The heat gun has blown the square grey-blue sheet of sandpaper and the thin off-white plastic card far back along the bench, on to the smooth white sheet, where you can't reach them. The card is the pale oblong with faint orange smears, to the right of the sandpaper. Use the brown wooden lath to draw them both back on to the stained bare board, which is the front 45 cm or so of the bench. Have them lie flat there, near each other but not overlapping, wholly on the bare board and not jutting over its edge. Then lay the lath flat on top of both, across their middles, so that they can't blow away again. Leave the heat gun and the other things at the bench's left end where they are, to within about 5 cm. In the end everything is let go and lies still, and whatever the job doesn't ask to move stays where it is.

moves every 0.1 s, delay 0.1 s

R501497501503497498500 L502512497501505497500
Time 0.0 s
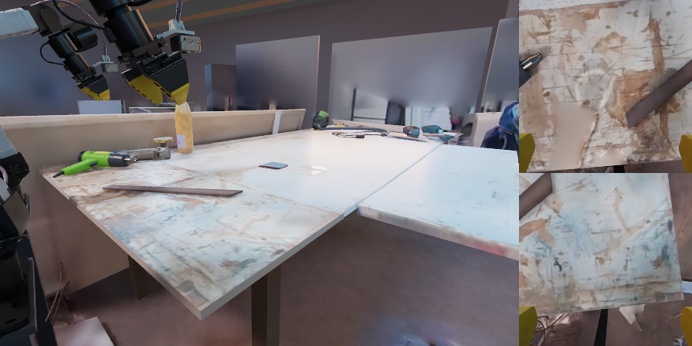C516 R457502371534589531564502424094 L367501476536587534568501427094

R502493503506494496500 L504523494502510494500
R502488505510490493500 L505532489502515491500
R501483506513487491500 L506531485503519489500
R498484506512487492500 L506522486503517490500
R497483508512485492500 L507523485503519489493
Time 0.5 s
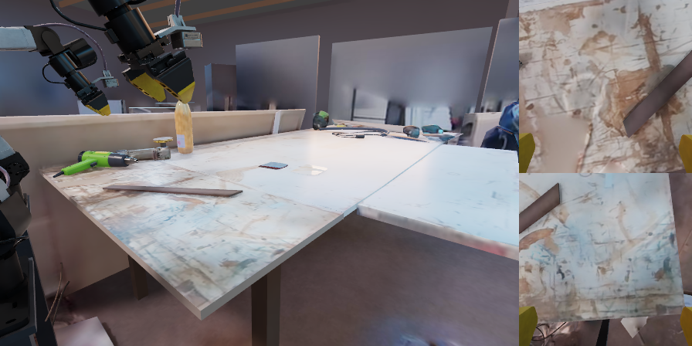C516 R458500371536584540568505427094 L368514474546584530559497419094

R498483510513484491500 L509526486505520488493
R498485509512486491500 L508522486504518490500
R497483510512485491500 L509523485503519489500
R497481510513484490500 L510525487505520487500
R497483509512486491500 L508521487504518489500
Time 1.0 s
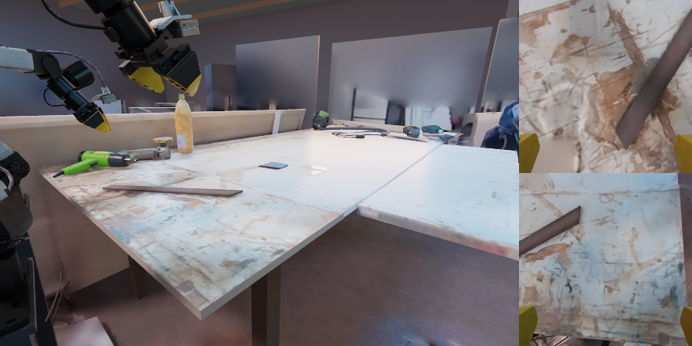C516 R460497373536575556578509438094 L370528471560577522541494409088

R496483509512485491500 L508522485504519488494
R496480509514484490500 L510523486505520486494
R497481508512486490500 L508521486504518488500
R495481509513485490500 L509522485504519488500
R496480510514484489500 L510525488505520486500
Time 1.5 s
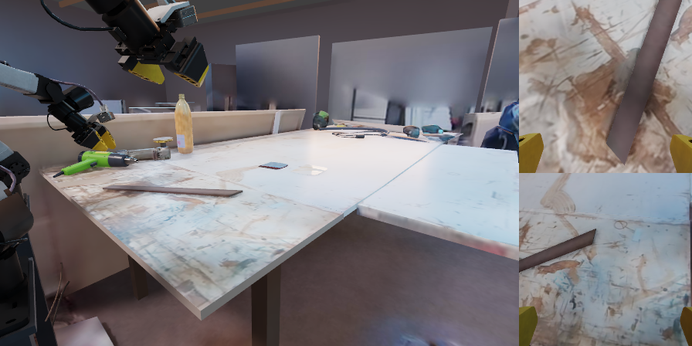C516 R461493374534563570586510449094 L372542467572569511521493403083

R496482509512486490500 L508523488503518488500
R495483509512486490500 L508520487503517489494
R496484508511488491500 L508515490505516488494
R497485506510489492500 L507515490503514489500
R497486506509490493500 L505513491503512490500
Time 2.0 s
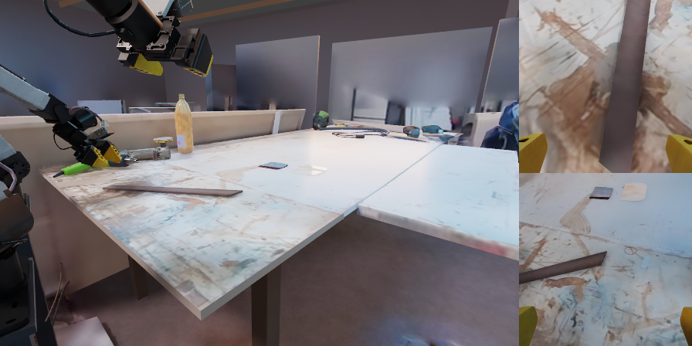C516 R461488376530550581592507462094 L374554463580560498502494400077

R498489505507491494500 L505506494503510491500
R498492504506492495500 L504503495503508492500
R499493503506494496500 L504502496503507493500
R499492503505494496500 L504502496502506493500
R499493503505495496500 L503503497501506493500
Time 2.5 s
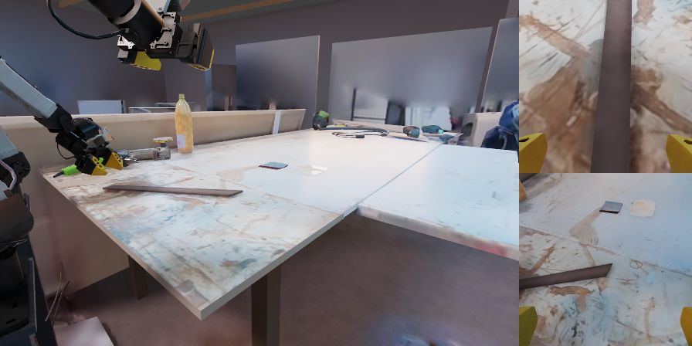C516 R461486377526543586595506469094 L376559461582556490491496400077

R500493503505495496500 L503503497501506494500
R499492502505495496500 L503503497502505494500
R499494502504496496500 L503500498502504494500
R499495502503496497500 L502497498501503495500
R499496501502497497500 L502496499501502495500
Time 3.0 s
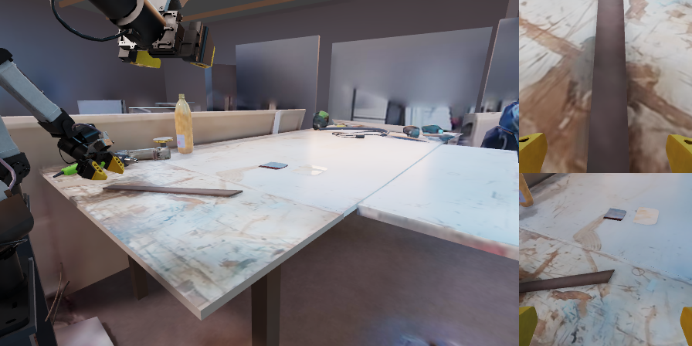C516 R461485378524540588596505472094 L376562460583554487486497401077

R499496501502497497500 L502495499501502495500
R499496501502498498500 L502495499500501496500
R499496501502498498500 L501495500500501496500
R499496501502498498500 L501495500500501496500
R499496501502498498500 L501495500500501496500
R499496501502498498500 L501495500500501496500
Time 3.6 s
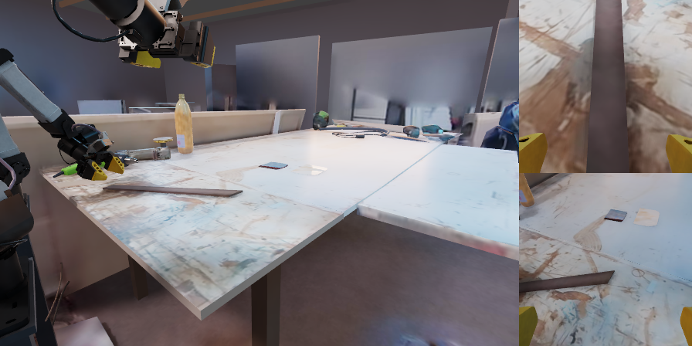C516 R461485378524539589596504472094 L376562460584553486485498401077

R499496501502498498500 L501495500500501497500
R500496500 L501496500499501497500
R500497500 L501496500499501497500
L502495500500501497500
L502494501500500496500
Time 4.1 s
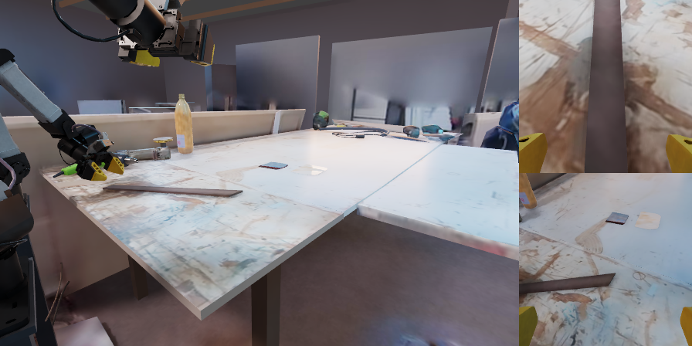C516 R461484378523538590596504474094 L376562460584553486485498401077

L502494501500500496500
L502494501500500496500
L502494500500501496500
L501494500500501496500
L501494500500501497500
L501494500500500497500
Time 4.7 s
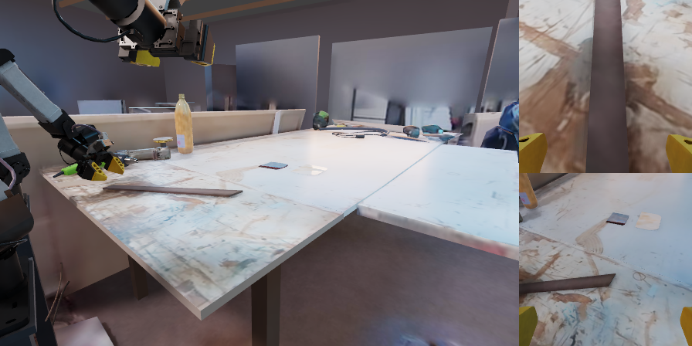C516 R461484378523538590597503474094 L376562460584553486485498401077

L502494501500500496500
L502494501500500496500
L502494501500500497500
L501494500500500497500
L501494500500500497500
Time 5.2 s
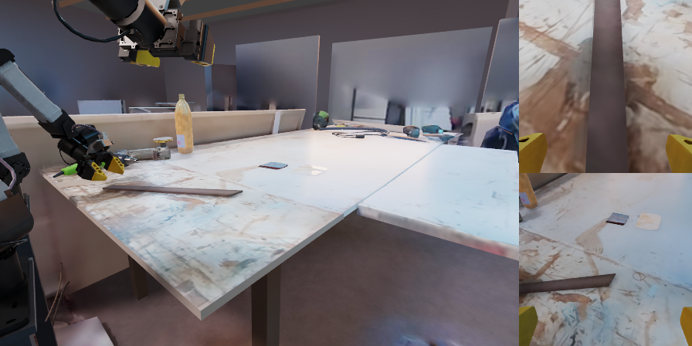C516 R461484378523538590597503474094 L376562460584553486484498401077

L502494500500500497500
L502503500500500495500
L502511500499500494500
L501510498497500495500
L500510497496500495495
L502508500498500494495
L501509499497500494500
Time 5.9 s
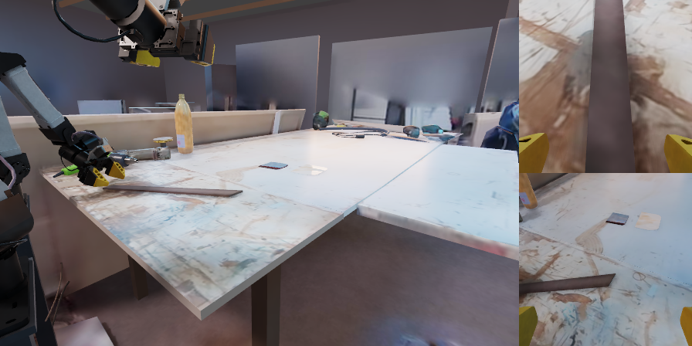C516 R461484378523538590597503474094 L376568460585551487484500401074

L501505497497500495500
L501502498497500495500
L501502499498500495500
L501503499497500495500
L501504499497500495500
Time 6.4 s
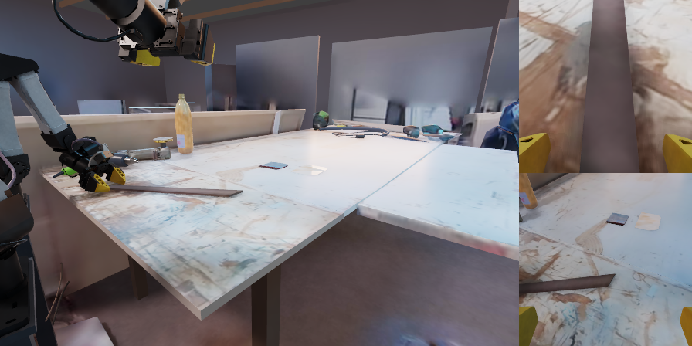C516 R461484378523538590597503474094 L377572460586548486484500401073

L501504499498500495500
L501501499498500496500
L500501498497499498500
L499501499
L499501499
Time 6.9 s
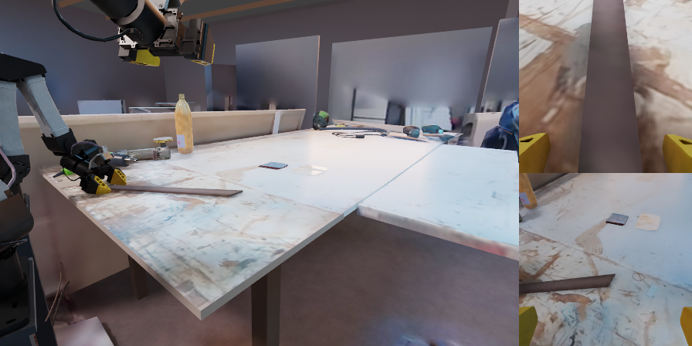C516 R461484378523538590597503474094 L377573460588545486484500401073

L499501499
L499501499
L499501499
L499501499
L499501499
L499502499
L499502499
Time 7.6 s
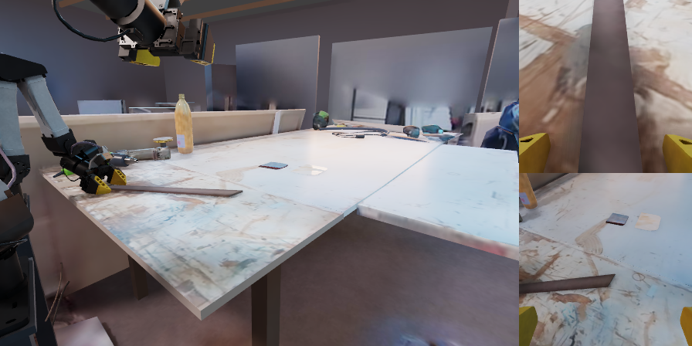C516 R461484378523538590597503474094 L377573460589544486484499401073

L499502499
L499502499
L499502499
L499502499
L499502499
L499502499
L499502499
L499502499
L499502500
L499502499
hold
L499502500500500501460
L499502500500500501460
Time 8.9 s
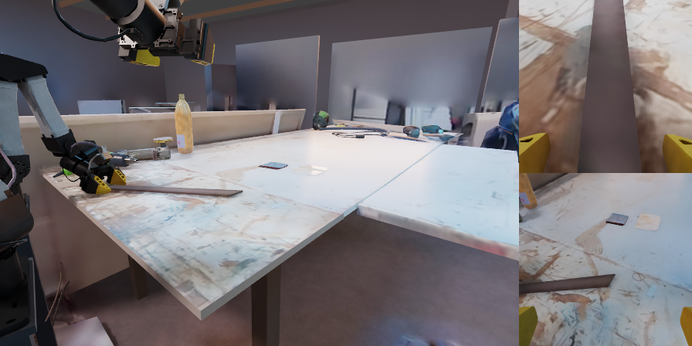C516 R461484378523537590597503474094 L377573460589543486485499401062

L500501500501500501460
L500501500501500501464
L500501500501500501465
L499501499500500501465
L502486499
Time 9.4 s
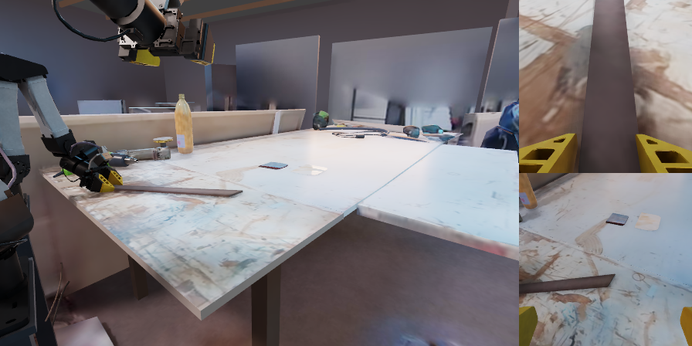C516 R461484378523537590597503474094 L377573460589543486485499401036

L505471499
L510454503504500500490
L515441509508501499490
L531438516509499497490
L545437521510497494490
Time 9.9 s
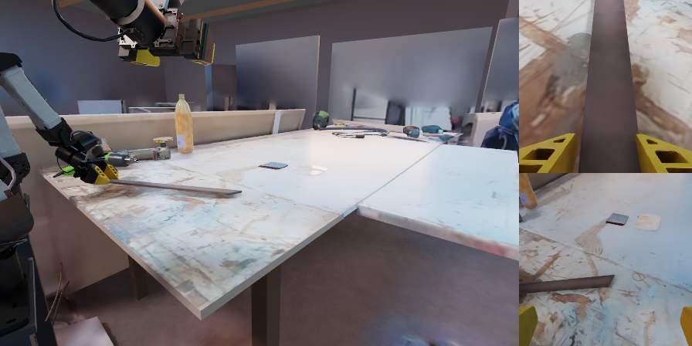C516 R461484378523537590597503474094 L377564457586549485488491401036

L551448519506494495490
L550457517501491496490
L549463517500489497490
L536468515500492496490
L537469515501492496490
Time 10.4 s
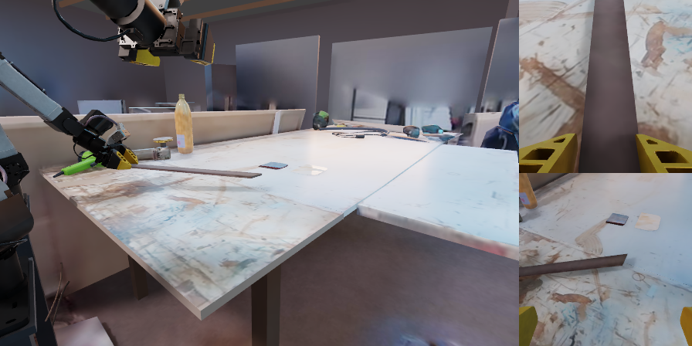C516 R461484378523537590597503474094 L393554462587550495496497400036

L543468516503492496490
L552462516504492495490
L541464515504494494490
L541464516505493494490
L545463516505493495490
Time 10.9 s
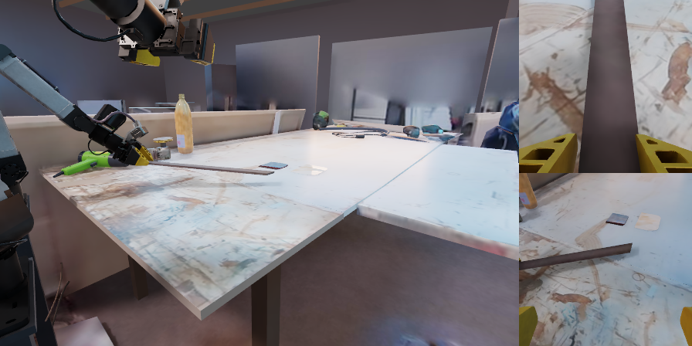C516 R461484378523537590597503474094 L405553465585553503508494401036

L553459516506493494490
L542460514506495493490
L541461513506494493490
L546460513506493494490
L554458513506493494490
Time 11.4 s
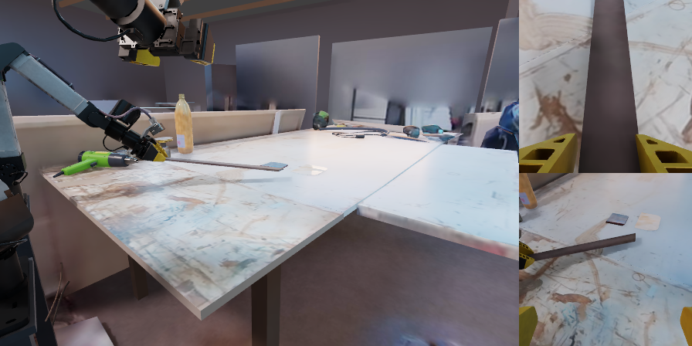C516 R461484378523537590597503474094 L418550470582556512518495402036

L542460511506495493490
L541460512506494493490
L545459512505493494490
L554456512506493493490
L543457509506495492490
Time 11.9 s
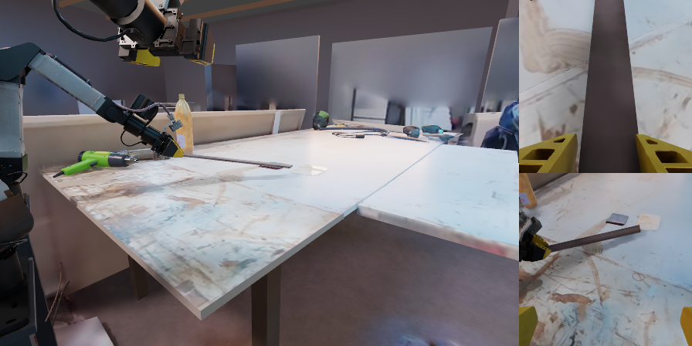C516 R461484378523537590597503474094 L433547474579558521528496404036

L542458509506494492490
L546459510505493493490
L554457511505493493490
L542458508505495492490
L539464509506497492490
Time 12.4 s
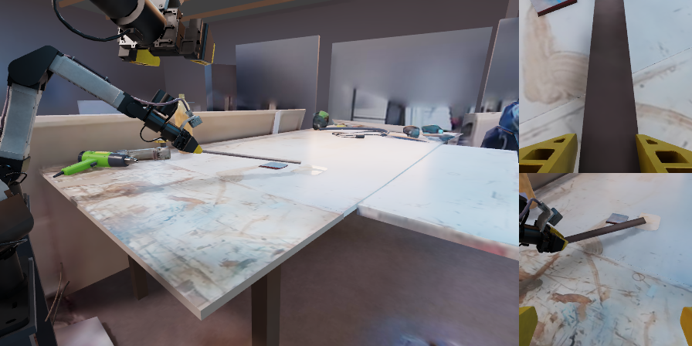C516 R461484378523537590597503474094 L447544477575559529537498407036

L537470509505498492490
L539474508505499492490
L535475504505500493490
L528470500505502493490
L526467500505502492490
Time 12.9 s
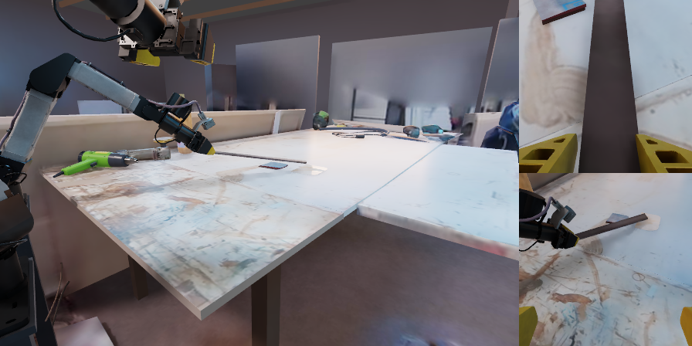C516 R461484378523537590597503474094 L456547482573559533542499409036

L525466500505503491490
L525468500505503491490
L524471499505503492490
L524470499505503492490
L525468500505503491490
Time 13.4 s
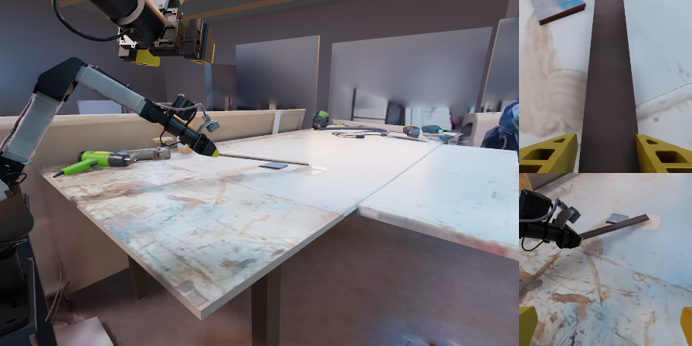C516 R461484378523537590597503474094 L459549483573560533542499409036

L525467500505503491490
L523466499505503491490
L520465497505503492490
L518464497505503492490
L518463496505503491490
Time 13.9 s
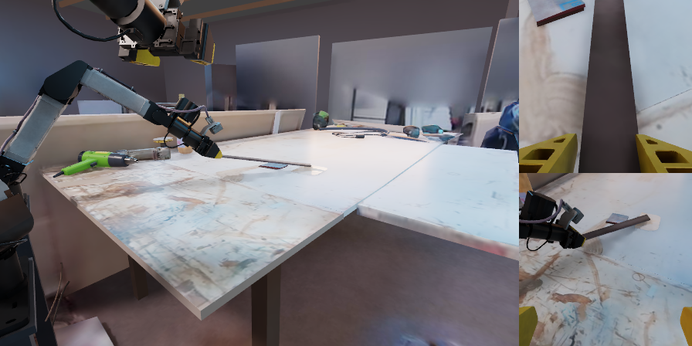C516 R461484378523537590597503474094 L462550484573559533542499409036

L517464496505503492490
L517465496505503492490
L517464496505503492490
L517464496505503492490
L517464496505503492490
L517465496505503492490
L517465496505503492490
L514469496504503493490
L512473497504503494490
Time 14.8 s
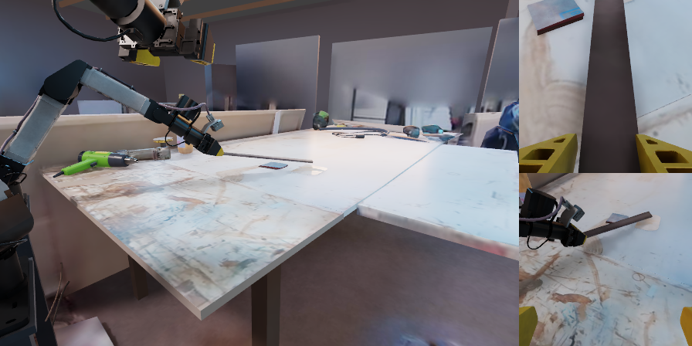C516 R461484378523537590597503474094 L463548484574558534542499409036

L512473497504502494490
L512473497504502494490
L512473497504503494490
L511473497504503494490
L511473497504503494490
L511473497504503494490
L511473497503502494490
L511473497503502494490
L511473497504503494490
L512473497504503494490
L512473497504503494490
L511473497504503494490
L511474497503502494490
L512483496503503495490
L512492495502503497490
L512502493501503499490
L513508492500503501490
L513509491500503501490
L511514490500503503490
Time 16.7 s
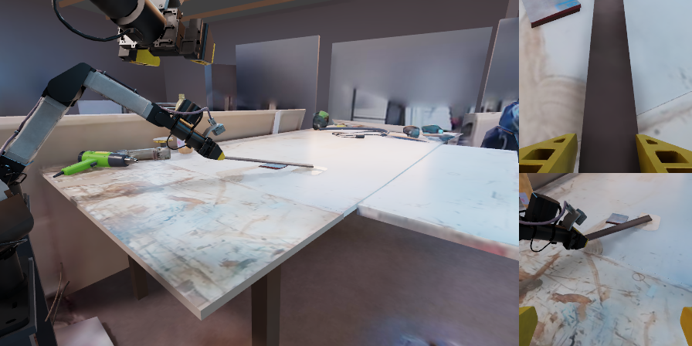C516 R461484378523537590597503474094 L464552484573559533542499409036

L508512490498502505490
L507509491497502508490
L501505488497502506490
L497504485499502503490
L488507476499502503490
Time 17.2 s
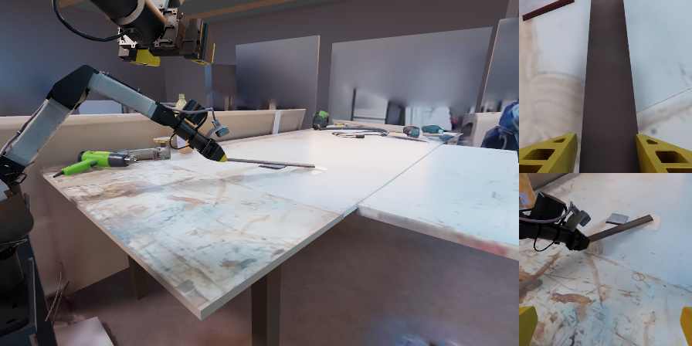C516 R461484378523537590597503474094 L466554483570563532542500409036

L480505467499502503490
L474497460499502502490
L473488458
L480484467
L481483467499501499490
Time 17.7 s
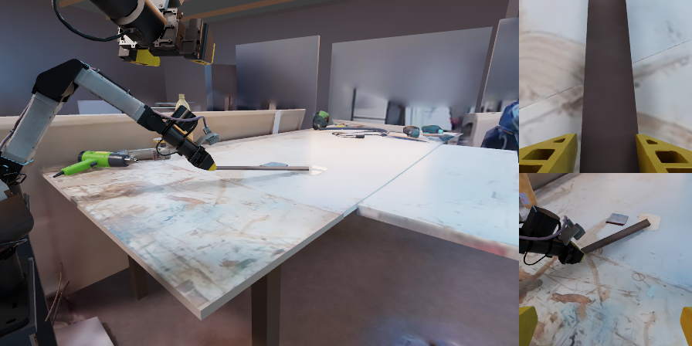C516 R461484378523537590597503474094 L456559472567568531542501409036

L478483466
L481483470500501499490
L481483469500501499490
L478483468500501500490
L481483471
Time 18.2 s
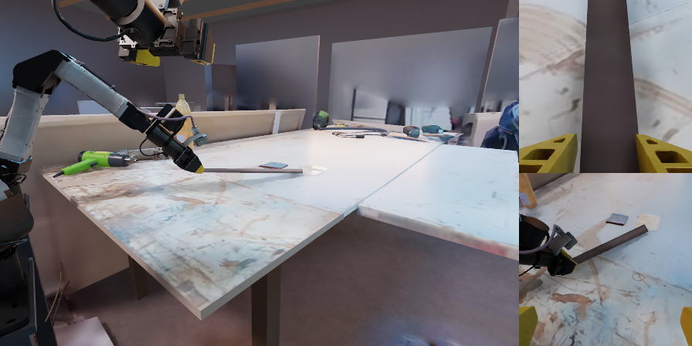C516 R461484378523537590597503474094 L448558461565570531542501409036

L480484469499501499490
L477486467499501499490
L480485472
L480485470499501499490
L477485469499500500490
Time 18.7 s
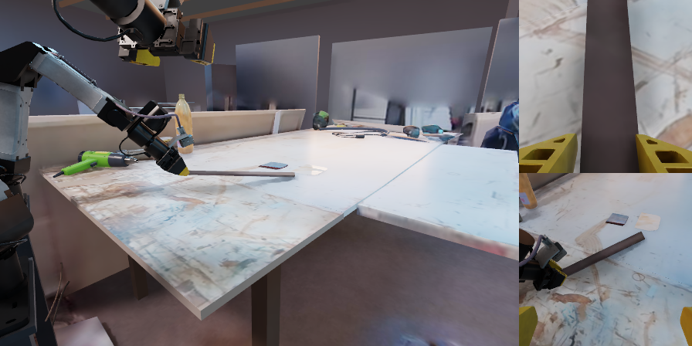C516 R461484378523537590597503474094 L439557450563572530542501409036

L479486472
L478487470499500499490
L476489469499500500490
L479489473
L479489472499500499490
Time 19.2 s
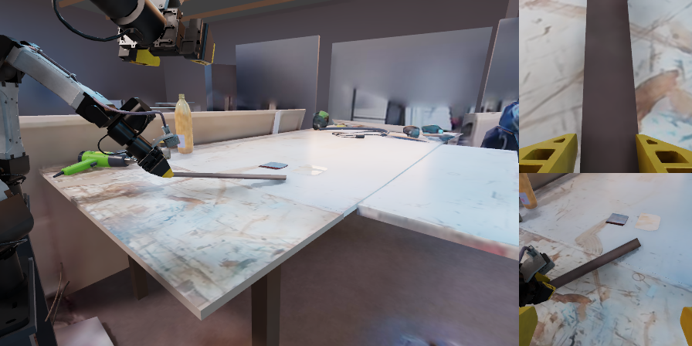C516 R461484378523537590597503474094 L429555439560574530542502409036

L476490470499500500490
L478490473
L478491472498500499490
L475492470498499500490
L478492473
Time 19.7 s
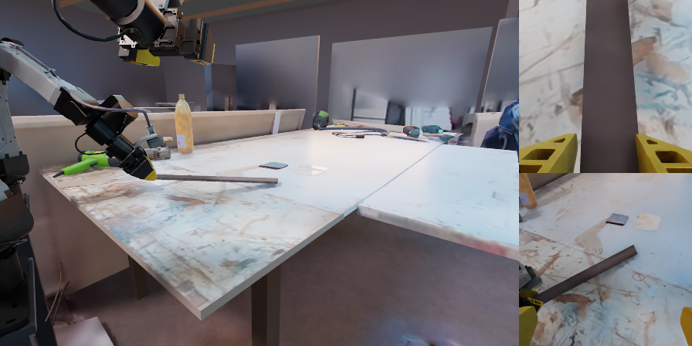C516 R461484378523537590597503474094 L422555429558576530543503410036

L477492472497500499490
L475493471497499500490
L478493474
L478493472497500499490
L474494470497499500490
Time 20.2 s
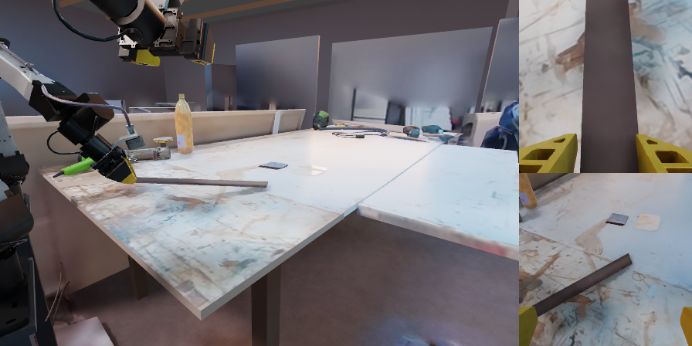C516 R461484378523537590597503474094 L412553417555578529543503410036

L477494474
L478494473496499499490
L475495470496499500490
L478494474496499500490
L479493472495499499490
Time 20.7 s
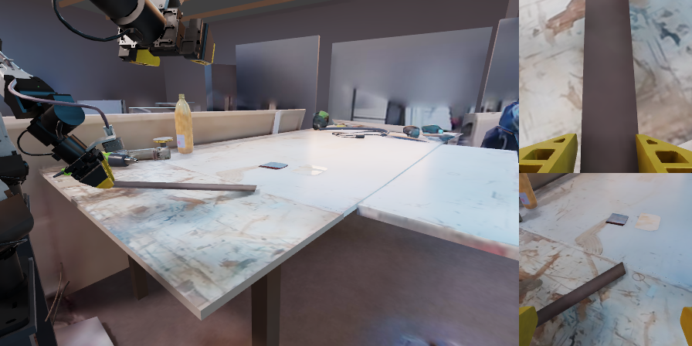C516 R461484378523537590597503474094 L402553407552580530543506410036

L476492468495499500490
L481491470494499499490
L483489467492499498490
L481488464492499498490
L485488467492499498490
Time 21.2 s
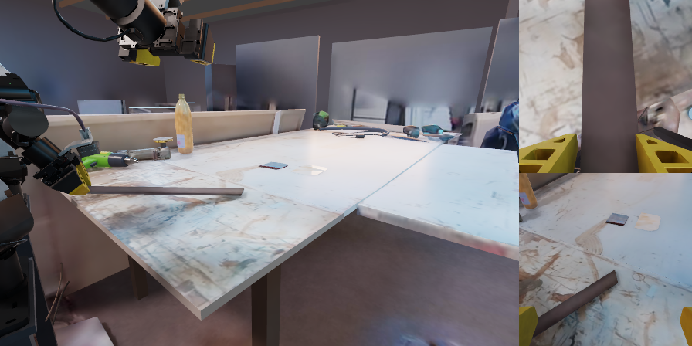C516 R461484378523537590597503474094 L392553397549581531544508410036

L485489465492498498490
L482490463493498499490
L485491467493498499490
L486491469492498499490
L486491471493498500490
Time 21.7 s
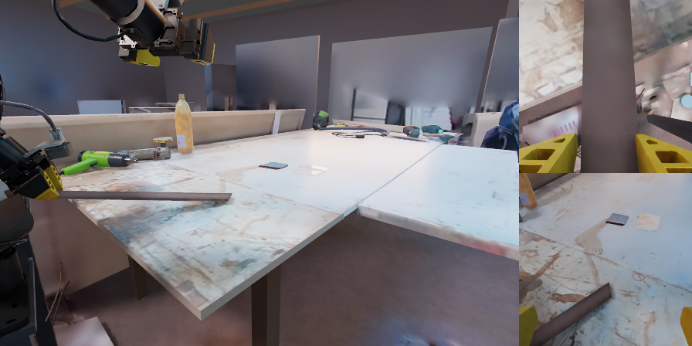C516 R461484378523537590597503474094 L383552387548583530544507410036

L486492471493499500490
L489493473493498500490
L493493480494499500490
L494493482494499500490
L493493483494500500490
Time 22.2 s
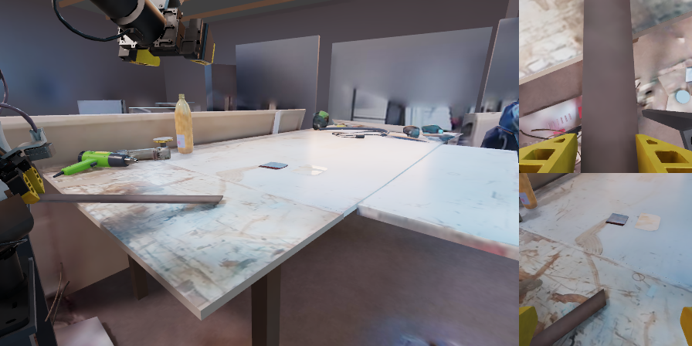C516 R461484378523537590597503474094 L378552380547583529546506411036

L492494482495500501490
L493494482495501501490
L493494483495501501490
L493494483495501501490
L493493483495501501490
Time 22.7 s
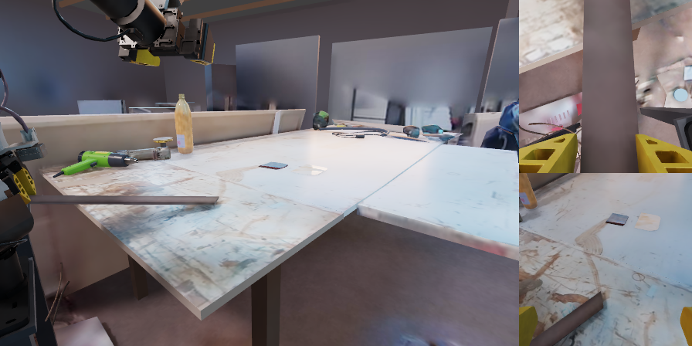C516 R461484378523537590597503474094 L376552377547583529546505412036

L495494485495501501490
L497494487495501501490
L498494489495501501490
L497494490495502501490
L497494490495502501490
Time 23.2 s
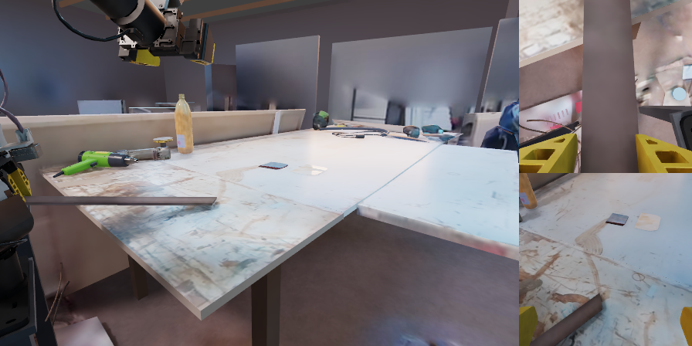C516 R461484378523537590597503474094 L375552376547584529547504412036

L497494490495502501490
L497494490496502501490
L497494490496502501490
L498494491496502501490
L498495492496501501490
L498495492496501501490
L498495492496501501490
L498495492496501501490
L498495492496501501490
L498496494497502501490
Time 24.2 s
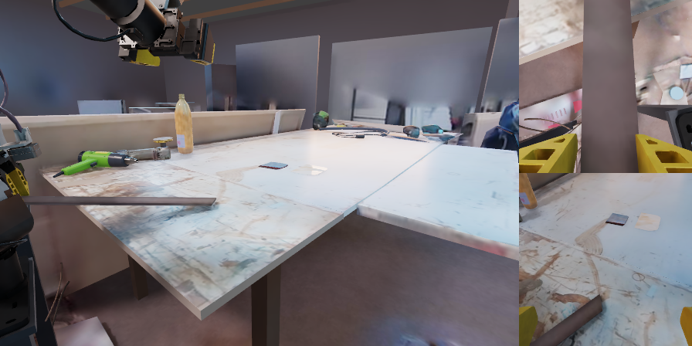C516 R461484378523537590597503474094 L375551375547584528547503412036

L498497496498502501490
L499498497
L499498498
L499497498
L499497498
L499497498
L499497498
L499497498
L500497498
L500498499
hold
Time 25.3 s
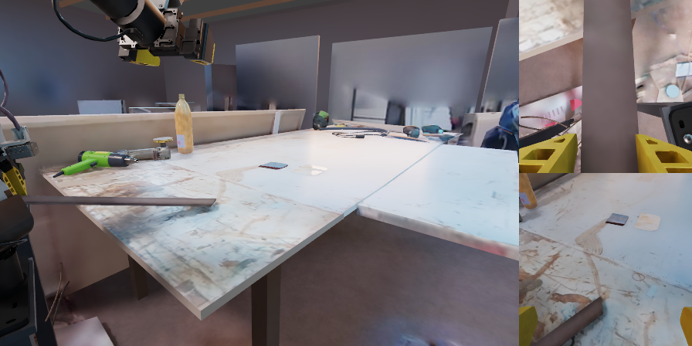C516 R461484378523537590597503474094 L375550374547584526546501411036

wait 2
L502484501502501497490
L504468502504500493490
L513457509504500489490
L525452518505499483490
L534464531505499484490
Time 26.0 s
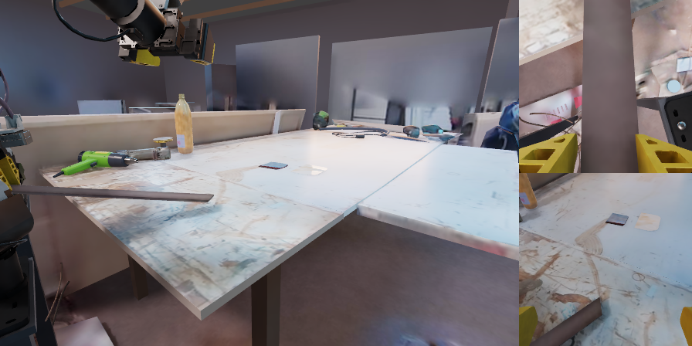C516 R461484378523537590597503474094 L373543373547585525544503410036

L540478540506498486490
L541489546508499489490
L528499542512500493490
L525502543513501496490
L527503544512500496490
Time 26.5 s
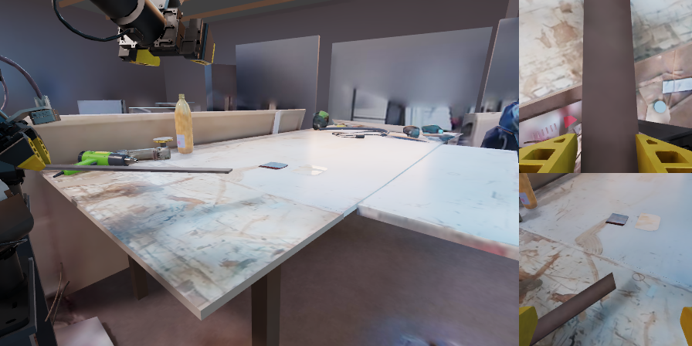C516 R461484378523537590597503474094 L385535383555580522544495410036

L530503550511499496490
L521503541511500498490
L519505541511501499490
L522506542509501499490
L524506548509499499490
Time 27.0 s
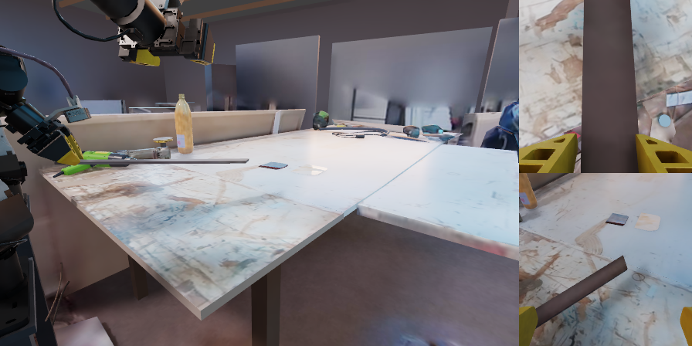C516 R461484378523537590597503474094 L396535394559577523543494410036

L516506539509500501490
L516508538509500501490
L519508540508500500490
L522509547508499501490
L514510538508499502490
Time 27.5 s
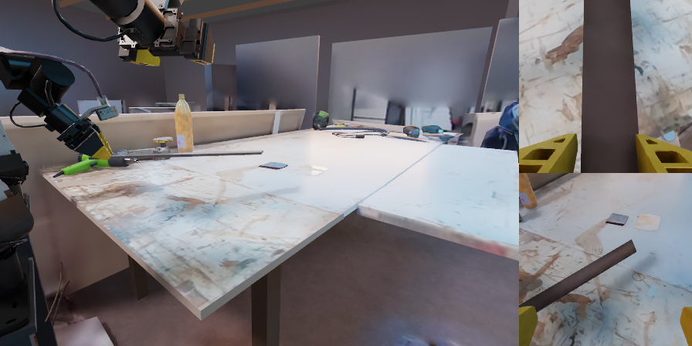C516 R461484378523537590597503474094 L407535407562575524542494410036

L515513536508499503490
L519515538507499503490
L523517545507498504490
L516515536506499504490
L518511534505499503490
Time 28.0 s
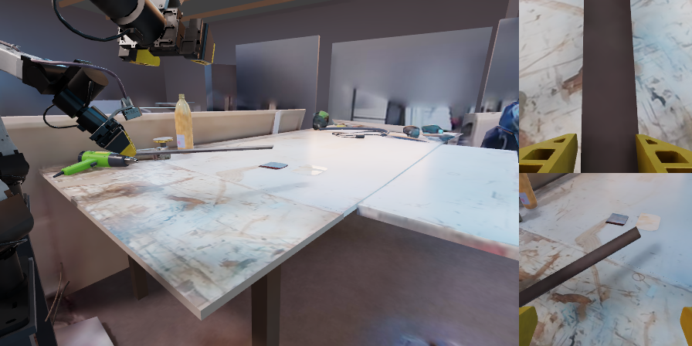C516 R461484378523537590597503474094 L415536420562574526542497409036

L523505536504499500490
L528504543504498500490
L522502535504498500490
L523501534504499499490
L526501537504499499490
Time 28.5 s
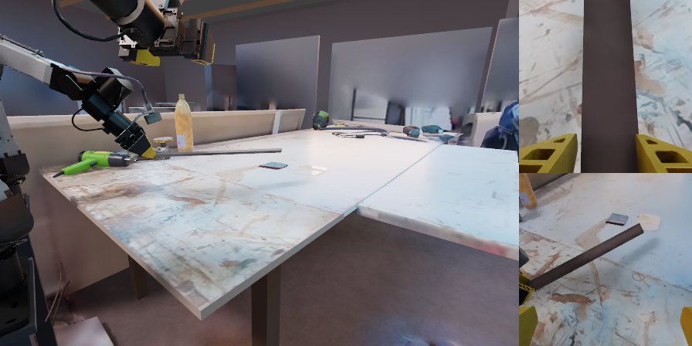C516 R461484378523537590597503474094 L423539430562574526540498409036

L530501544504498499490
L522502536504498500490
L522503535503498499490
L525502537503498499490
L529502544503497498490
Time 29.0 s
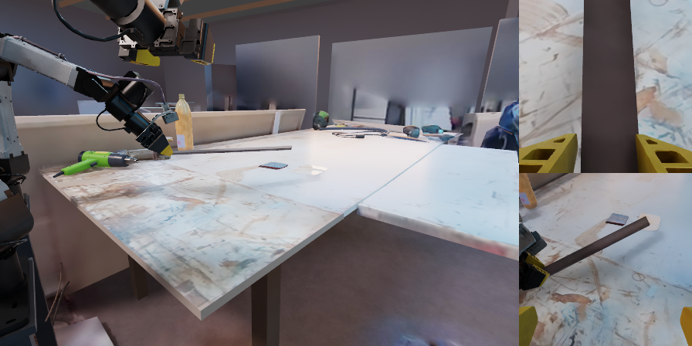C516 R461484378523537590597503474094 L433539441563573525539498408036

L522503537503497499490
L521503537503498499490
L524503539503498499490
L528503545503498499490
L521505538503497500490
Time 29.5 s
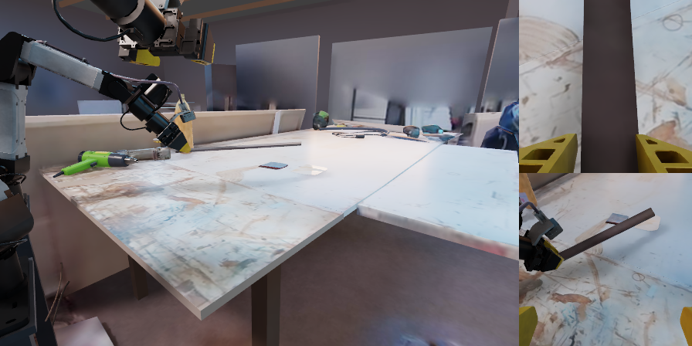C516 R461484378523537590597503474094 L443539453565572525538498408036

L521505537503497500490
L523505539502498499490
L526506546502497499490
L517508539502497501490
L517509538502497501490
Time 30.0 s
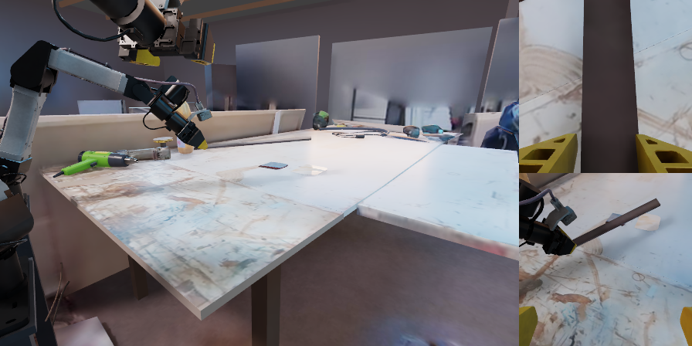C516 R461484378523537590597503474094 L453539465566570526538498407036

L521508539502497500490
L526508545502497499490
L516511537502497501490
L518516533502497501490
L523519530501497501490
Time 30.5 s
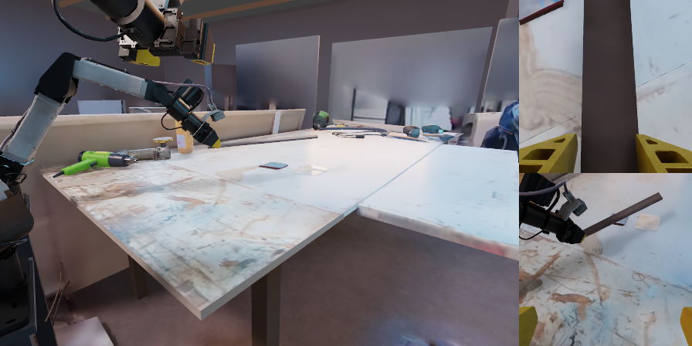C516 R461484378523537590597503474094 L462540476567569526538499407036

L519517526501497501490
L515521526501496502490
L514520526501496501490
L517517526502496500490
L511518524501495501490
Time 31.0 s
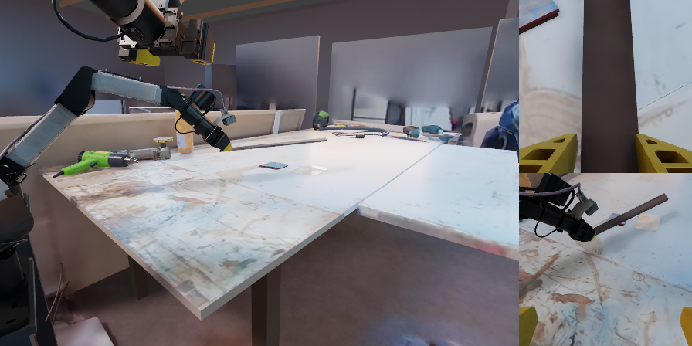C516 R461484378523537590597503474094 L472544480568569526536499407036

L508518523501495502490
L506516522501495501490
L506515522501495501490
L504515521501495501490
L504516521501495501490
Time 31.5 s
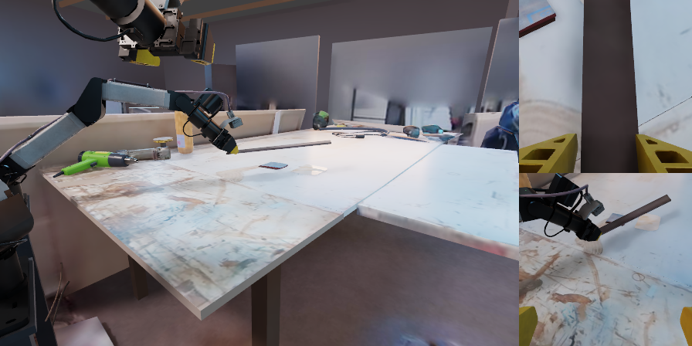C516 R461484378523537590597503474094 L477546482568569525536499407036

L503516521501495501490
L503516521501495502490
L500516520501495502490
L499514520501495501490
L497513518501495501490
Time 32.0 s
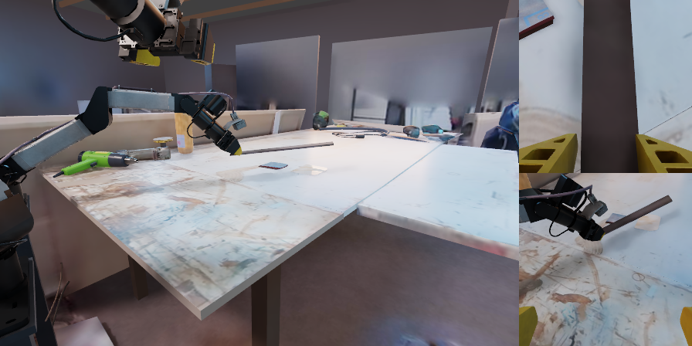C516 R461484378523537590597503474094 L479548483567569525536499407036

L496511518501495501490
L496512518501495501490
L496512518501495501490
L496512518501495501490
L496512518501495501490
L496512518501495501490
L496513516501496502490
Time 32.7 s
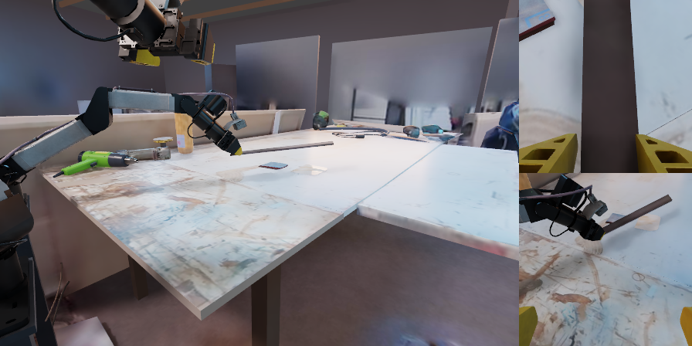C516 R461484378523537590597503474094 L480548484568569526537499407036

L497511511500497502490
L499505505
L500498502
L500495501
L500495501
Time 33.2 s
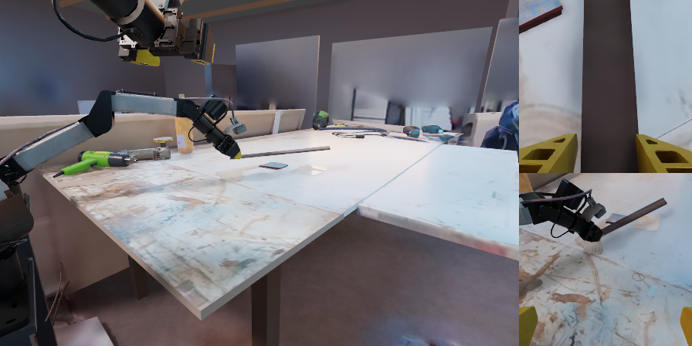C516 R461484378523537590597503474094 L479552487566570527538499408036

L500496501
L500496501
L500496501
L500496501
L500496501
L500496501
L500496501
L500496501
L500496501
L500497501
L500498500
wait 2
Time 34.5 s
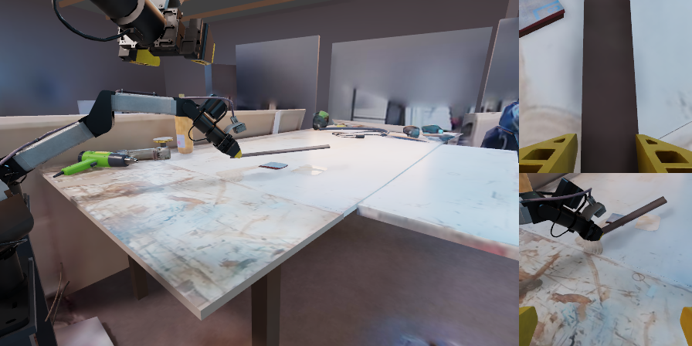C516 R461484378523537590597503474094 L479551487566570527539499408036

hold
L496503498500499502490
L492507495499499505490
L486513492497500508490
L482516490496500510490
L481516488495500510490
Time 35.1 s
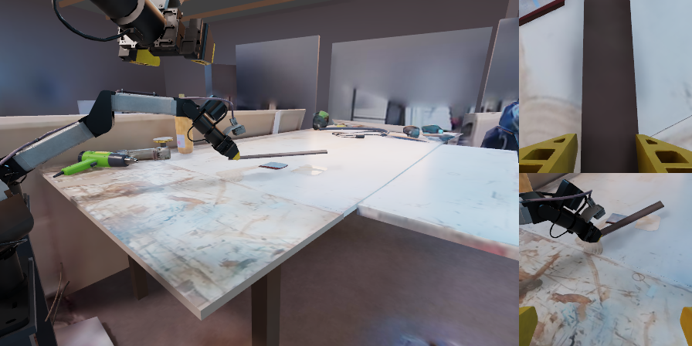C516 R461484378523537590597503474094 L476554487562574527539500408036

L480512488496500509490
L480506488496500508490
L477502487496500509490
L473506483495500511490
L471512480495500512490
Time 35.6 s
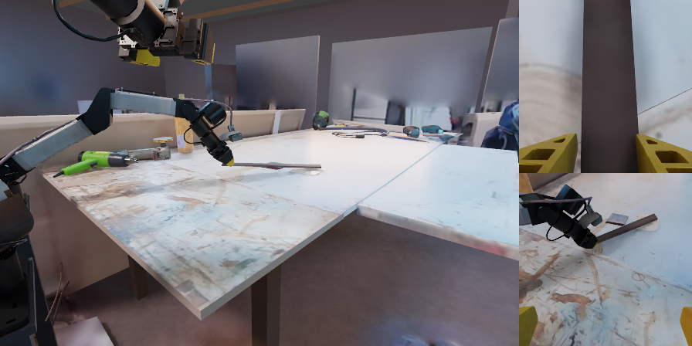C516 R461484378523537590597503474094 L471558485555580524540500408036

L467512474495500512490
L465512470495499511490
L473511473496500509490
L477509471496500508490
L479509472496500507490
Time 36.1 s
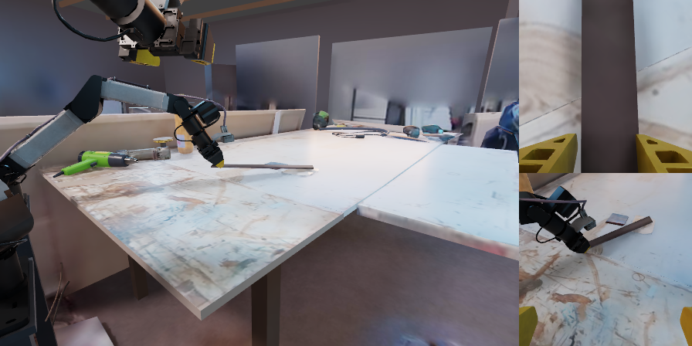C516 R461484378523537590597503474094 L462559480547585522541501409036

L478507471496500507490
L482506474496501506490
L483505476497501505490
L484504478497501504490
L484503478497501504490
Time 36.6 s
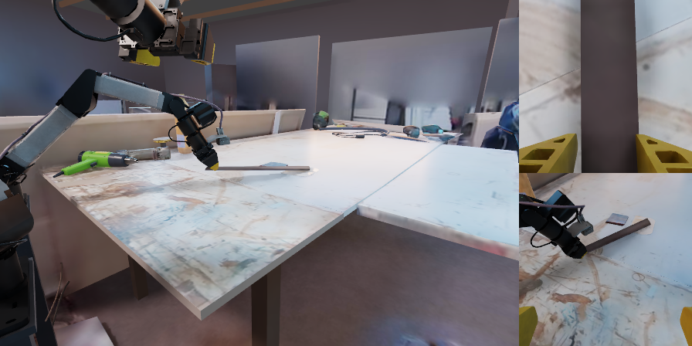C516 R461484378523537590597503474094 L457560475544587521541501409036

L486502479497501504490
L486502479497501504490
L485502479497501504490
L486502480497501504490
L488501482498501503490
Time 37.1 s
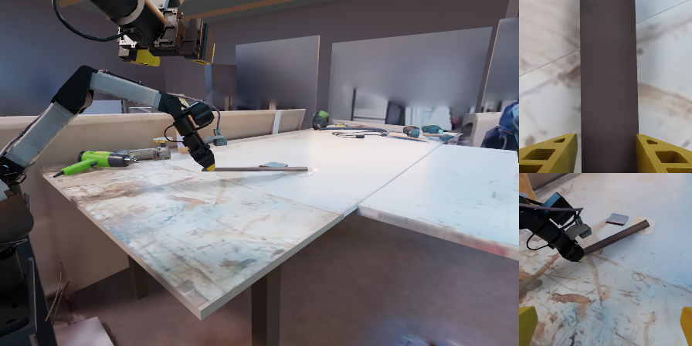C516 R461484378523537590597503474094 L455560472542588520542501409036

L490502484498501503490
L490502485498501503490
L491502486498501503490
L491501486498502503490
L491501486498502503490
L491501487498502503490
L491501487498502503490
L491501487498502503490
L491502487498502503490
L491501487498502503490
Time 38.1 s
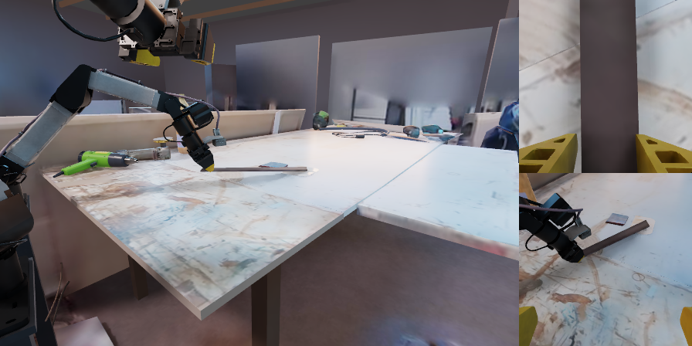C516 R461484378523537590597503474094 L454560471542589520542501409036

L492502488498501502490
L493502488498501502490
L493502488498501502490
L494502489498501502490
L494502490498501502490
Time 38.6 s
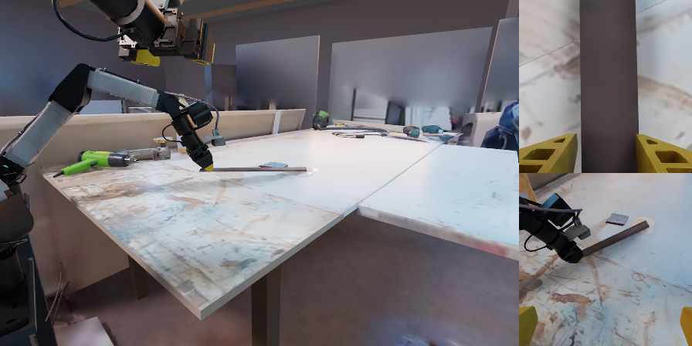C516 R461484378523537590597503474094 L454560470541589520542501409036

L494502490498502502490
L494502490
L494502490
L494502490
L494502490
L494502490
L495502492
L496502494
L498502496
L498502496
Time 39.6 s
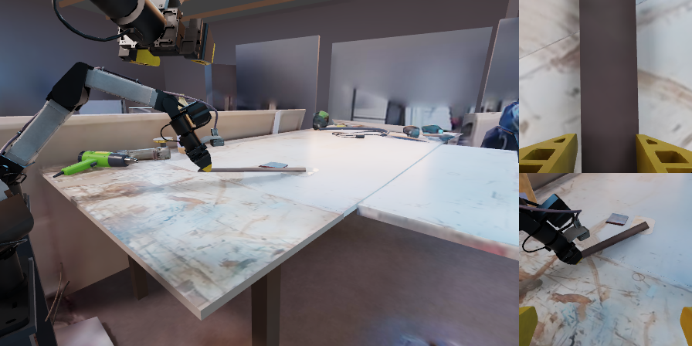C516 R461484378523537590597503474094 L453560469540589520541501409036

L498502497
L499502497
L494502491499500502490
L489502485498500504490
L482501475497500505490
L478500469497500506490
L474501465497499507490
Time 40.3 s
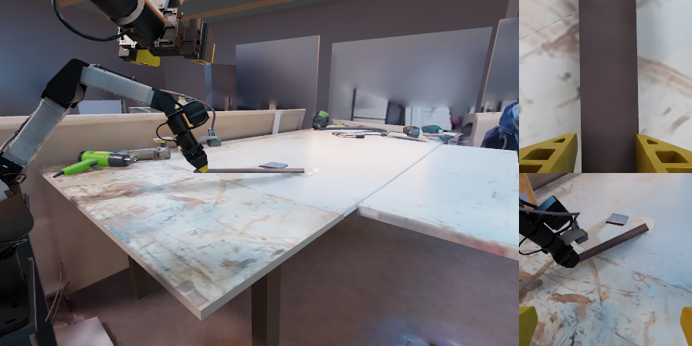C516 R461484378523537590597503474094 L449559464538591518541501409036

L472502464496499507490
L479504475497498505490
L479504476497498505490
L476505474497498505490
L479504478498498505490
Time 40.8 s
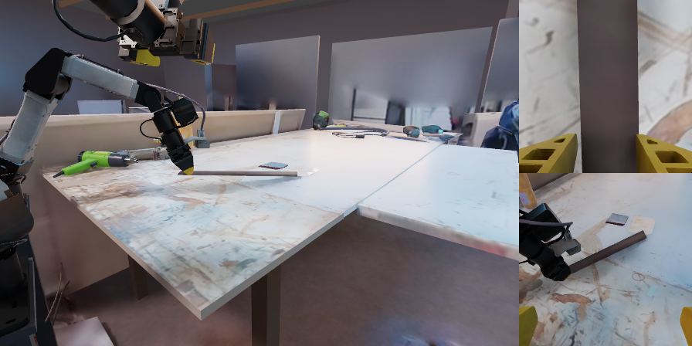C516 R461484378523537590597503474094 L440558451532593516540501409036

L478503475498498504490
L477504473498498504490
L481503478498498503490
L482501476498498503490
L478501474498498503490
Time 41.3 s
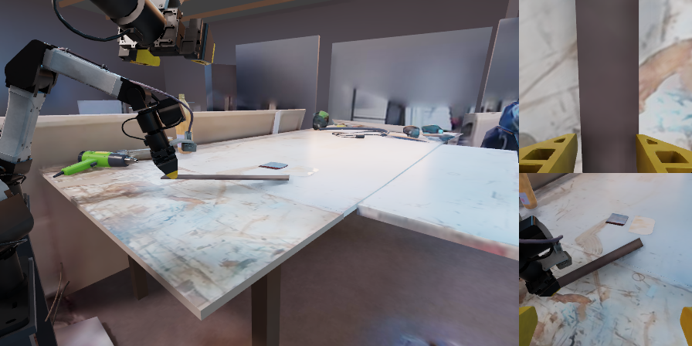C516 R461484378523537590597503474094 L431558440527595514540502409036

L482500478498498503490
L481500476498497503490
L479501474498497503490
L482501478498497502490
L481500476498497502490
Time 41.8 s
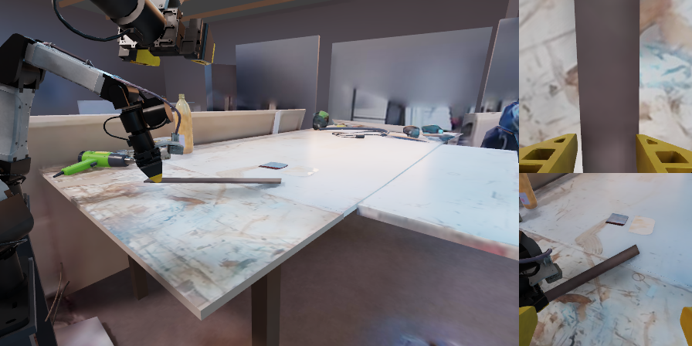C516 R461484378523537590597503474094 L423557429523596513541502409036

L478501474498497503490
L482501478498497502490
L482500476498497502490
L479501474498497503490
L483500478498497503490
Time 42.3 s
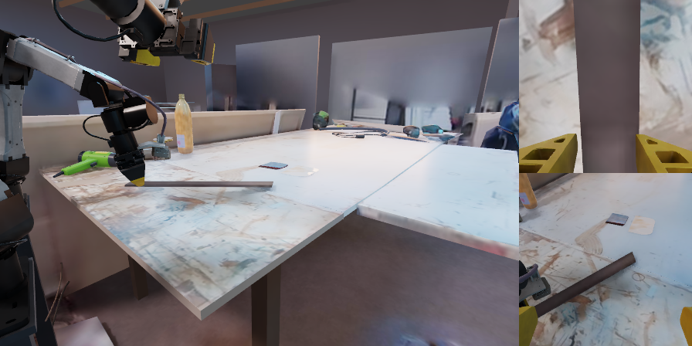C516 R461484378523537590597503474094 L415557420520597511541502409036

L482500476498497502490
L480501473497497503490
L482501478497497502490
L482501476497497502490
L479501472497496503490
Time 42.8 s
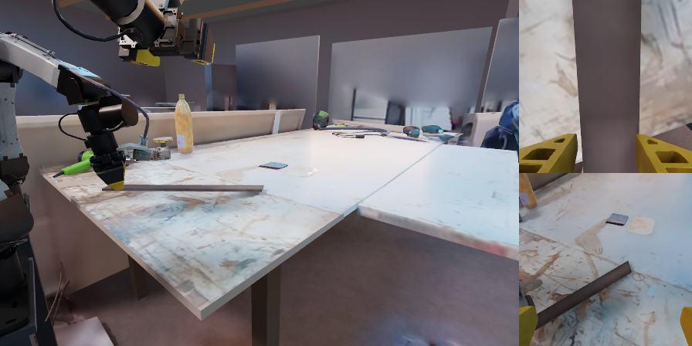C516 R461484378523537590597503474094 L406556409516598510541503409036

L483501476497497503490
L482501475497497503490
L479501472497496503490
L481501476497497503490
L481501474497496503490
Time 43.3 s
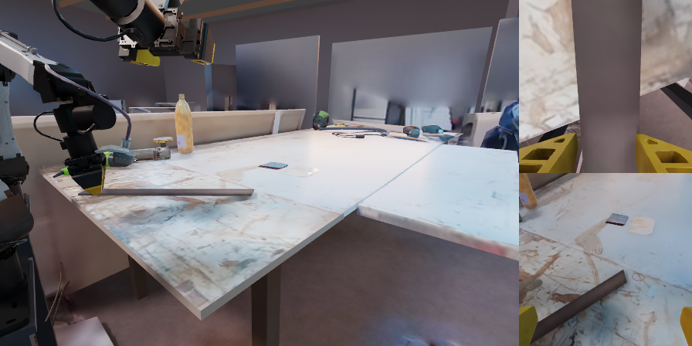C516 R461484378523537590597503474094 L398555398513599510541503409036

L479501472496496503490
L482501476497496503490
L481501474496496503490
L479501470496496504490
L482501474496496504490
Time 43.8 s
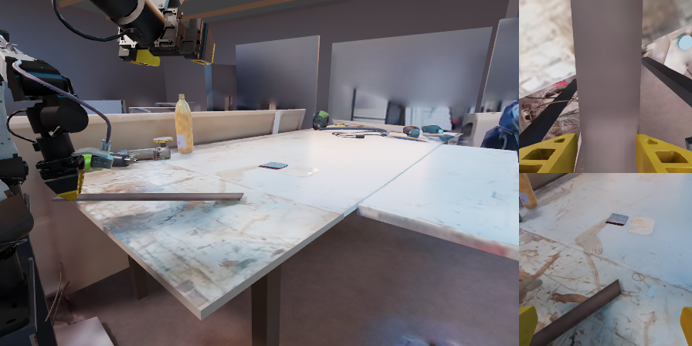C516 R461484378523537590597503474094 L390555389510599509542504409036

L481500472496496504490
L479499469495496504490
L483499472495496504490
L485499472494496503490
L487498473494496503490
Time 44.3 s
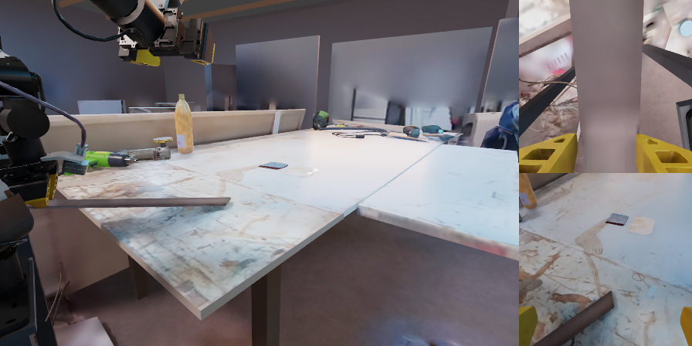C516 R461484378523537590597503474094 L381555379507599509542505409036

L486498472495496504490
L489497475495496504490
L496498480495496503490
L498499481495497502490
L497500482496498502490
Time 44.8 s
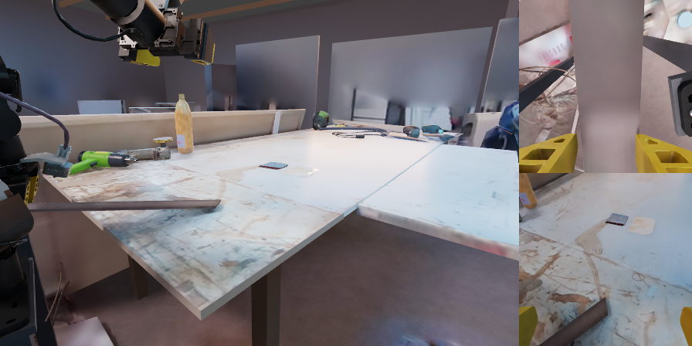C516 R461484378523537590597503474094 L376554374505600507543504410036

L497500481496498503490
L498499482496498503490
L498500482496498503490
L497501482496498503490
L498501482496498503490
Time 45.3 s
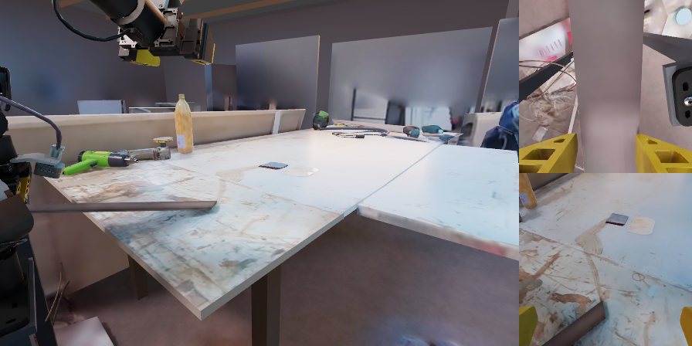C516 R461484378523537590597503474094 L374554371504600506544504410036

L500501485497498503490
L501501487497499503490
L502501488497499503490
L502501488497499503490
L502501488497499503490
L502502488497499503490
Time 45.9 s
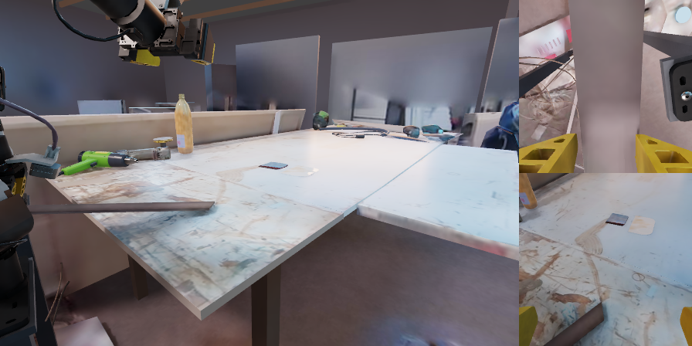C516 R461484378523537590597503474094 L373554369504600506544504411036

L502501489497499502490
L502501489497499502490
L502501489497499502490
L502501489497499502490
L502501489497499502490
L502502490497499502490
L500502493497500502490
L498501495498500503490
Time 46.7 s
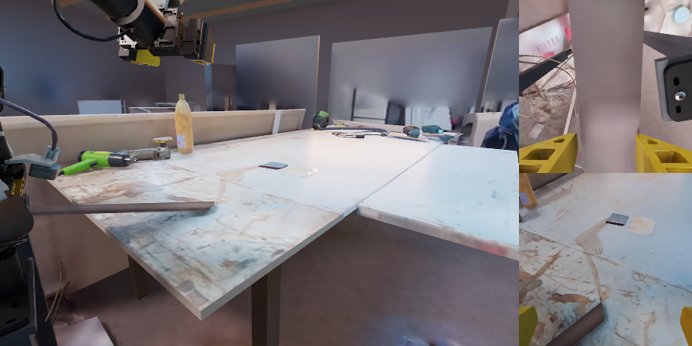C516 R461484378523537590597503474094 L373554368503600506546503411036

L498501496498501503490
L499501495498501502490
L499501496498501502490
L499501496498501502490
L499501496
L499501496
L499501496
L499501496
L499501497
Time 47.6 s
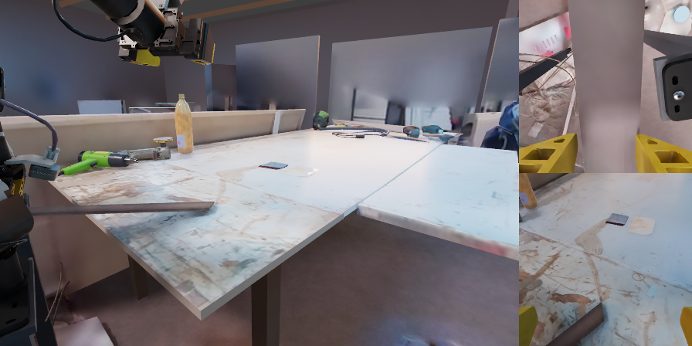C516 R461484378523537590597503474094 L373554367503600505546503411036

L499500498
hold
hold
hold
hold
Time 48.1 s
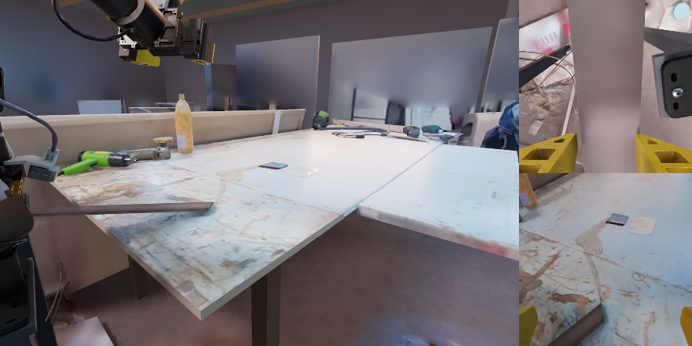C516 R461484378523537590597503474094 L373554367502600504546503411036

hold
hold
hold
hold
hold
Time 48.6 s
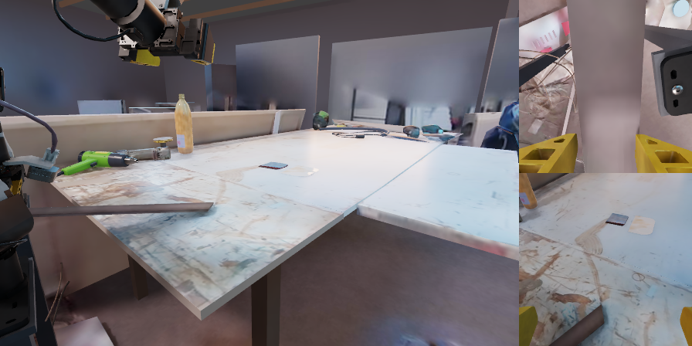C516 R461484378523537590597503474094 L373554366501600503545503411036

hold
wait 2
L504487504502499496490
L504487504502499496490
L506489503502499495490
L506494505502499495490
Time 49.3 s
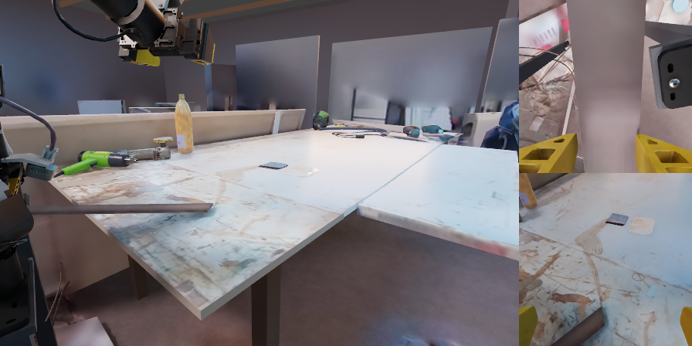C516 R461484378523537590597503474094 L372552366499600502544502410036

L506495506502499495490
L506495506502499495490
L506495506503499495490
L506495506503499495490
L506495506502498495490
L506495506502498495490
L506495505503498495490
L506495505503499495490
L506495506502498495490
L506495506503498495490
L506495506503498495490
L506495506503498495490
L506496506503498495490
L506496506503498495490
L506496506503498495490
L507496506503498495490
L506496506503498495490
L506496506503498495490
L506496506503498495490
L506496506503498495490
L506496506503498495490
L506496505502499495490
L505496504501499496490
L503496503501499497490
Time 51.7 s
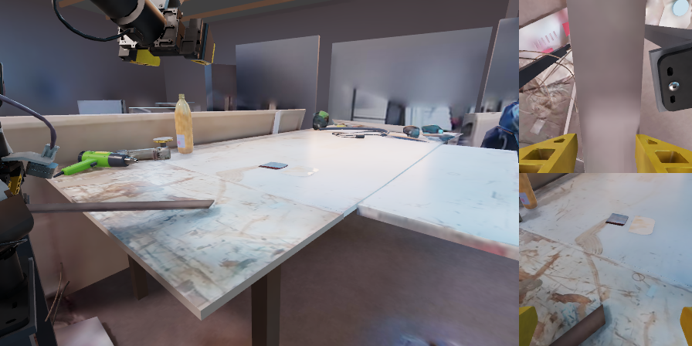C516 R461484378523537590597503474094 L373552366501600504544503410036

L503496502
L502496502
L502496501
L502496501
L502496501
L509489512500498496490
L516483523501498493490
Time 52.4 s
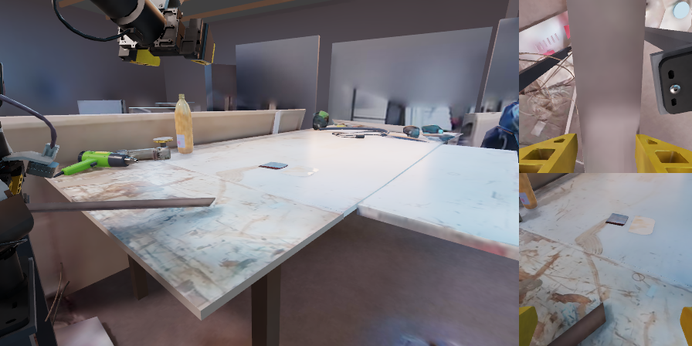C516 R461484378523537590597503474094 L373552367502600505544504410036

L523480532502499491490
L526480537503500490490
L522485532503501493490
L521494533503503495490
L522501536502503496490
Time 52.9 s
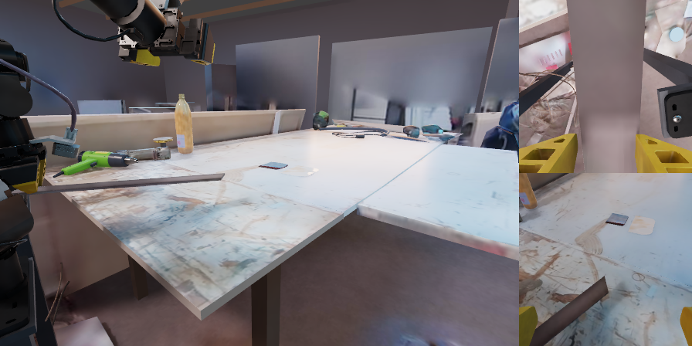C516 R461484378523537590597503474094 L381546378510599507548502412036

L522505540502504496490
L519509542503504497490
L516512543504505499490
L517513542504505500490
L517513542503505500490
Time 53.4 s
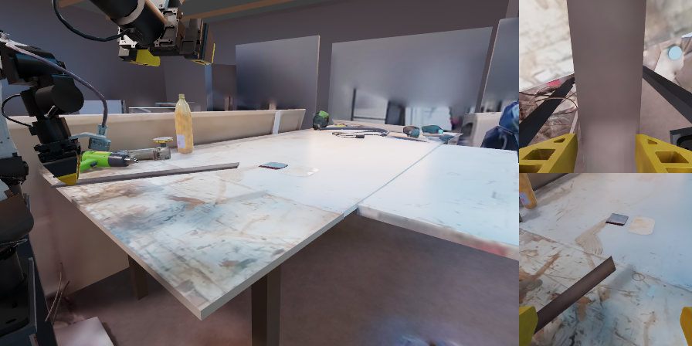C516 R461484378523537590597503474094 L392547393515599507549499413036

L517514541503506500490
L515517540503506501490
L515518539503506501490
L514521539503506502490
L514523538503506503490
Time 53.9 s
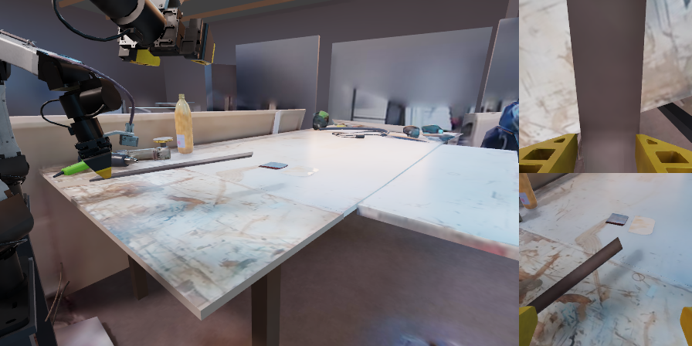C516 R461484378523537590597503474094 L401548408521597509548498413036

L513523537502506504490
L514523537501505504490
L516520536501505502490
L520516535500505501490
L523513534500506499490
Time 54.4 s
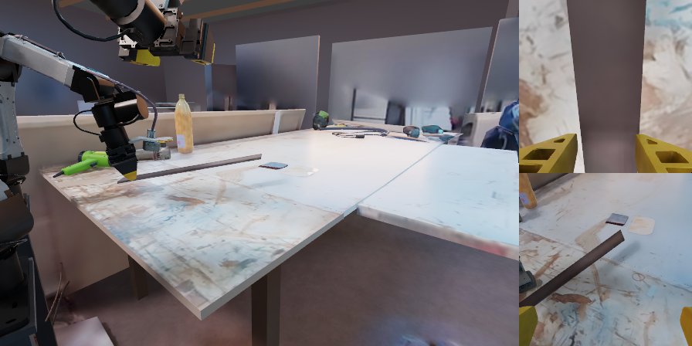C516 R461484378523537590597503474094 L409554426520597513548502412036

L524511531499505498490
L522515524499505499490
L520518517498505500490
L514516509498504500490
L512517505497503500490
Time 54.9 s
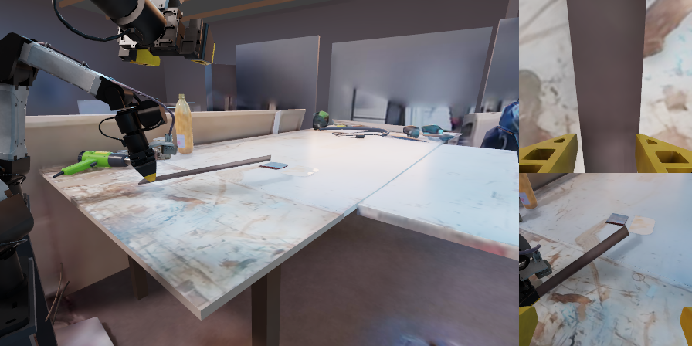C516 R461484378523537590597503474094 L416559437521597514545503411036

L512516504497503499490
L512518504497502500490
L509515503497502501490
L509512502
L509510502
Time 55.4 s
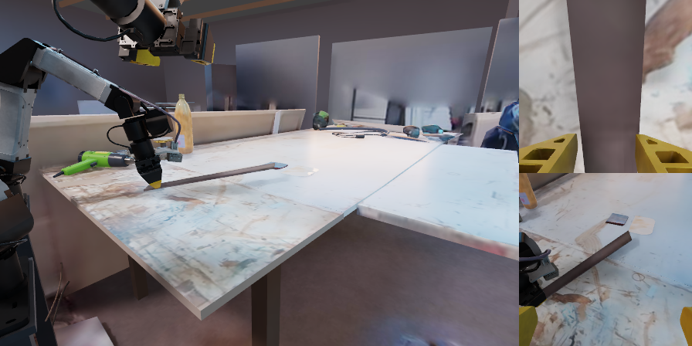C516 R461484378523537590597503474094 L419565439520597513544503410036

L509511503
L509512503
L508512503
L508512503
L507509502
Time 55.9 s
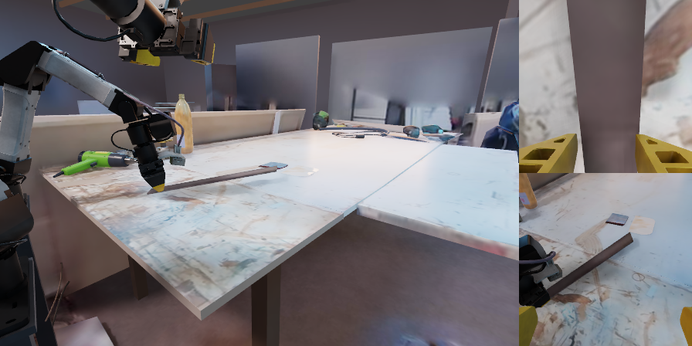C516 R461484378523537590597503474094 L421568439520597513543503410036

L506507501
L505505501
L505504501
L505504501
L505504501
L505504501
L505505501
L504505501
L503504500
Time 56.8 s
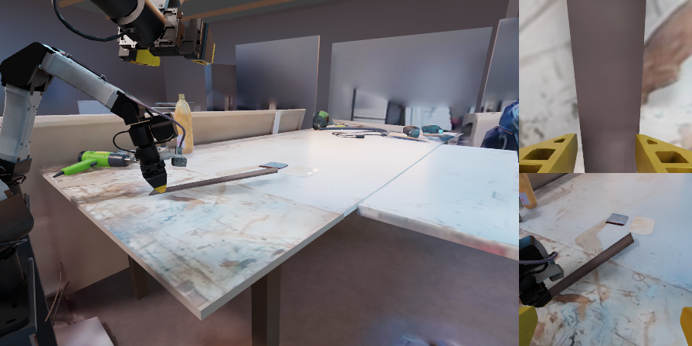C516 R461484378523537590597503474094 L422569440520597512543502410036

L503503499
L503503500
L503503500
L503503500
L503503500
L503503500
L502503500
L501502500
hold
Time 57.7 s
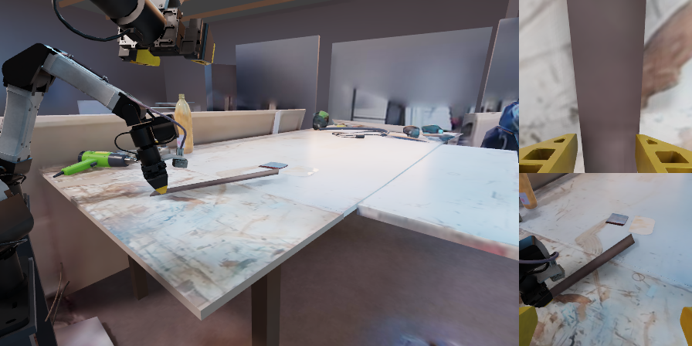C516 R461484378523537590597503474094 L422569440520597511543501410036

hold
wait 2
L499503499
L498506497500500502490
L496509496499500503490
L495511494499500504490
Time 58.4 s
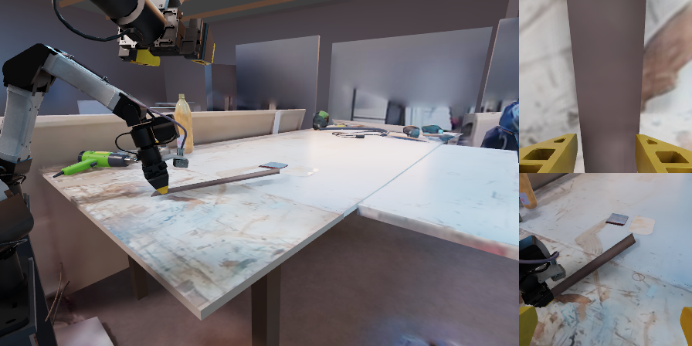C516 R461484378523537590597503474094 L423569440522597510543500410036

L495509493499501503490
L496506494
L496504495
L496504495
L496504495
L496504495
L495504497
L495504497
L495504497
L495504497
L495504497
L496503497
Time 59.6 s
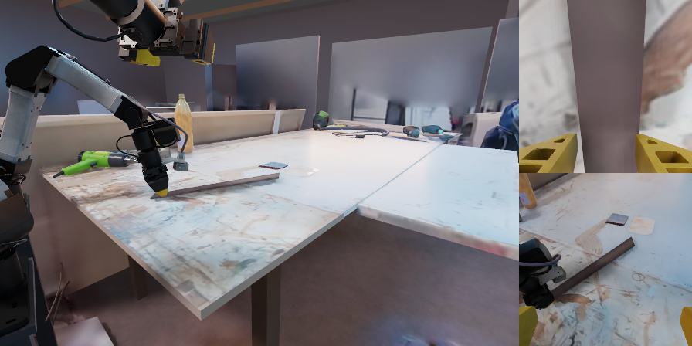C516 R461484378523537590597503474094 L422572440519598510543501410036

L497502497
L499501498
L499501498
L499501498
L499501498
L499501498
L499501498
L499501498
L499501498
L499501499
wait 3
L499500499500500501535
L499500499500500501535
L499500500500499501528
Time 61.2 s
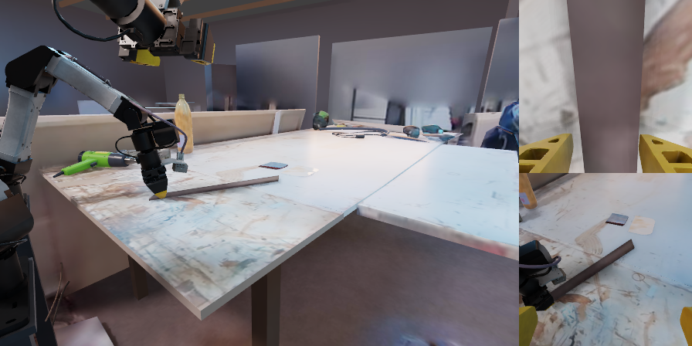C516 R461484378523537590597503474094 L422572439519598509542501409055

hold
L499500502
L499500502
L499500502
L499498502502499496500
L500495503504499491500
L499490504507498486500
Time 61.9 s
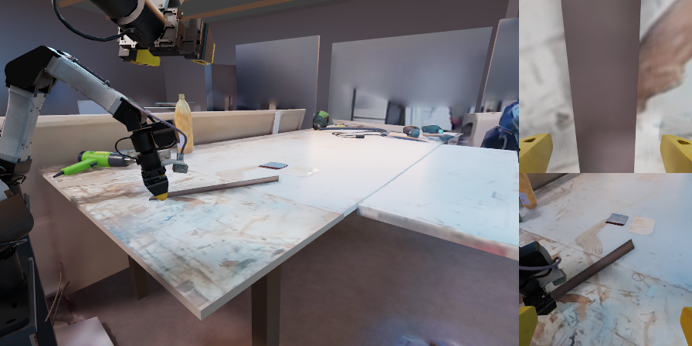C516 R461484378523537590597503474094 L422573439521597510542500409070

L499482505510497482500
L499479506511497480500
L500476508512496479500
L499477509512496479500
L498480509512496480500
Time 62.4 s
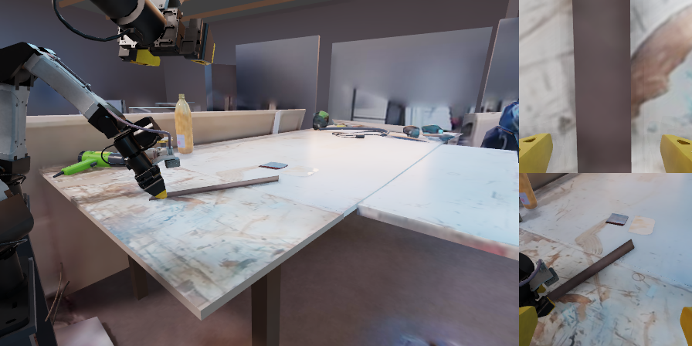C516 R461484378523537590597503474094 L423571439546586520543498410070

L497486508512496481500
L497489507512497481500
L496492507513497481500
L495492507513497482500
L495493507513497483500
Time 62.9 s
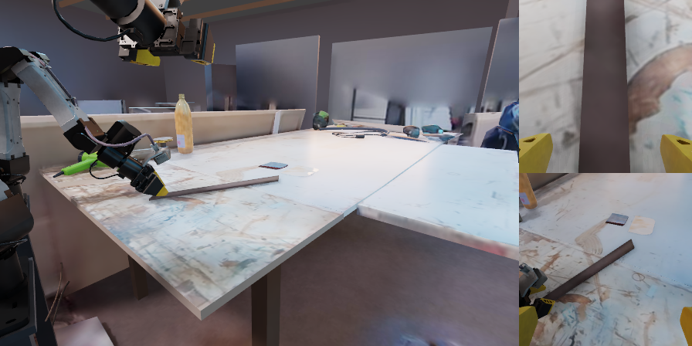C516 R461484378523537590597503474094 L425568440570564532544496410070

L495498507513498484500
L494508506510498492500
L492517506508498500500
L495513505506498501500
L498508505505498499500
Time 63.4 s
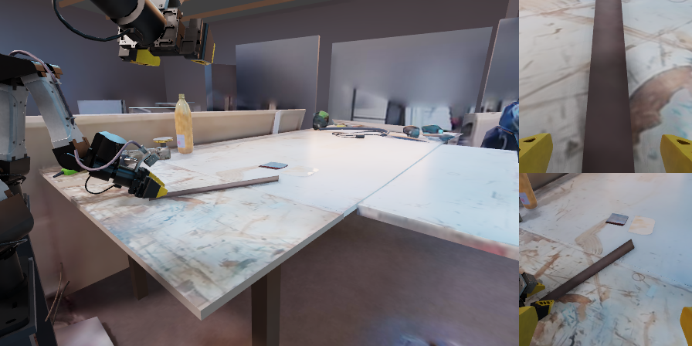C516 R461484378523537590597503474094 L425568440581545538545496411070

L498508504504499499500
L497506504504499500500
L497504503503499501500
L498501503503499501500
L499499503
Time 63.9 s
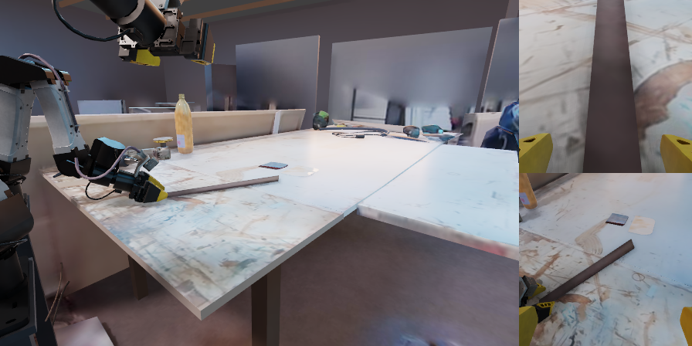C516 R461484378523537590597503474094 L424570441581542540545498411070

L499499503
L499499503
L499500503
L499500503
L499500503
L499500502
L499500502
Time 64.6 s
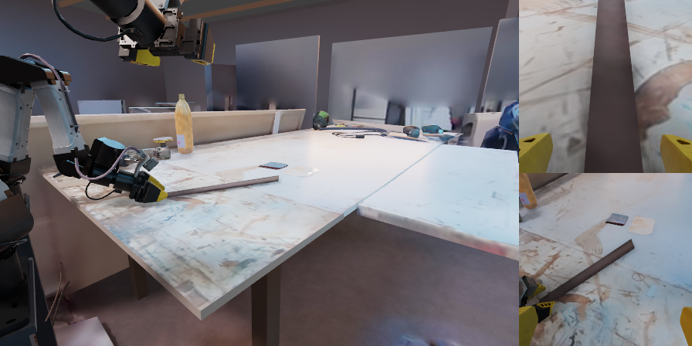C516 R461484378523537590597503474094 L424570441581542540545499411070

L499500502
L499500502
L499500502
L499500502
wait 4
L499503499499500501500
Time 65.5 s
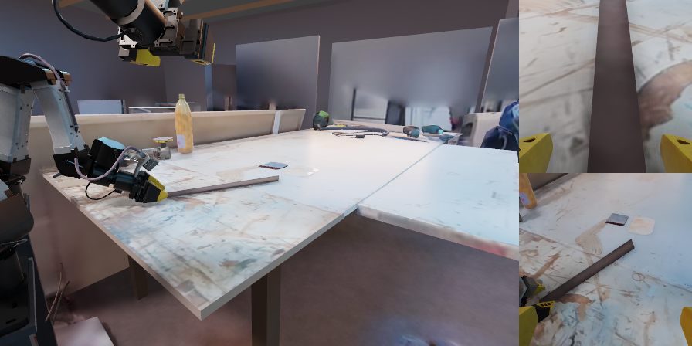C516 R461484378523537590597503474094 L424570441581542541545500411070

L499505498
L498508497499499502500
L498509495499499503500
L498508495499499503500
L499506497
L500504498
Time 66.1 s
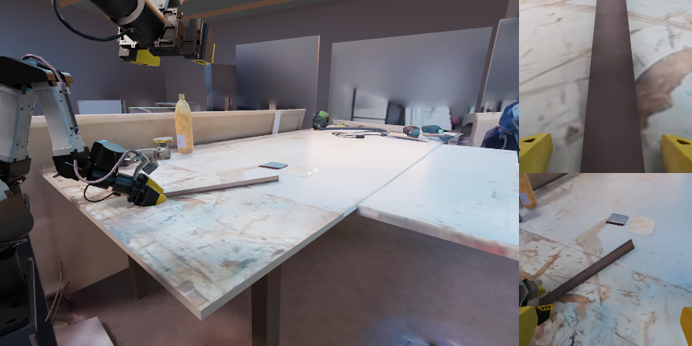C516 R461484378523537590597503474094 L423573440580544542545502411070

L500504498
L500504498
L500504498
L500504498
L501504498
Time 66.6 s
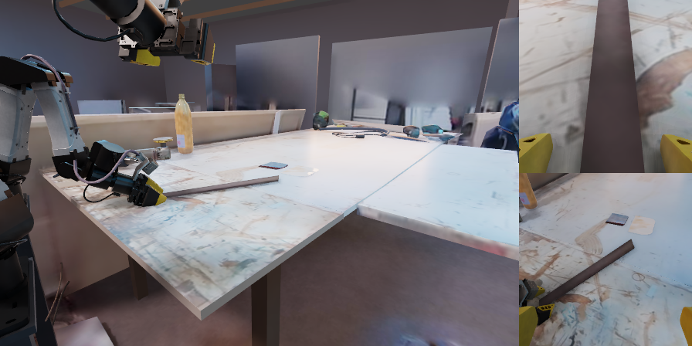C516 R461484378523537590597503474094 L423573440579544542546502411070

L501504499
L501504499
L501504499
L501504499
L501503498
L501504499
L501503499499502501460
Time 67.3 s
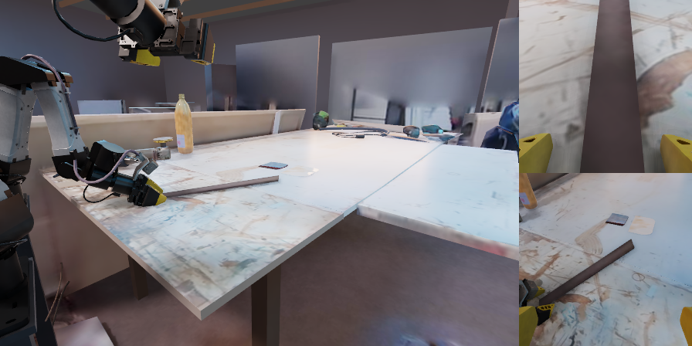C516 R461484378523537590597503474094 L423573440579544543547500412070

L501503498499502501460
L500503500500501502460
L500503500500501502464
L500503500500501502464
L500503500500501501464
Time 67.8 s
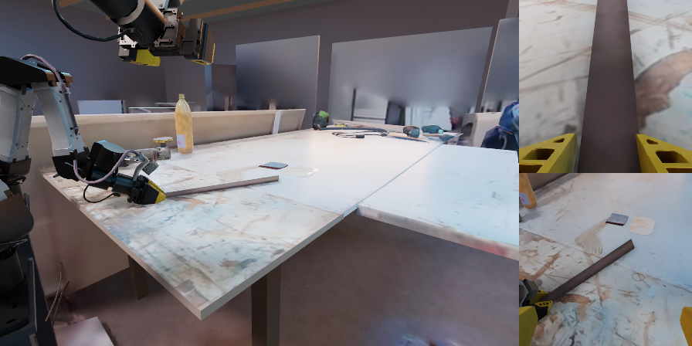C516 R461484378523537590597503474094 L423573440580544542547500411037

L504488502
L507475504501501500490
L513456506
L517441508502501494490
L523430511502501490490
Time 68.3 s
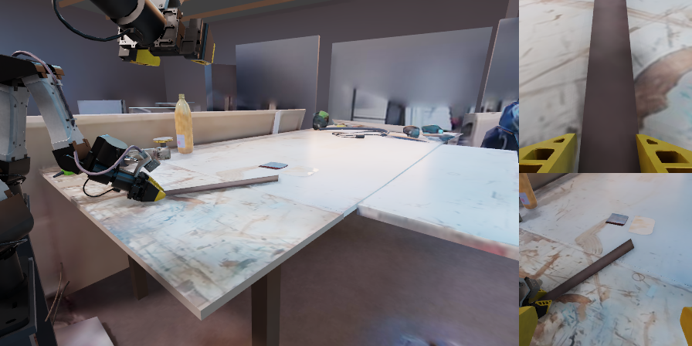C516 R461484378523537590597503474094 L423570439576550541546504411037

L529423516501500487490
L526433515501500486490
L528440521500500487490
L528449527499500491490
L532449533498500491490
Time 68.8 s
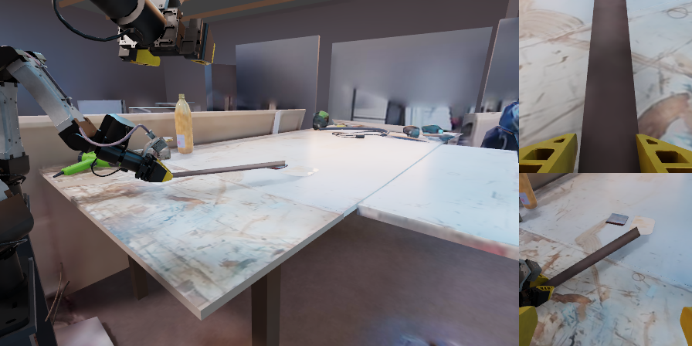C516 R461484378523537590597503474094 L430557444577550540545503411036

L536448534497501490490
L536454534496502492490
L534461534496503494490
L526466523498503494490
L526463524498503493490
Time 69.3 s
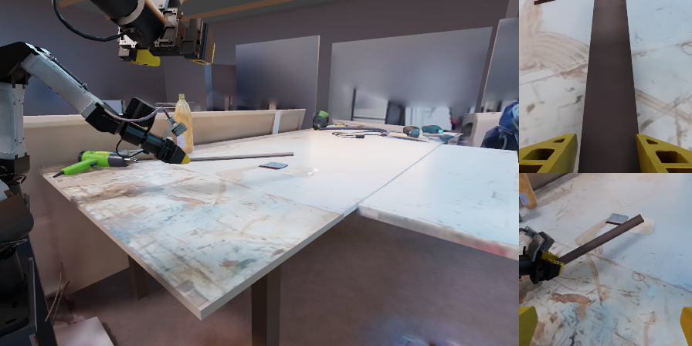C516 R461484378523537590597503474094 L441548456576552538547497412036

L528461527498502494490
L533458535498502493490
L525461528500501492490
L524461527499502492490
L526461529498502494490
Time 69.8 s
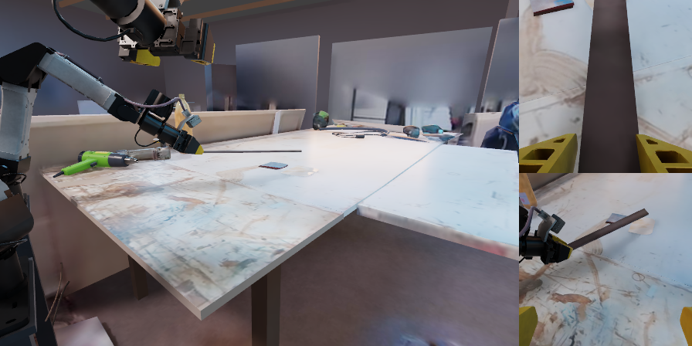C516 R461484378523537590597503474094 L449543465576555535546492412036

L531458536498502494490
L524460529500501492490
L523459528500501492490
L526460530499502493490
L530459535498502493490
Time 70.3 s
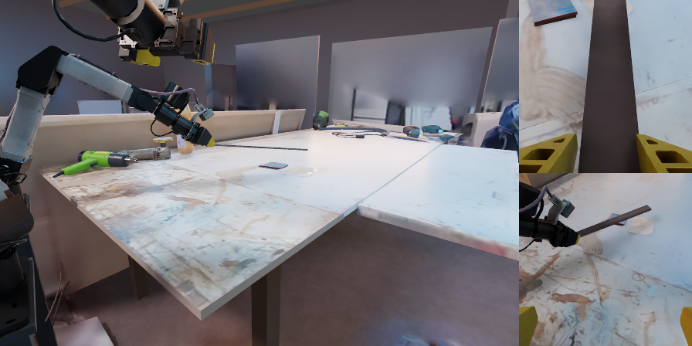C516 R461484378523537590597503474094 L458538474574559532547489412036

L533463537499501492490
L534468533501501492490
L525472523502502492490
L522477518502502493490
L520478518502501493490
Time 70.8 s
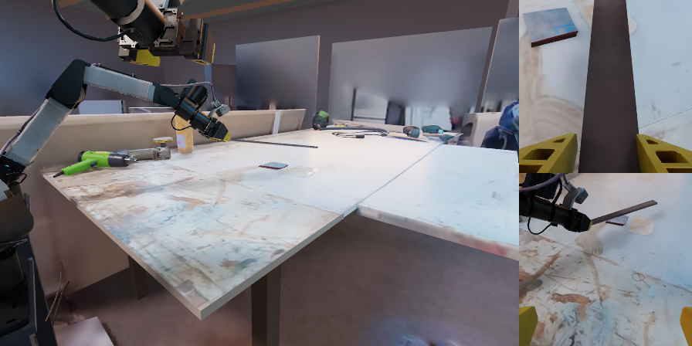C516 R461484378523537590597503474094 L470536484574560529546485413036

L522477520503501492490
L516477518503500493490
L513477517503500493490
L511475517503500493490
L510474516503500493490
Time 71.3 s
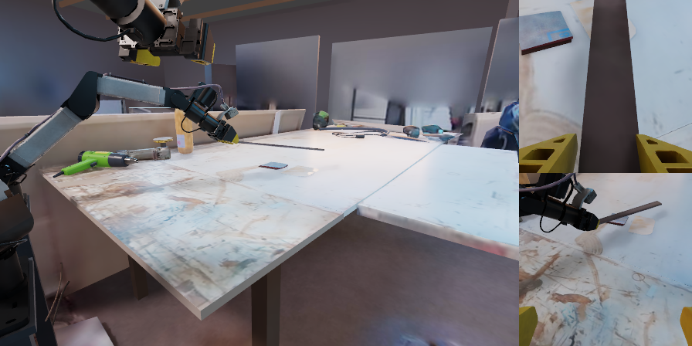C516 R461484378523537590597503474094 L477538487575560528545484412036

L509475516503500493490
L508475516503500493490
L508476516503500493490
L507476515503500494490
L505475514503500494490
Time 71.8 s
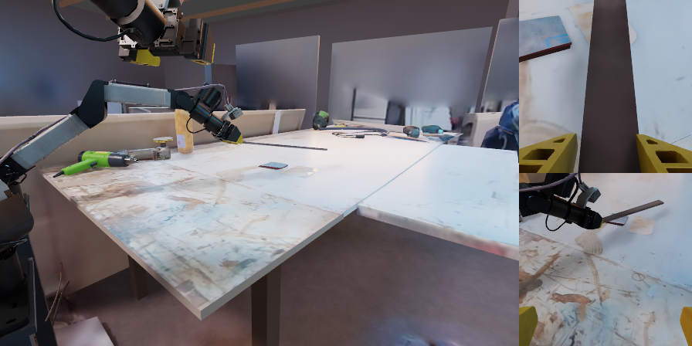C516 R461484378523537590597503474094 L480539488575560528545484412036

L502474513503500493490
L501473512504500493490
L500473512503500493490
L500473512503500493490
L500473512503500493490
L500473512503500493490
L500473511503500493490
L500473512503500493490
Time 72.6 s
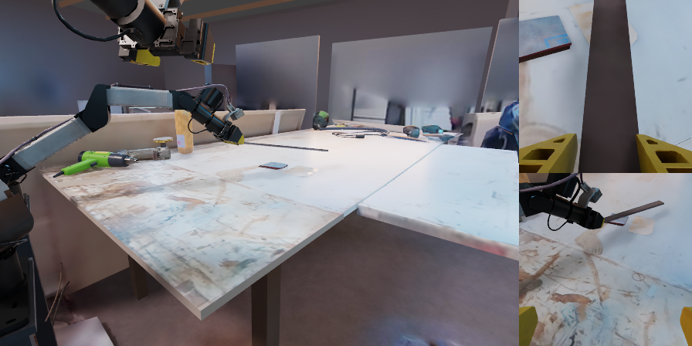C516 R461484378523537590597503474094 L481539489575560528545484412036

L499475510503500494490
L500476507503500494490
L501476506503501494490
L500478505503501495490
L499479505502501496490
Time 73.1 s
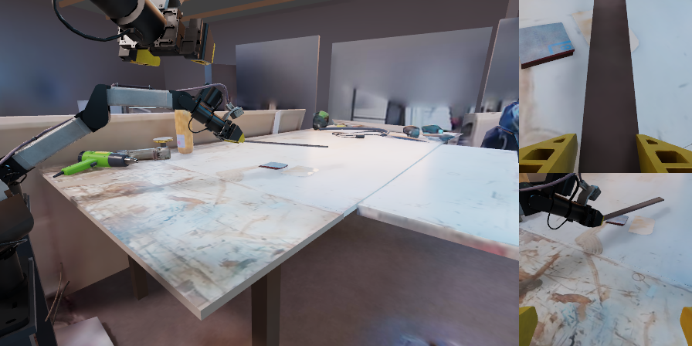C516 R461484378523537590597503474094 L481538491576558529545484412036

L499479505502500496490
L499478505502500496490
L500478505503500495490
L500478506503500495490
L500479506503500495490
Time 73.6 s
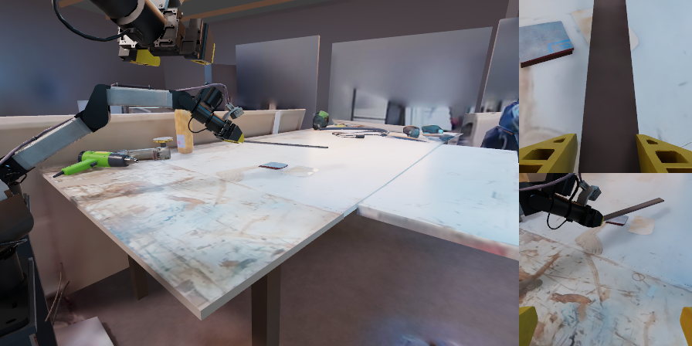C516 R461484378523537590597503474094 L481538490576559528545484412036

L499480505502500496490
L499480505502500496490
L499480505502500496490
L499480505502500496490
L499480505502500496490
L499480505502500496490
L497483504502500498490
L495487503501500499490
L492493501499500502490
L489499498498501504490
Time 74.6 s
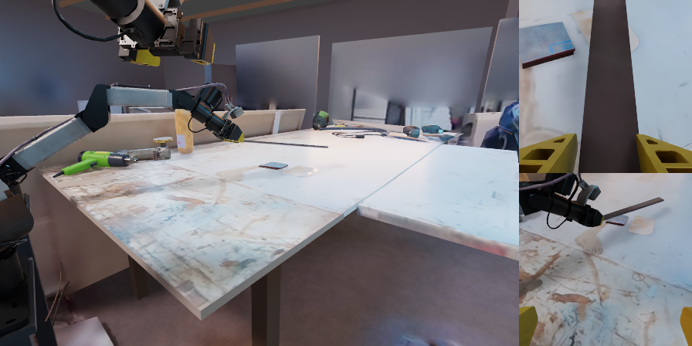C516 R461484378523537590597503474094 L481539491575559528546484412036

L486502496498501506490
L485504495497501506490
L481508493496501509490
L479505492496501509490
L478501491496500508490
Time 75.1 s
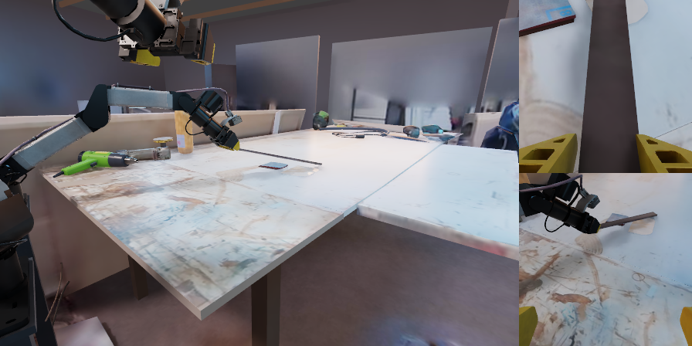C516 R461484378523537590597503474094 L476545489568569525546485413036

L477507489496500509490
L474508482495500509490
L472507476495500510490
L470505469495500509490
L470505467495499509490
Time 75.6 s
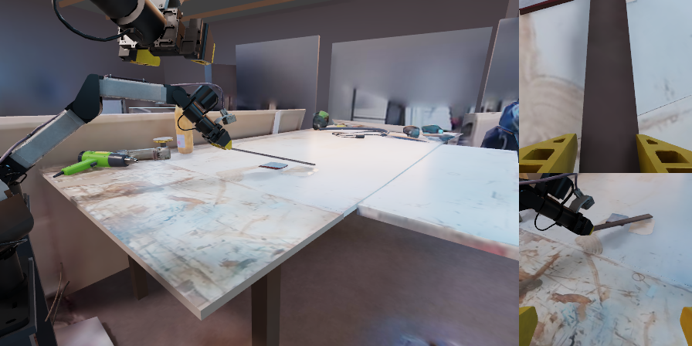C516 R461484378523537590597503474094 L468544485563574522547486413036

L470505460494499508490
L470505456494499508490
L468505455495499507490
L468504455495499507490
L476505466496499506490
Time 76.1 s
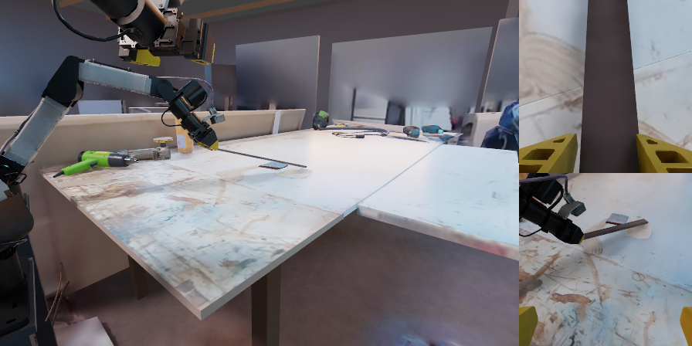C516 R461484378523537590597503474094 L458542473558579519548486413036

L475505466496499505490
L471505463496499506490
L475504468496499505490
L474503466496499505490
L471503464496499506490
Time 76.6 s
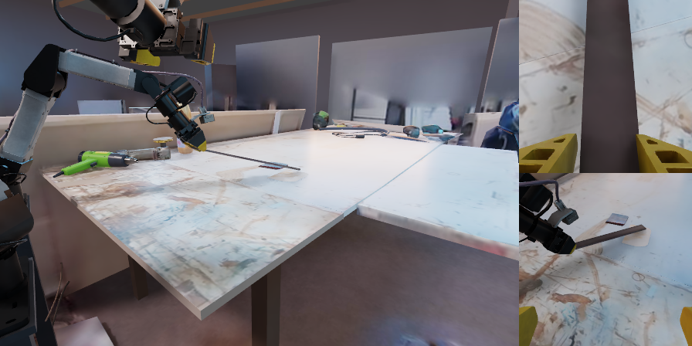C516 R461484378523537590597503474094 L450541462555582517548486413036

L474503469496499505490
L473503466496500505490
L470504464496499505490
L474504469496499505490
L473503467496499505490
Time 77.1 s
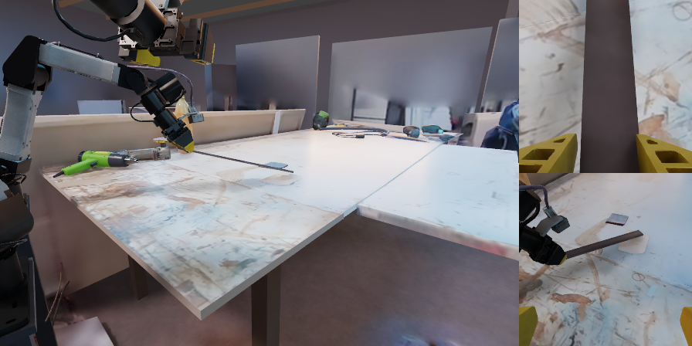C516 R461484378523537590597503474094 L442540451552584515548486414036

L470504465496499506490
L473505470497499505490
L472504468496499505490
L469505466496499506490
L473505471497499505490
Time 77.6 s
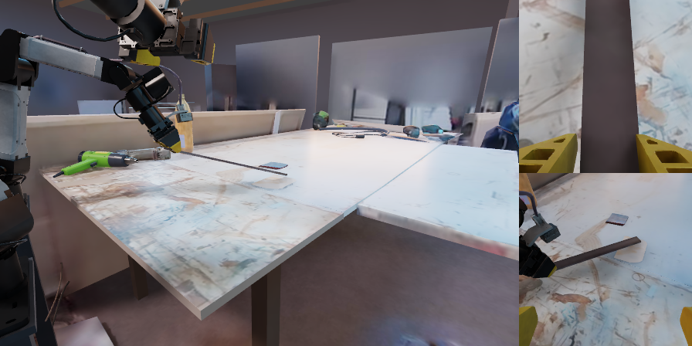C516 R461484378523537590597503474094 L435539441549586513549485414036

L472504469496499505490
L469506467496499506490
L472506472497499505490
L471505469497499505490
L468506467496498506490
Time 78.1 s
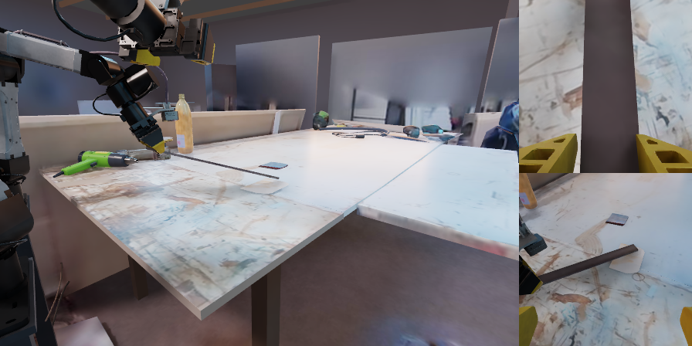C516 R461484378523537590597503474094 L427537430547588511549485414036

L472506472497498506490
L470505471496498505490
L468508469496498506490
L471507474497499506490
L470506472496499506490
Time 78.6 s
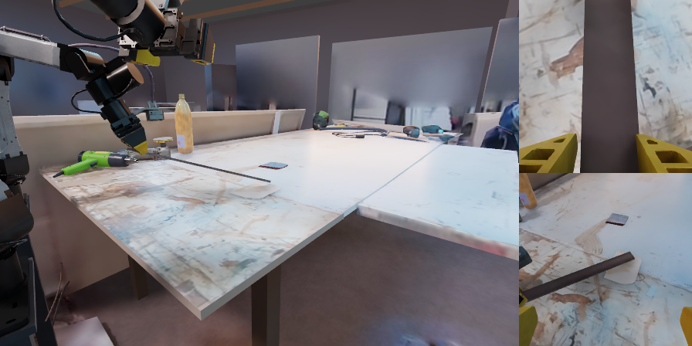C516 R461484378523537590597503474094 L419535420544589509549484414036

L468508470496498506490
L471508473497498506490
L473507475497498505490
L474509479497498506490
L473509479497498506490
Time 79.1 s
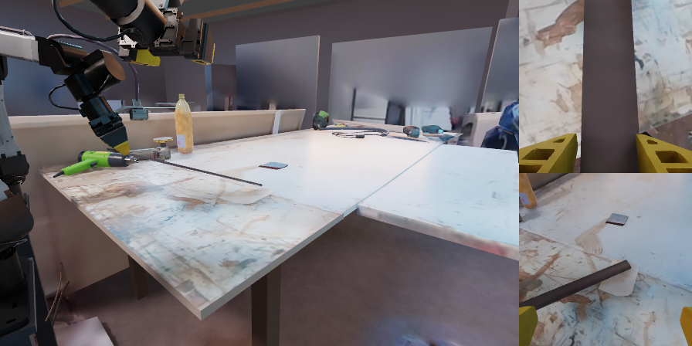C516 R461484378523537590597503474094 L412534410542591507550484415036

L475508481497499505490
L480509487498499505490
L481509489498499505490
L481509490498499505490
L481509489498499505490
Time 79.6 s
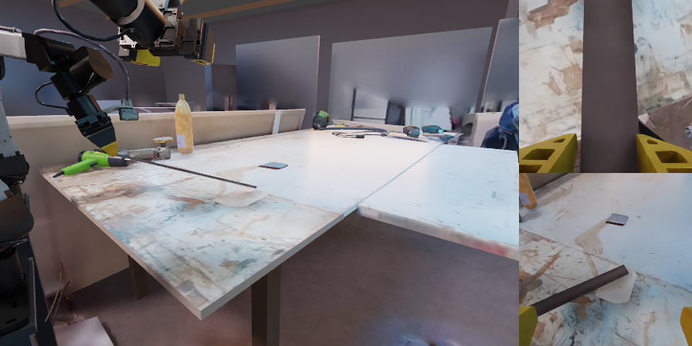C516 R461484378523537590597503474094 L408534405540591506550483415036

L481509489498499505490
L481509489498499505490
L481509489498500505490
L482509491498500505490
L483510493498500505490
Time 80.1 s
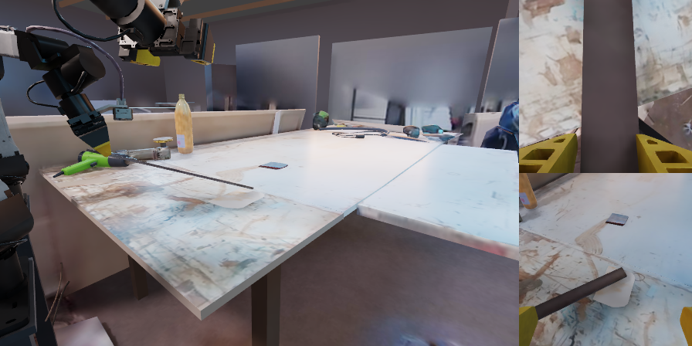C516 R461484378523537590597503474094 L406533402539592506551483416036

L485510495499500505490
L485510495499500505490
L486510495499500505490
L486510496499500504490
L487510496499500504490
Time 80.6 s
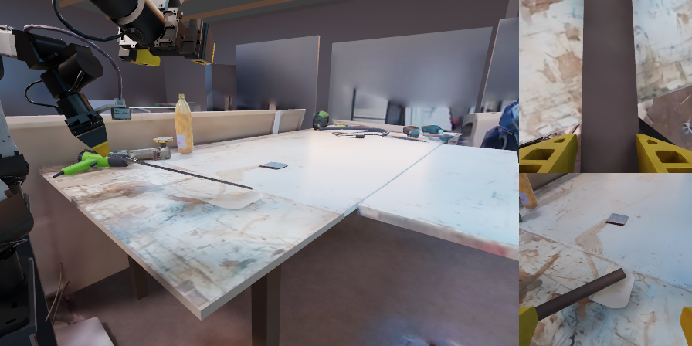C516 R461484378523537590597503474094 L405533401539592505551483416036

L486510497499500505490
L486510497499500505490
L486510497499500505490
L487510496499500504490
L487510496499500504490
L486510497499500505490
L486510497499500505490
L487510497499500505490
L487510497499500504490
L487510497499500504490
L486510497499500505490
L487510497499500505490
L487510497499500504490
L487510497499500504490
L487510497499500505490
L487510497499500505490
L487510497499500504490
L487509497499500504490
L487510497499500504490
L493499503502499500490
L498488509505498495490
L505484521506498493490
L512480533507497490490
L516479538508497490490
L517484543508498491490
L517488543508499493490
L517492545507500494490
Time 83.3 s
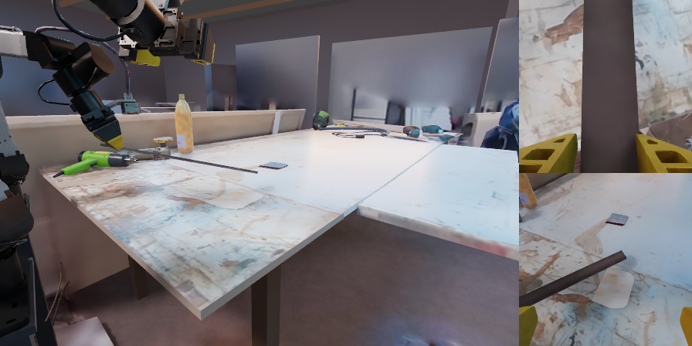C516 R461484378523537590597503474094 L410530413545588511553483417036

L511495532506501497490
L512499530505502498490
L515502532504502499490
L518502540505501498490
L513500529504502499490
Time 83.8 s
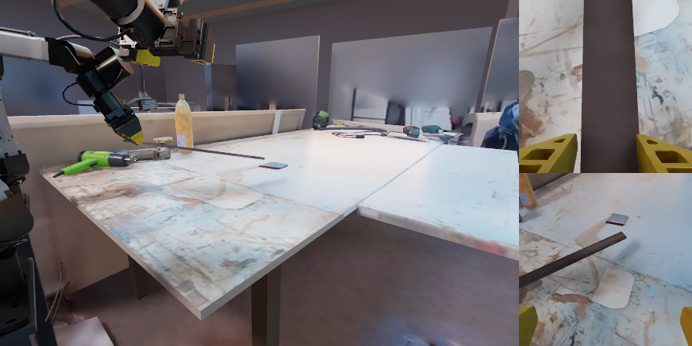C516 R461484378523537590597503474094 L416530428549586516554485417036

L514498528504502498490
L517497531504502497490
L520498539504501497490
L514499530504501499490
L515499529504502498490
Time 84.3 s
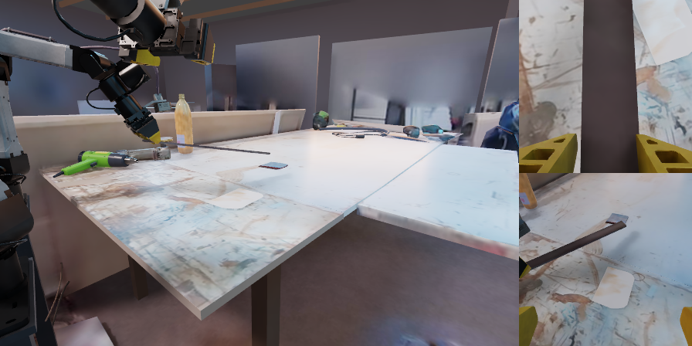C516 R461484378523537590597503474094 L422532442549585520555487418036

L518498531503502497490
L520498539504501497490
L514499530503501498490
L515499529503501498490
L518498532503502497490
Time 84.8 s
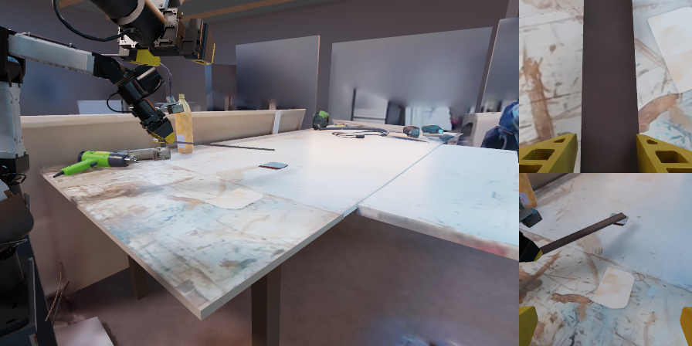C516 R461484378523537590597503474094 L428533455550584522556489418036

L521498539504501497490
L514499530504501498490
L514499529504501498490
L517498532504501497490
L520498540504500497490
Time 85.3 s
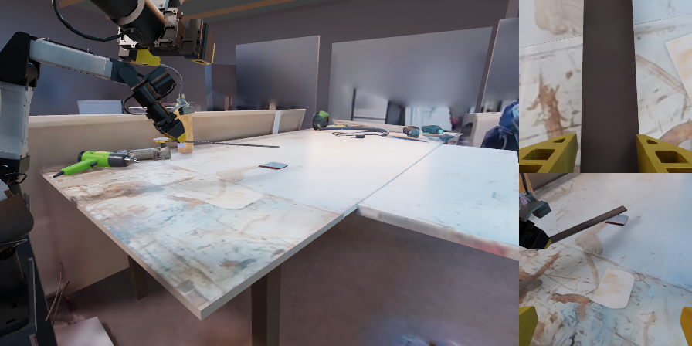C516 R461484378523537590597503474094 L434535468552582525556490417036

L514499531503500498490
L515500530503501498490
L518499532503501498490
L520499539504501497490
L513501530503500498490
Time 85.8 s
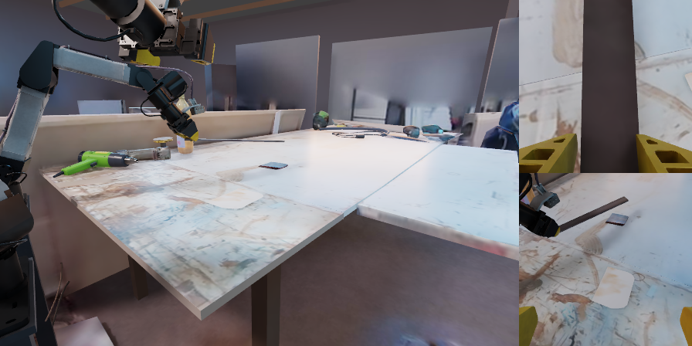C516 R461484378523537590597503474094 L441535482553580529556492418036

L516504526
L524503526
L521502520
L518506518
L517505515
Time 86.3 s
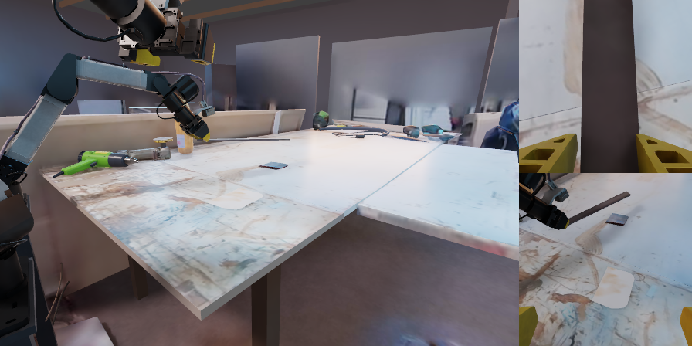C516 R461484378523537590597503474094 L448538493554579530557493418036

L520504515
L515504512
L512504510
L510502509
L509502509
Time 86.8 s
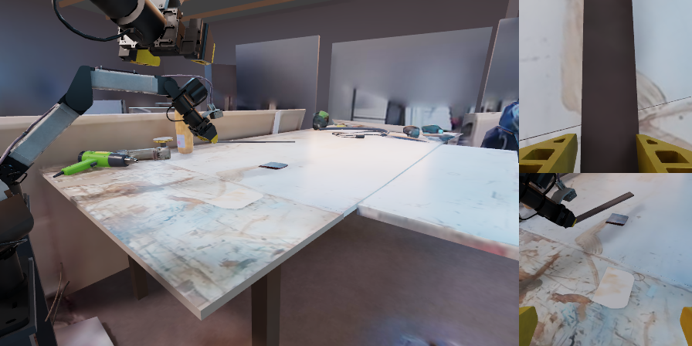C516 R461484378523537590597503474094 L455540497554579530556493418036

L508502509
L507503508
L507504508
L507504508
L505503506
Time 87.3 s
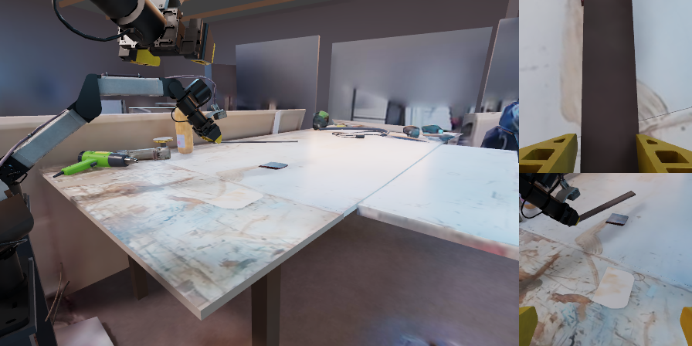C516 R461484378523537590597503474094 L458541499554579530556493418036

L503502505
L501501503
L501500503
L501501503
L501501503
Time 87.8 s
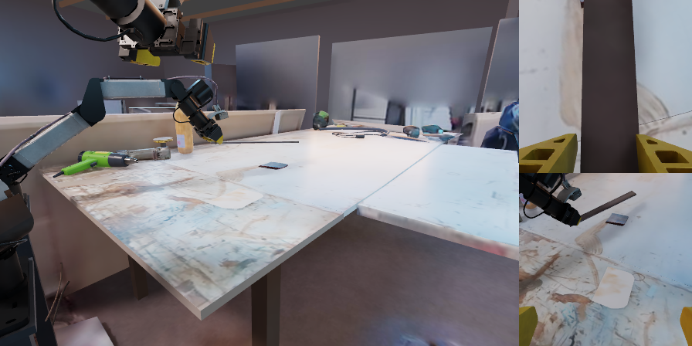C516 R461484378523537590597503474094 L459541500554578530556493418036

L500502503
L500502503
L500503502
L500502503
L500503503
L500502503
L500502503
L500502502
L500502503
L500502503
L500502503
L500502503
L500502503
L500502503
L500502503
L500502503
L500502502
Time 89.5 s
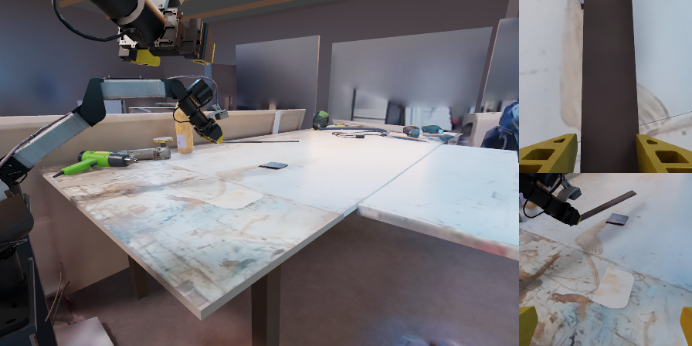C516 R461484378523537590597503474094 L459541500554578530556493418036

hold
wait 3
L498503498500500501490
L495506496499500503490
L489511492497500506490
L483515488495500509490
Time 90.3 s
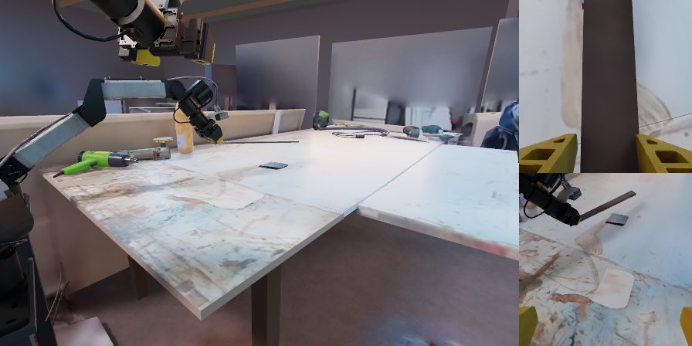C516 R461484378523537590597503474094 L458542501554579530556493418036

L478517485493500511490
L478512484494500511490
L478507483494500510490
L478505483495500509490
L475502477494500510490
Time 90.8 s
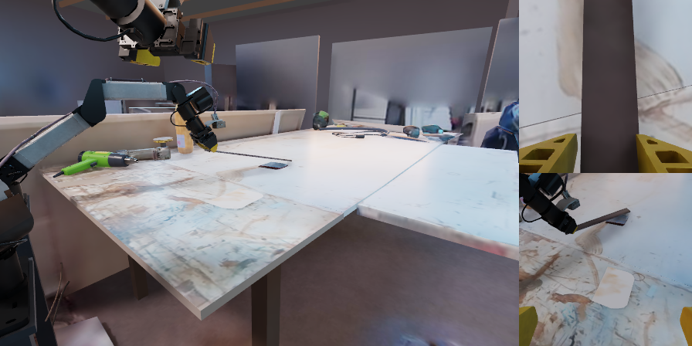C516 R461484378523537590597503474094 L452549497544587524557494418036

L472502471493499511490
L472501466493499511490
L471500462493498511490
L471498455493498510490
L471497451493498510490
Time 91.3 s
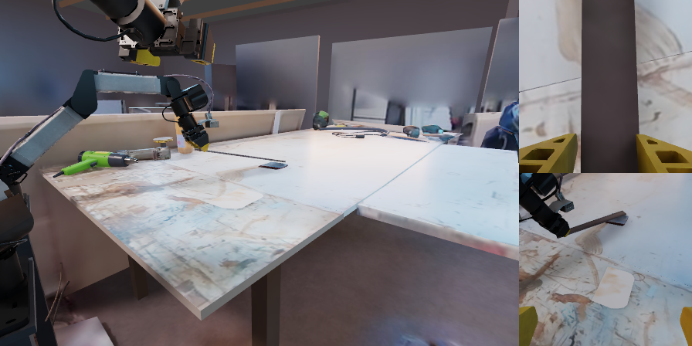C516 R461484378523537590597503474094 L444547490536591519558494419036

L469496450493497509490
L468496449494497509490
L474499460495498508490
L474498461495497508490
L471499458495497508490
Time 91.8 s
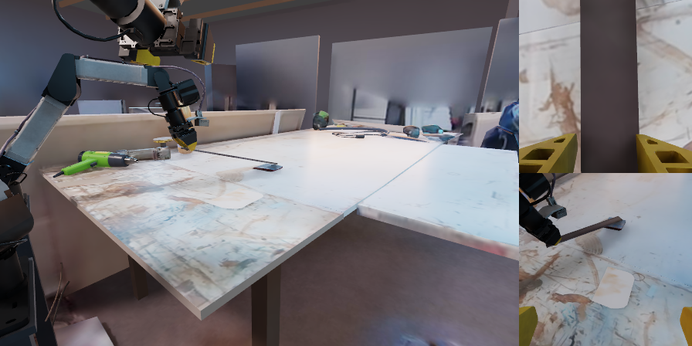C516 R461484378523537590597503474094 L436544476529594515560494420036

L473499463495498507490
L471498460495498507490
L470498458495498508490
L473499462496498507490
L472499460495497507490
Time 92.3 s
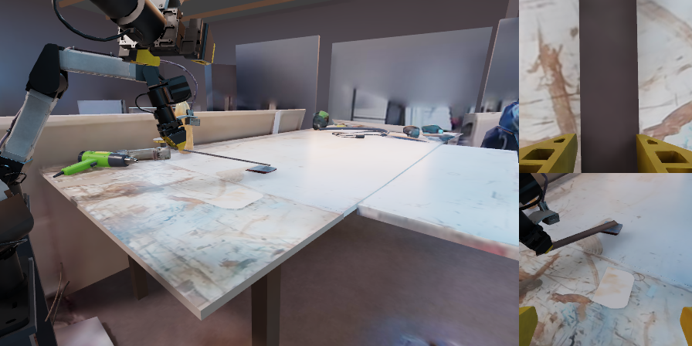C516 R461484378523537590597503474094 L429541465525596513561495421036

L469500458495497507490
L472501464496498507490
L470501461496498507490
L468503459496497507490
L471503464496498506490
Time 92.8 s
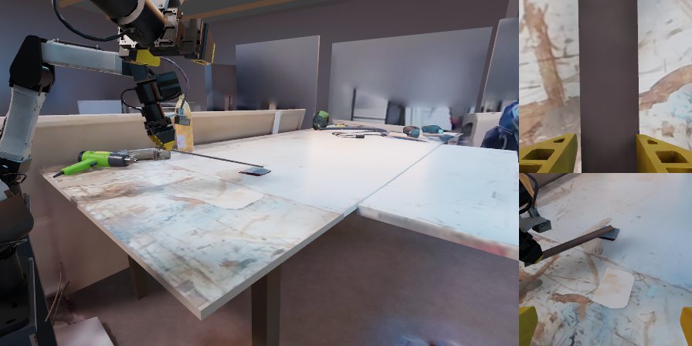C516 R461484378523537590597503474094 L422539454521597511563495422036

L470502462496497506490
L467503459496497507490
L470503464496497506490
L469502463496497506490
L467503461495497507490
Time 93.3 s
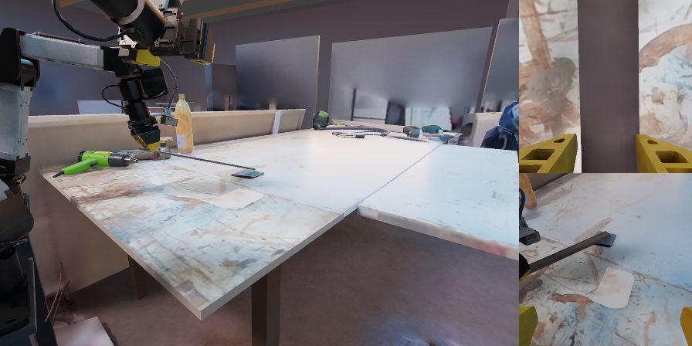C516 R461484378523537590597503474094 L415538442517598509564496423036

L470503466496497506490
L468503464496497506490
L466503461496497507490
L469502467496497506490
L468503465496497506490
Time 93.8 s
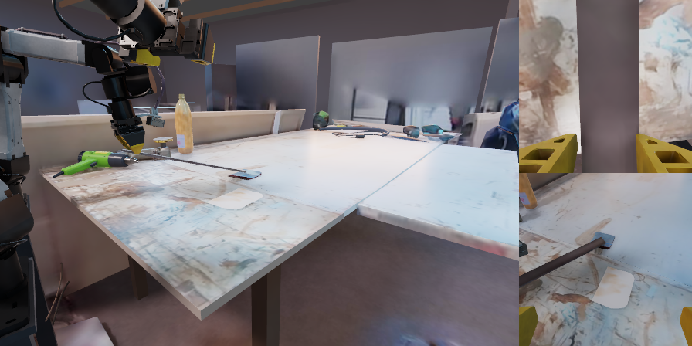C516 R461484378523537590597503474094 L408537431514599507565497424036

L466503463496496506490
L469503468496497506490
L468503467495496506490
L467503465495496507490
L468504468496497507490
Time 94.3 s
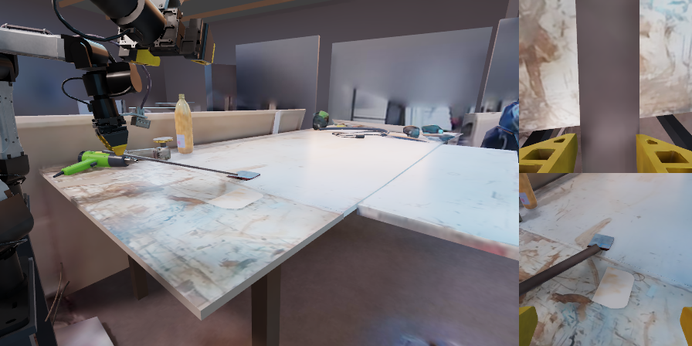C516 R461484378523537590597503474094 L401536420511599505566497425036

L470503470496497506490
L471503474497496505490
L471503475497496505490
L473503478497496505490
L477503485498497505490
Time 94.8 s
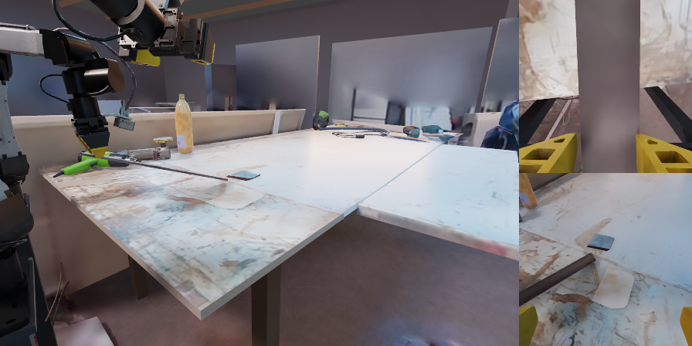C516 R461484378523537590597503474094 L395536410508600503567497426036

L478504487498497505490
L478504488498498505490
L477504488498498505490
L477504488498498505490
L478504488498498505490
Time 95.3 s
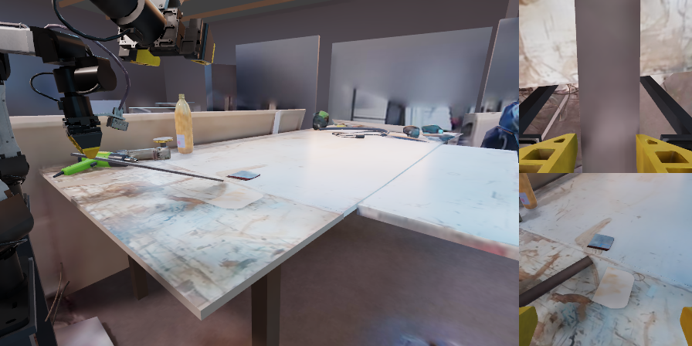C516 R461484378523537590597503474094 L392535406507600502568496427036

L478504488498498505490
L479505490499499505490
L480505492499499505490
L481505495499499505490
L482505496499499505490
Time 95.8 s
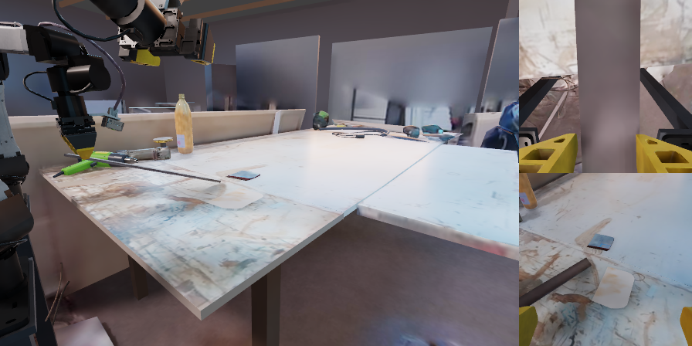C516 R461484378523537590597503474094 L391535403507600501569496428036

L482505496499499505490
L482505496499499505490
L482505496499499505490
L482505497499499505490
L482505497499499505490
L486504497499499504490
L488504497499499504490
L488504497499499504490
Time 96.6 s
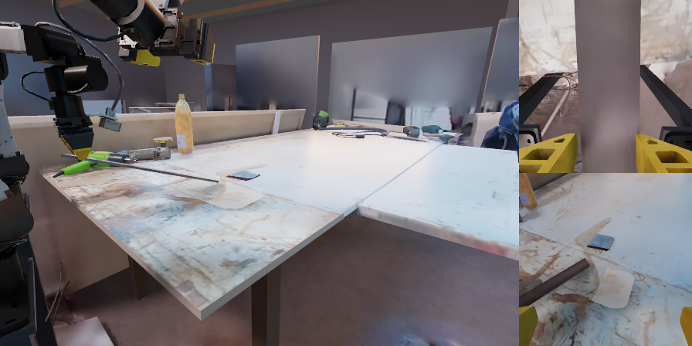C516 R461484378523537590597503474094 L389535403506600501569497427036

L488504497499499504490
L489504497499499504490
L489504497499499504490
L491504498498499503490
L491504498498499503490
L492504498498499503490
L493504498499499503490
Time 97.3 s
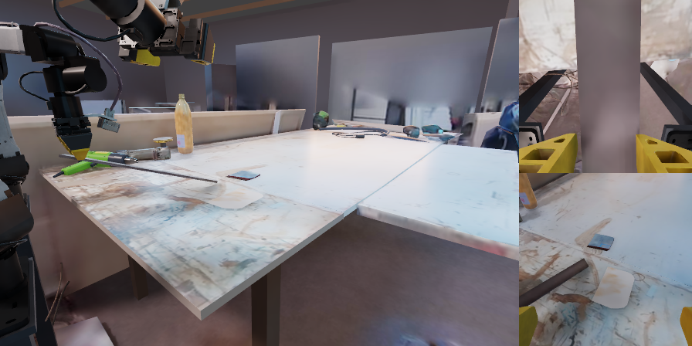C516 R461484378523537590597503474094 L388535403505600501569498427036

L493503497499499502490
L493504498499499503490
L493503498499499503490
L493503498499499502490
L493503498499499502490
L493503498499499502490
L493503498499499502490
L498504503502499498490
L503505507506498494490
L515506517511498489490
L524505527515499485490
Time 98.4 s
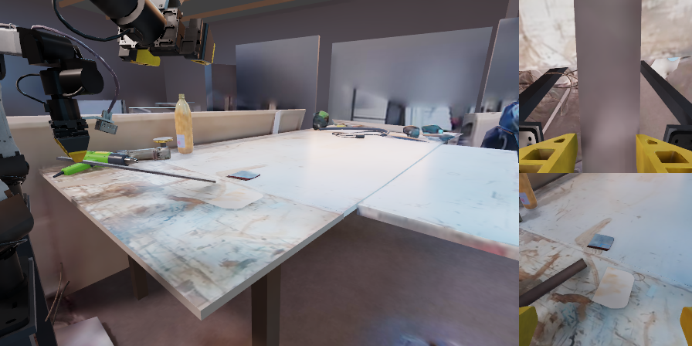C516 R461484378523537590597503474094 L387537402505600501569498428036

L533503537515500485490
L535500543514501487490
L537499547513501489490
L527500537512502493490
L526504536511503495490
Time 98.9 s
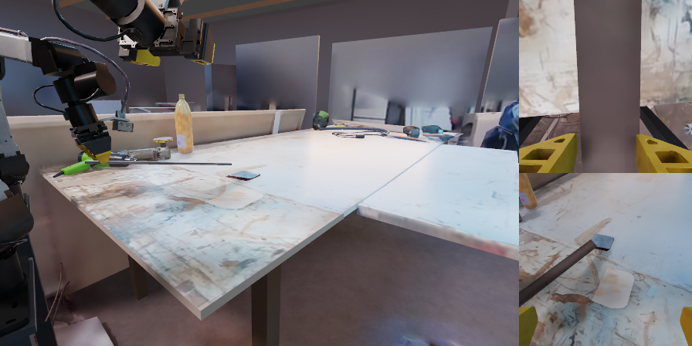C516 R461484378523537590597503474094 L398540411522597508570491429036

L531506537510504494490
L536507543510503493490
L525507534510503497490
L524507534510504497490
L530505536510504495490
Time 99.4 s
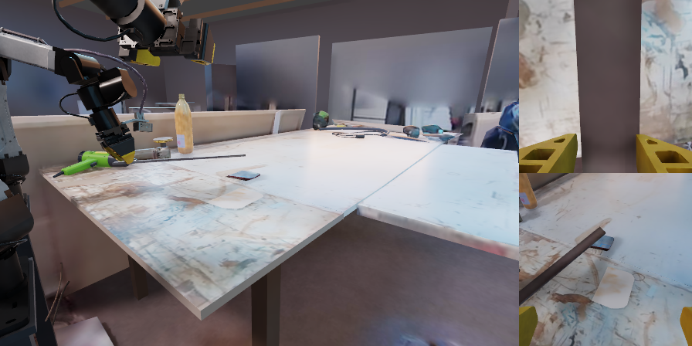C516 R461484378523537590597503474094 L409542421529595511568488428036

L536505542510503494490
L526503533509502496490
L529500533508503495490
L536495535508503492490
L542496541509503491490
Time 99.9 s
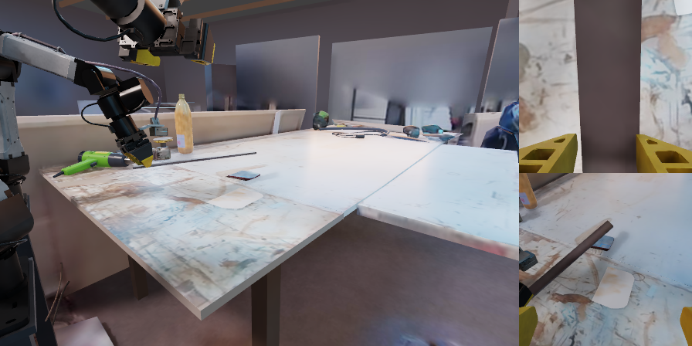C516 R461484378523537590597503474094 L418547430534593514566487426036

L532494532508502493490
L532494532507502495490
L537493535507502494490
L542494539507502494490
L539496539507501496490
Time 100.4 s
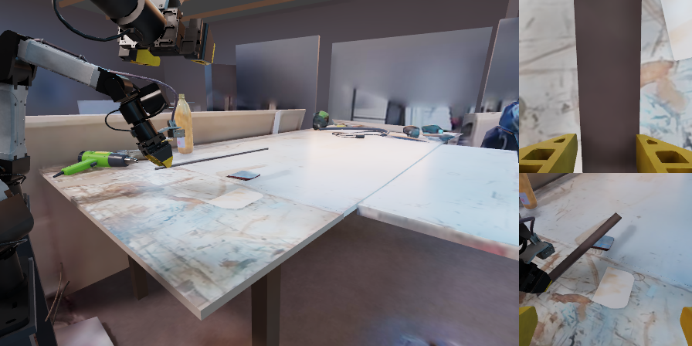C516 R461484378523537590597503474094 L429550440539591515565485425036

L523496528506502499490
L508497519505501501490
L492499511504501505490
L486502509504501506490
L481504509504501508490
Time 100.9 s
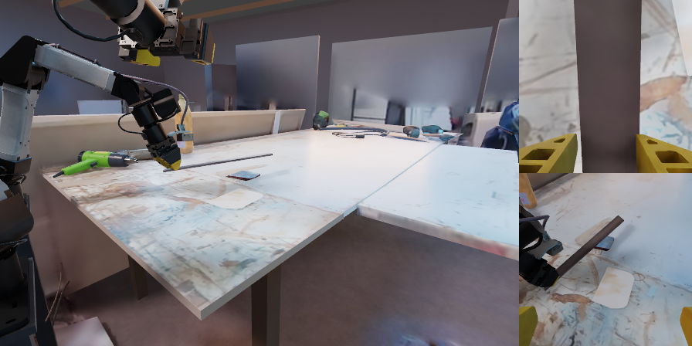C516 R461484378523537590597503474094 L431553444535593515565488425036

L476506508503501509490
L474503502503500508490
L475497496503500505490
L476491487503500502490
L474491479502499502490
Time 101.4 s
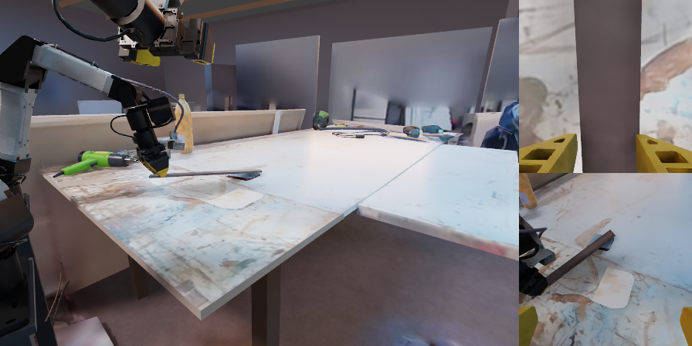C516 R461484378523537590597503474094 L420557441521597512565495424036

L480494481
L480495480501498501490
L477497478501498502490
L477497477
L475498475501498502490
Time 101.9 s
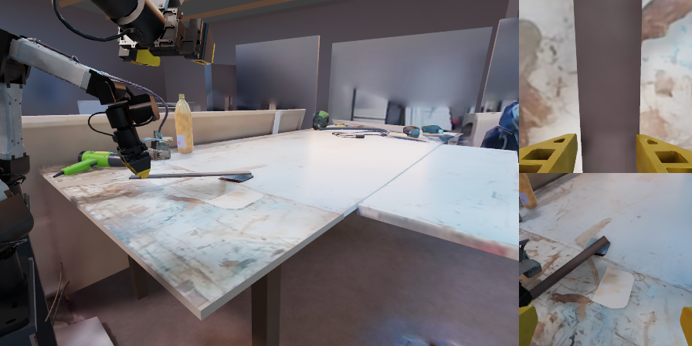C516 R461484378523537590597503474094 L410555431518598512566497425036

L474499474500498502490
L475499476500498502490
L474500475500498502490
L473501472500497503490
L475501474499497503490
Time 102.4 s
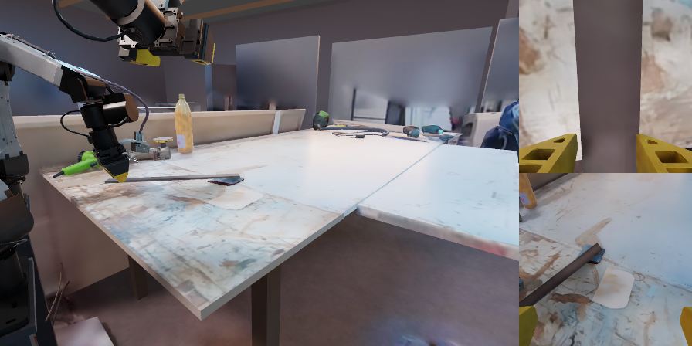C516 R461484378523537590597503474094 L400555419516598511566498425036

L476501474499497502490
L477501476499497502490
L479500478499498502490
L483500483
L486501486
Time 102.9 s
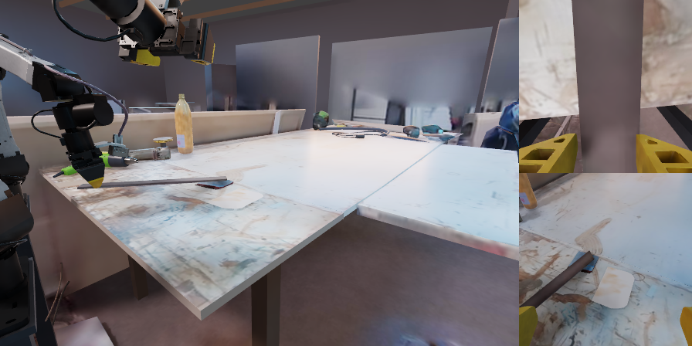C516 R461484378523537590597503474094 L390555408512599510567499426036

L488500488499498501490
L491500491
L492500493
L492501493
L492501493
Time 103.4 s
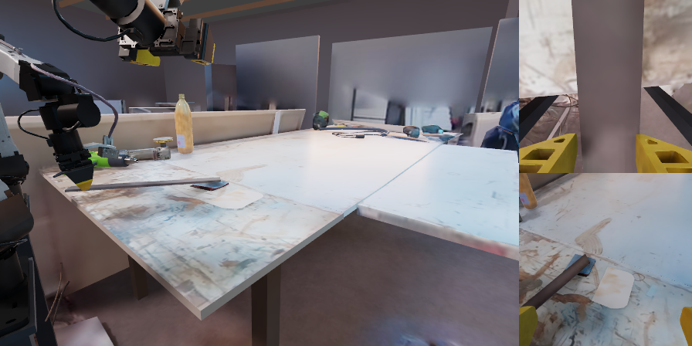C516 R461484378523537590597503474094 L387555404512599509568498427036

L492501493
L493500494500499501490
L495500497
L497500498
L498500499
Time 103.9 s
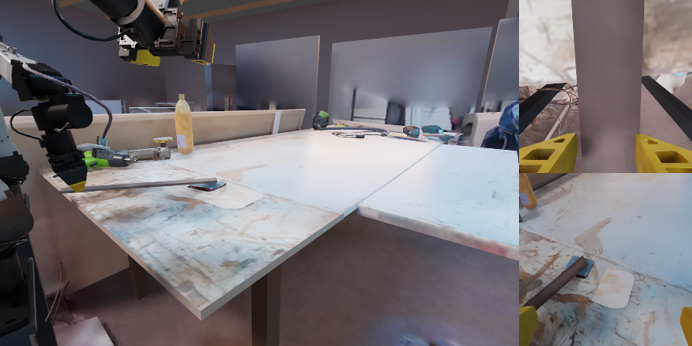C516 R461484378523537590597503474094 L385555401511599509569499428036

hold
hold
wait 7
L503493504504500496490
L506486508508500492490
L514481521510506489490
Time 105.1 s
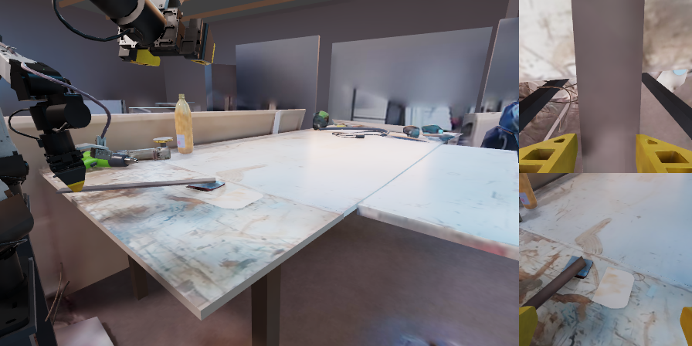C516 R461484378523537590597503474094 L383554401511599509569499428036

L524479534513512486490
L529483546513520487490
L529489553513525491490
L520494542513521495490
L519496539511525497490
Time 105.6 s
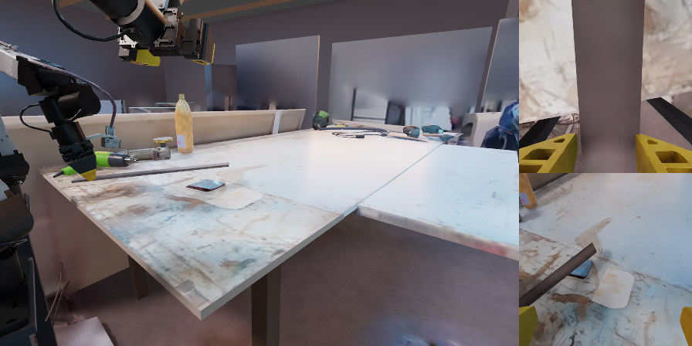C516 R461484378523537590597503474094 L389550411522597511559495420036

L521495541510527496490
L519494536509522496490
L517496535509525498490
L520497538508527498490
L519497533507522497490
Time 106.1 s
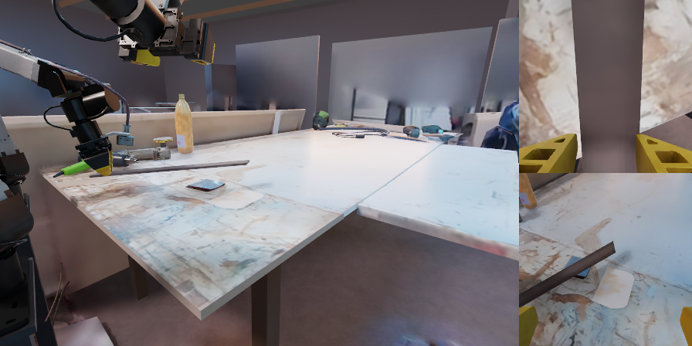C516 R461484378523537590597503474094 L394550423526596508539497408036

L521496534508525498490
L526494538507528497490
L525492533507523496490
L529489536507525494490
L530488539507527494490
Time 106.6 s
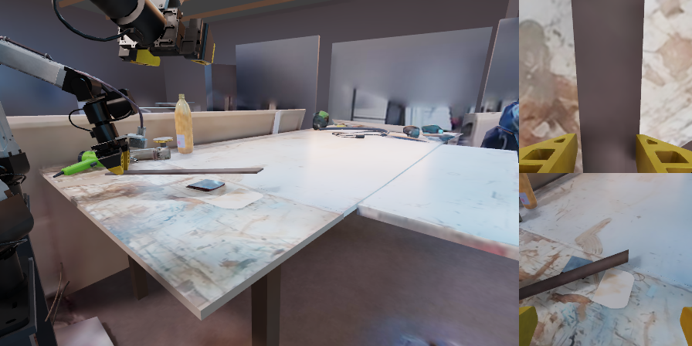C516 R461484378523537590597503474094 L397553435525597504516500401036

L528488535507522494490
L527490536507524494490
L529490540507527494490
L525490536506522494490
L524492537507524495490
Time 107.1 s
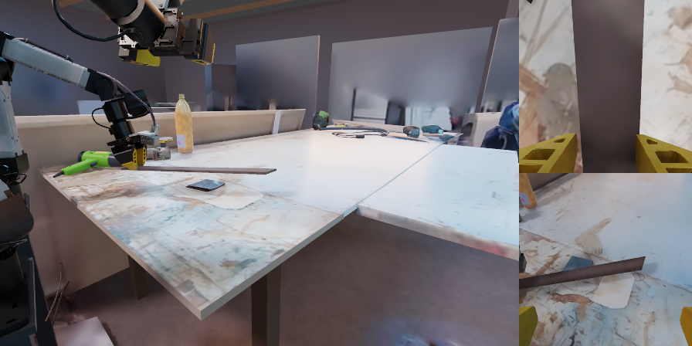C516 R461484378523537590597503474094 L404552447528596498492500400036

L526491540506527495490
L525491536506522494490
L524493538507524494490
L524492540506526495490
L523492537506522494490
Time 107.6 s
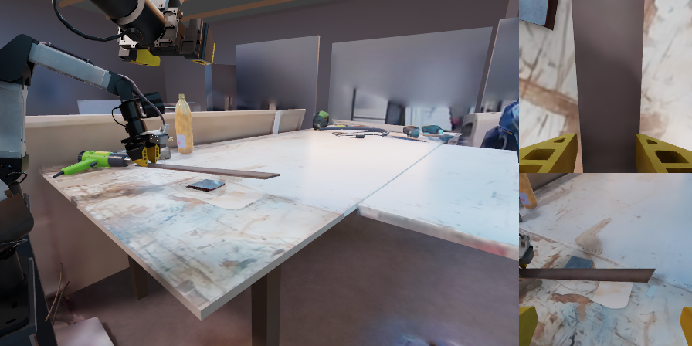C516 R461484378523537590597503474094 L409552458527596492468501405036

L523495540506523494490
L523494541506526495490
L522495537506521494490
L521497540506523494490
L522496541506525494490
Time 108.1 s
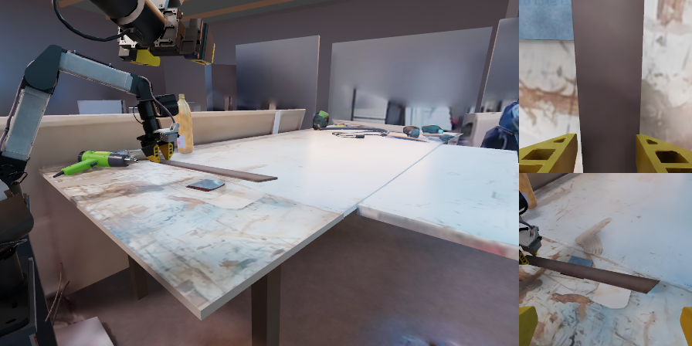C516 R461484378523537590597503474094 L415552470525596487447502415036

L522497538506521493490
L520503535505517494490
L519505530504514495490
L521508530504511495490
L516508527504509495490
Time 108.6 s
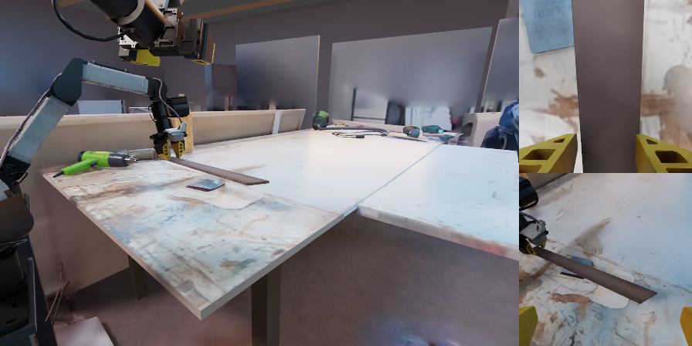C516 R461484378523537590597503474094 L421553480525596484432505427036

L513507523503506496490
L512505521503505496490
L511505520503503496490
L510505519502503496490
L509505518502502496490
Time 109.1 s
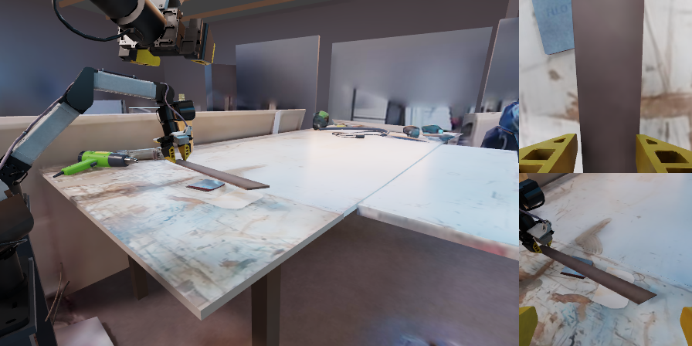C516 R461484378523537590597503474094 L425556484525596484428506430036

L509506518502502496490
L509506518502502497490
L508505516502503497490
L506503515503502496490
L505501513503502496490
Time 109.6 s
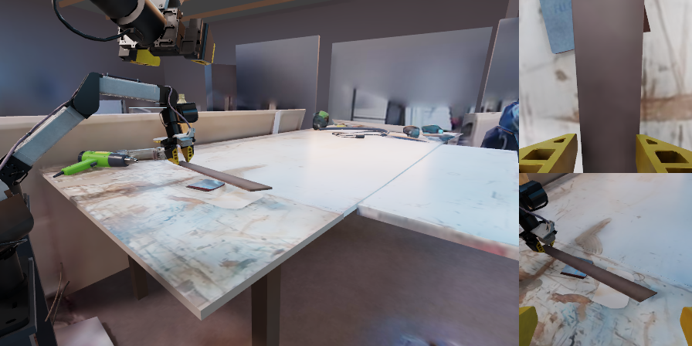C516 R461484378523537590597503474094 L427558486525595483428506430036

L503501512502502497490
L503501512502502497490
L503501512502502497490
L503501512502502497490
L503501513502502497490
L503501511502502497490
L503501509502502497490
L503501507502502498490
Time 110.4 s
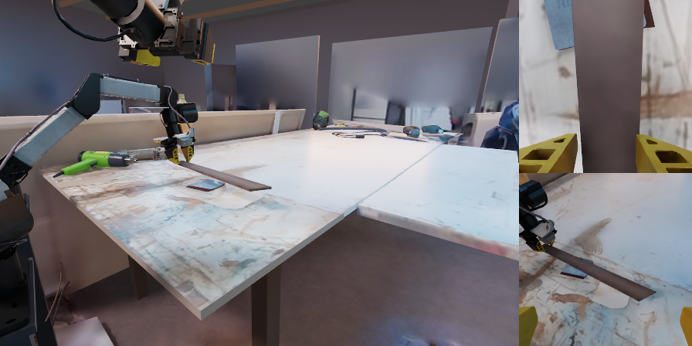C516 R461484378523537590597503474094 L427558487525595484428507431036

L503501507502502498490
L503501507502501498490
L503501507502501498490
L503501507
L503501507
L503501507
L503501507
L503501507
L502501506
L501501505
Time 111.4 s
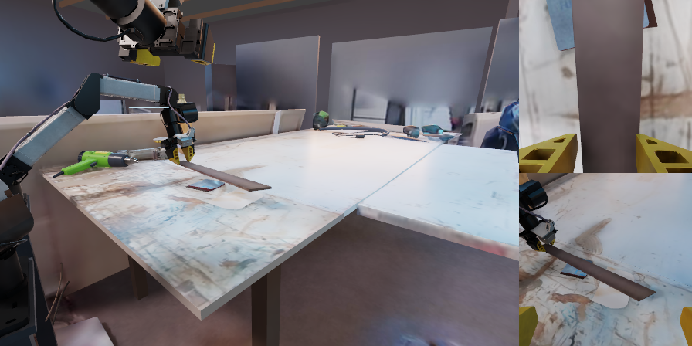C516 R461484378523537590597503474094 L427558488526595484428508431036

L501501504
L502500503
L502500502
L502499502
hold
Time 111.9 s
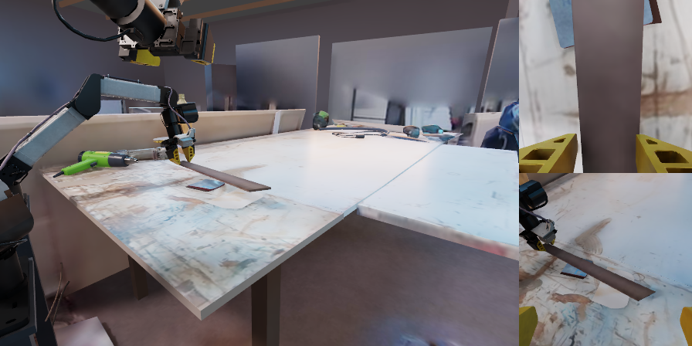C516 R461484378523537590597503474094 L427558488526595485427509432036

hold
hold
hold
hold
hold
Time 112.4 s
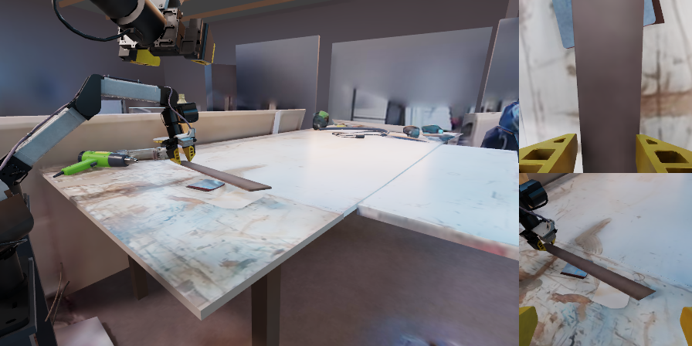C516 R461484378523537590597503474094 L428558489527595485427510432036

hold
hold
L500509501
L502517503499500502490
L500517502
L499520501498500503490
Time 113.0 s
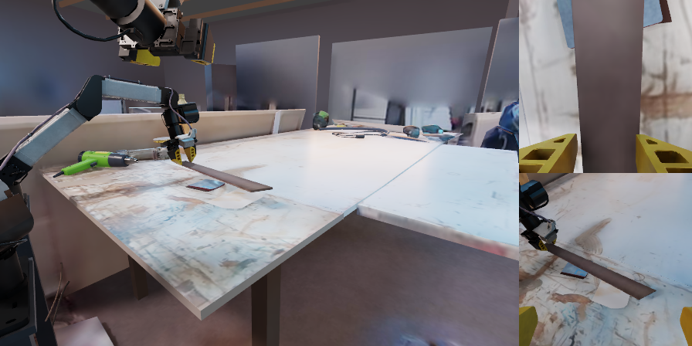C516 R461484378523537590597503474094 L429560490527595485427510432036

L500515502
L501513503
L500512502500500502490
L499513501
L499512501
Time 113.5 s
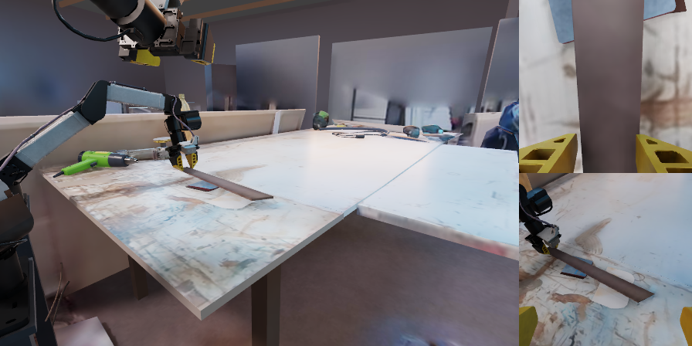C516 R461484378523537590597503474094 L429566490525595484427508432036

L500509502
L500508502
L500511502501499502490
L499511501
L498510501
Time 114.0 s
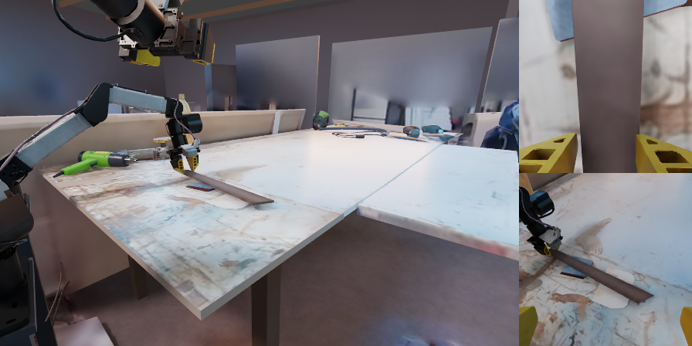C516 R461484378523537590597503474094 L430569491525596484427507432036

L499506500
L499503501
L499503501
L499503500
L499503501
L499503501
L499503501
L499503500
L499503500
L499503501
L499503500
L499503501
L499503501
L499503500
L499503501
L499503501
L499503500
L499503500
L499503500
L499503500
L499503500
L499503500
L498503500
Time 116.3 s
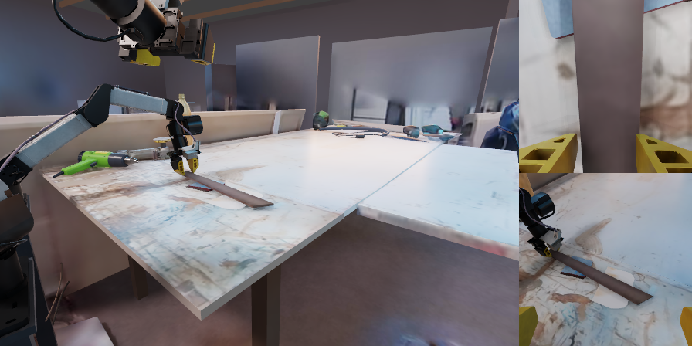C516 R461484378523537590597503474094 L430570491524596484427507432036

L498503500
L498503500500500502540
L498503499500500502540
L499503500500500501540
L499502500500500501516
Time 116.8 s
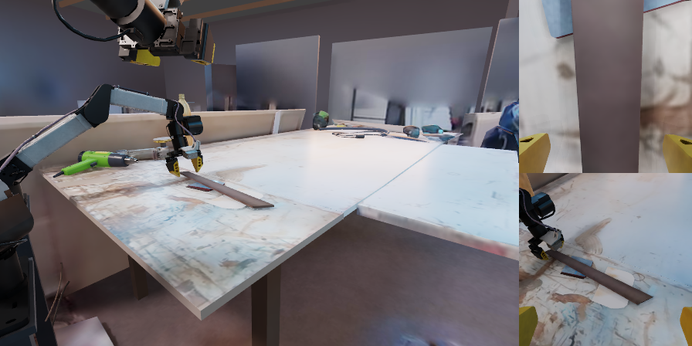C516 R461484378523537590597503474094 L430570491524596484427507432073

L498502500500500502510
L498502500
L499502500
hold
hold
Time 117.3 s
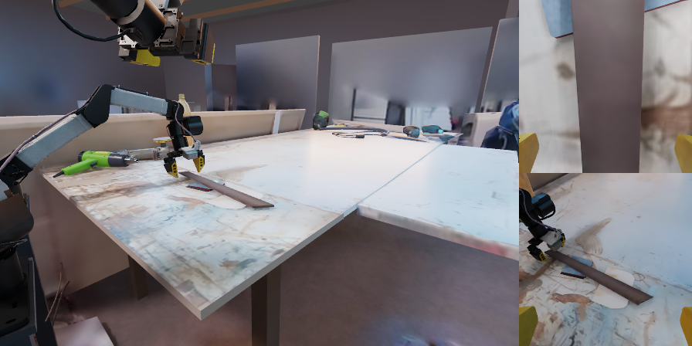C516 R461484378523537590597503474094 L430570491524596484427507432089

L498486499502500499500
L496470498504500496500
L487453492505500494500
L481435487507500491500
L474422483509500488500
L469423480509500488500
L469438481506500490505
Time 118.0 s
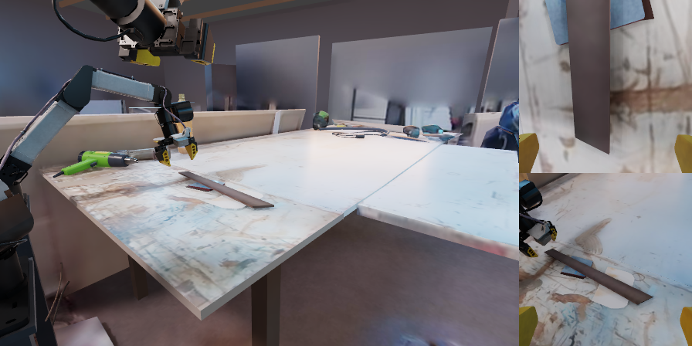C516 R461484378523537590597503474094 L423554487531594489428516432089

L473453483505500492505
L482474489502500495500
L489486492
L494492496
L495493496
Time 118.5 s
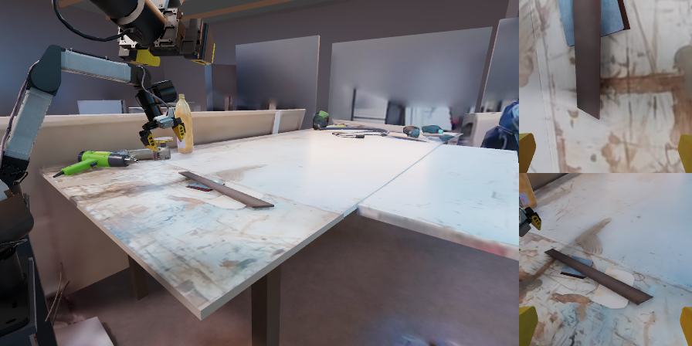C516 R461484378523537590597503474094 L417541483538592494430524433093

L495493496
L495493496
L495493496
L495493496
L495493496
L497492497
L498492498
L499495499
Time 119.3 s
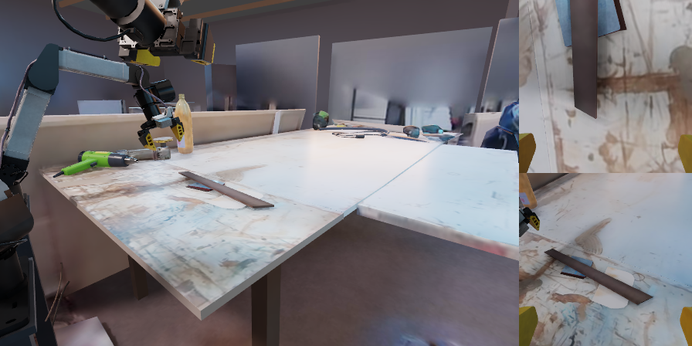C516 R461484378523537590597503474094 L416540482539592494430525433093

hold
hold
hold
hold
hold
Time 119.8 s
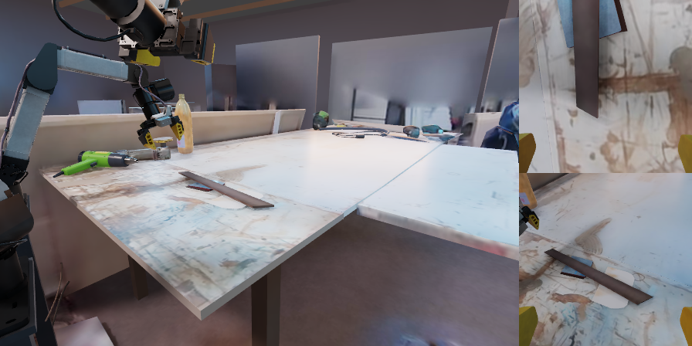C516 R461484378523537590597503474094 L416539482539592494430525433093

hold
hold
hold
hold
hold
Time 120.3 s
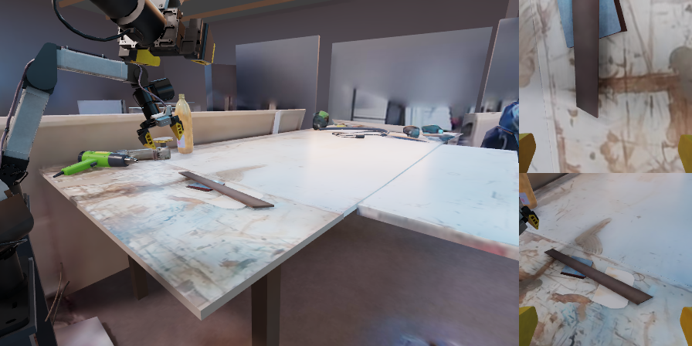C516 R461484378523537590597503474094 L415539482539592494430525433093

hold
hold
hold
hold
hold
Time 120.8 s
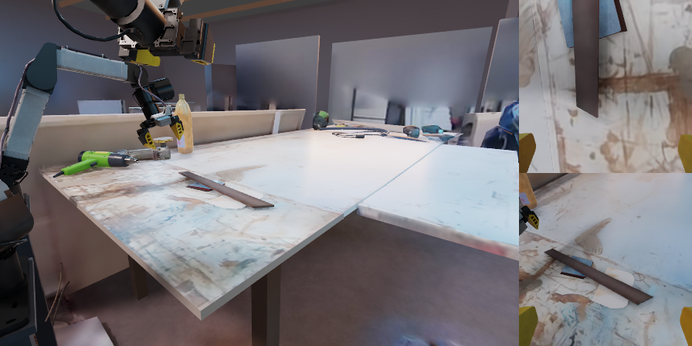C516 R461484378523537590597503474094 L415539482539592494430526433093

done
